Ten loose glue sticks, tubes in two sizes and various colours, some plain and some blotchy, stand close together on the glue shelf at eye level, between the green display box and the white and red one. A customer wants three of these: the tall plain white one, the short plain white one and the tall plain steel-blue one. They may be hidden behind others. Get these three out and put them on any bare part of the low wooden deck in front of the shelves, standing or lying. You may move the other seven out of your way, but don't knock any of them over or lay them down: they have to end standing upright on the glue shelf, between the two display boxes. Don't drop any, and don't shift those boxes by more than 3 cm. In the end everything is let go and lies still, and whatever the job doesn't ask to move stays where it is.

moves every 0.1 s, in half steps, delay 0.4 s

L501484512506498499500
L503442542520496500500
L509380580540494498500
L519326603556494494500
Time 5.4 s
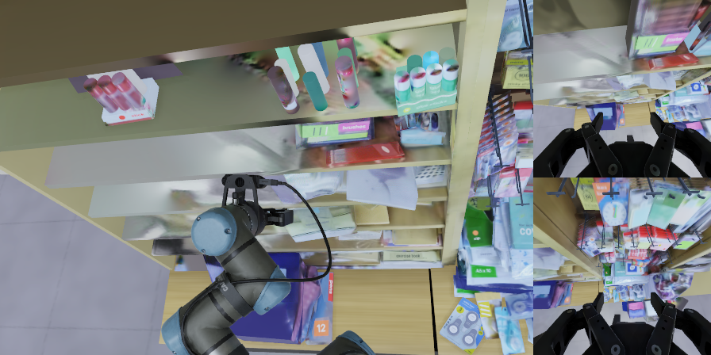C560 R604752334508589546599498487088 L429749358505588547599502485087

L535288603565496491500
L550274589567500489500
L558286566561506487500
L555324540549508489500
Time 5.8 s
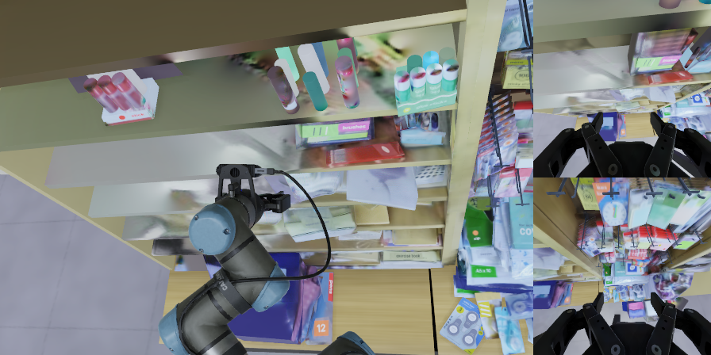C560 R604752334508589546599498487088 L430736367504579561599504488087

L540384520531508493500
L521448506516504496500
L506486501
hold
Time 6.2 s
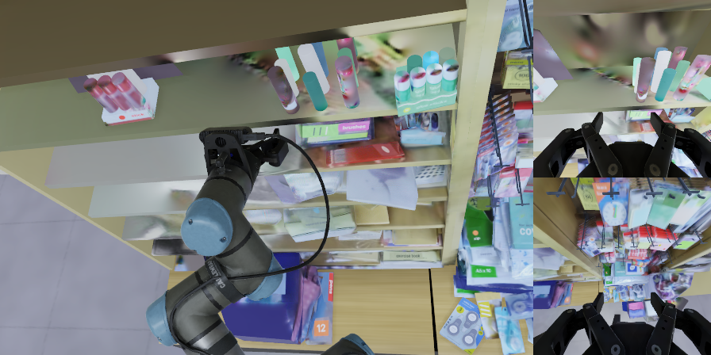C560 R604752334508589546599498487088 L438697382509548587599501489087

hold
hold
L500502502
L505506508502498502500
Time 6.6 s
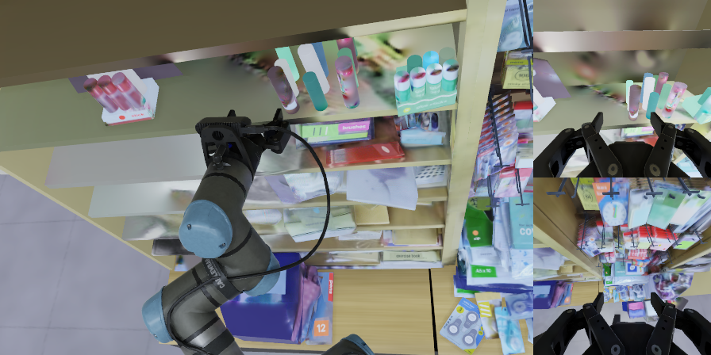C560 R604752334508589546599498487088 L442686383513539591599500486087

L510514517506498503500
L519520524510498503500
L527526525514498502500
L537526524516496502500
L545528521520496500500
L550526517524496497500
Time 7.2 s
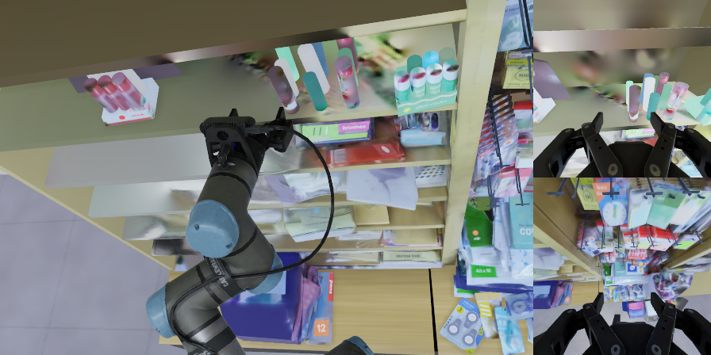C560 R604752334508589546599498487088 L443688385511537592599501487087

L555526506526496495500
L558524498525498493500
L555522488525498489500
L551520484523500489500
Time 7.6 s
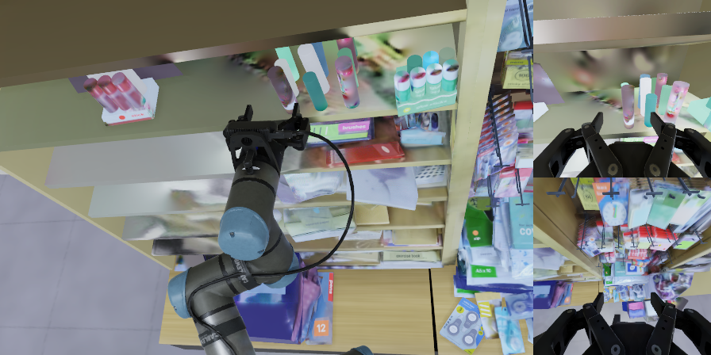C560 R604752334508589546599498487088 L450692389509526596599504490087

L542516479519500490500
L532512482513500493500
L521508488509500493500
L510504495
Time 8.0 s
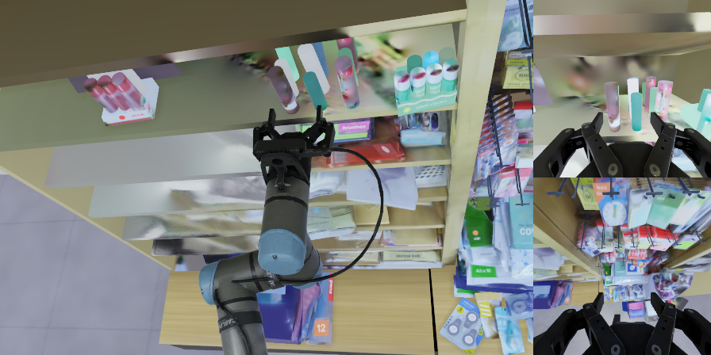C560 R604752334508589546599498487088 L460696388508509599600500492087

L502502500
L500502500
hold
hold
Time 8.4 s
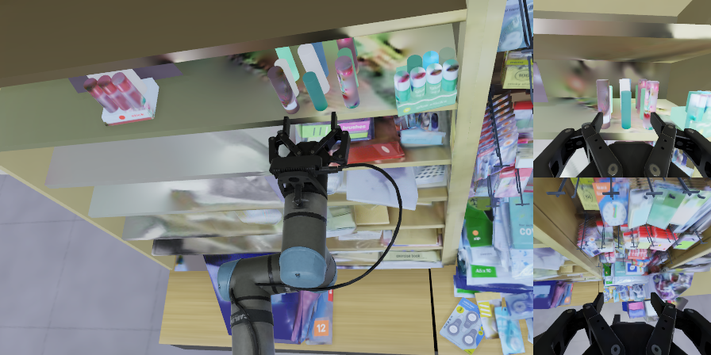C560 R604752334508589546599498487088 L465698386508500600600496492087

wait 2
L501500512500500500460
L502500522500500500460
L503498532500500500460
L503498530500500500472
L503498532500500500488
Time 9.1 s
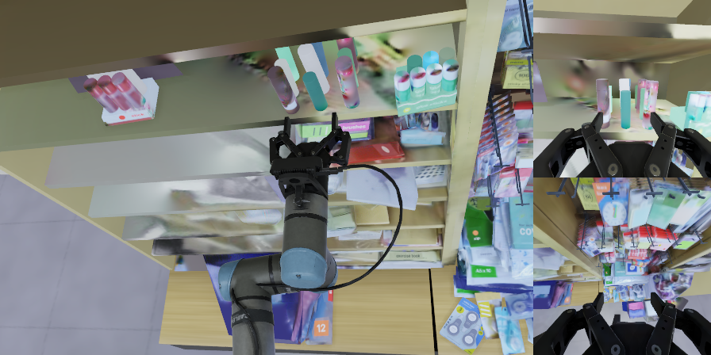C560 R604752334508589546599498487088 L465698386509500600600496491087

L503498530
L505498532
L505498530
L503498532
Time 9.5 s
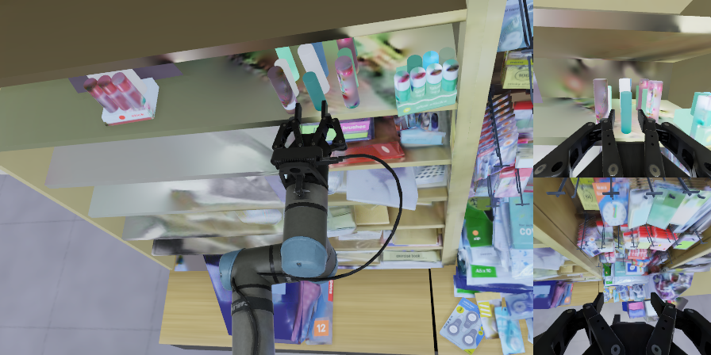C560 R604752334508589546599498487088 L466698391508500600600496492045

L503498530
L503498528
L505498524
L502498518
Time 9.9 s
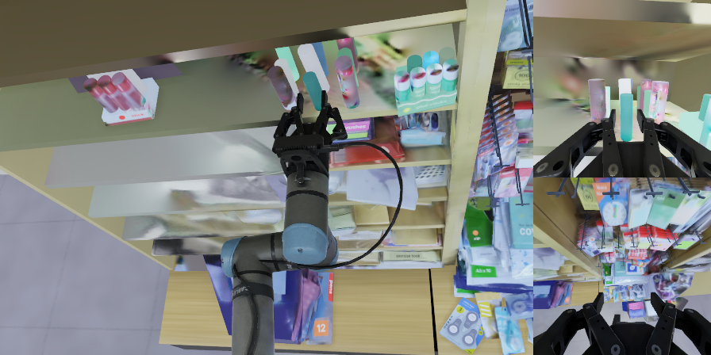C560 R604752334508589546599498487088 L466698397508500600600496492043

L504498514
L503498508500500500460
L503498506500500500460
L500498502500500500460
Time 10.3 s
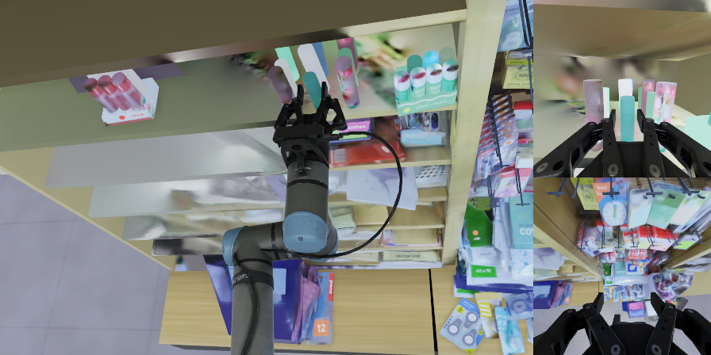C560 R604752334508589546599498487088 L467698401508500600600496492043

L500498500500500500472
L502498500500500500473
L502498500500500500473
L501492494
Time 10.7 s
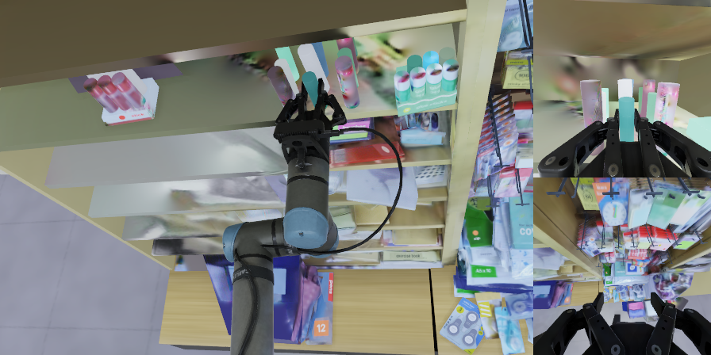C560 R604752334508589546599498487088 L467698403508500600600496492028

L499488488
L497488476
L497494472
L497500468
L497500468
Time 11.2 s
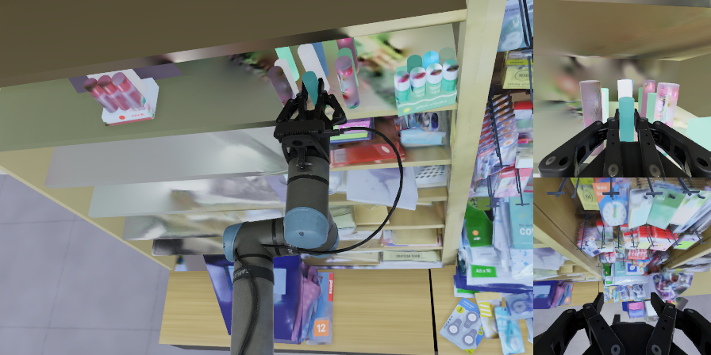C560 R604752334508589546599498487088 L467698402508500600600496492027

L497500468
L497500468
L497502468
L497502468
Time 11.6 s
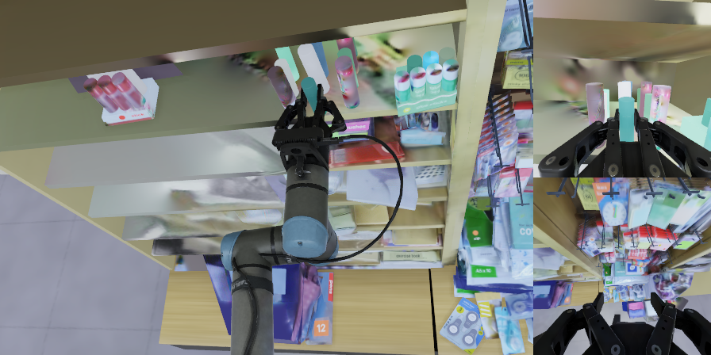C560 R604752334508589546599498487088 L467696398508500600600496492027

L499502468
L497500470
L498500480
L498500482
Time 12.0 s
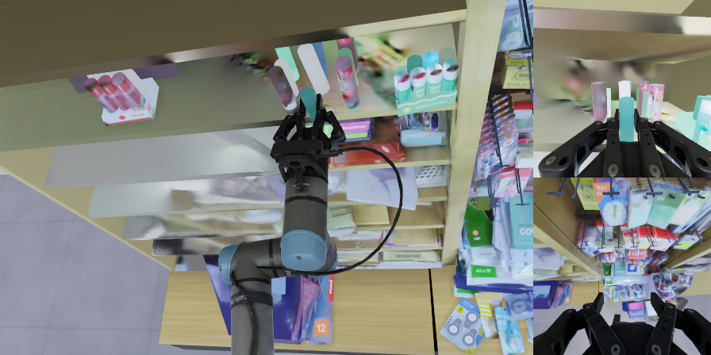C560 R604752334508589546599498487088 L466696392508500600600496492027

L498502482
L498502478
L498498482
L498496482
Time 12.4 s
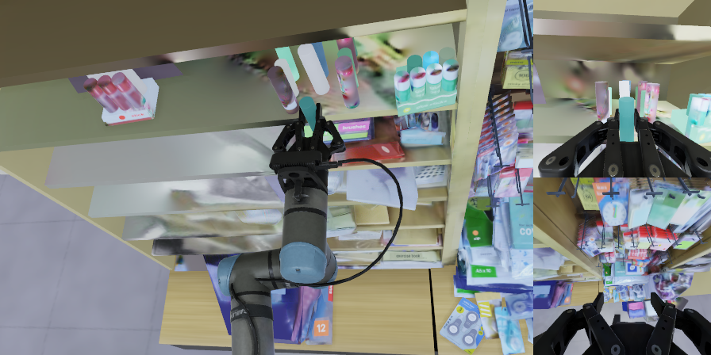C560 R604752334508589546599498487088 L466696387508500600600496492027

L498496484
L498496486
L498492484
L498488478
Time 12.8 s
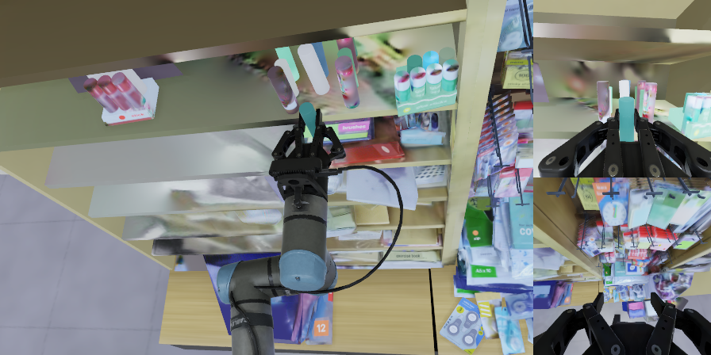C560 R604752334508589546599498487088 L465696384508500600600496492027

L497484472
L497482472
L498488482
L499494492
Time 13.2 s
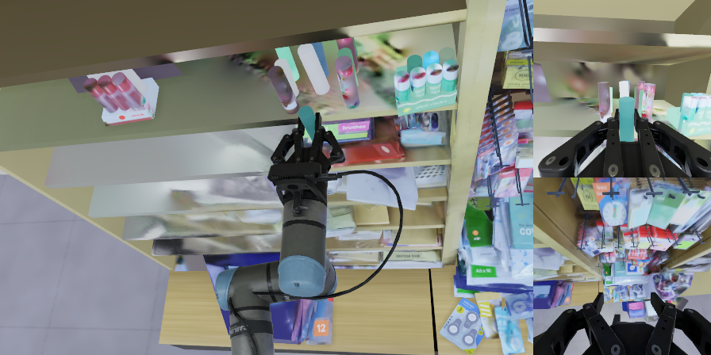C560 R604752334508589546599498487088 L465695381508500600600496492027

hold
hold
L495498507
L481498524
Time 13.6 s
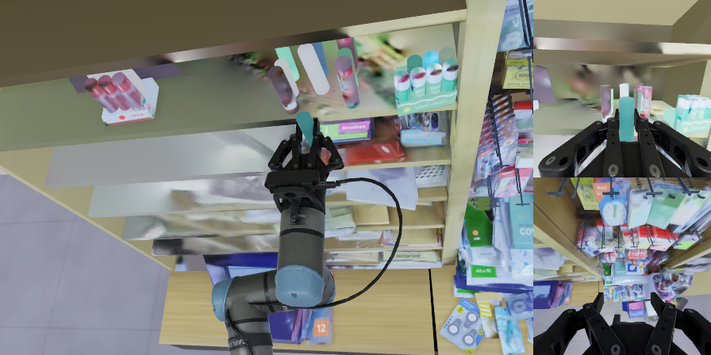C560 R604752334508589546599498487088 L465693377508500600600496492027

L457498549500502500490
L431500570
L404500581500504502490
L380502584
L359502574500504500490
L346504559
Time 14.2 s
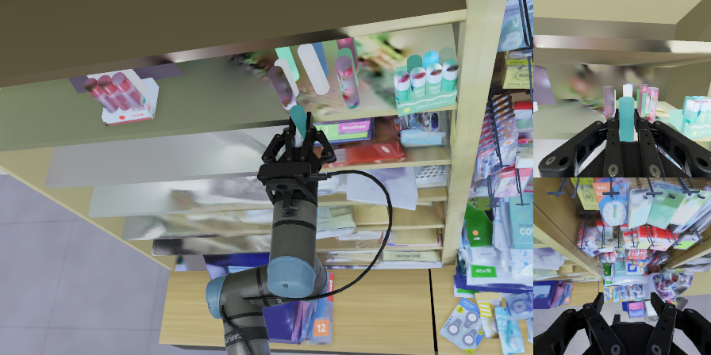C560 R604752334508589546599498487088 L460692382509500600600496491027

L342504541500504500490
L346506523
L364506507
L393506498502502500490
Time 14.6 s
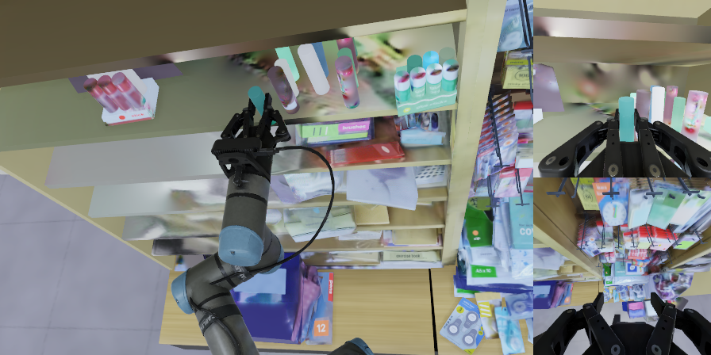C560 R604752334508589546599498487088 L438693396511500599599496489027

L431502495
L470500497
L492500499
hold
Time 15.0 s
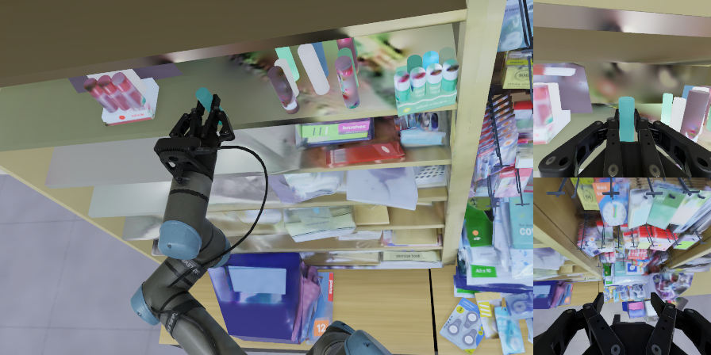C560 R604752334508589546599498487088 L412694400513500599599496487027

hold
hold
L501504510
L502506520
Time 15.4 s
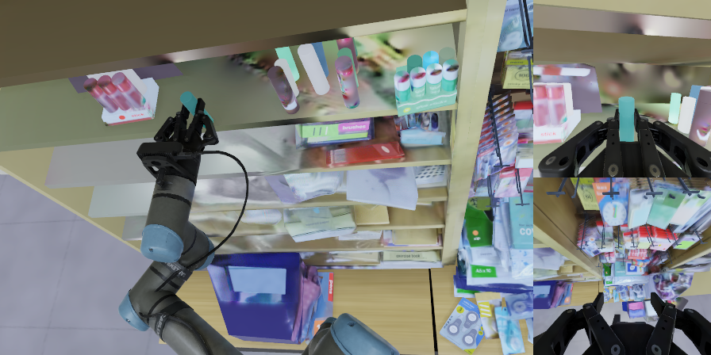C560 R604752334508589546599498487088 L405694400514500599599496486027

L505508528
L505508526
L505508526
L505506526
L505506524
L504508520
L502506514
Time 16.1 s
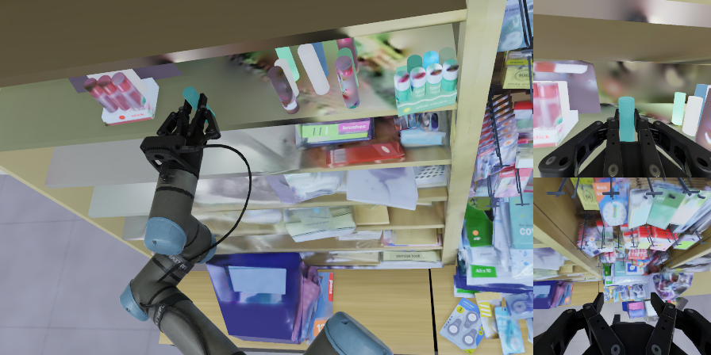C560 R604752334508589546599498487088 L406696404513500599599496487027

L501504508
L500502504500500500517
L502502504500500500517
L502502502500500500517
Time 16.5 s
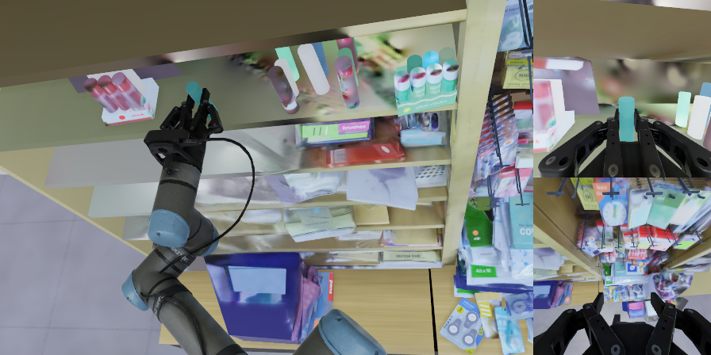C560 R604752334508589546599498487088 L406697408513500599599496487027

L502500502500500500512
hold
hold
L499500490
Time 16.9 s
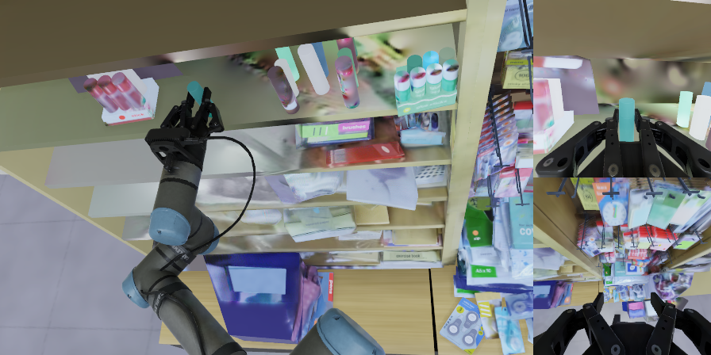C560 R604752334508589546599498487088 L406698409513500599599496487038

L498500480
L498500480
L496500482
L496500484
L496500480
L498498484
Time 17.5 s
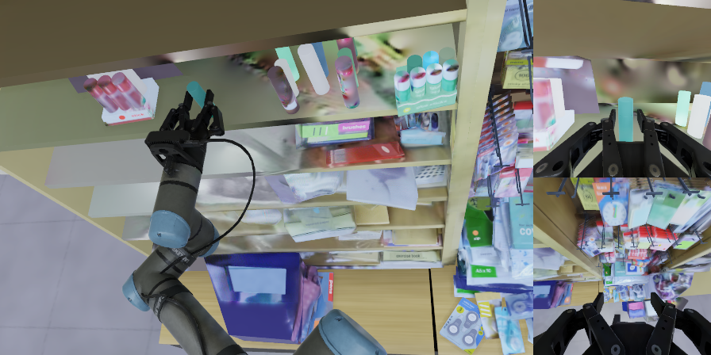C560 R604752334508589546599498487088 L406698407513500599599496487044

L498496484
L498494486
L496496486
L496492484
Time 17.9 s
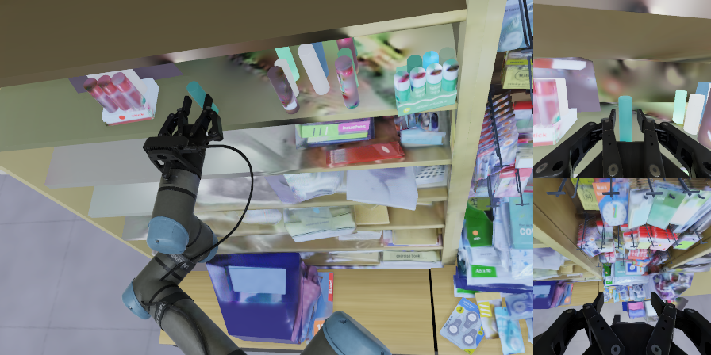C560 R604752334508589546599498487088 L406697404513500599599496487044

L496488480
L497484476
L495486474
L498492484
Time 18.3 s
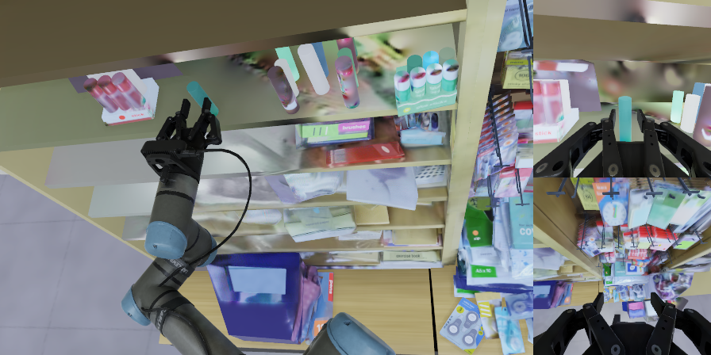C560 R604752334508589546599498487088 L406696402513500599599496487044

L497498492
hold
hold
hold
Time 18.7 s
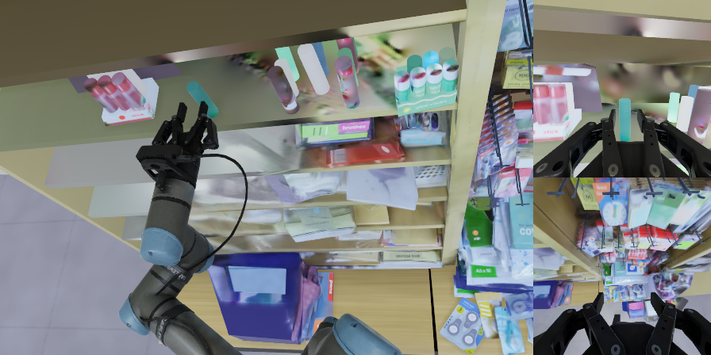C560 R604752334508589546599498487088 L405694398513500599599496487044

L514500502
L549500507
L600502509
L639502501498500502500
L662504488
L662502472
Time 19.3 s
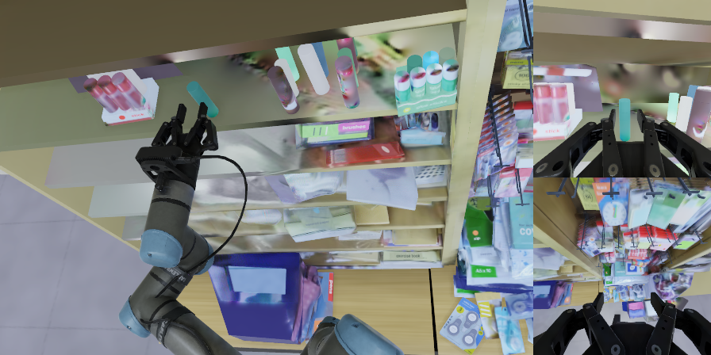C560 R604752334508589546599498487088 L406694398513500599599496487044

L645504460502502502500
L614504457
L573504468
L534500484
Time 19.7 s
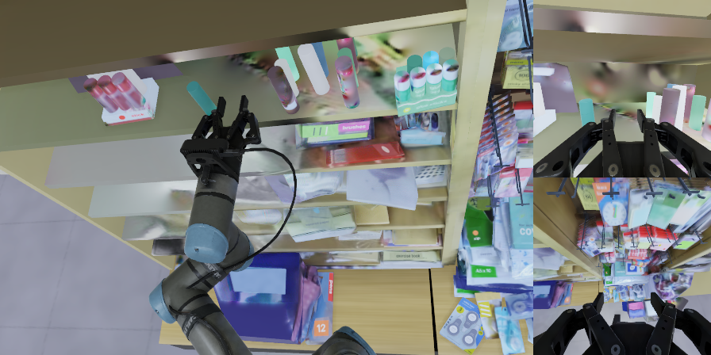C560 R604752334508589546599498487088 L431694397513501599599497487044

L508500495
hold
hold
hold
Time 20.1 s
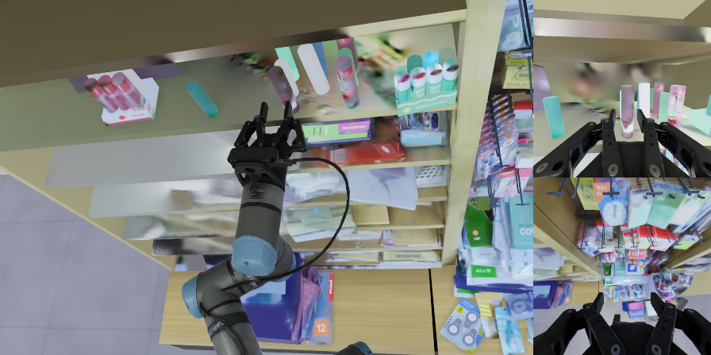C560 R604752334508589546599498487088 L450695391514500599599498486044

hold
L501500510
L502500522
L505498530
L505498528
L505498526
L505498526
L504498520
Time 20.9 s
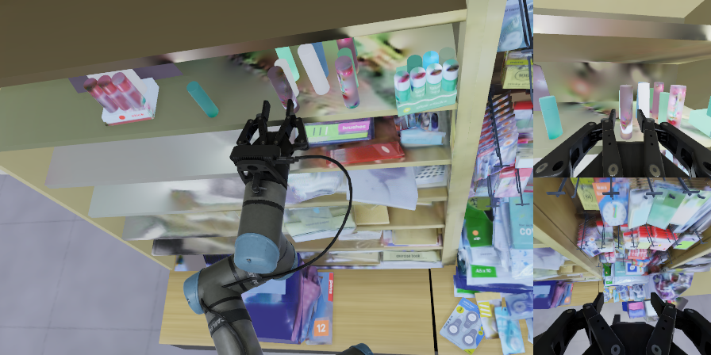C560 R604752334508589546599498487088 L450695393514500599599498486044

L504498518
L504498516
L504496518
L504496516
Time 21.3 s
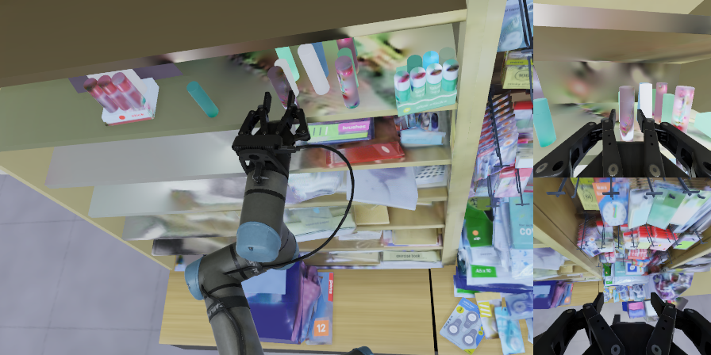C560 R604752334508589546599498487088 L451695397514500599599498486044

L504498514
L503498512
L501498510
L501496508
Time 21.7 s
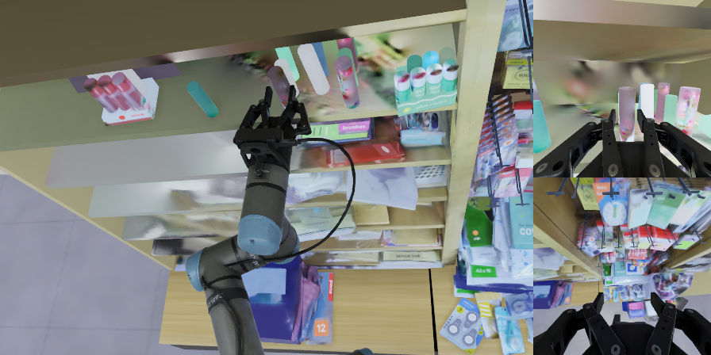C560 R604752334508589546599498487088 L451695400514500599599498486044

L503498506500500500460
L502498504500500500460
L502498504500500500460
L500498502500500500469
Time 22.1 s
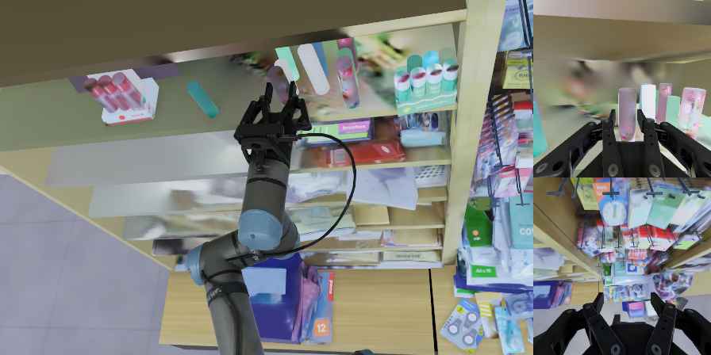C560 R604752334508589546599498487088 L452695402514500599599498486044

L500498502500500500469
L500500500500500500469
L500490498
L500484498
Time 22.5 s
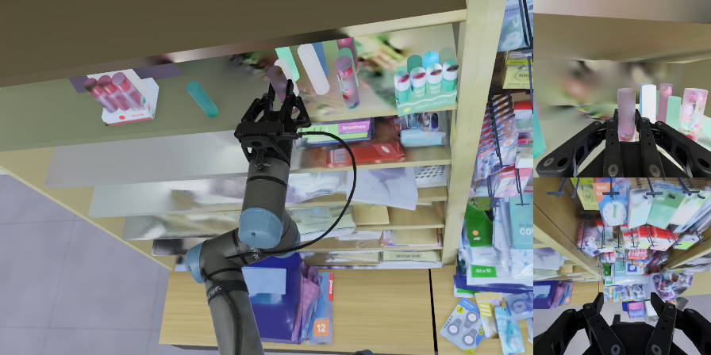C560 R604752334508589546599498487088 L452695403514500599599498486031

L500476496
L500476496
L500484496
L500492498
hold
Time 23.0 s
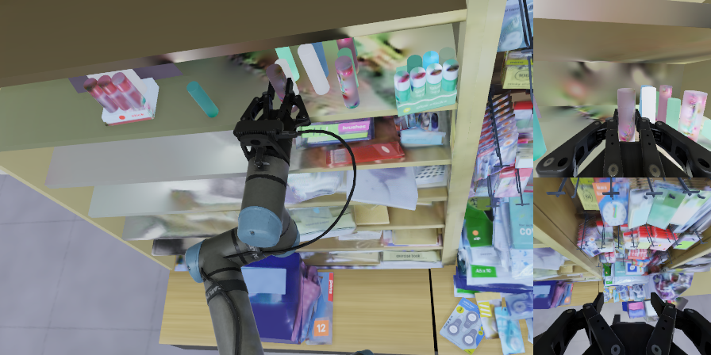C560 R604752334508589546599498487088 L452693403514500599599498486031

hold
L488500501
L476502503
L468502505
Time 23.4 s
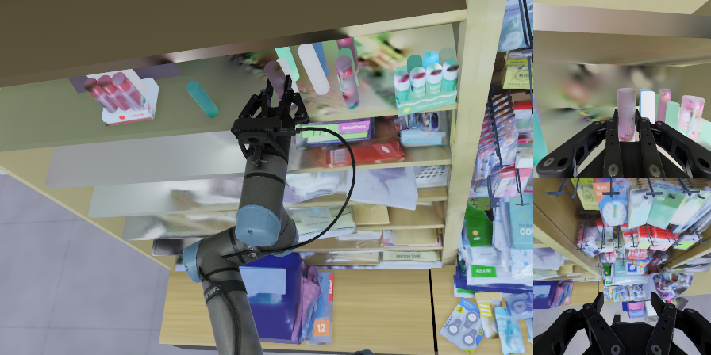C560 R604752334508589546599498487088 L452691403514500599599498486031

L468502505
L468502505
L468502505
L469502507
L469504507
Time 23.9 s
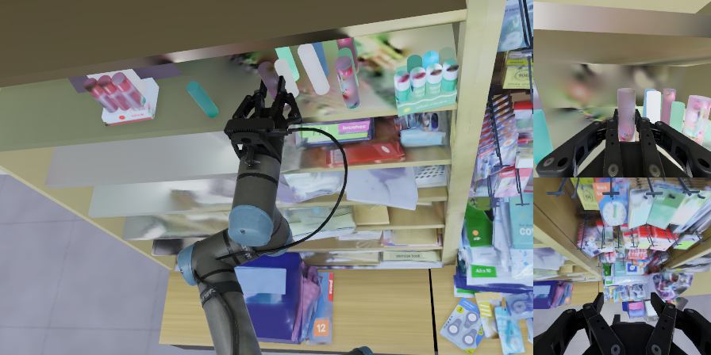C560 R604752334508589546599498487088 L448691403514500599599498486031

L469502507
L468502505
L468502505
L468502505
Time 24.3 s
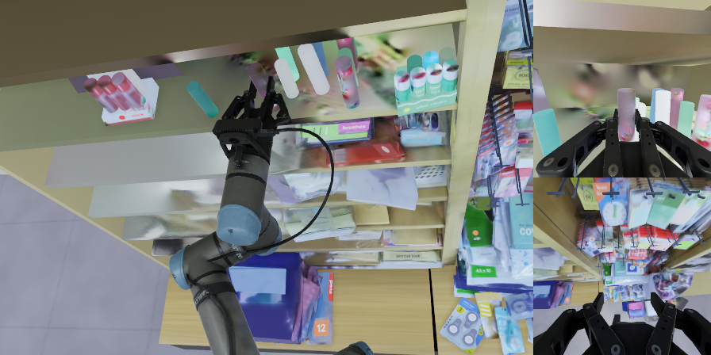C560 R604752334508589546599498487088 L442692404514500599599498486031

L469502507
L469502507
L475506509
L481508510
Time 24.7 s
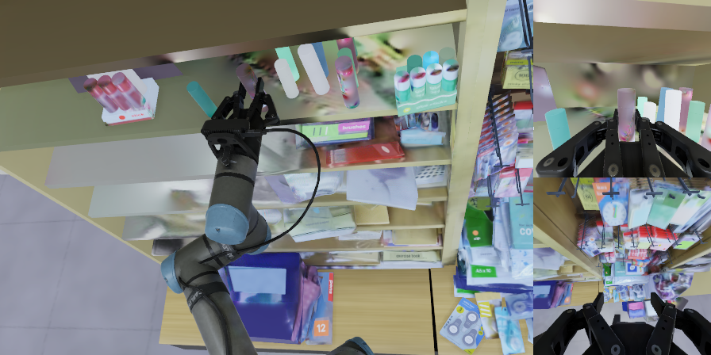C560 R604752334508589546599498487088 L437692405514500599599498486031

L489510509
L495508507
L498506504500500502514
L500506504500500502513
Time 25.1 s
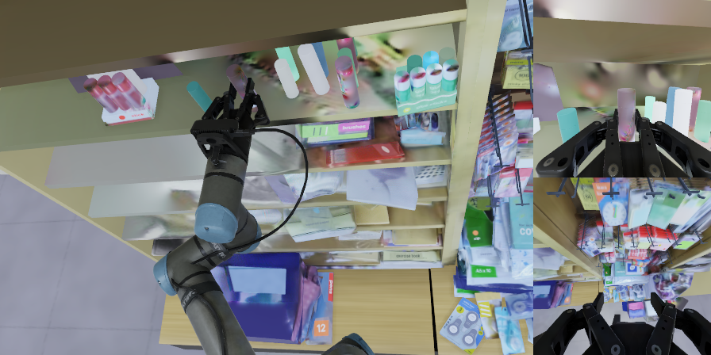C560 R604752334508589546599498487088 L432693407514500599599498486031

L500504502500500500513
L500502502500500500509
hold
hold
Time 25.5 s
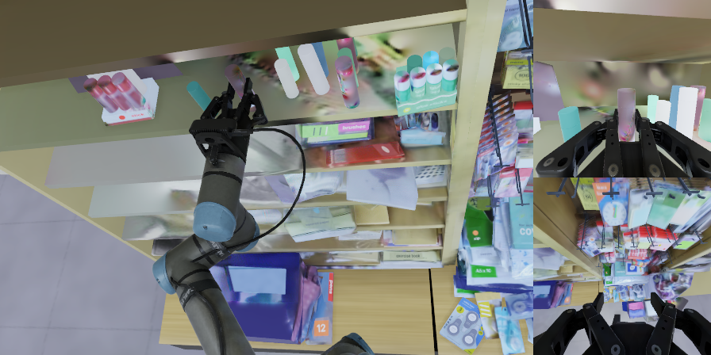C560 R604752334508589546599498487088 L431694408514500599599498486033

L499500490
L498500480
L498500482
L498500484
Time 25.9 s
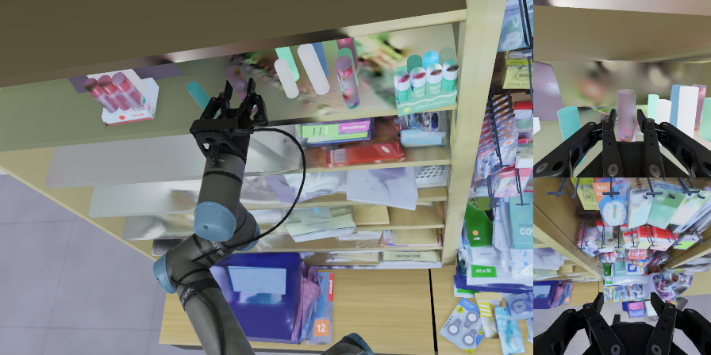C560 R604752334508589546599498487088 L431694408514500599599499486044

L498500484
L496500480
L496498482
L496496484
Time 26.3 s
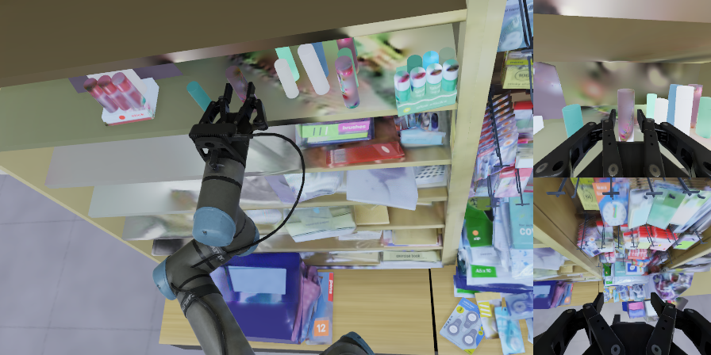C560 R604752334508589546599498487088 L430694405514500599599499486044

L498494486
L499496488
L498492484
L496488478
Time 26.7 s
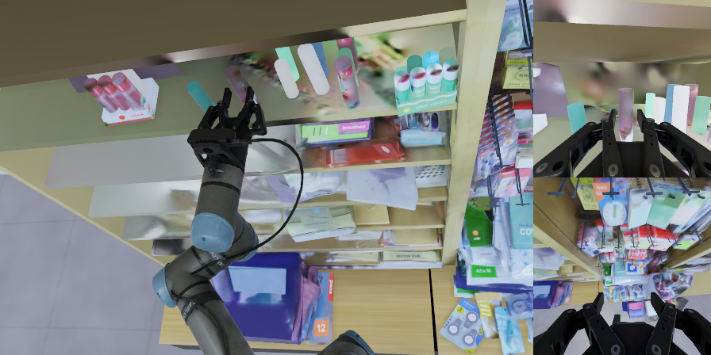C560 R604752334508589546599498487088 L430694402514500599599499486044

L495484474
L495484474
L498490484
L499496494
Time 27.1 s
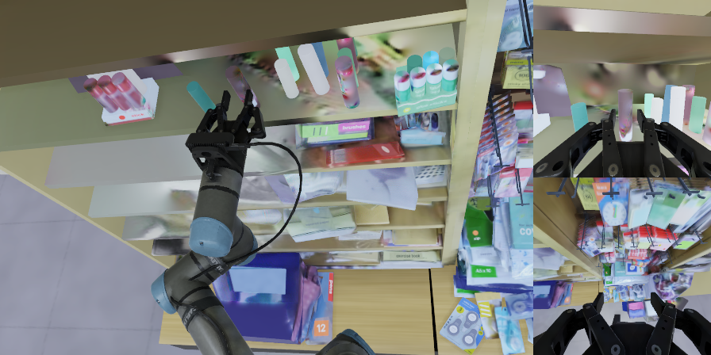C560 R604752334508589546599498487088 L430693400514500599599499486044

hold
hold
L510504503
L535512506500498500500
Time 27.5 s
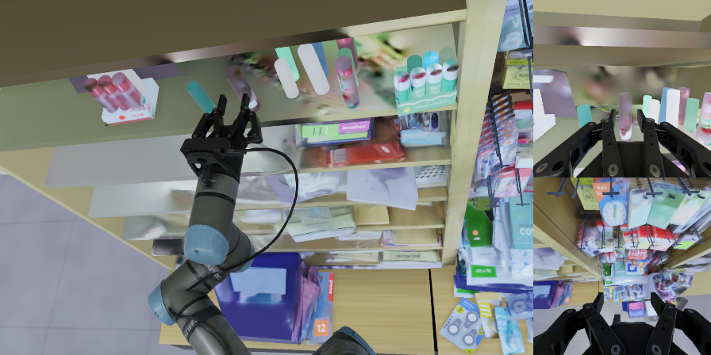C560 R604752334508589546599498487088 L429690396514500599599499486044

L567524509500496502500
L591532506500494502500
L599534499500492502500
L586528493500494502500
L559520491
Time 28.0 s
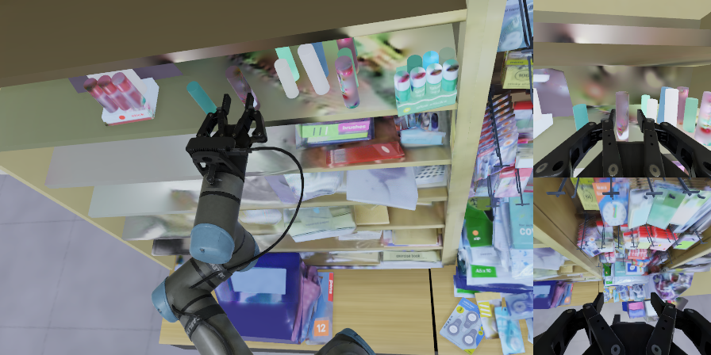C560 R604752334508589546599498487088 L433691397513500599599499487044

L528510495
L508504499
hold
hold
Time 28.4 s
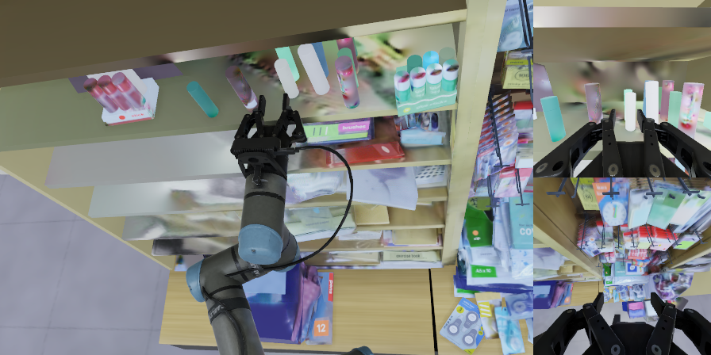C560 R604752334508589546599498487088 L449697396509500600600500491044

hold
L501500510
L502500522
L503498532
L503498532
L503498530500498498500
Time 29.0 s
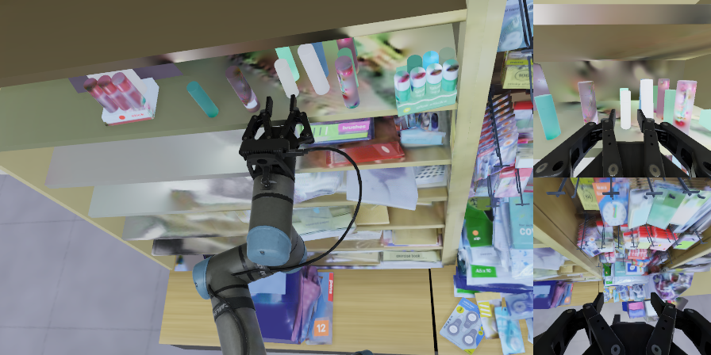C560 R604752334508589546599498487088 L451698396509500600600500491044

L503498530
L503498530
L501498532
L503498530
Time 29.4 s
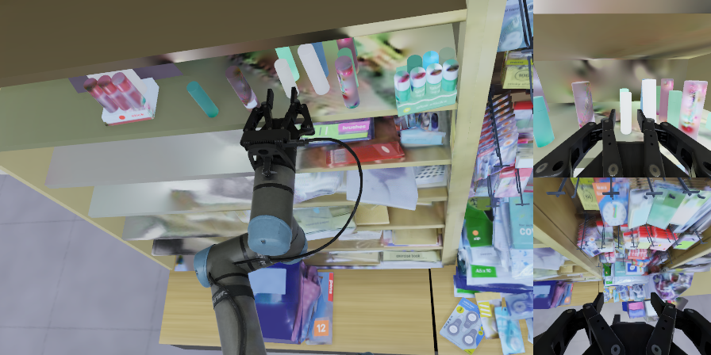C560 R604752334508589546599498487088 L451698401509500600600500491044

L503498530
L503498528
L501498526
L502498518
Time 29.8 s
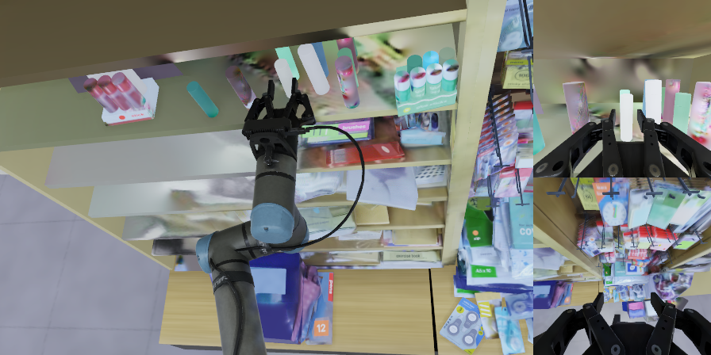C560 R604752334508589546599498487088 L452698407508500600600500492044

L501498512
L503498506500500500460
L500496504500500500460
L500498502500500500460
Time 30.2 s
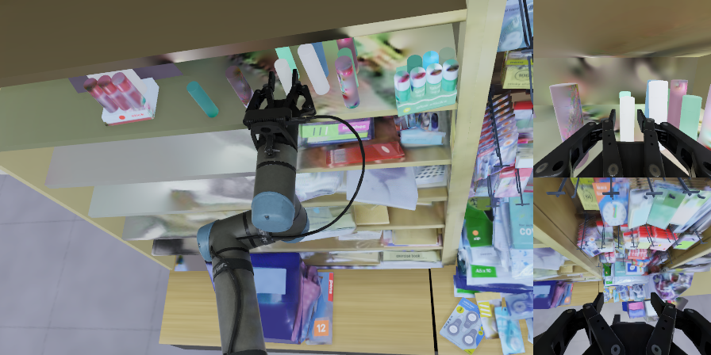C560 R604752334508589546599498487088 L452698412508500600600500492044

L500498502500500500472
L500500500500500500473
L500498500500500500473
L499492494500500500473
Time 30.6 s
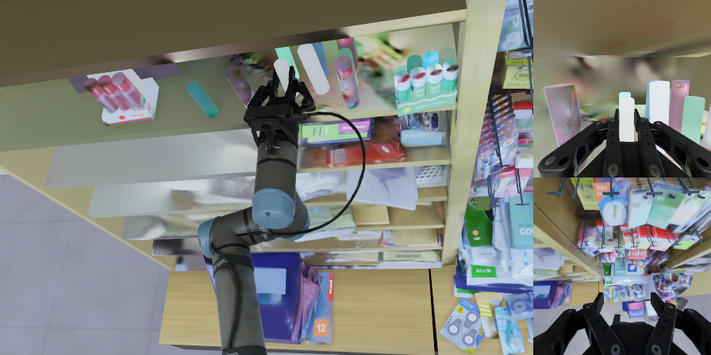C560 R604752334508589546599498487088 L452698413508500600600500492028

L499488488
L498488478
L497494474
L497500470
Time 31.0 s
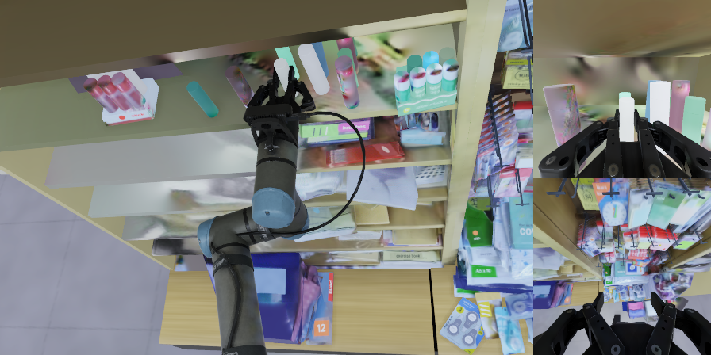C560 R604752334508589546599498487088 L452698413508501600600500492027

L497500470
L497500470
L497500470
L497502470
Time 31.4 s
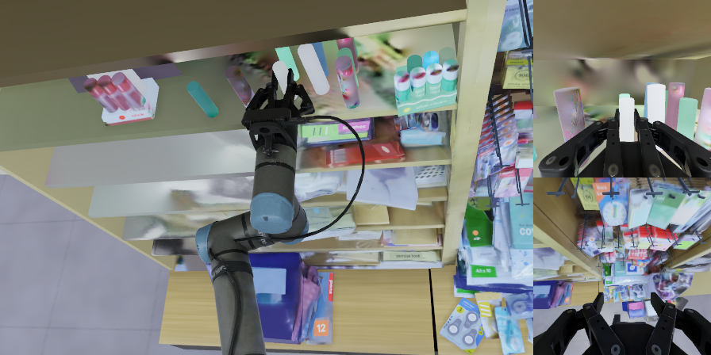C560 R604752334508589546599498487088 L452696410508500600600500492027

L497502472
L498502482
L498500482
L498500482
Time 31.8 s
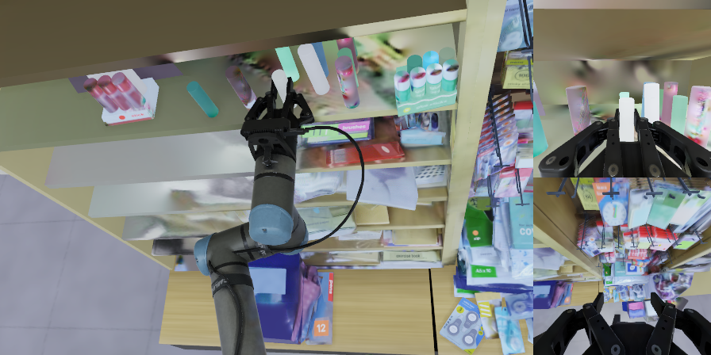C560 R604752334508589546599498487088 L452696404508500600600500492027

L498500480
L498498484
L496496484
L496494484
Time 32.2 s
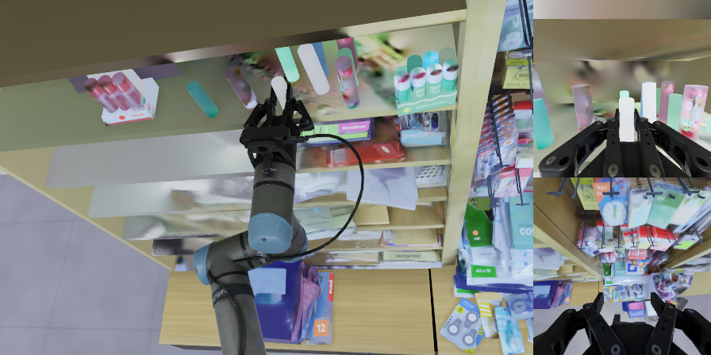C560 R604752334508589546599498487088 L451696400508500600600500492027

L497496488
L498492484
L498490480
L497486474
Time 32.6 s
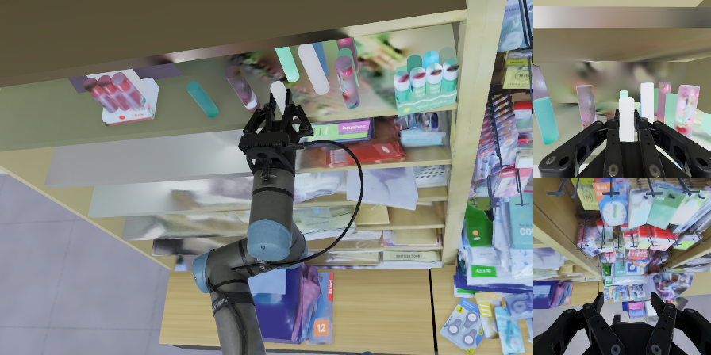C560 R604752334508589546599498487088 L451695397508500600600500492027

L497486476
L498490484
L499496492
hold
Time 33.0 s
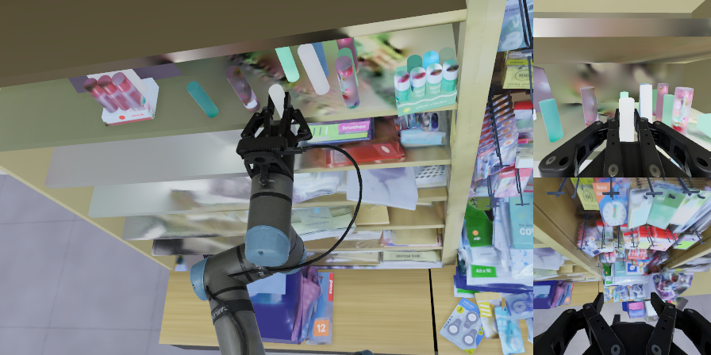C560 R604752334508589546599498487088 L451694394508500600600500492027

hold
hold
hold
L508522495496500498490
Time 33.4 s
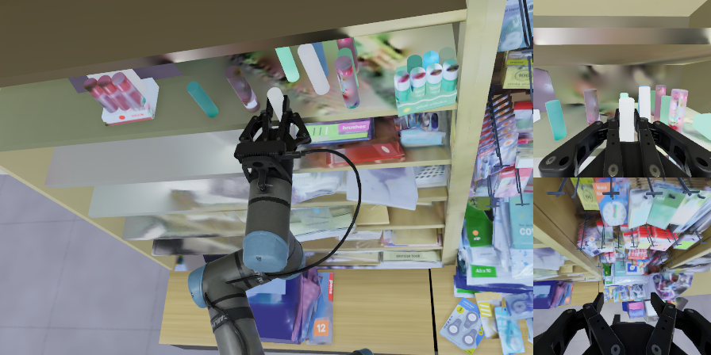C560 R604752334508589546599498487088 L451692392508500600600500492027

L534580482481502494490
L570664456458504488490
L600744421438506489490
L611802377427506494490
L570704408452504499490
L562714383448506506490
L551738356443508514490
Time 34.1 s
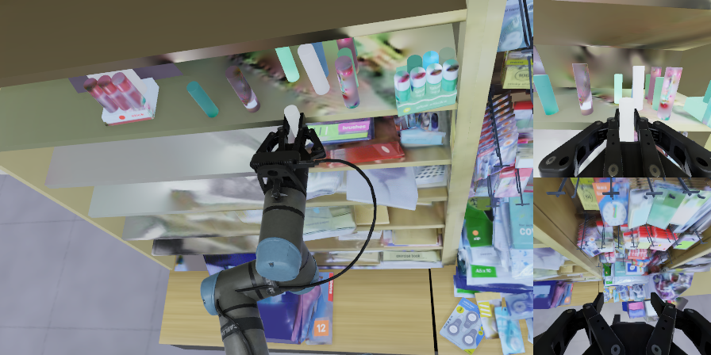C560 R604752334508589546599498487088 L458711387510516598599494491027

L548710370451508513490
L523674377460506516490
L512650386466506516490
L509652380466508518490
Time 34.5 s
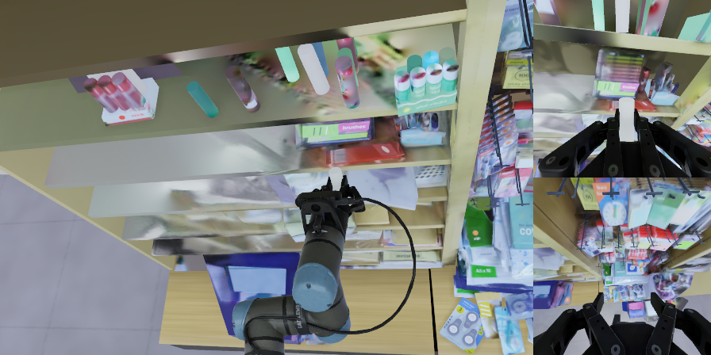C560 R604752334508589546599498487088 L472755367513551585599491491027

L500564448487504507490
L498514486
L500500500
hold
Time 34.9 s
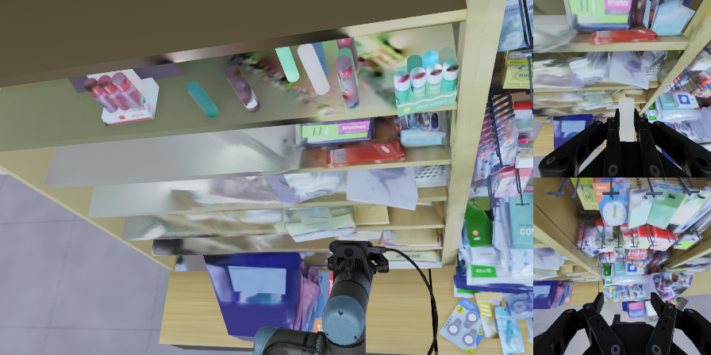C560 R604752334508589546599498487088 L478790342510574567599498488027

hold
hold
L502504502
L503512508496500500490
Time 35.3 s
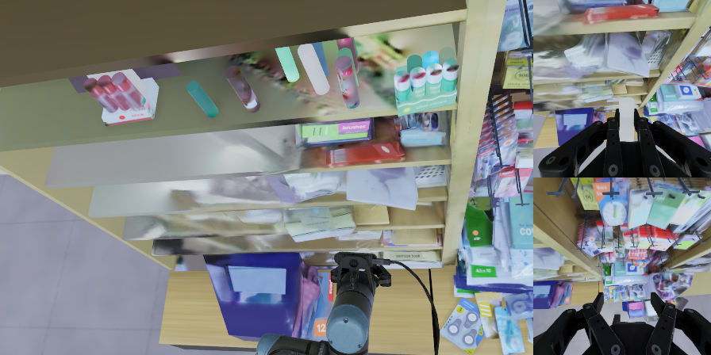C560 R604752334508589546599498487088 L477795338509576564599500487027

L506526517492500501490
L509542527488500501490
L514558533486500502490
L516572536484502502490
L518588538482502502490
L518604536478502502490
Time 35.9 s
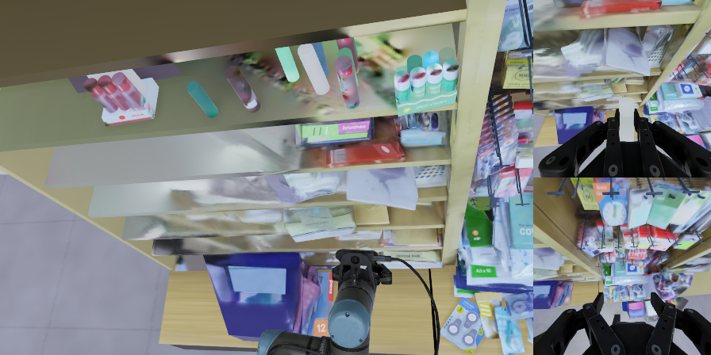C560 R604752334508589546599498487088 L478798340509578562599500487027

L519620530476500503490
L519632524474500503490
L518642516474500503490
L515652504472500503490
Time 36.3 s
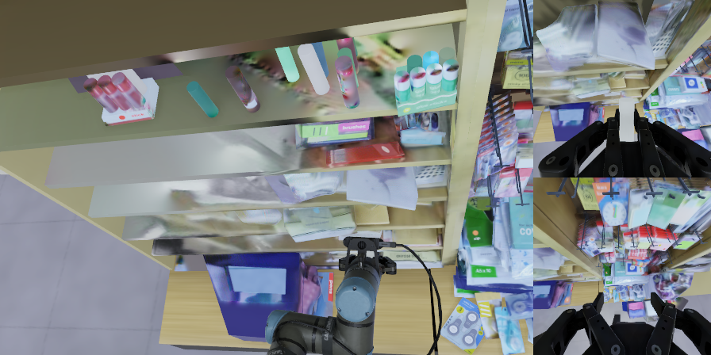C560 R604752334508589546599498487088 L481812347508584553599499486027

L513656493472500503490
L512662479472500503490
L508662467472500503490
L503658455472500503490
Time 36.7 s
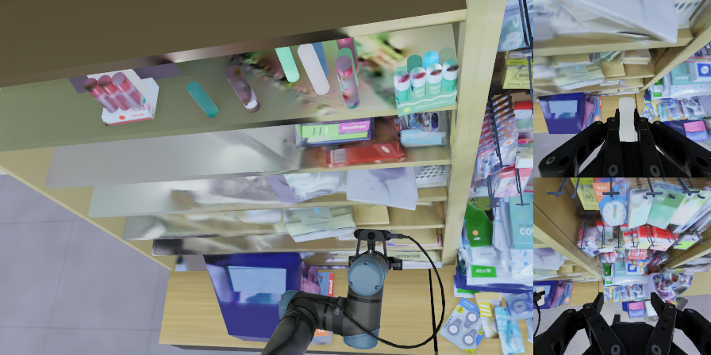C560 R604752334508589546599498487088 L484837351506592538599499486027

L500650444474500505490
L497640436476500505490
L494628430478500504490
L490616429478500504490
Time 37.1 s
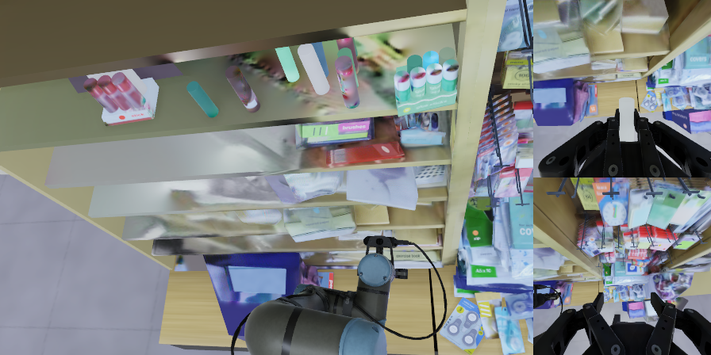C560 R604752334508589546599498487088 L486866346504598522599499486027

L490600431480500504490
L491584437484500502490
L492564447488500501490
L493546458490500501490
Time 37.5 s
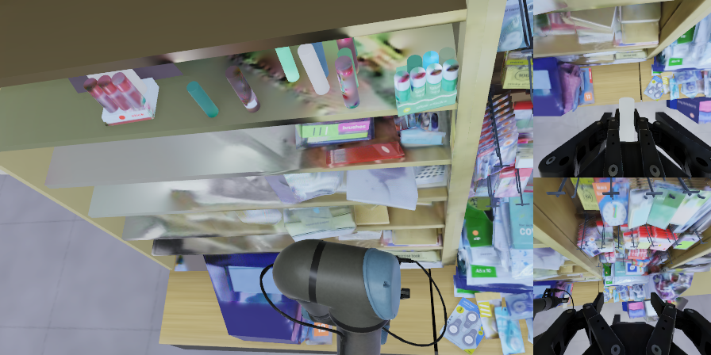C560 R604752334508589546599498487088 L485891335501600507599499487027

L495528474494500501490
L499512488
L500504498
hold
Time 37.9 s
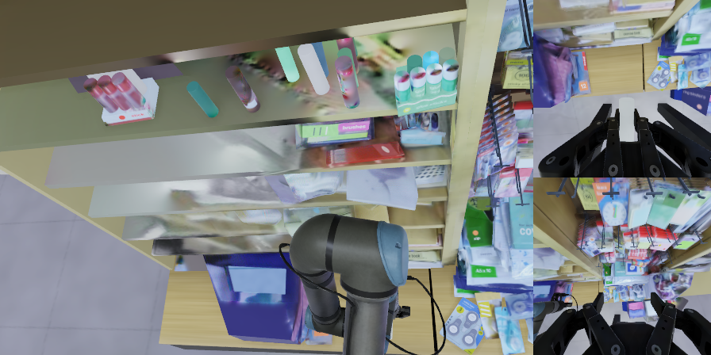C560 R604752334508589546599498487088 L483906324500600497599500487027

hold
hold
L501508508
L501528526
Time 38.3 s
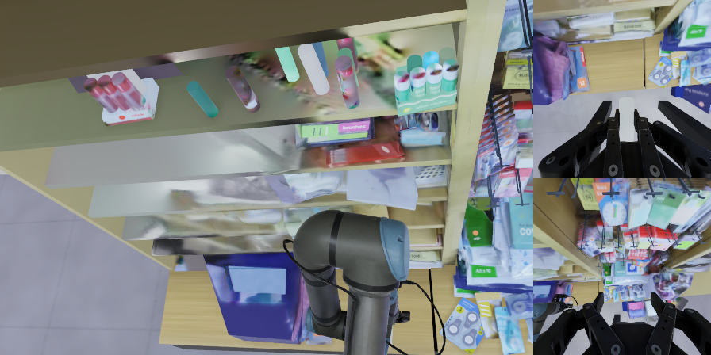C560 R604752334508589546599498487088 L483908321500600495599500486027

L500560552
L494594577
L490624590502500500490
L482650594
L474672589504500500490
L464686578
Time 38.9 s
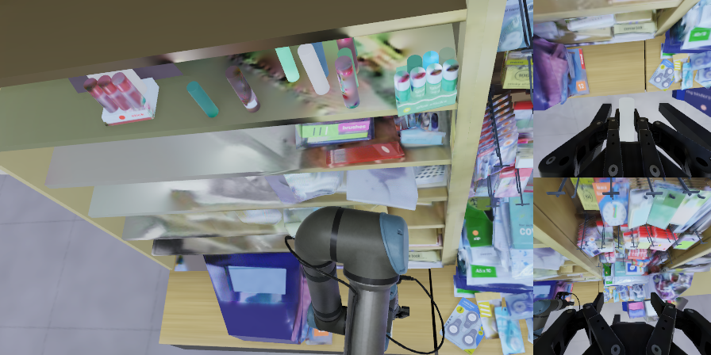C560 R604752334508589546599498487088 L483915327500600495599499487027

L458694559504500500490
L458692541504500500490
L458682521
L460664506504500502490
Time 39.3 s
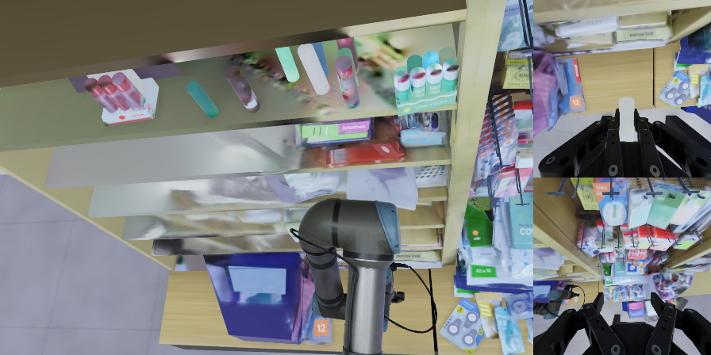C560 R604752334508589546599498487088 L479943344500600497599499486027

L463638494
L473606489
L483564490
L493528495
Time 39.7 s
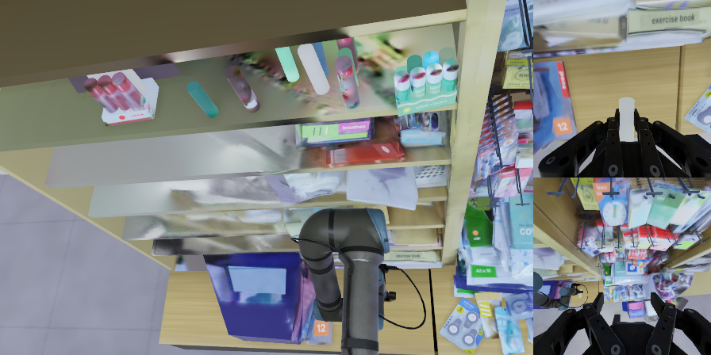C560 R604752334508589546599498487088 L472977352501600499599499486027

L496506498
hold
hold
hold
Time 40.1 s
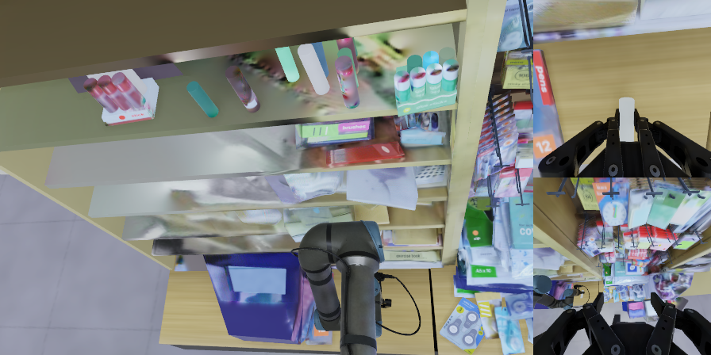C560 R604752334508589546599498487088 L468995350500600500599500486027

hold
L500510500
L500518500
L500518500
L500516500
L500516500
L500514500
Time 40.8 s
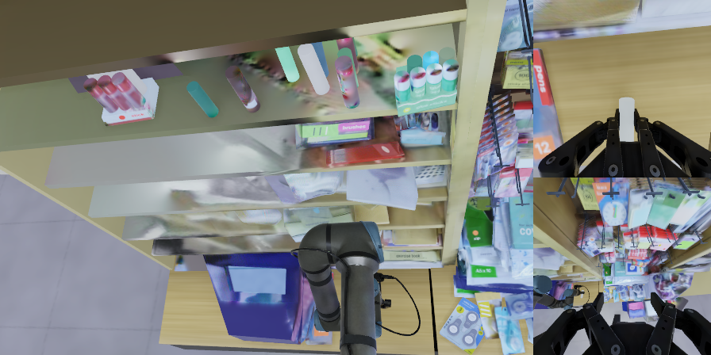C560 R604752334508589546599498487088 L467996350500600501599500486027

L500510500
L500508500
L500508500500500500517
L500506500500500500517
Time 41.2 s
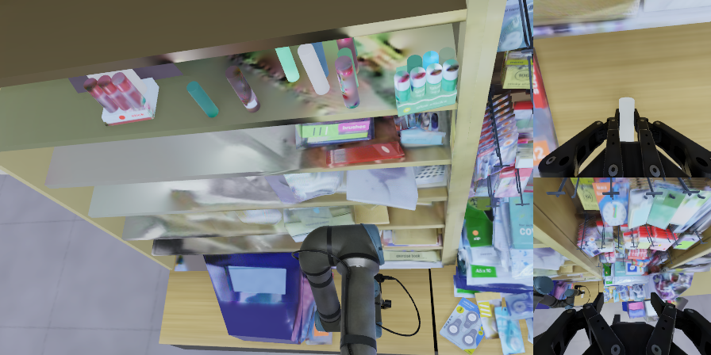C560 R604752334508589546599498487088 L467999350500600501599500486027

L500502500500500500517
L500500500500500500512
hold
hold
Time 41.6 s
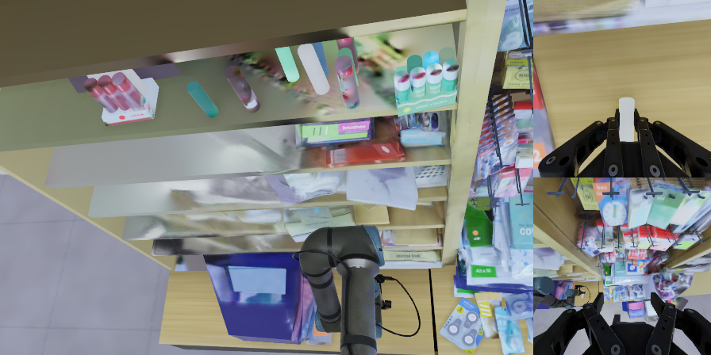C560 R604752334508589546599498487088 L467999350500600501599500486029

L500492502
L500484500
L500478502
L500476504
L500476504
L500476502
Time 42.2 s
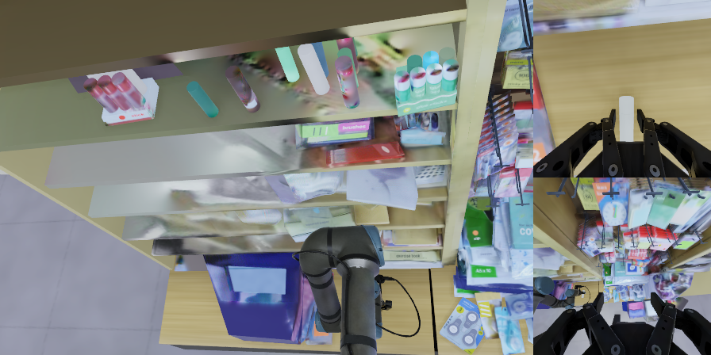C560 R604752334508589546599498487088 L467999350500600500599500486044

L500484502
L500492504
L500498504
hold
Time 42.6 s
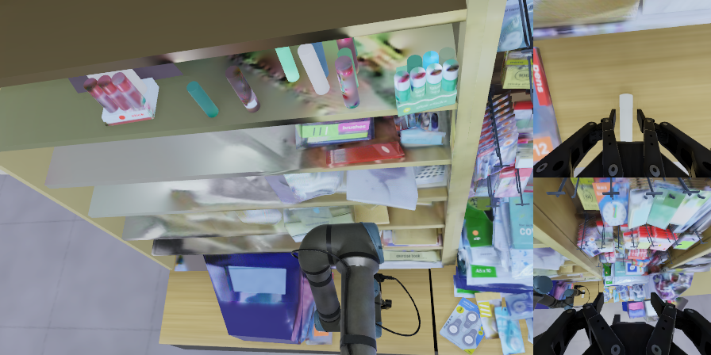C560 R604752334508589546599498487088 L467996350500600500599500486044

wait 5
L502492502
L509466505
L519428508
L529388507498500498500
L536356502
L541332487496500500500
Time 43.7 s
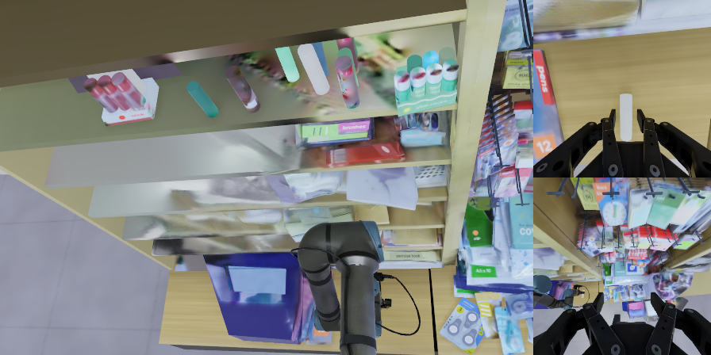C560 R604752334508589546599498487088 L468994350500600501599500487044

L545316471
L543308451496500500500
L539308433496500500500
L531318418
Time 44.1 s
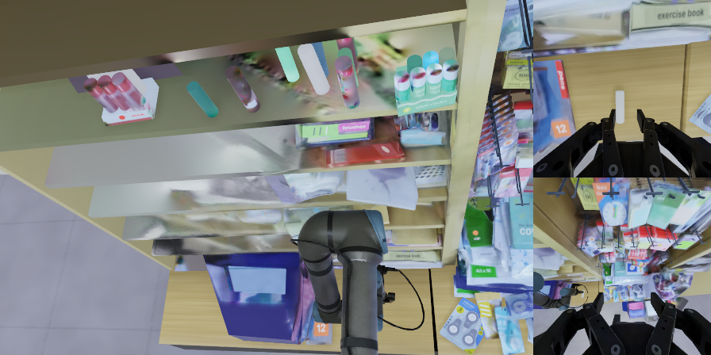C560 R604752334508589546599498487088 L473973351500600500599499487044

L524334409496500500500
L516358404
L510386410496500500500
L504416427
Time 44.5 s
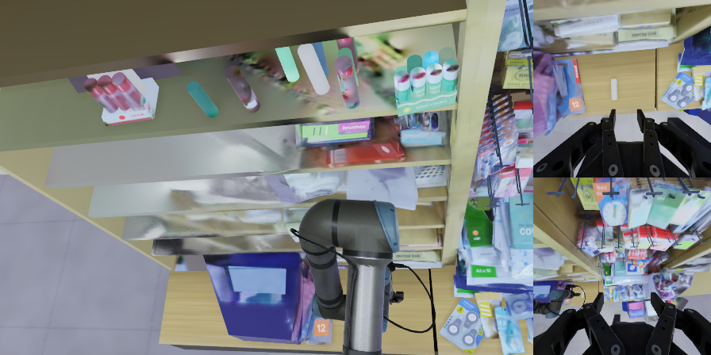C560 R604752334508589546599498487088 L480938342500600497599500487044

L501448454
L502478478
L501496494
hold
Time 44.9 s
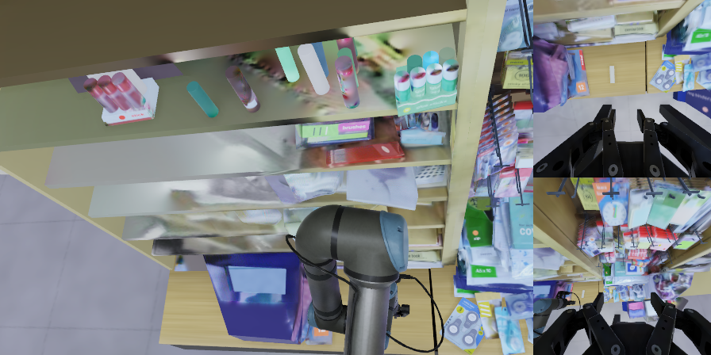C560 R604752334508589546599498487088 L483913326499600495599500487044

hold
hold
L500498502
L504486514502500500500
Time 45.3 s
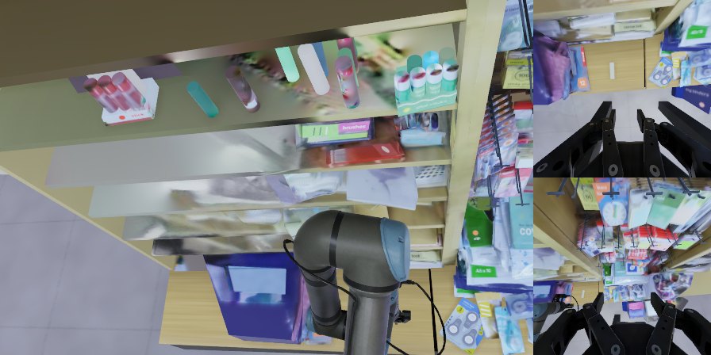C560 R604752334508589546599498487088 L483908322499600495599500487044

L505468530506500499500
L507448546510500497500
L508430557514502496500
L509412565518500496500
L510396569520500496500
L508382572522500496500
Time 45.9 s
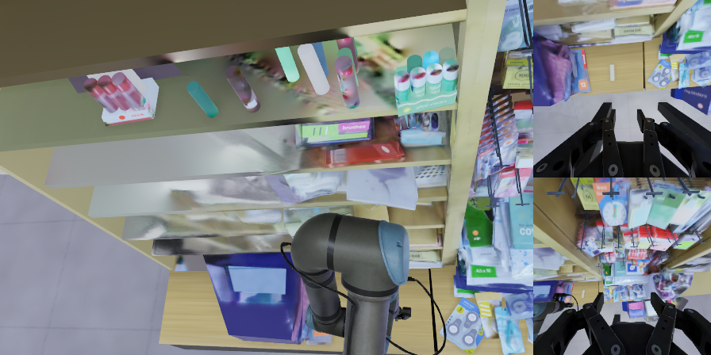C560 R604752334508589546599498487088 L484905325500600497599500487044

L505368568524500495500
L503356564526500497500
L500346554526500497500
L497342543528500497500
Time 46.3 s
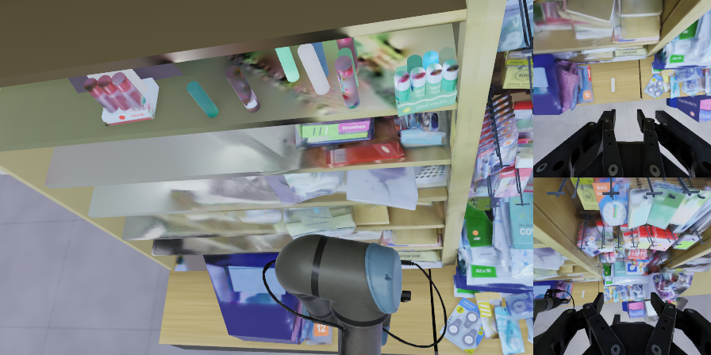C560 R604752334508589546599498487088 L485888336502600508599499486044

L493338531528500495500
L488340517528500495500
L485342506528500497500
L483350494528500497500
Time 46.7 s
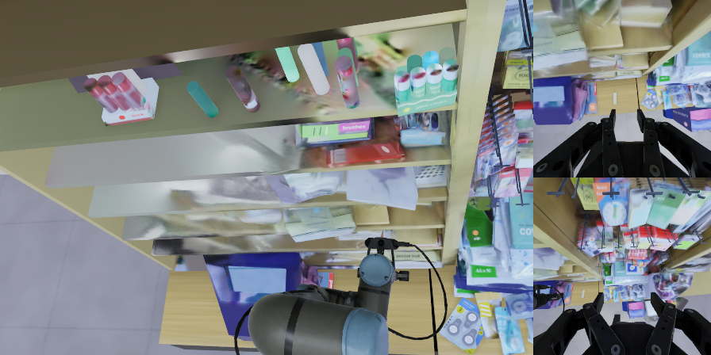C560 R604752334508589546599498487088 L486862347505597524599499486044

L482358482526498497500
L481370472524498497500
L482384468524498497500
L482398466522500498500
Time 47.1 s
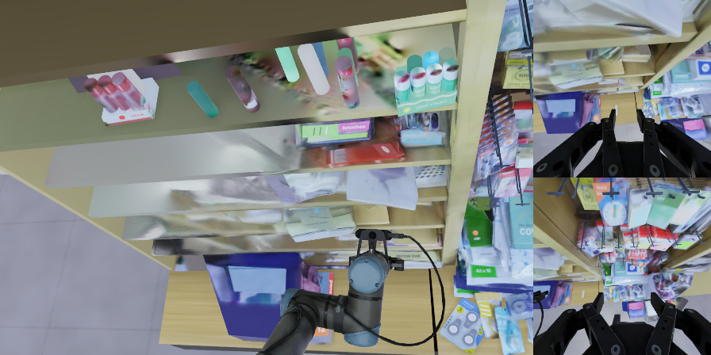C560 R604752334508589546599498487088 L484833350507591540599499486044

L482414464520500498500
L484430464516500498500
L487446469514498500500
L489462477510500501500
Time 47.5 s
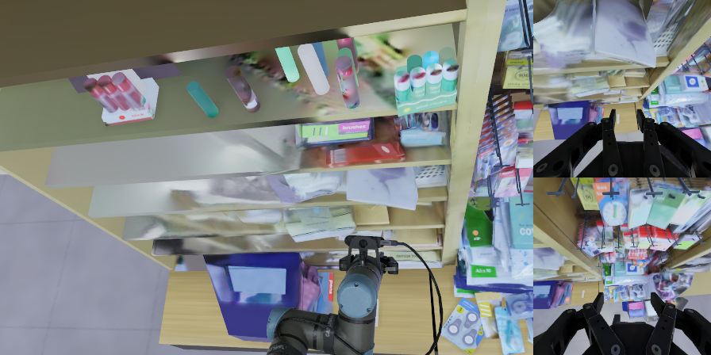C560 R604752334508589546599498487088 L481810345508584554599499486044

L494478485
L497490492
hold
hold
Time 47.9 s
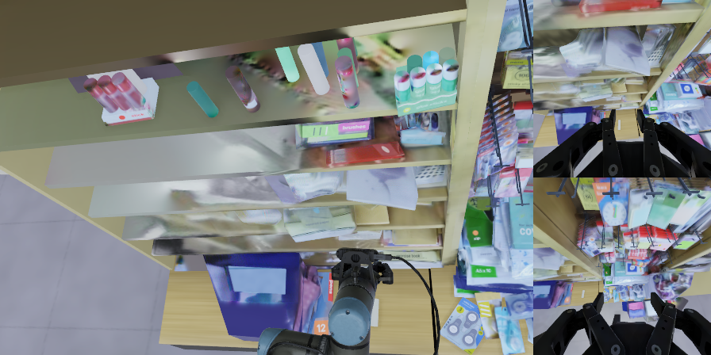C560 R604752334508589546599498487088 L478797339509578562599500486044

hold
hold
L503486512504498496500
L509450543511498489500
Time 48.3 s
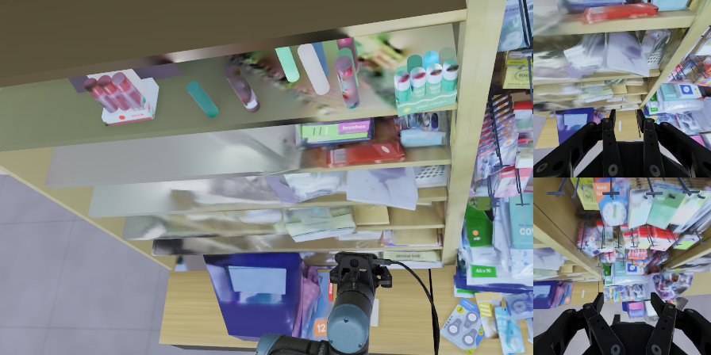C560 R604752334508589546599498487088 L478795338509577564599500486044

L514394589522496478500
L512338629535498470500
L501292653546500465500
L481260661555502468500
L461240657561504473500
L445240639563506483500
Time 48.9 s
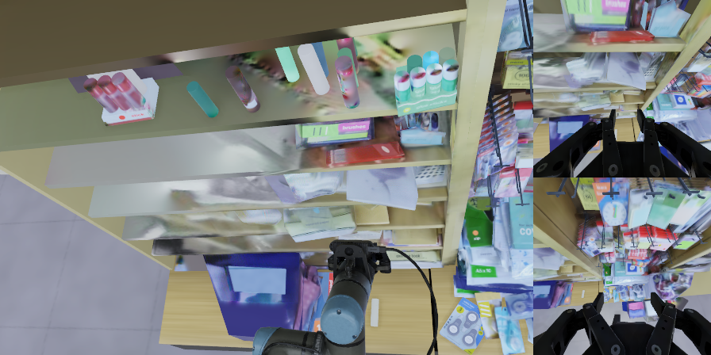C560 R604752334508589546599498487088 L479783348515569571599492487044

L432254612561510491500
L429284582555510502500
L434326556547510507500
L447374534535508510500
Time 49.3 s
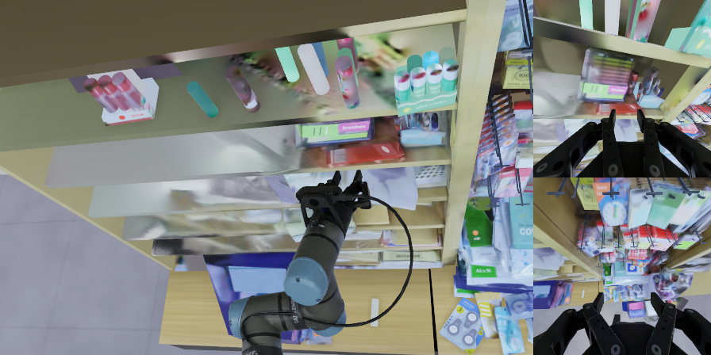C560 R604752334508589546599498487088 L476739376527537589596479480044

L466426518521506506500
L487470507508502503500
L496494502
hold
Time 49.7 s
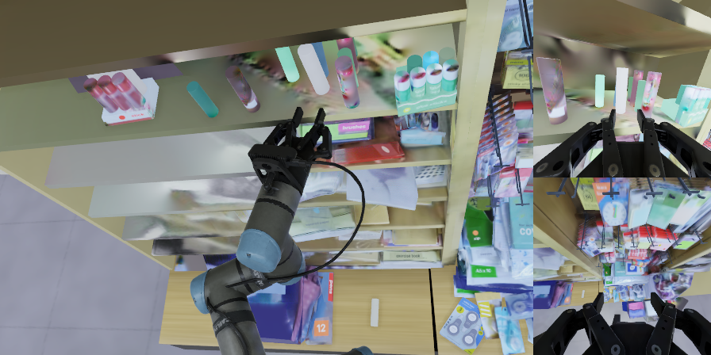C560 R604752334508589546599498487088 L463701391533506594594489468044

hold
hold
hold
L505502510
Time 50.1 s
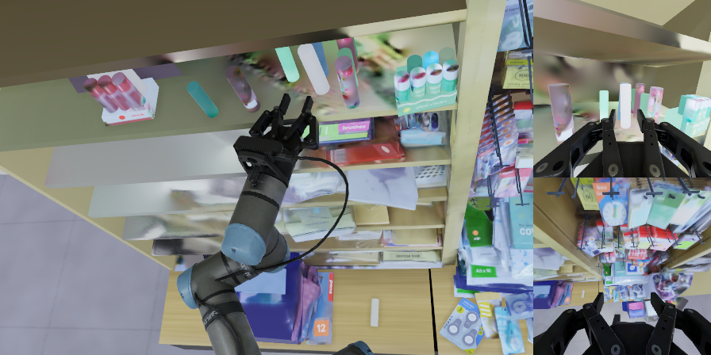C560 R604752334508589546599498487088 L460694393534500594594493466044

L508502521
L511500529
L511498527
L511498527
L511498527
L511498529
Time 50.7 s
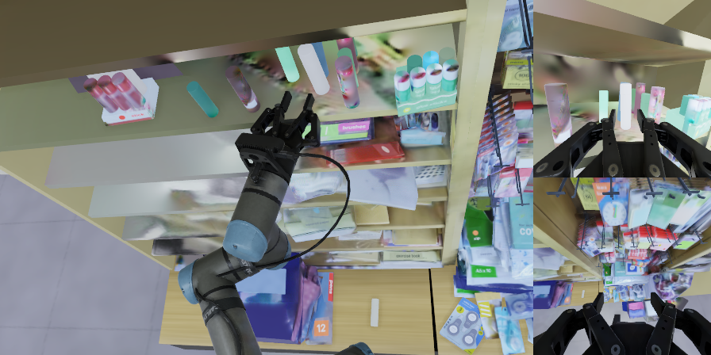C560 R604752334508589546599498487088 L461695395534500594594493466044

L511498527
L511498529
L511500527
L511500529
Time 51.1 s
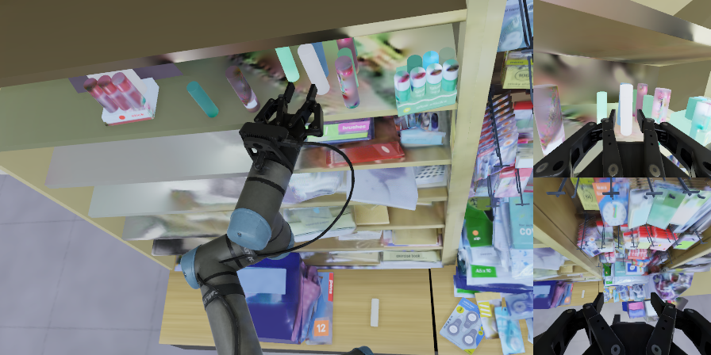C560 R604752334508589546599498487088 L463695400534500594594493466044

L511500527
L511498529
L511498527
L511498525
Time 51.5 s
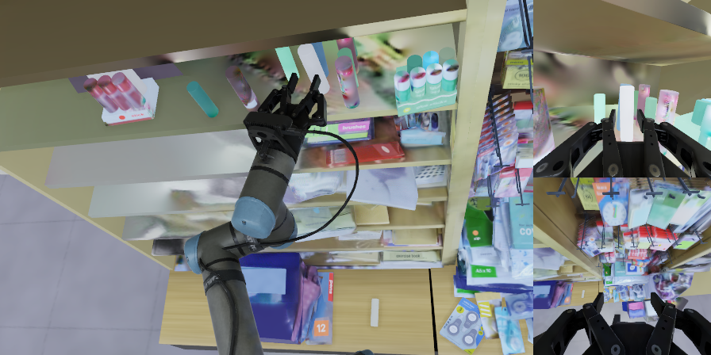C560 R604752334508589546599498487088 L465695405534500594594493466044

L510498521
L508498515
L505498511
L503498506500500500460
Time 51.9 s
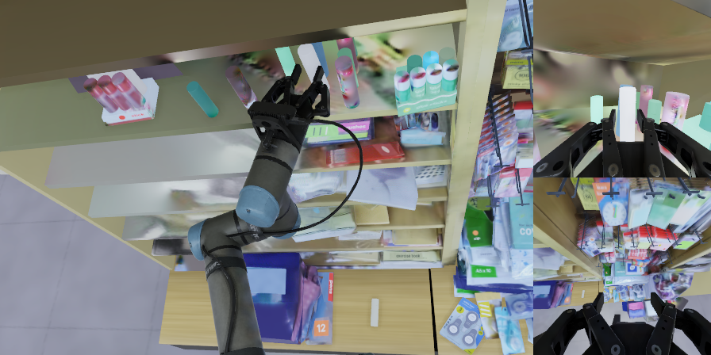C560 R604752334508589546599498487088 L466695410534500594594493466044

L502498504500500500460
L502500502500500500460
L502500502500500500468
L502500500500500500468
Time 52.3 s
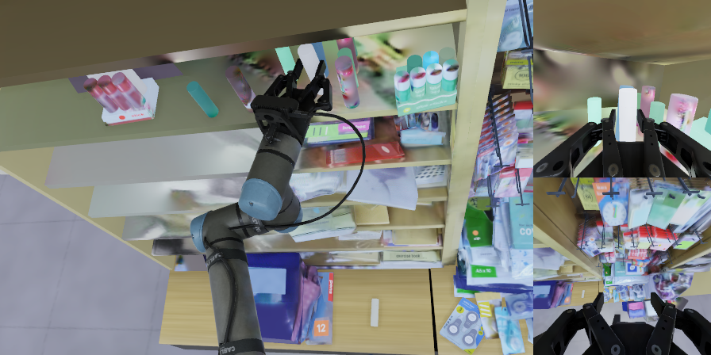C560 R604752334508589546599498487088 L468695413534500594594493466044

L500500500500500500469
L499494494
L497488488
L491488477
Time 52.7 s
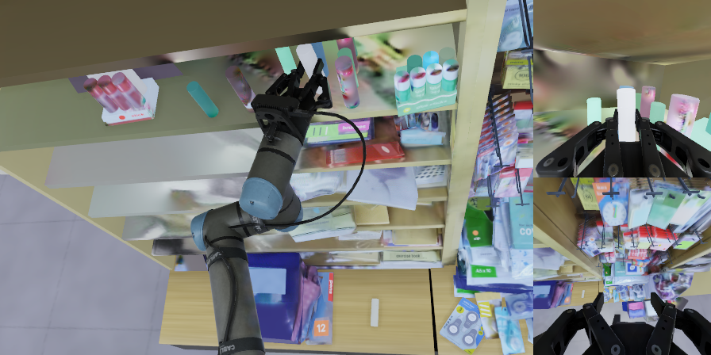C560 R604752334508589546599498487088 L468695413534500594594493466031

L489492471
L488498467
L489500469
L487500469
L487500469
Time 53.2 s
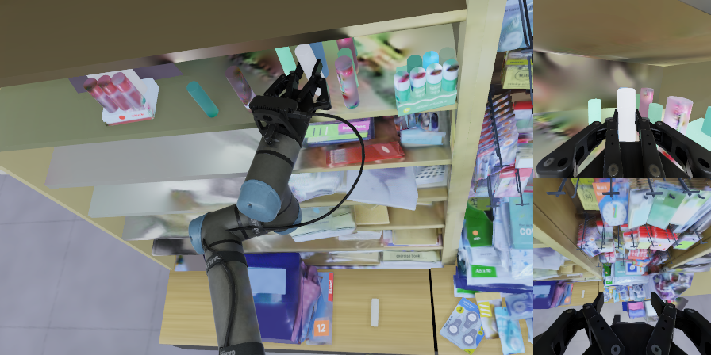C560 R604752334508589546599498487088 L467693411534500594594493466031

L489500469
L489500471
L492500481
L492500483
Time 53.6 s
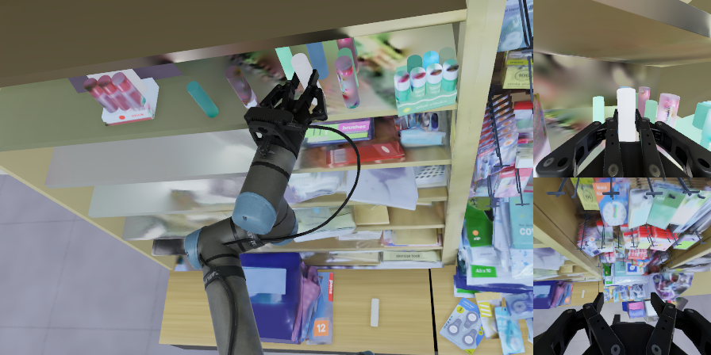C560 R604752334508589546599498487088 L465693405534500594594493466031

L494500481
L492500479
L494498481
L492498485
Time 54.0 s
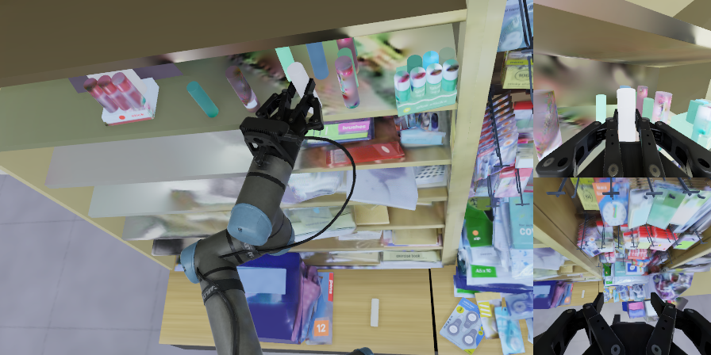C560 R604752334508589546599498487088 L463693401534500594594493466031

L494496485
L495496487
L494490483
L492486479
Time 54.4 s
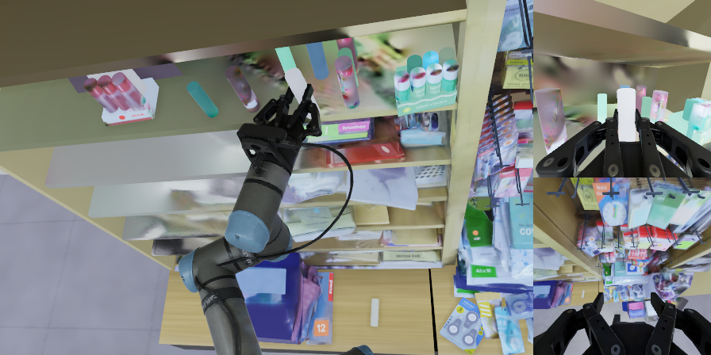C560 R604752334508589546599498487088 L462693397534500594594493466031

L489484473
L489482473
L492490483
L497494492
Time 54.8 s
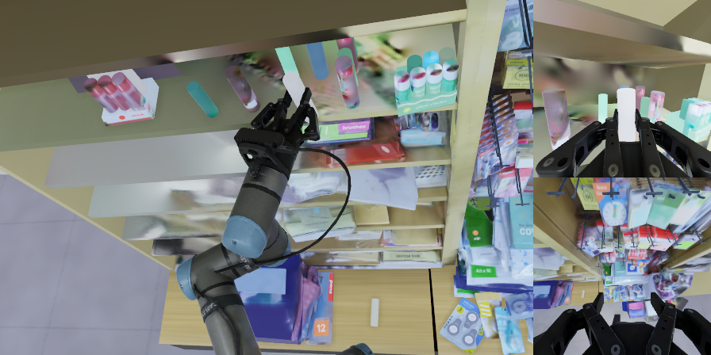C560 R604752334508589546599498487088 L461692394534500594594493466031

L500498500
hold
L504510498498500498490
L519544492489498495490
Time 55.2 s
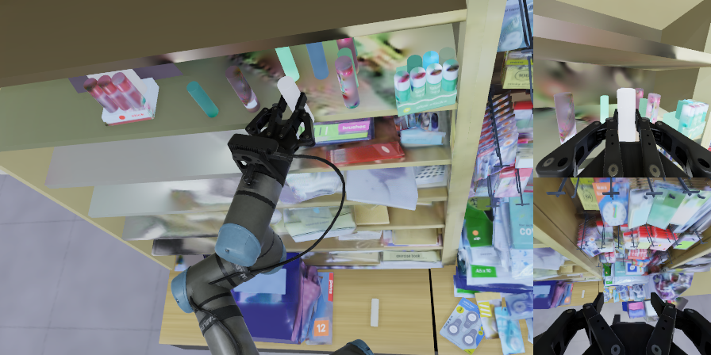C560 R604752334508589546599498487088 L460689391534500594594493466031

L538594484475494491490
L557648468461492490490
L567698446451490493490
L571738418444490502490
L568768388439490511490
L555778359436494521490
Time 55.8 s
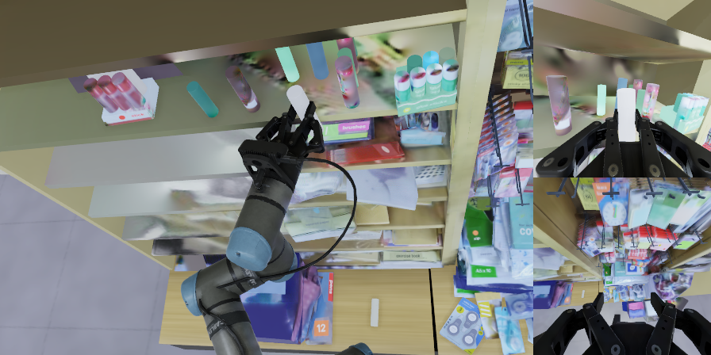C560 R604752334508589546599498487088 L464700389532508594594486469031

L530678404459496515490
L517668396464500520490
L503672383465500526490
L499710347456502535490
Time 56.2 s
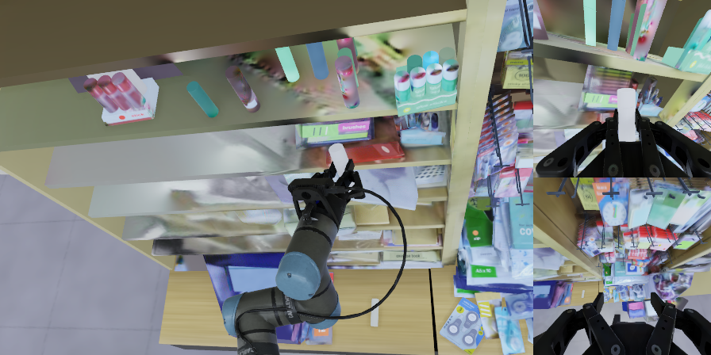C560 R604752334508589546599498487088 L476744373525542587596479482031

L487656381467502532490
L488596425480502520490
L492542467491502509490
L499510490
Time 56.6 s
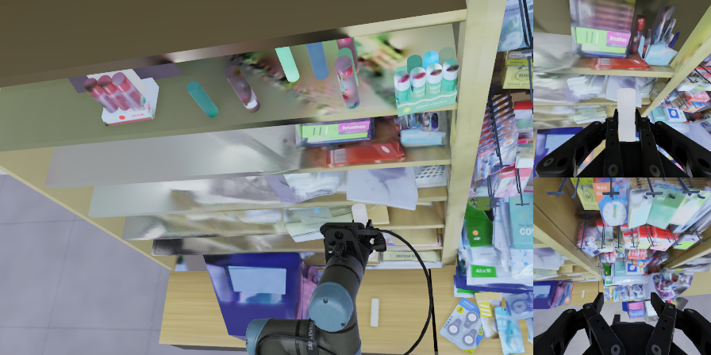C560 R604752334508589546599498487088 L479779351516567573599490487031

L500500498
hold
hold
hold
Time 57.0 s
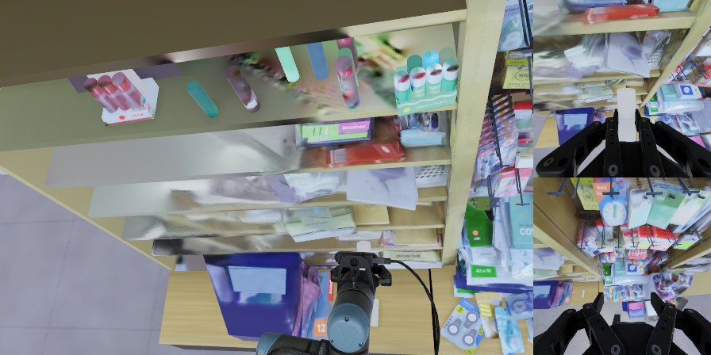C560 R604752334508589546599498487088 L478795338509577564599500486031

hold
L500502504
L503512510498500500490
L506528517494500501490
L511546523488500501490
L513562531486500502490
L516576534482502502490
L516590536480502502490
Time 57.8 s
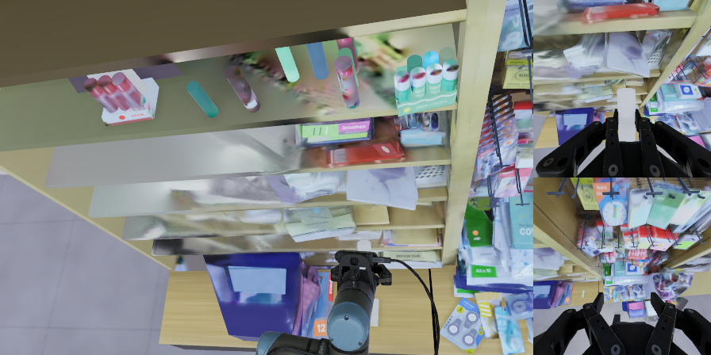C560 R604752334508589546599498487088 L478796339509577563599500486031

L520608534478502502490
L520620532476500503490
L519634524474500503490
L518646514472500503490
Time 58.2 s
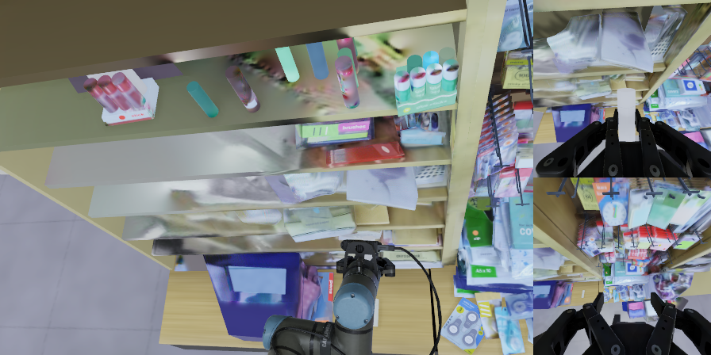C560 R604752334508589546599498487088 L480808345508583556599500486031

L517652504474500503490
L513660491472500503490
L510662477472500503490
L506664463472500503490
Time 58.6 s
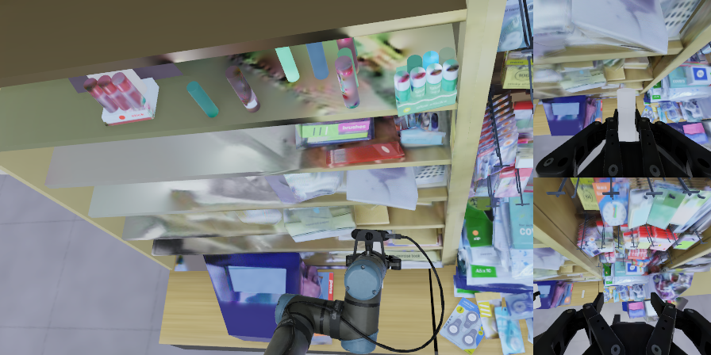C560 R604752334508589546599498487088 L483830350507590542599499486031

L503658451472500505490
L499654440472500505490
L497642434474500505490
L494630428476500505490
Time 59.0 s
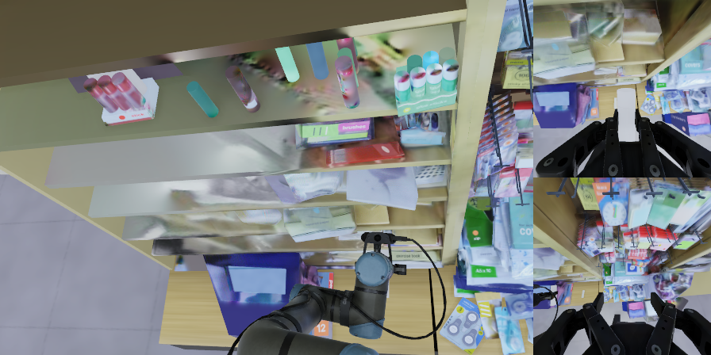C560 R604752334508589546599498487088 L486858349505596526599499486031

L492616426478500504490
L490600427480500504490
L491584435484500502490
L492564443488500501490
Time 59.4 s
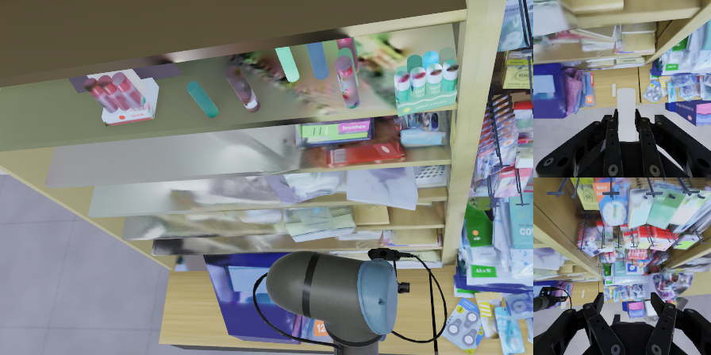C560 R604752334508589546599498487088 L485886338502599510599499487031

L493548454490500501490
L495528470494500503490
L498512486
L500502496
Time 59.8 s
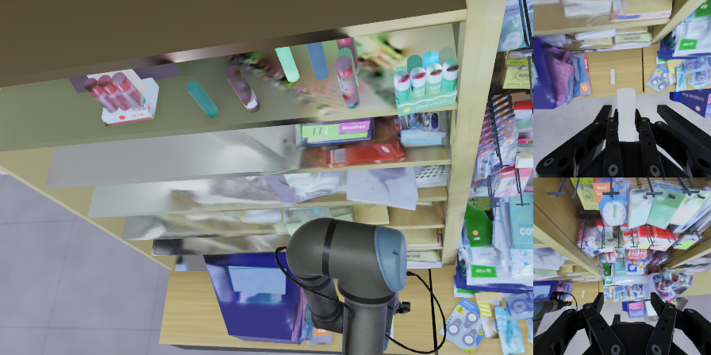C560 R604752334508589546599498487088 L484903326500600498599500487031

hold
hold
hold
L501510508
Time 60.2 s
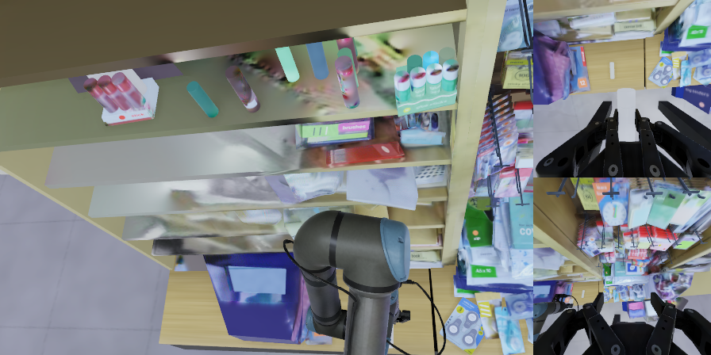C560 R604752334508589546599498487088 L483908322499600495599500487031

L505538530
L512578559
L515622583
L514660595502500500490
L512690593
L507710582
L503720564502500500490
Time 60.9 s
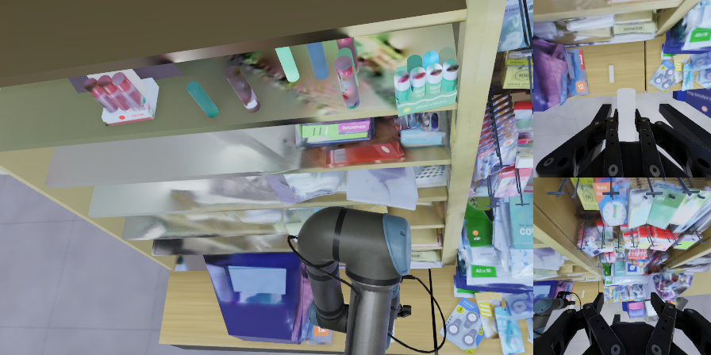C560 R604752334508589546599498487088 L484917329499600495599500487031

L496718541
L492704521
L488676503
L489636491
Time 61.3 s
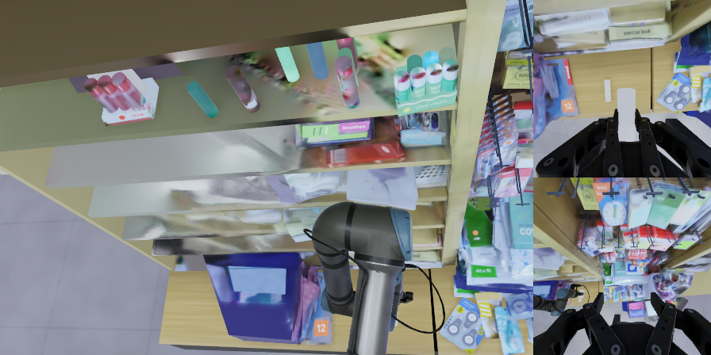C560 R604752334508589546599498487088 L487952345499600497599500487031

L493584489502500500490
L495536494
L498508498
hold
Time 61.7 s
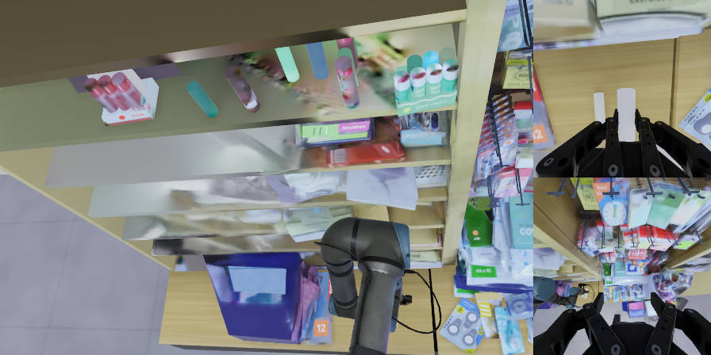C560 R604752334508589546599498487088 L486987349500600497599500487031

hold
hold
L500510498
L500518498
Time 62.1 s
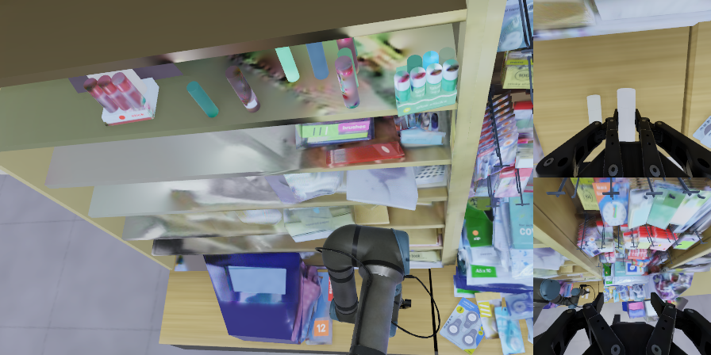C560 R604752334508589546599498487088 L485995348500600498599500487031

L500520500
L500518500
L500518500
L500514498
L500510498
L500508498
L500508498498500500514
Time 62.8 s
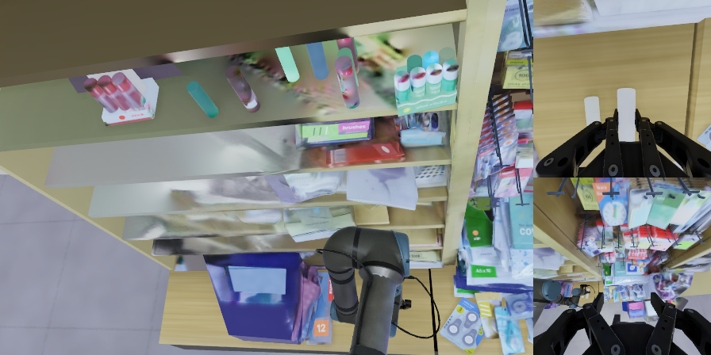C560 R604752334508589546599498487088 L485998349500600498599500487031

L500506498498500500513
L500502498500500500513
L500500500500500500509
hold
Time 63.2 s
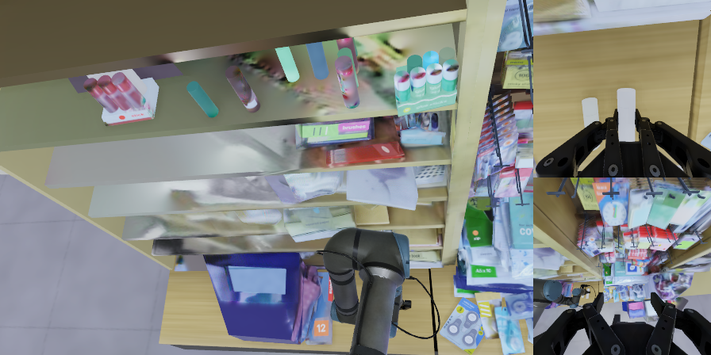C560 R604752334508589546599498487088 L485999349500600498599500487031

hold
L500492502
L500484504
L500478502
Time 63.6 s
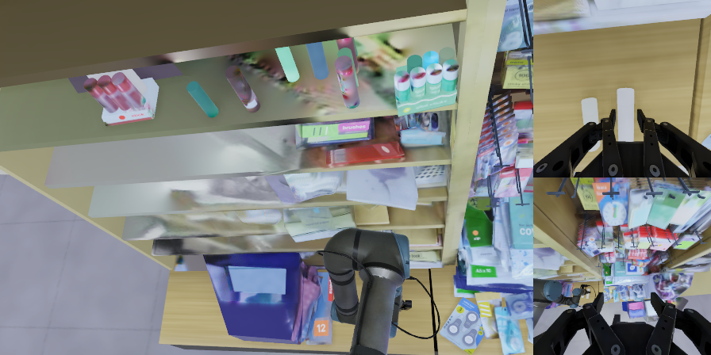C560 R604752334508589546599498487088 L485999348500600498599500487044

L500476502
L500476500
L500476502
L500486502
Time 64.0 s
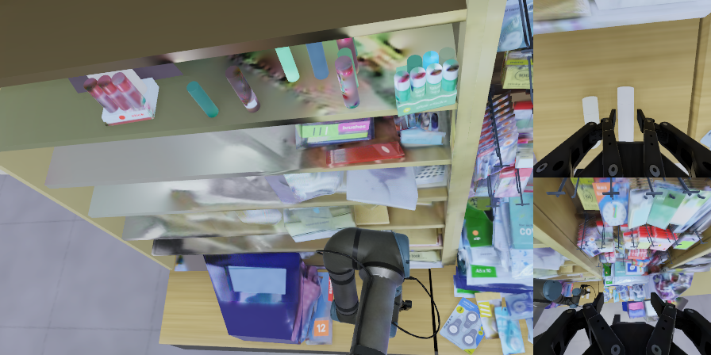C560 R604752334508589546599498487088 L485999348500600498599500487044

L500494502
hold
hold
L500488502
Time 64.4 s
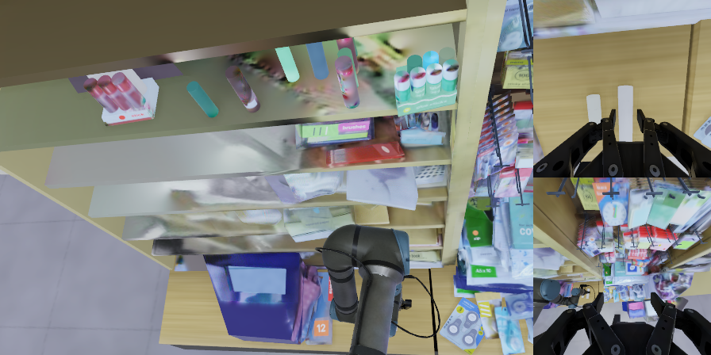C560 R604752334508589546599498487088 L485995348500600498599500487044

L502454504
L507404505
L510354503
L511318491
L507292473498500500500
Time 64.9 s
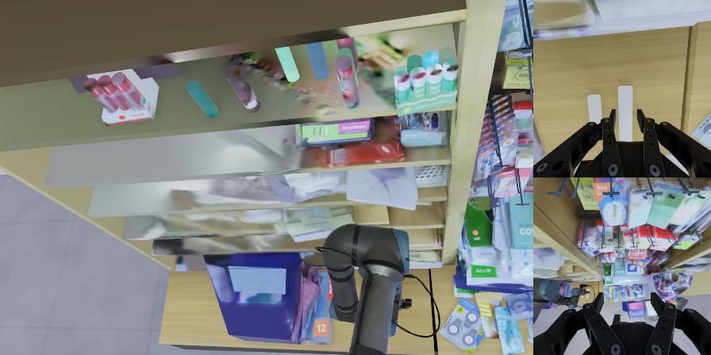C560 R604752334508589546599498487088 L485993348500600498599500487044

L503282449
L496282428496500500500
L492296410
L487318403
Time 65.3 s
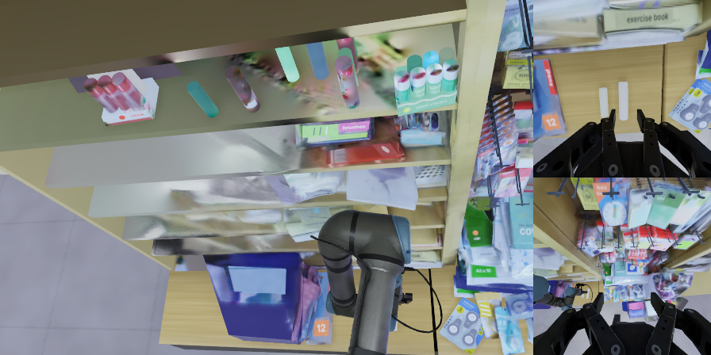C560 R604752334508589546599498487088 L486966348499600497599500487044

L486350405
L485388421498500500500
L492432447
L497472474
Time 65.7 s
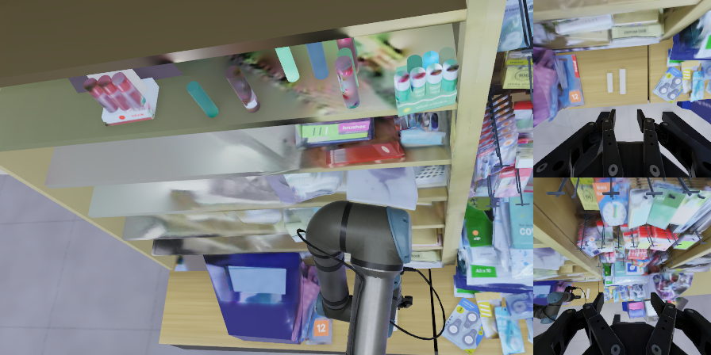C560 R604752334508589546599498487088 L485928335499600496599500487044

L501494492
hold
hold
hold
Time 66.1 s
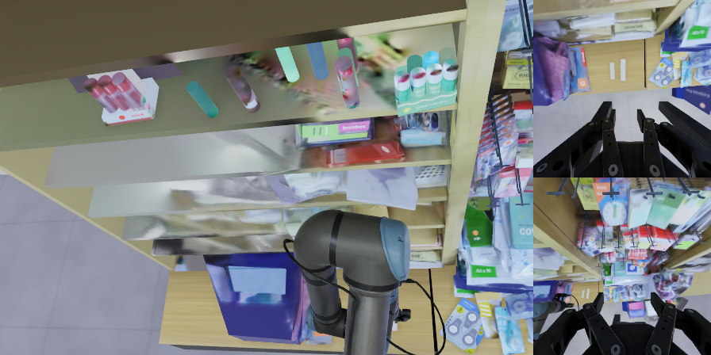C560 R604752334508589546599498487088 L483909322499600495599500487044

L500496502
L503486512504500498500
L505468528506502497500
L507448544510500497500
L508430557514500498500
L509414567518500498500
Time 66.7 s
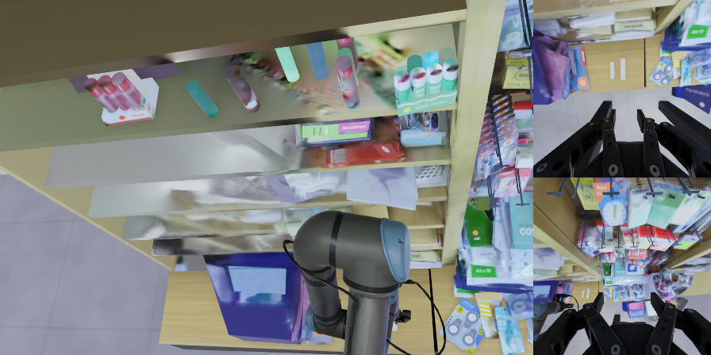C560 R604752334508589546599498487088 L483908322499600495599500487044

L508398570520500498500
L508380572522500496500
L505368568524500495500
L503356562524500495500
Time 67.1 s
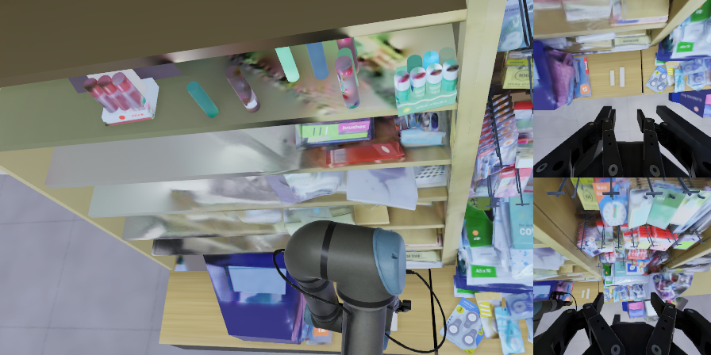C560 R604752334508589546599498487088 L484898330501600502599499487044

L500348552526500495500
L495342545528500495500
L491340531528500497500
L488340517528500497500
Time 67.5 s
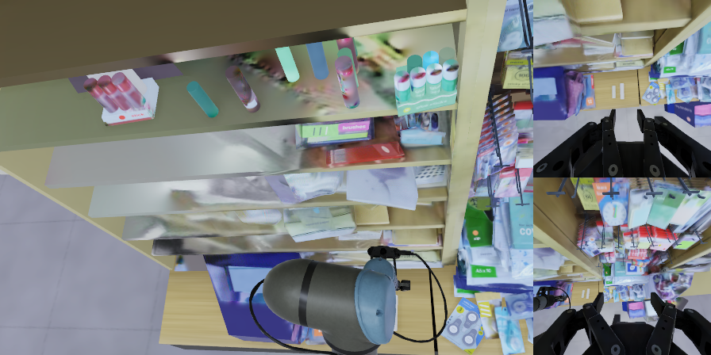C560 R604752334508589546599498487088 L486876343503599516599499486044

L486342504528500497500
L483350492528500497500
L482360480526498497500
L479374474524498497500
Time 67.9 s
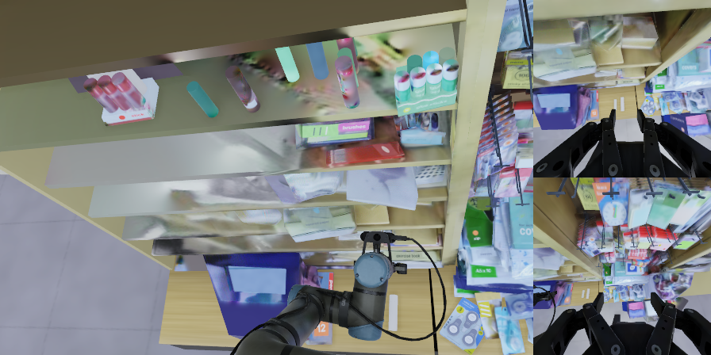C560 R604752334508589546599498487088 L485847350506594532599498486044

L480384468522498498500
L480398464522500500500
L482412464520500500500
L484430466516500500500
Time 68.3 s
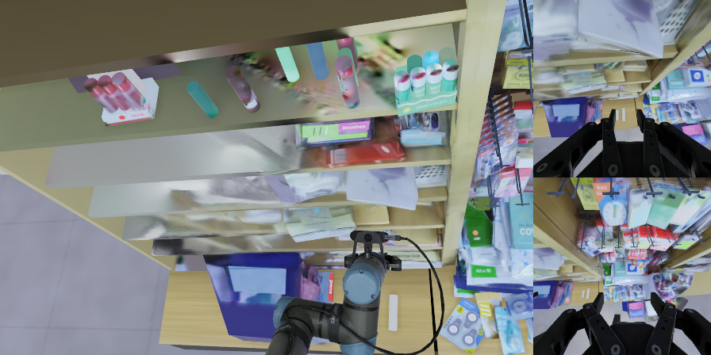C560 R604752334508589546599498487088 L483820348508587548599499486044

L487448469512498499500
L489462477510498499500
L492478485506500499500
L495492494
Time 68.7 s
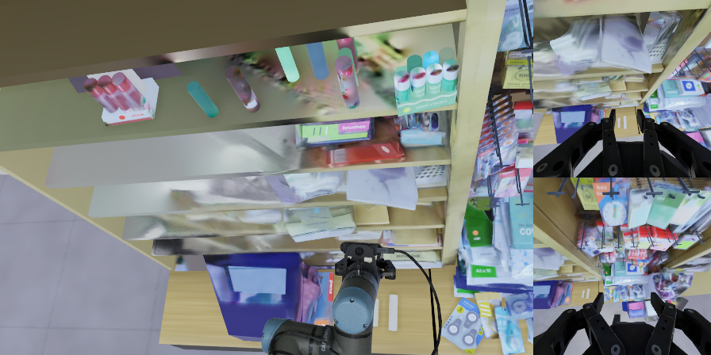C560 R604752334508589546599498487088 L479802342509580559599500486044

hold
hold
hold
hold
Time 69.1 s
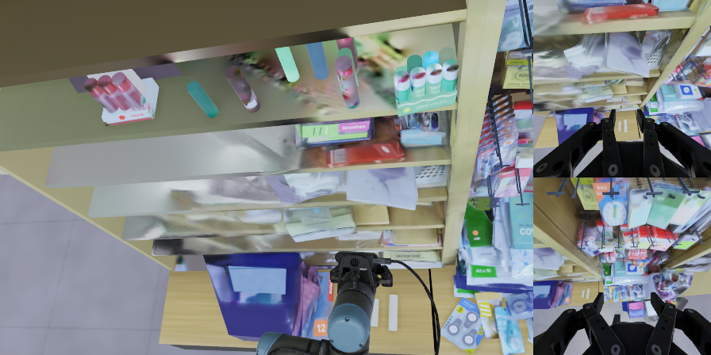C560 R604752334508589546599498487088 L478795338509577564599500486044

L501492508502500498500
L508462533509498491500
L512420569518498482500
L513374603527500475500
L504336626537502472500
L493304642545504473500
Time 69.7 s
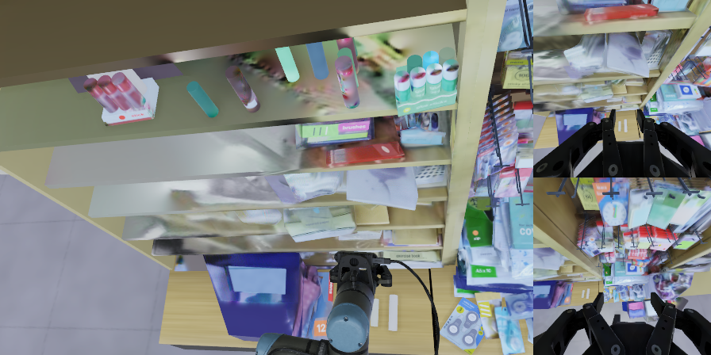C560 R604752334508589546599498487088 L478794339510576564599499486044

L475282644552506476500
L458270635554508482500
L443268619557510490500
L434280596556510498500
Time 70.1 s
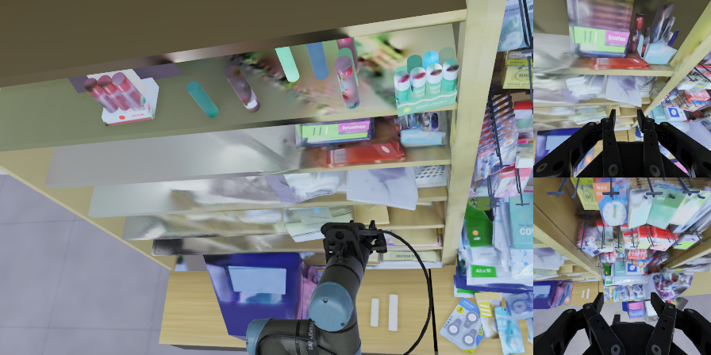C560 R604752334508589546599498487088 L480770358520560577598487485044

L431304572553512504500
L433334550545510509500
L441370533538510512500
L454406519528506513500
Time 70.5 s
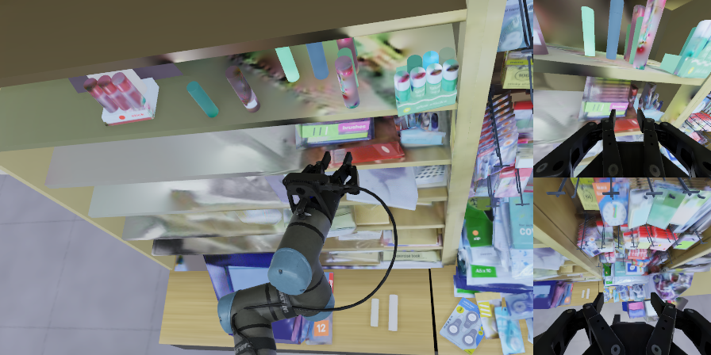C560 R604752334508589546599498487088 L472729382530528591595484474044

L471444509517504510500
L488476503507502505500
L498494500
hold
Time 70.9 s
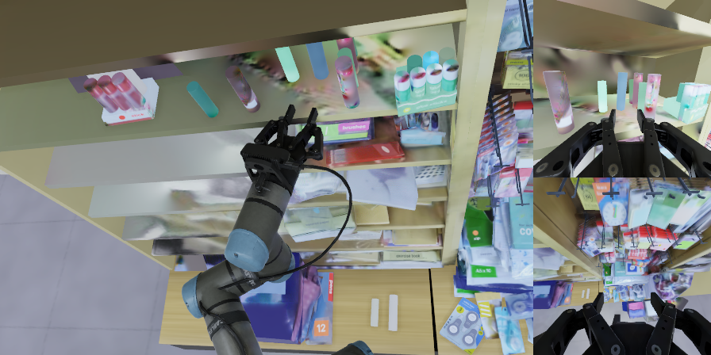C560 R604752334508589546599498487088 L460699391535504594594497465044

hold
hold
L503500512
L508500521
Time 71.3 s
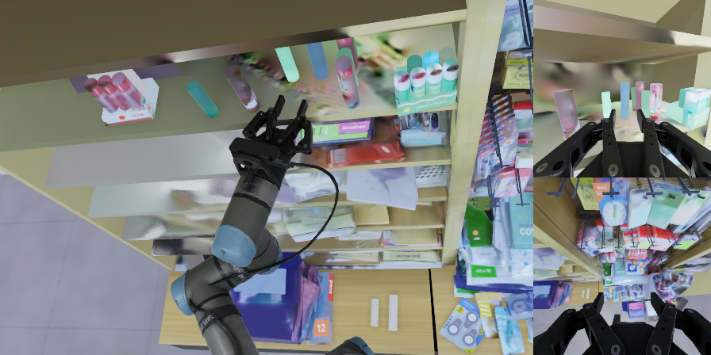C560 R604752334508589546599498487088 L458694391537500593593502464044

L513500529
L513500527
L511500527
L511500527
L513500529
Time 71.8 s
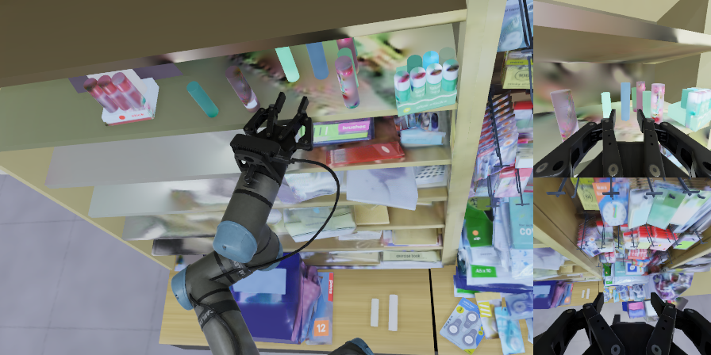C560 R604752334508589546599498487088 L459694394536500593593502464044

L513500529
L513500529
L513500527
L513500527
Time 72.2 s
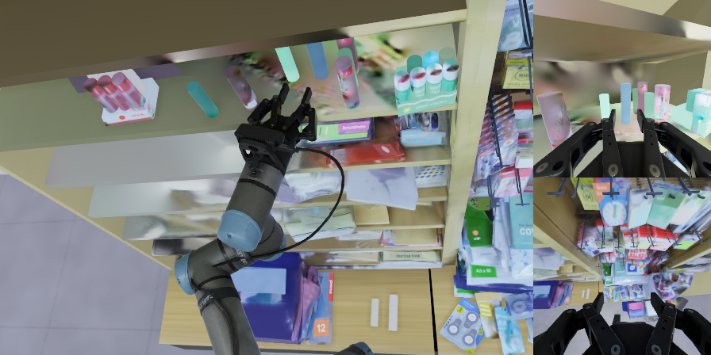C560 R604752334508589546599498487088 L460695399536500593593502464044

L513500527
L513500529
L513500529
L513500529
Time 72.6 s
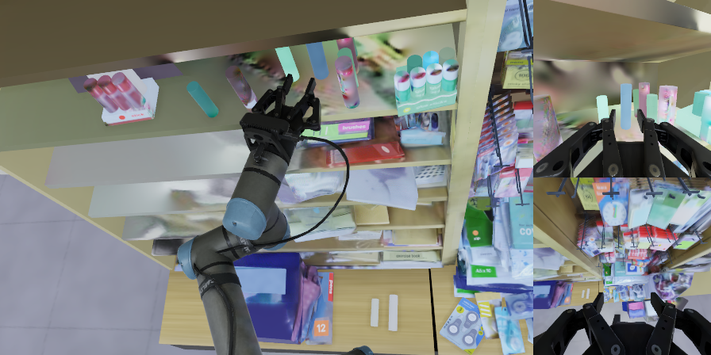C560 R604752334508589546599498487088 L463695404536500593593502464044

L513500527
L513500527
L511500527
L513498529
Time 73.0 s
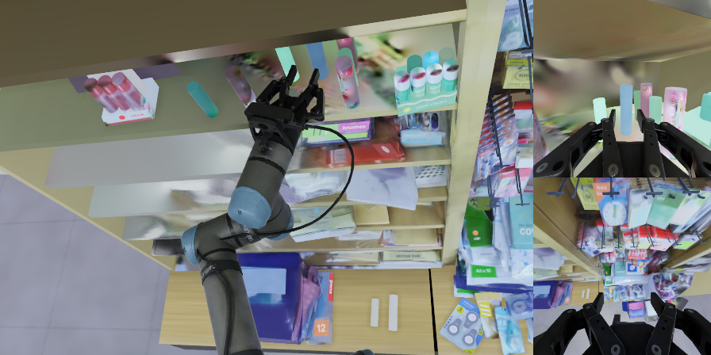C560 R604752334508589546599498487088 L465695409536500593593502464044

L513500529
L513500529
L511500527
L513498525
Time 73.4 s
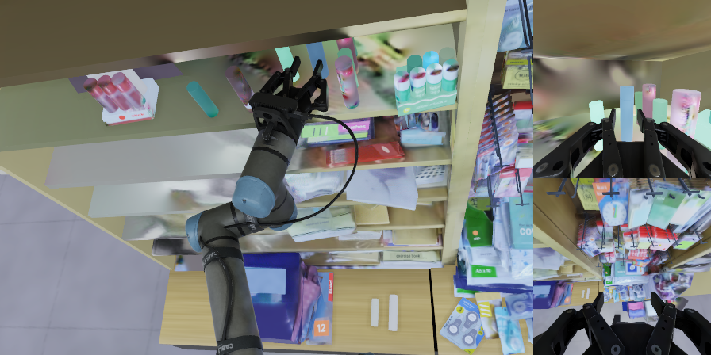C560 R604752334508589546599498487088 L466695414536500593593502464044

L510500521
L508500515
L505500511
L505500506500500500460
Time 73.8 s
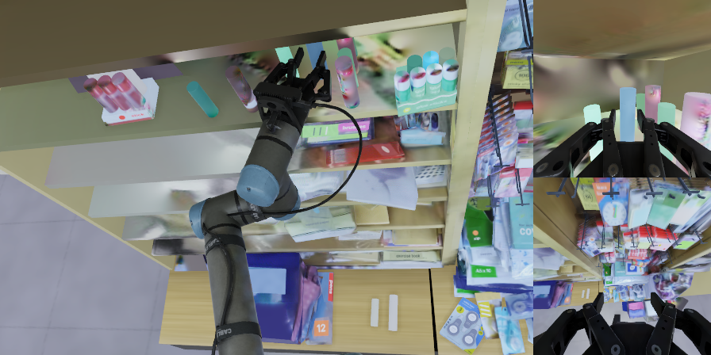C560 R604752334508589546599498487088 L468695419536500593593502464044

L504502504500500500460
L504500502500500500460
L504500502500500500469
L502500502500500500469
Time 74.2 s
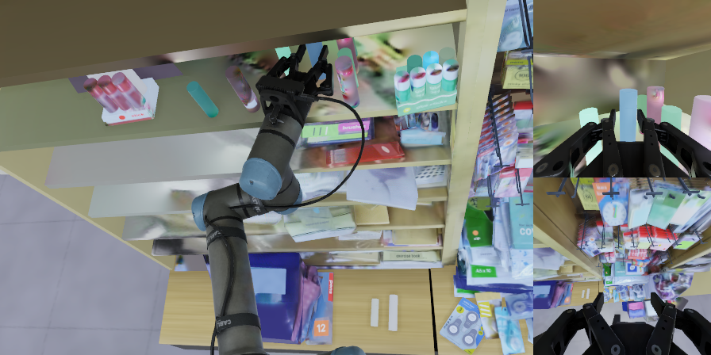C560 R604752334508589546599498487088 L469694422536500593593502464044

L502500500500500500469
L499494494
L497488488
L491490477
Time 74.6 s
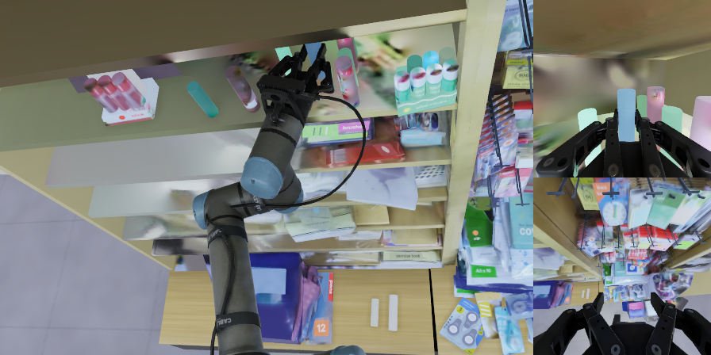C560 R604752334508589546599498487088 L470694423536500593593503464031

L489496473
L487500469
L487500471
L487500469
L489500469
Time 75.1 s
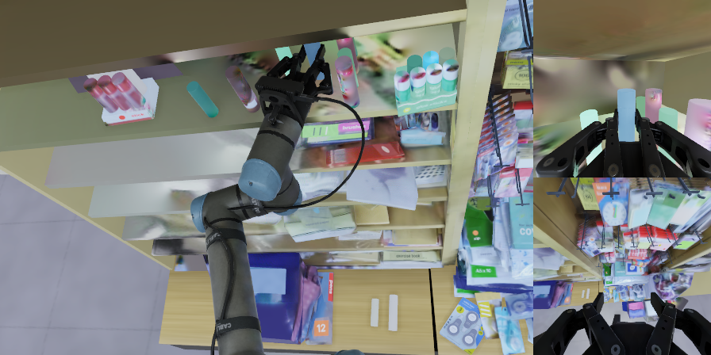C560 R604752334508589546599498487088 L469693420536500593593502464031

L487500469
L487500469
L487500471
L489500469
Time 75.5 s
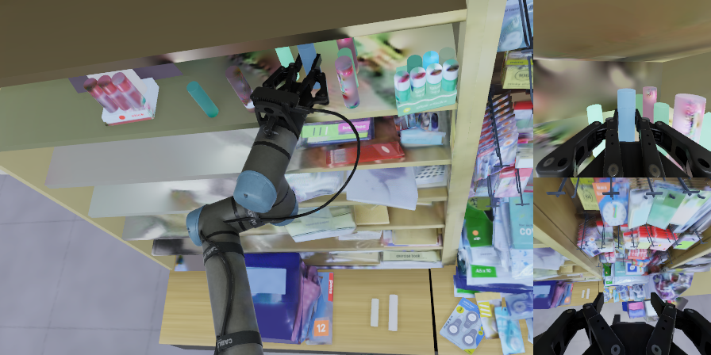C560 R604752334508589546599498487088 L467693415536500593593502464031

L487500471
L487500469
L487500471
L489500469
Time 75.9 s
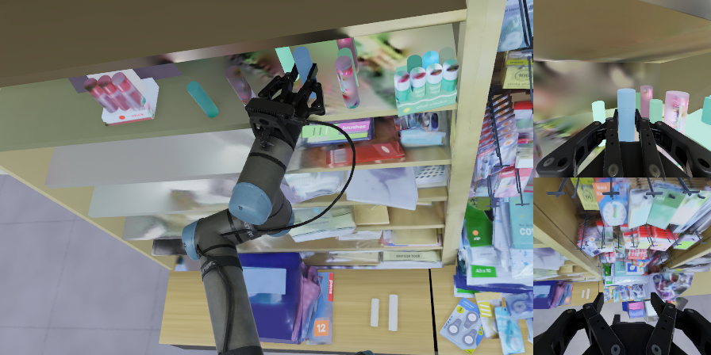C560 R604752334508589546599498487088 L465693409536500593593502464031

L489500469
L489500471
L492500481
L492500483
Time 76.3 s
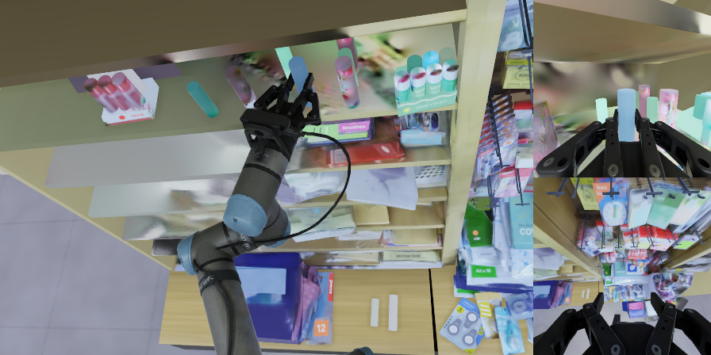C560 R604752334508589546599498487088 L463693404536500593593502464031

L492500483
L490502481
L492500483
L494498485
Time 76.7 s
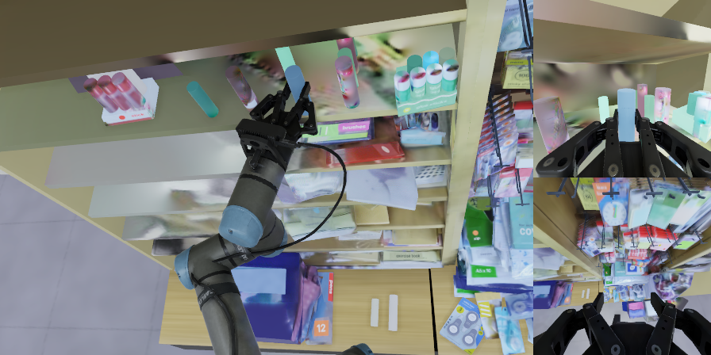C560 R604752334508589546599498487088 L461693399536500593593503464031

L494494485
L495496487
L492492483
L492488479
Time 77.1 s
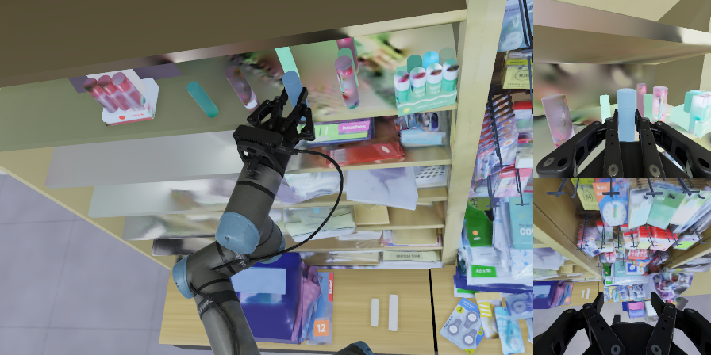C560 R604752334508589546599498487088 L460693396536500593593503464031

L489482475
L489484475
L492490483
L497494492
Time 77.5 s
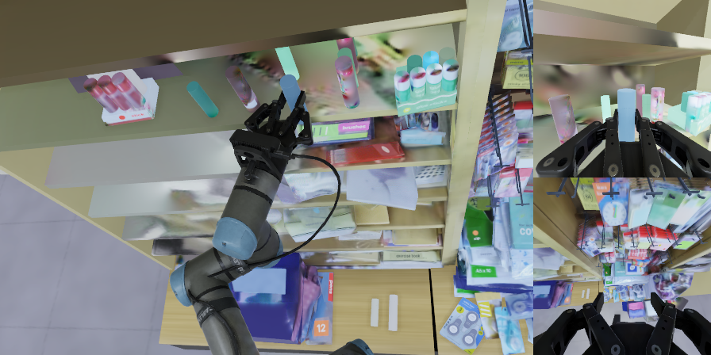C560 R604752334508589546599498487088 L459692393536500593593502464031

hold
hold
hold
L504508500498500498490
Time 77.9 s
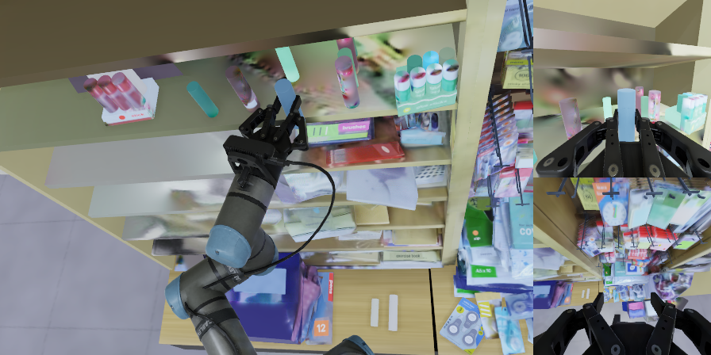C560 R604752334508589546599498487088 L457689390536500593593503464031

L514532496491498495490
L531570493481496490490
L548610483470492487490
L561650469460490486490
L569686448453488489490
L570716426447488496490
L568736402444490504490
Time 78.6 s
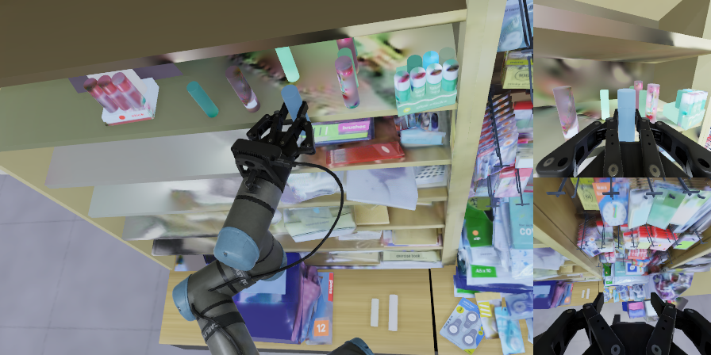C560 R604752334508589546599498487088 L461697389535506594594496465031

L555746381443492512490
L541742363444492520490
L523724357448494526490
L507698360457498529490
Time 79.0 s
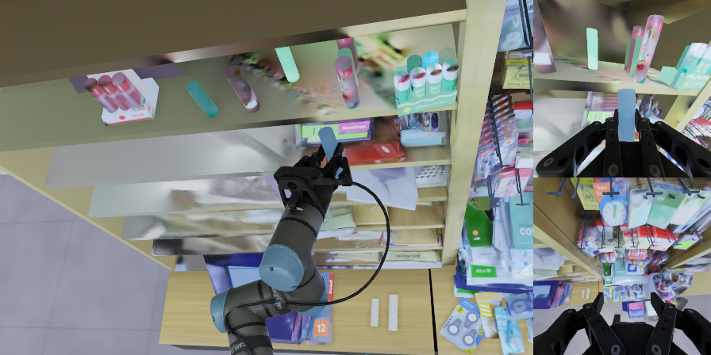C560 R604752334508589546599498487088 L473731379529532590595482476031

L493664378465500528490
L487620403477500525490
L487572439486500516490
L493532473495500507490
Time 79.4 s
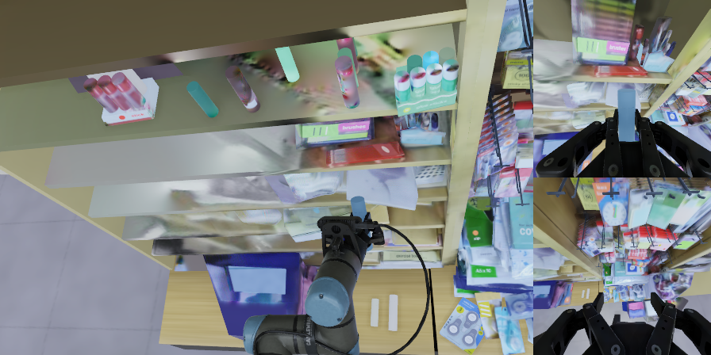C560 R604752334508589546599498487088 L479774354518564574598488486031

L497508494
hold
hold
hold
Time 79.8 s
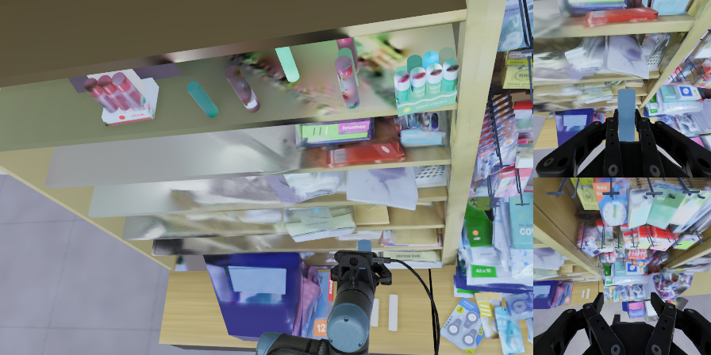C560 R604752334508589546599498487088 L478795338509576564599500487031

L502504502
L503514508496500500490
L506528515492500501490
L509544525488500501490
L514556533486502502490
L516572536484502502490
L518588538482502500490
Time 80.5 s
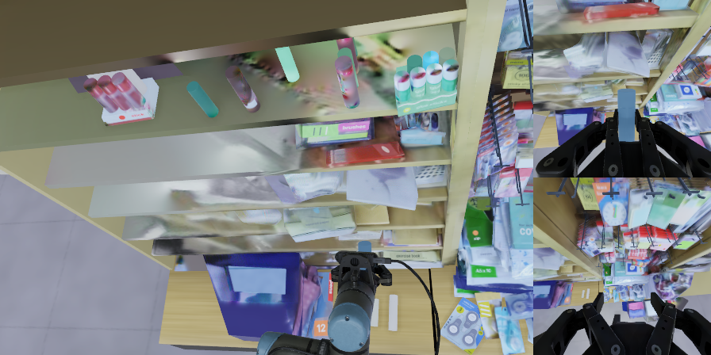C560 R604752334508589546599498487088 L478797339509577563599500487031

L518604536478500500490
L519622530476500503490
L519634524474500503490
L518644516474500503490
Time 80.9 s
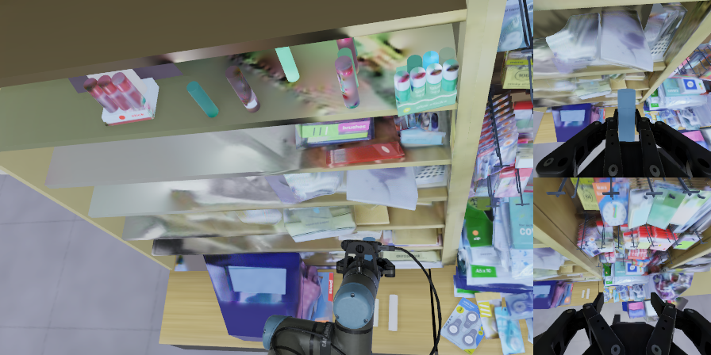C560 R604752334508589546599498487088 L480808345508583556599500486031

L515652504472500503490
L511660491472500503490
L510662477472502503490
L506662465472500503490
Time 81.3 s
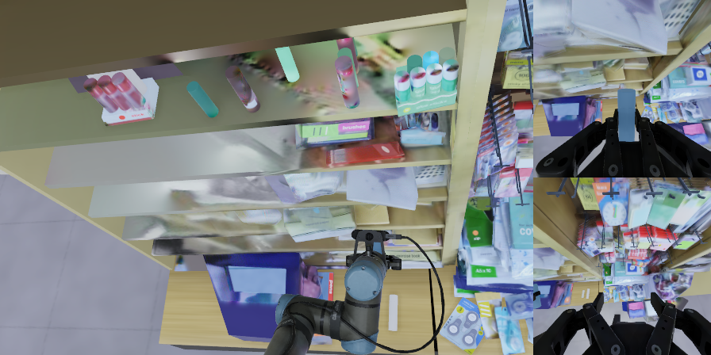C560 R604752334508589546599498487088 L484830350507590543599499486031

L503658453472500505490
L500652444474500505490
L497640436474500505490
L494628430476500505490
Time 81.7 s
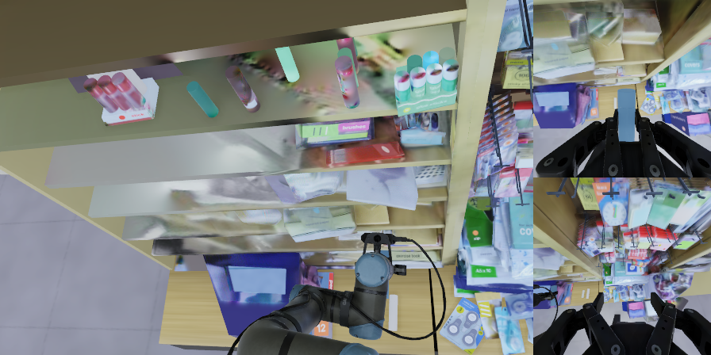C560 R604752334508589546599498487088 L486859349505596526599498486031

L492614426478500504490
L490600429482500504490
L491584435484500502490
L492566445486500502490
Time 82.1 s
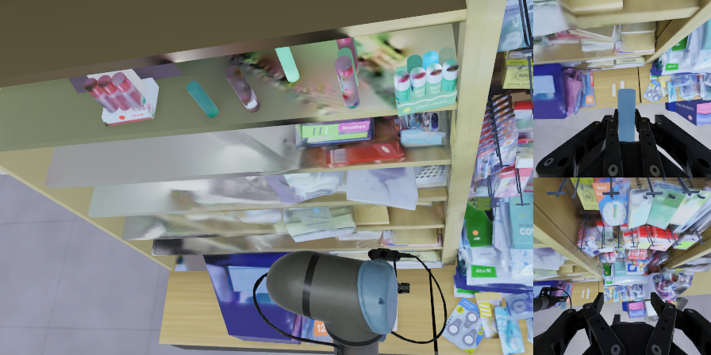C560 R604752334508589546599498487088 L485886338502600510599499486031

L493548456490500501490
L495528474
L499512488
L500502496
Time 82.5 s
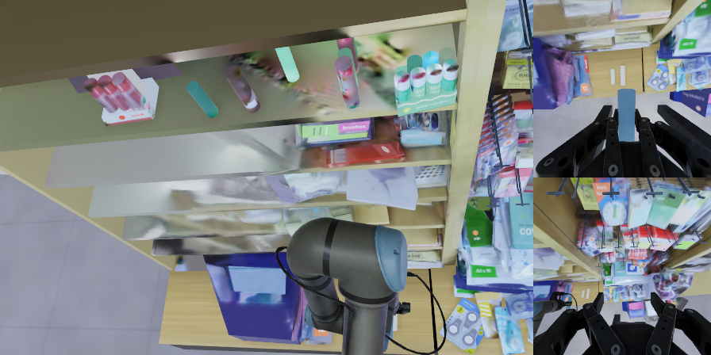C560 R604752334508589546599498487088 L484903326500600498599500486031

hold
hold
hold
hold
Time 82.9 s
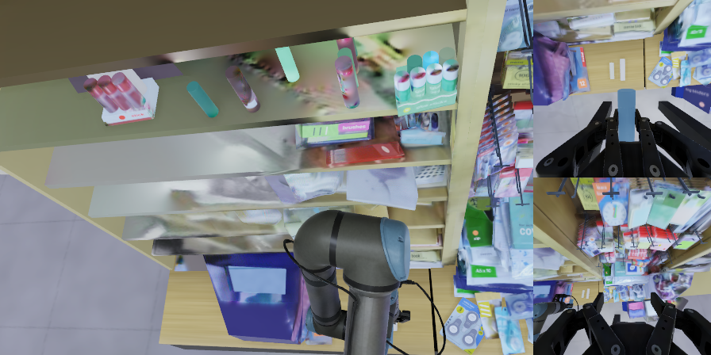C560 R604752334508589546599498487088 L483908322499600495599500486031

L503506506
L511528523
L521560548
L531596567
L539624578502500500490
L543650582
L547670577504500500490
L546686567
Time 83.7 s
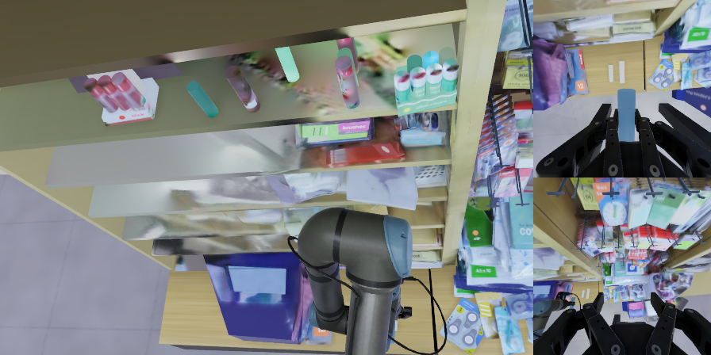C560 R604752334508589546599498487088 L485915327499600495599500486031

L544694552504500500490
L538690536
L532682521504500500490
L525664507
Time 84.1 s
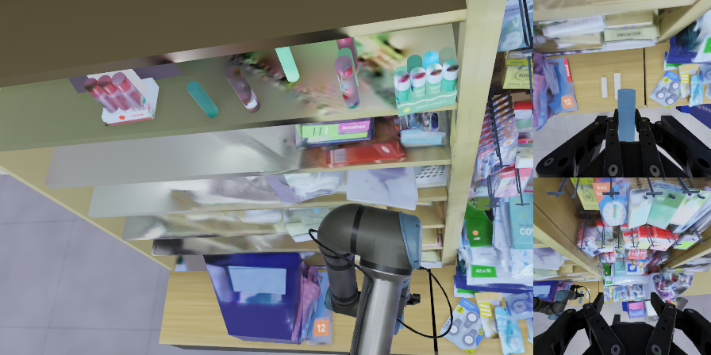C560 R604752334508589546599498487088 L493943342500600497599500486031

L518638496
L513604493
L507566491
L503530494
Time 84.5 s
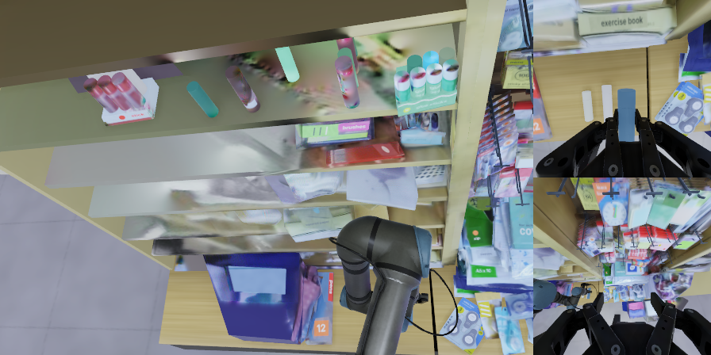C560 R604752334508589546599498487088 L500977349500600500599500486031

L500508496
hold
hold
hold
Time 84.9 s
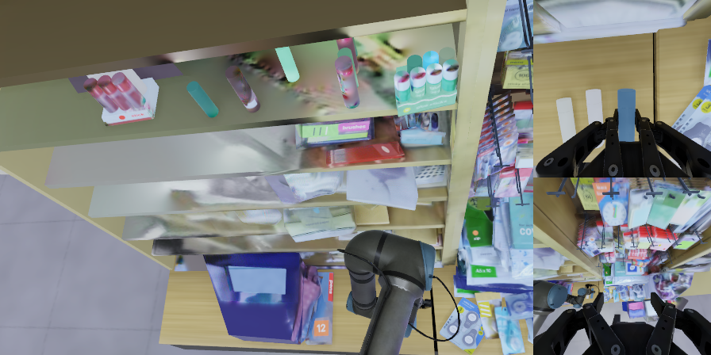C560 R604752334508589546599498487088 L502994348500600500599500486031

hold
L500510500
L500520500
L500526500
L500524500
L500518500
L500512500
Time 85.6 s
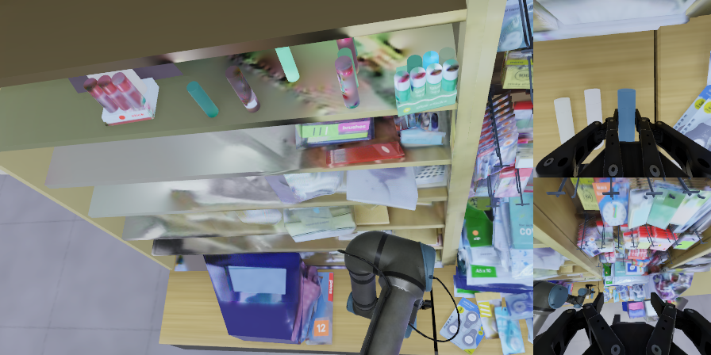C560 R604752334508589546599498487088 L502995347500600500599500486031

L500506500502500500514
L500504500502500500513
L500502500502500500513
L500502500500500500509
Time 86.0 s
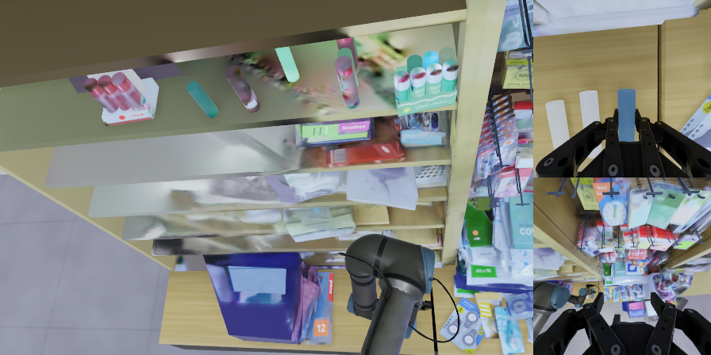C560 R604752334508589546599498487088 L502999347500600500599500486031

hold
hold
L500490500
L500480500
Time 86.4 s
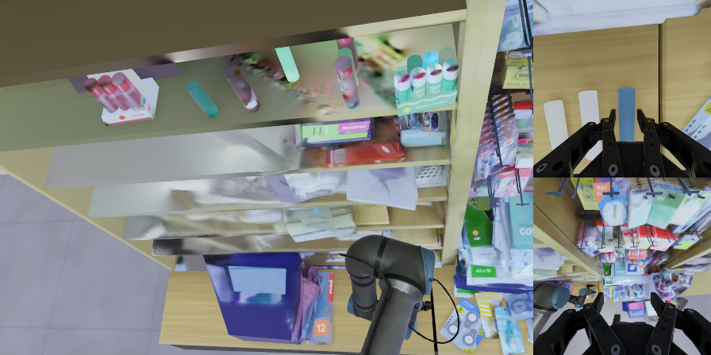C560 R604752334508589546599498487088 L502999347500600501599500486044

L500472502
L502470504
L502470504
L502470504
L502470504
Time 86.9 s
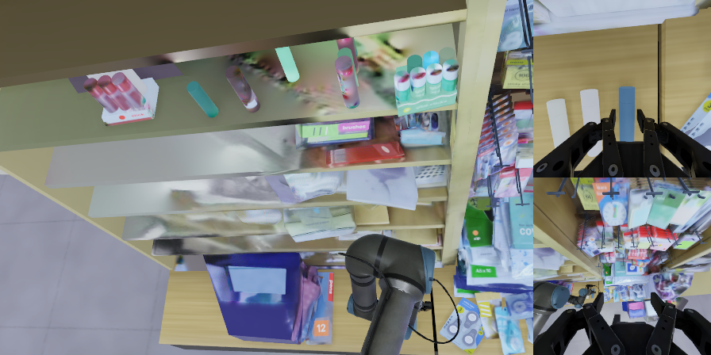C560 R604752334508589546599498487088 L502998347500600500599500486044

L502470504
L500470504
L500470504
L500470504
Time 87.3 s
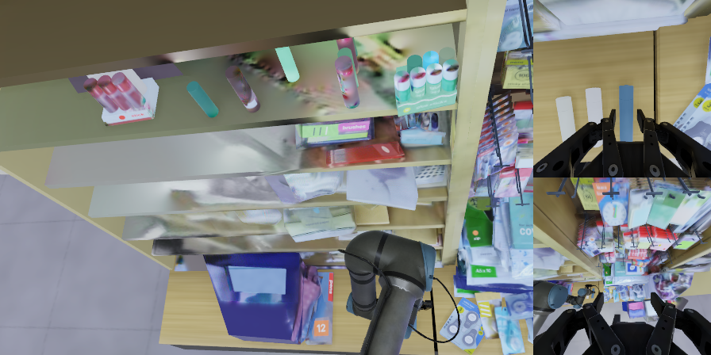C560 R604752334508589546599498487088 L502993347500600500599500486044

L502470504
L500480504
L500490504
L500498504
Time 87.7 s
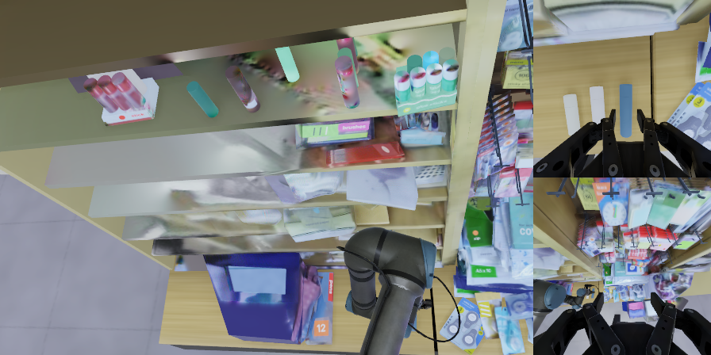C560 R604752334508589546599498487088 L502988347500600500599500486044

L500498504
L500498504
hold
hold
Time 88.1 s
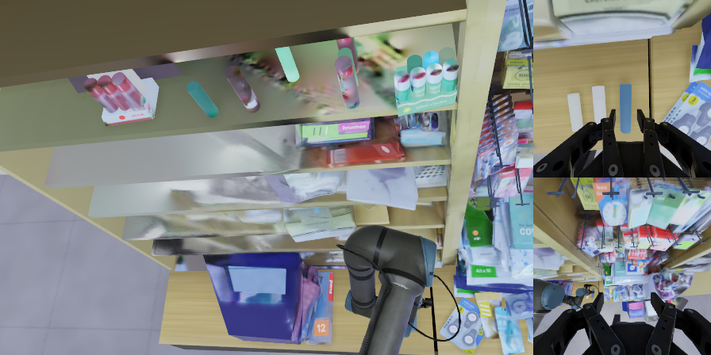C560 R604752334508589546599498487088 L502985347500600500599500486044

hold
hold
hold
hold
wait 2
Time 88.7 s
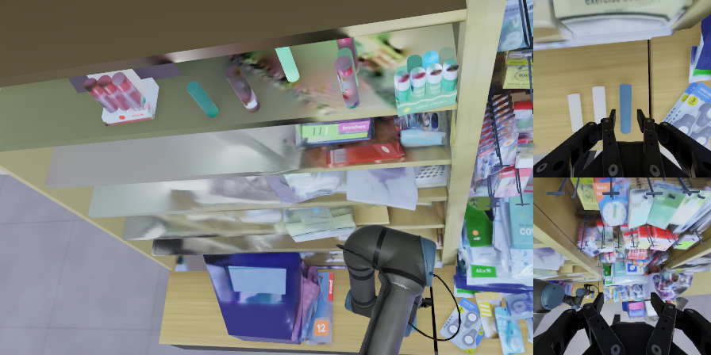C560 R604752334508589546599498487088 L502985347500600500599500486044

hold
hold
hold
hold
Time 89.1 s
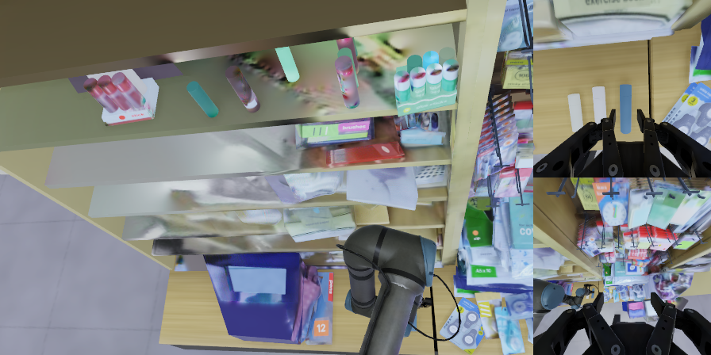C560 R604752334508589546599498487088 L502985347500600501599500486044

hold
hold
hold
hold
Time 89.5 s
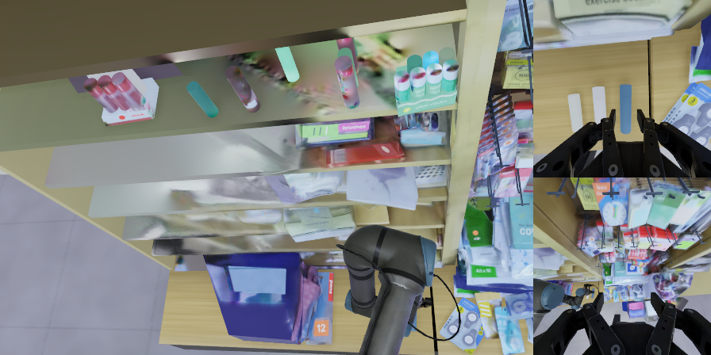C560 R604752334508589546599498487088 L502985347500600501599500486044

done
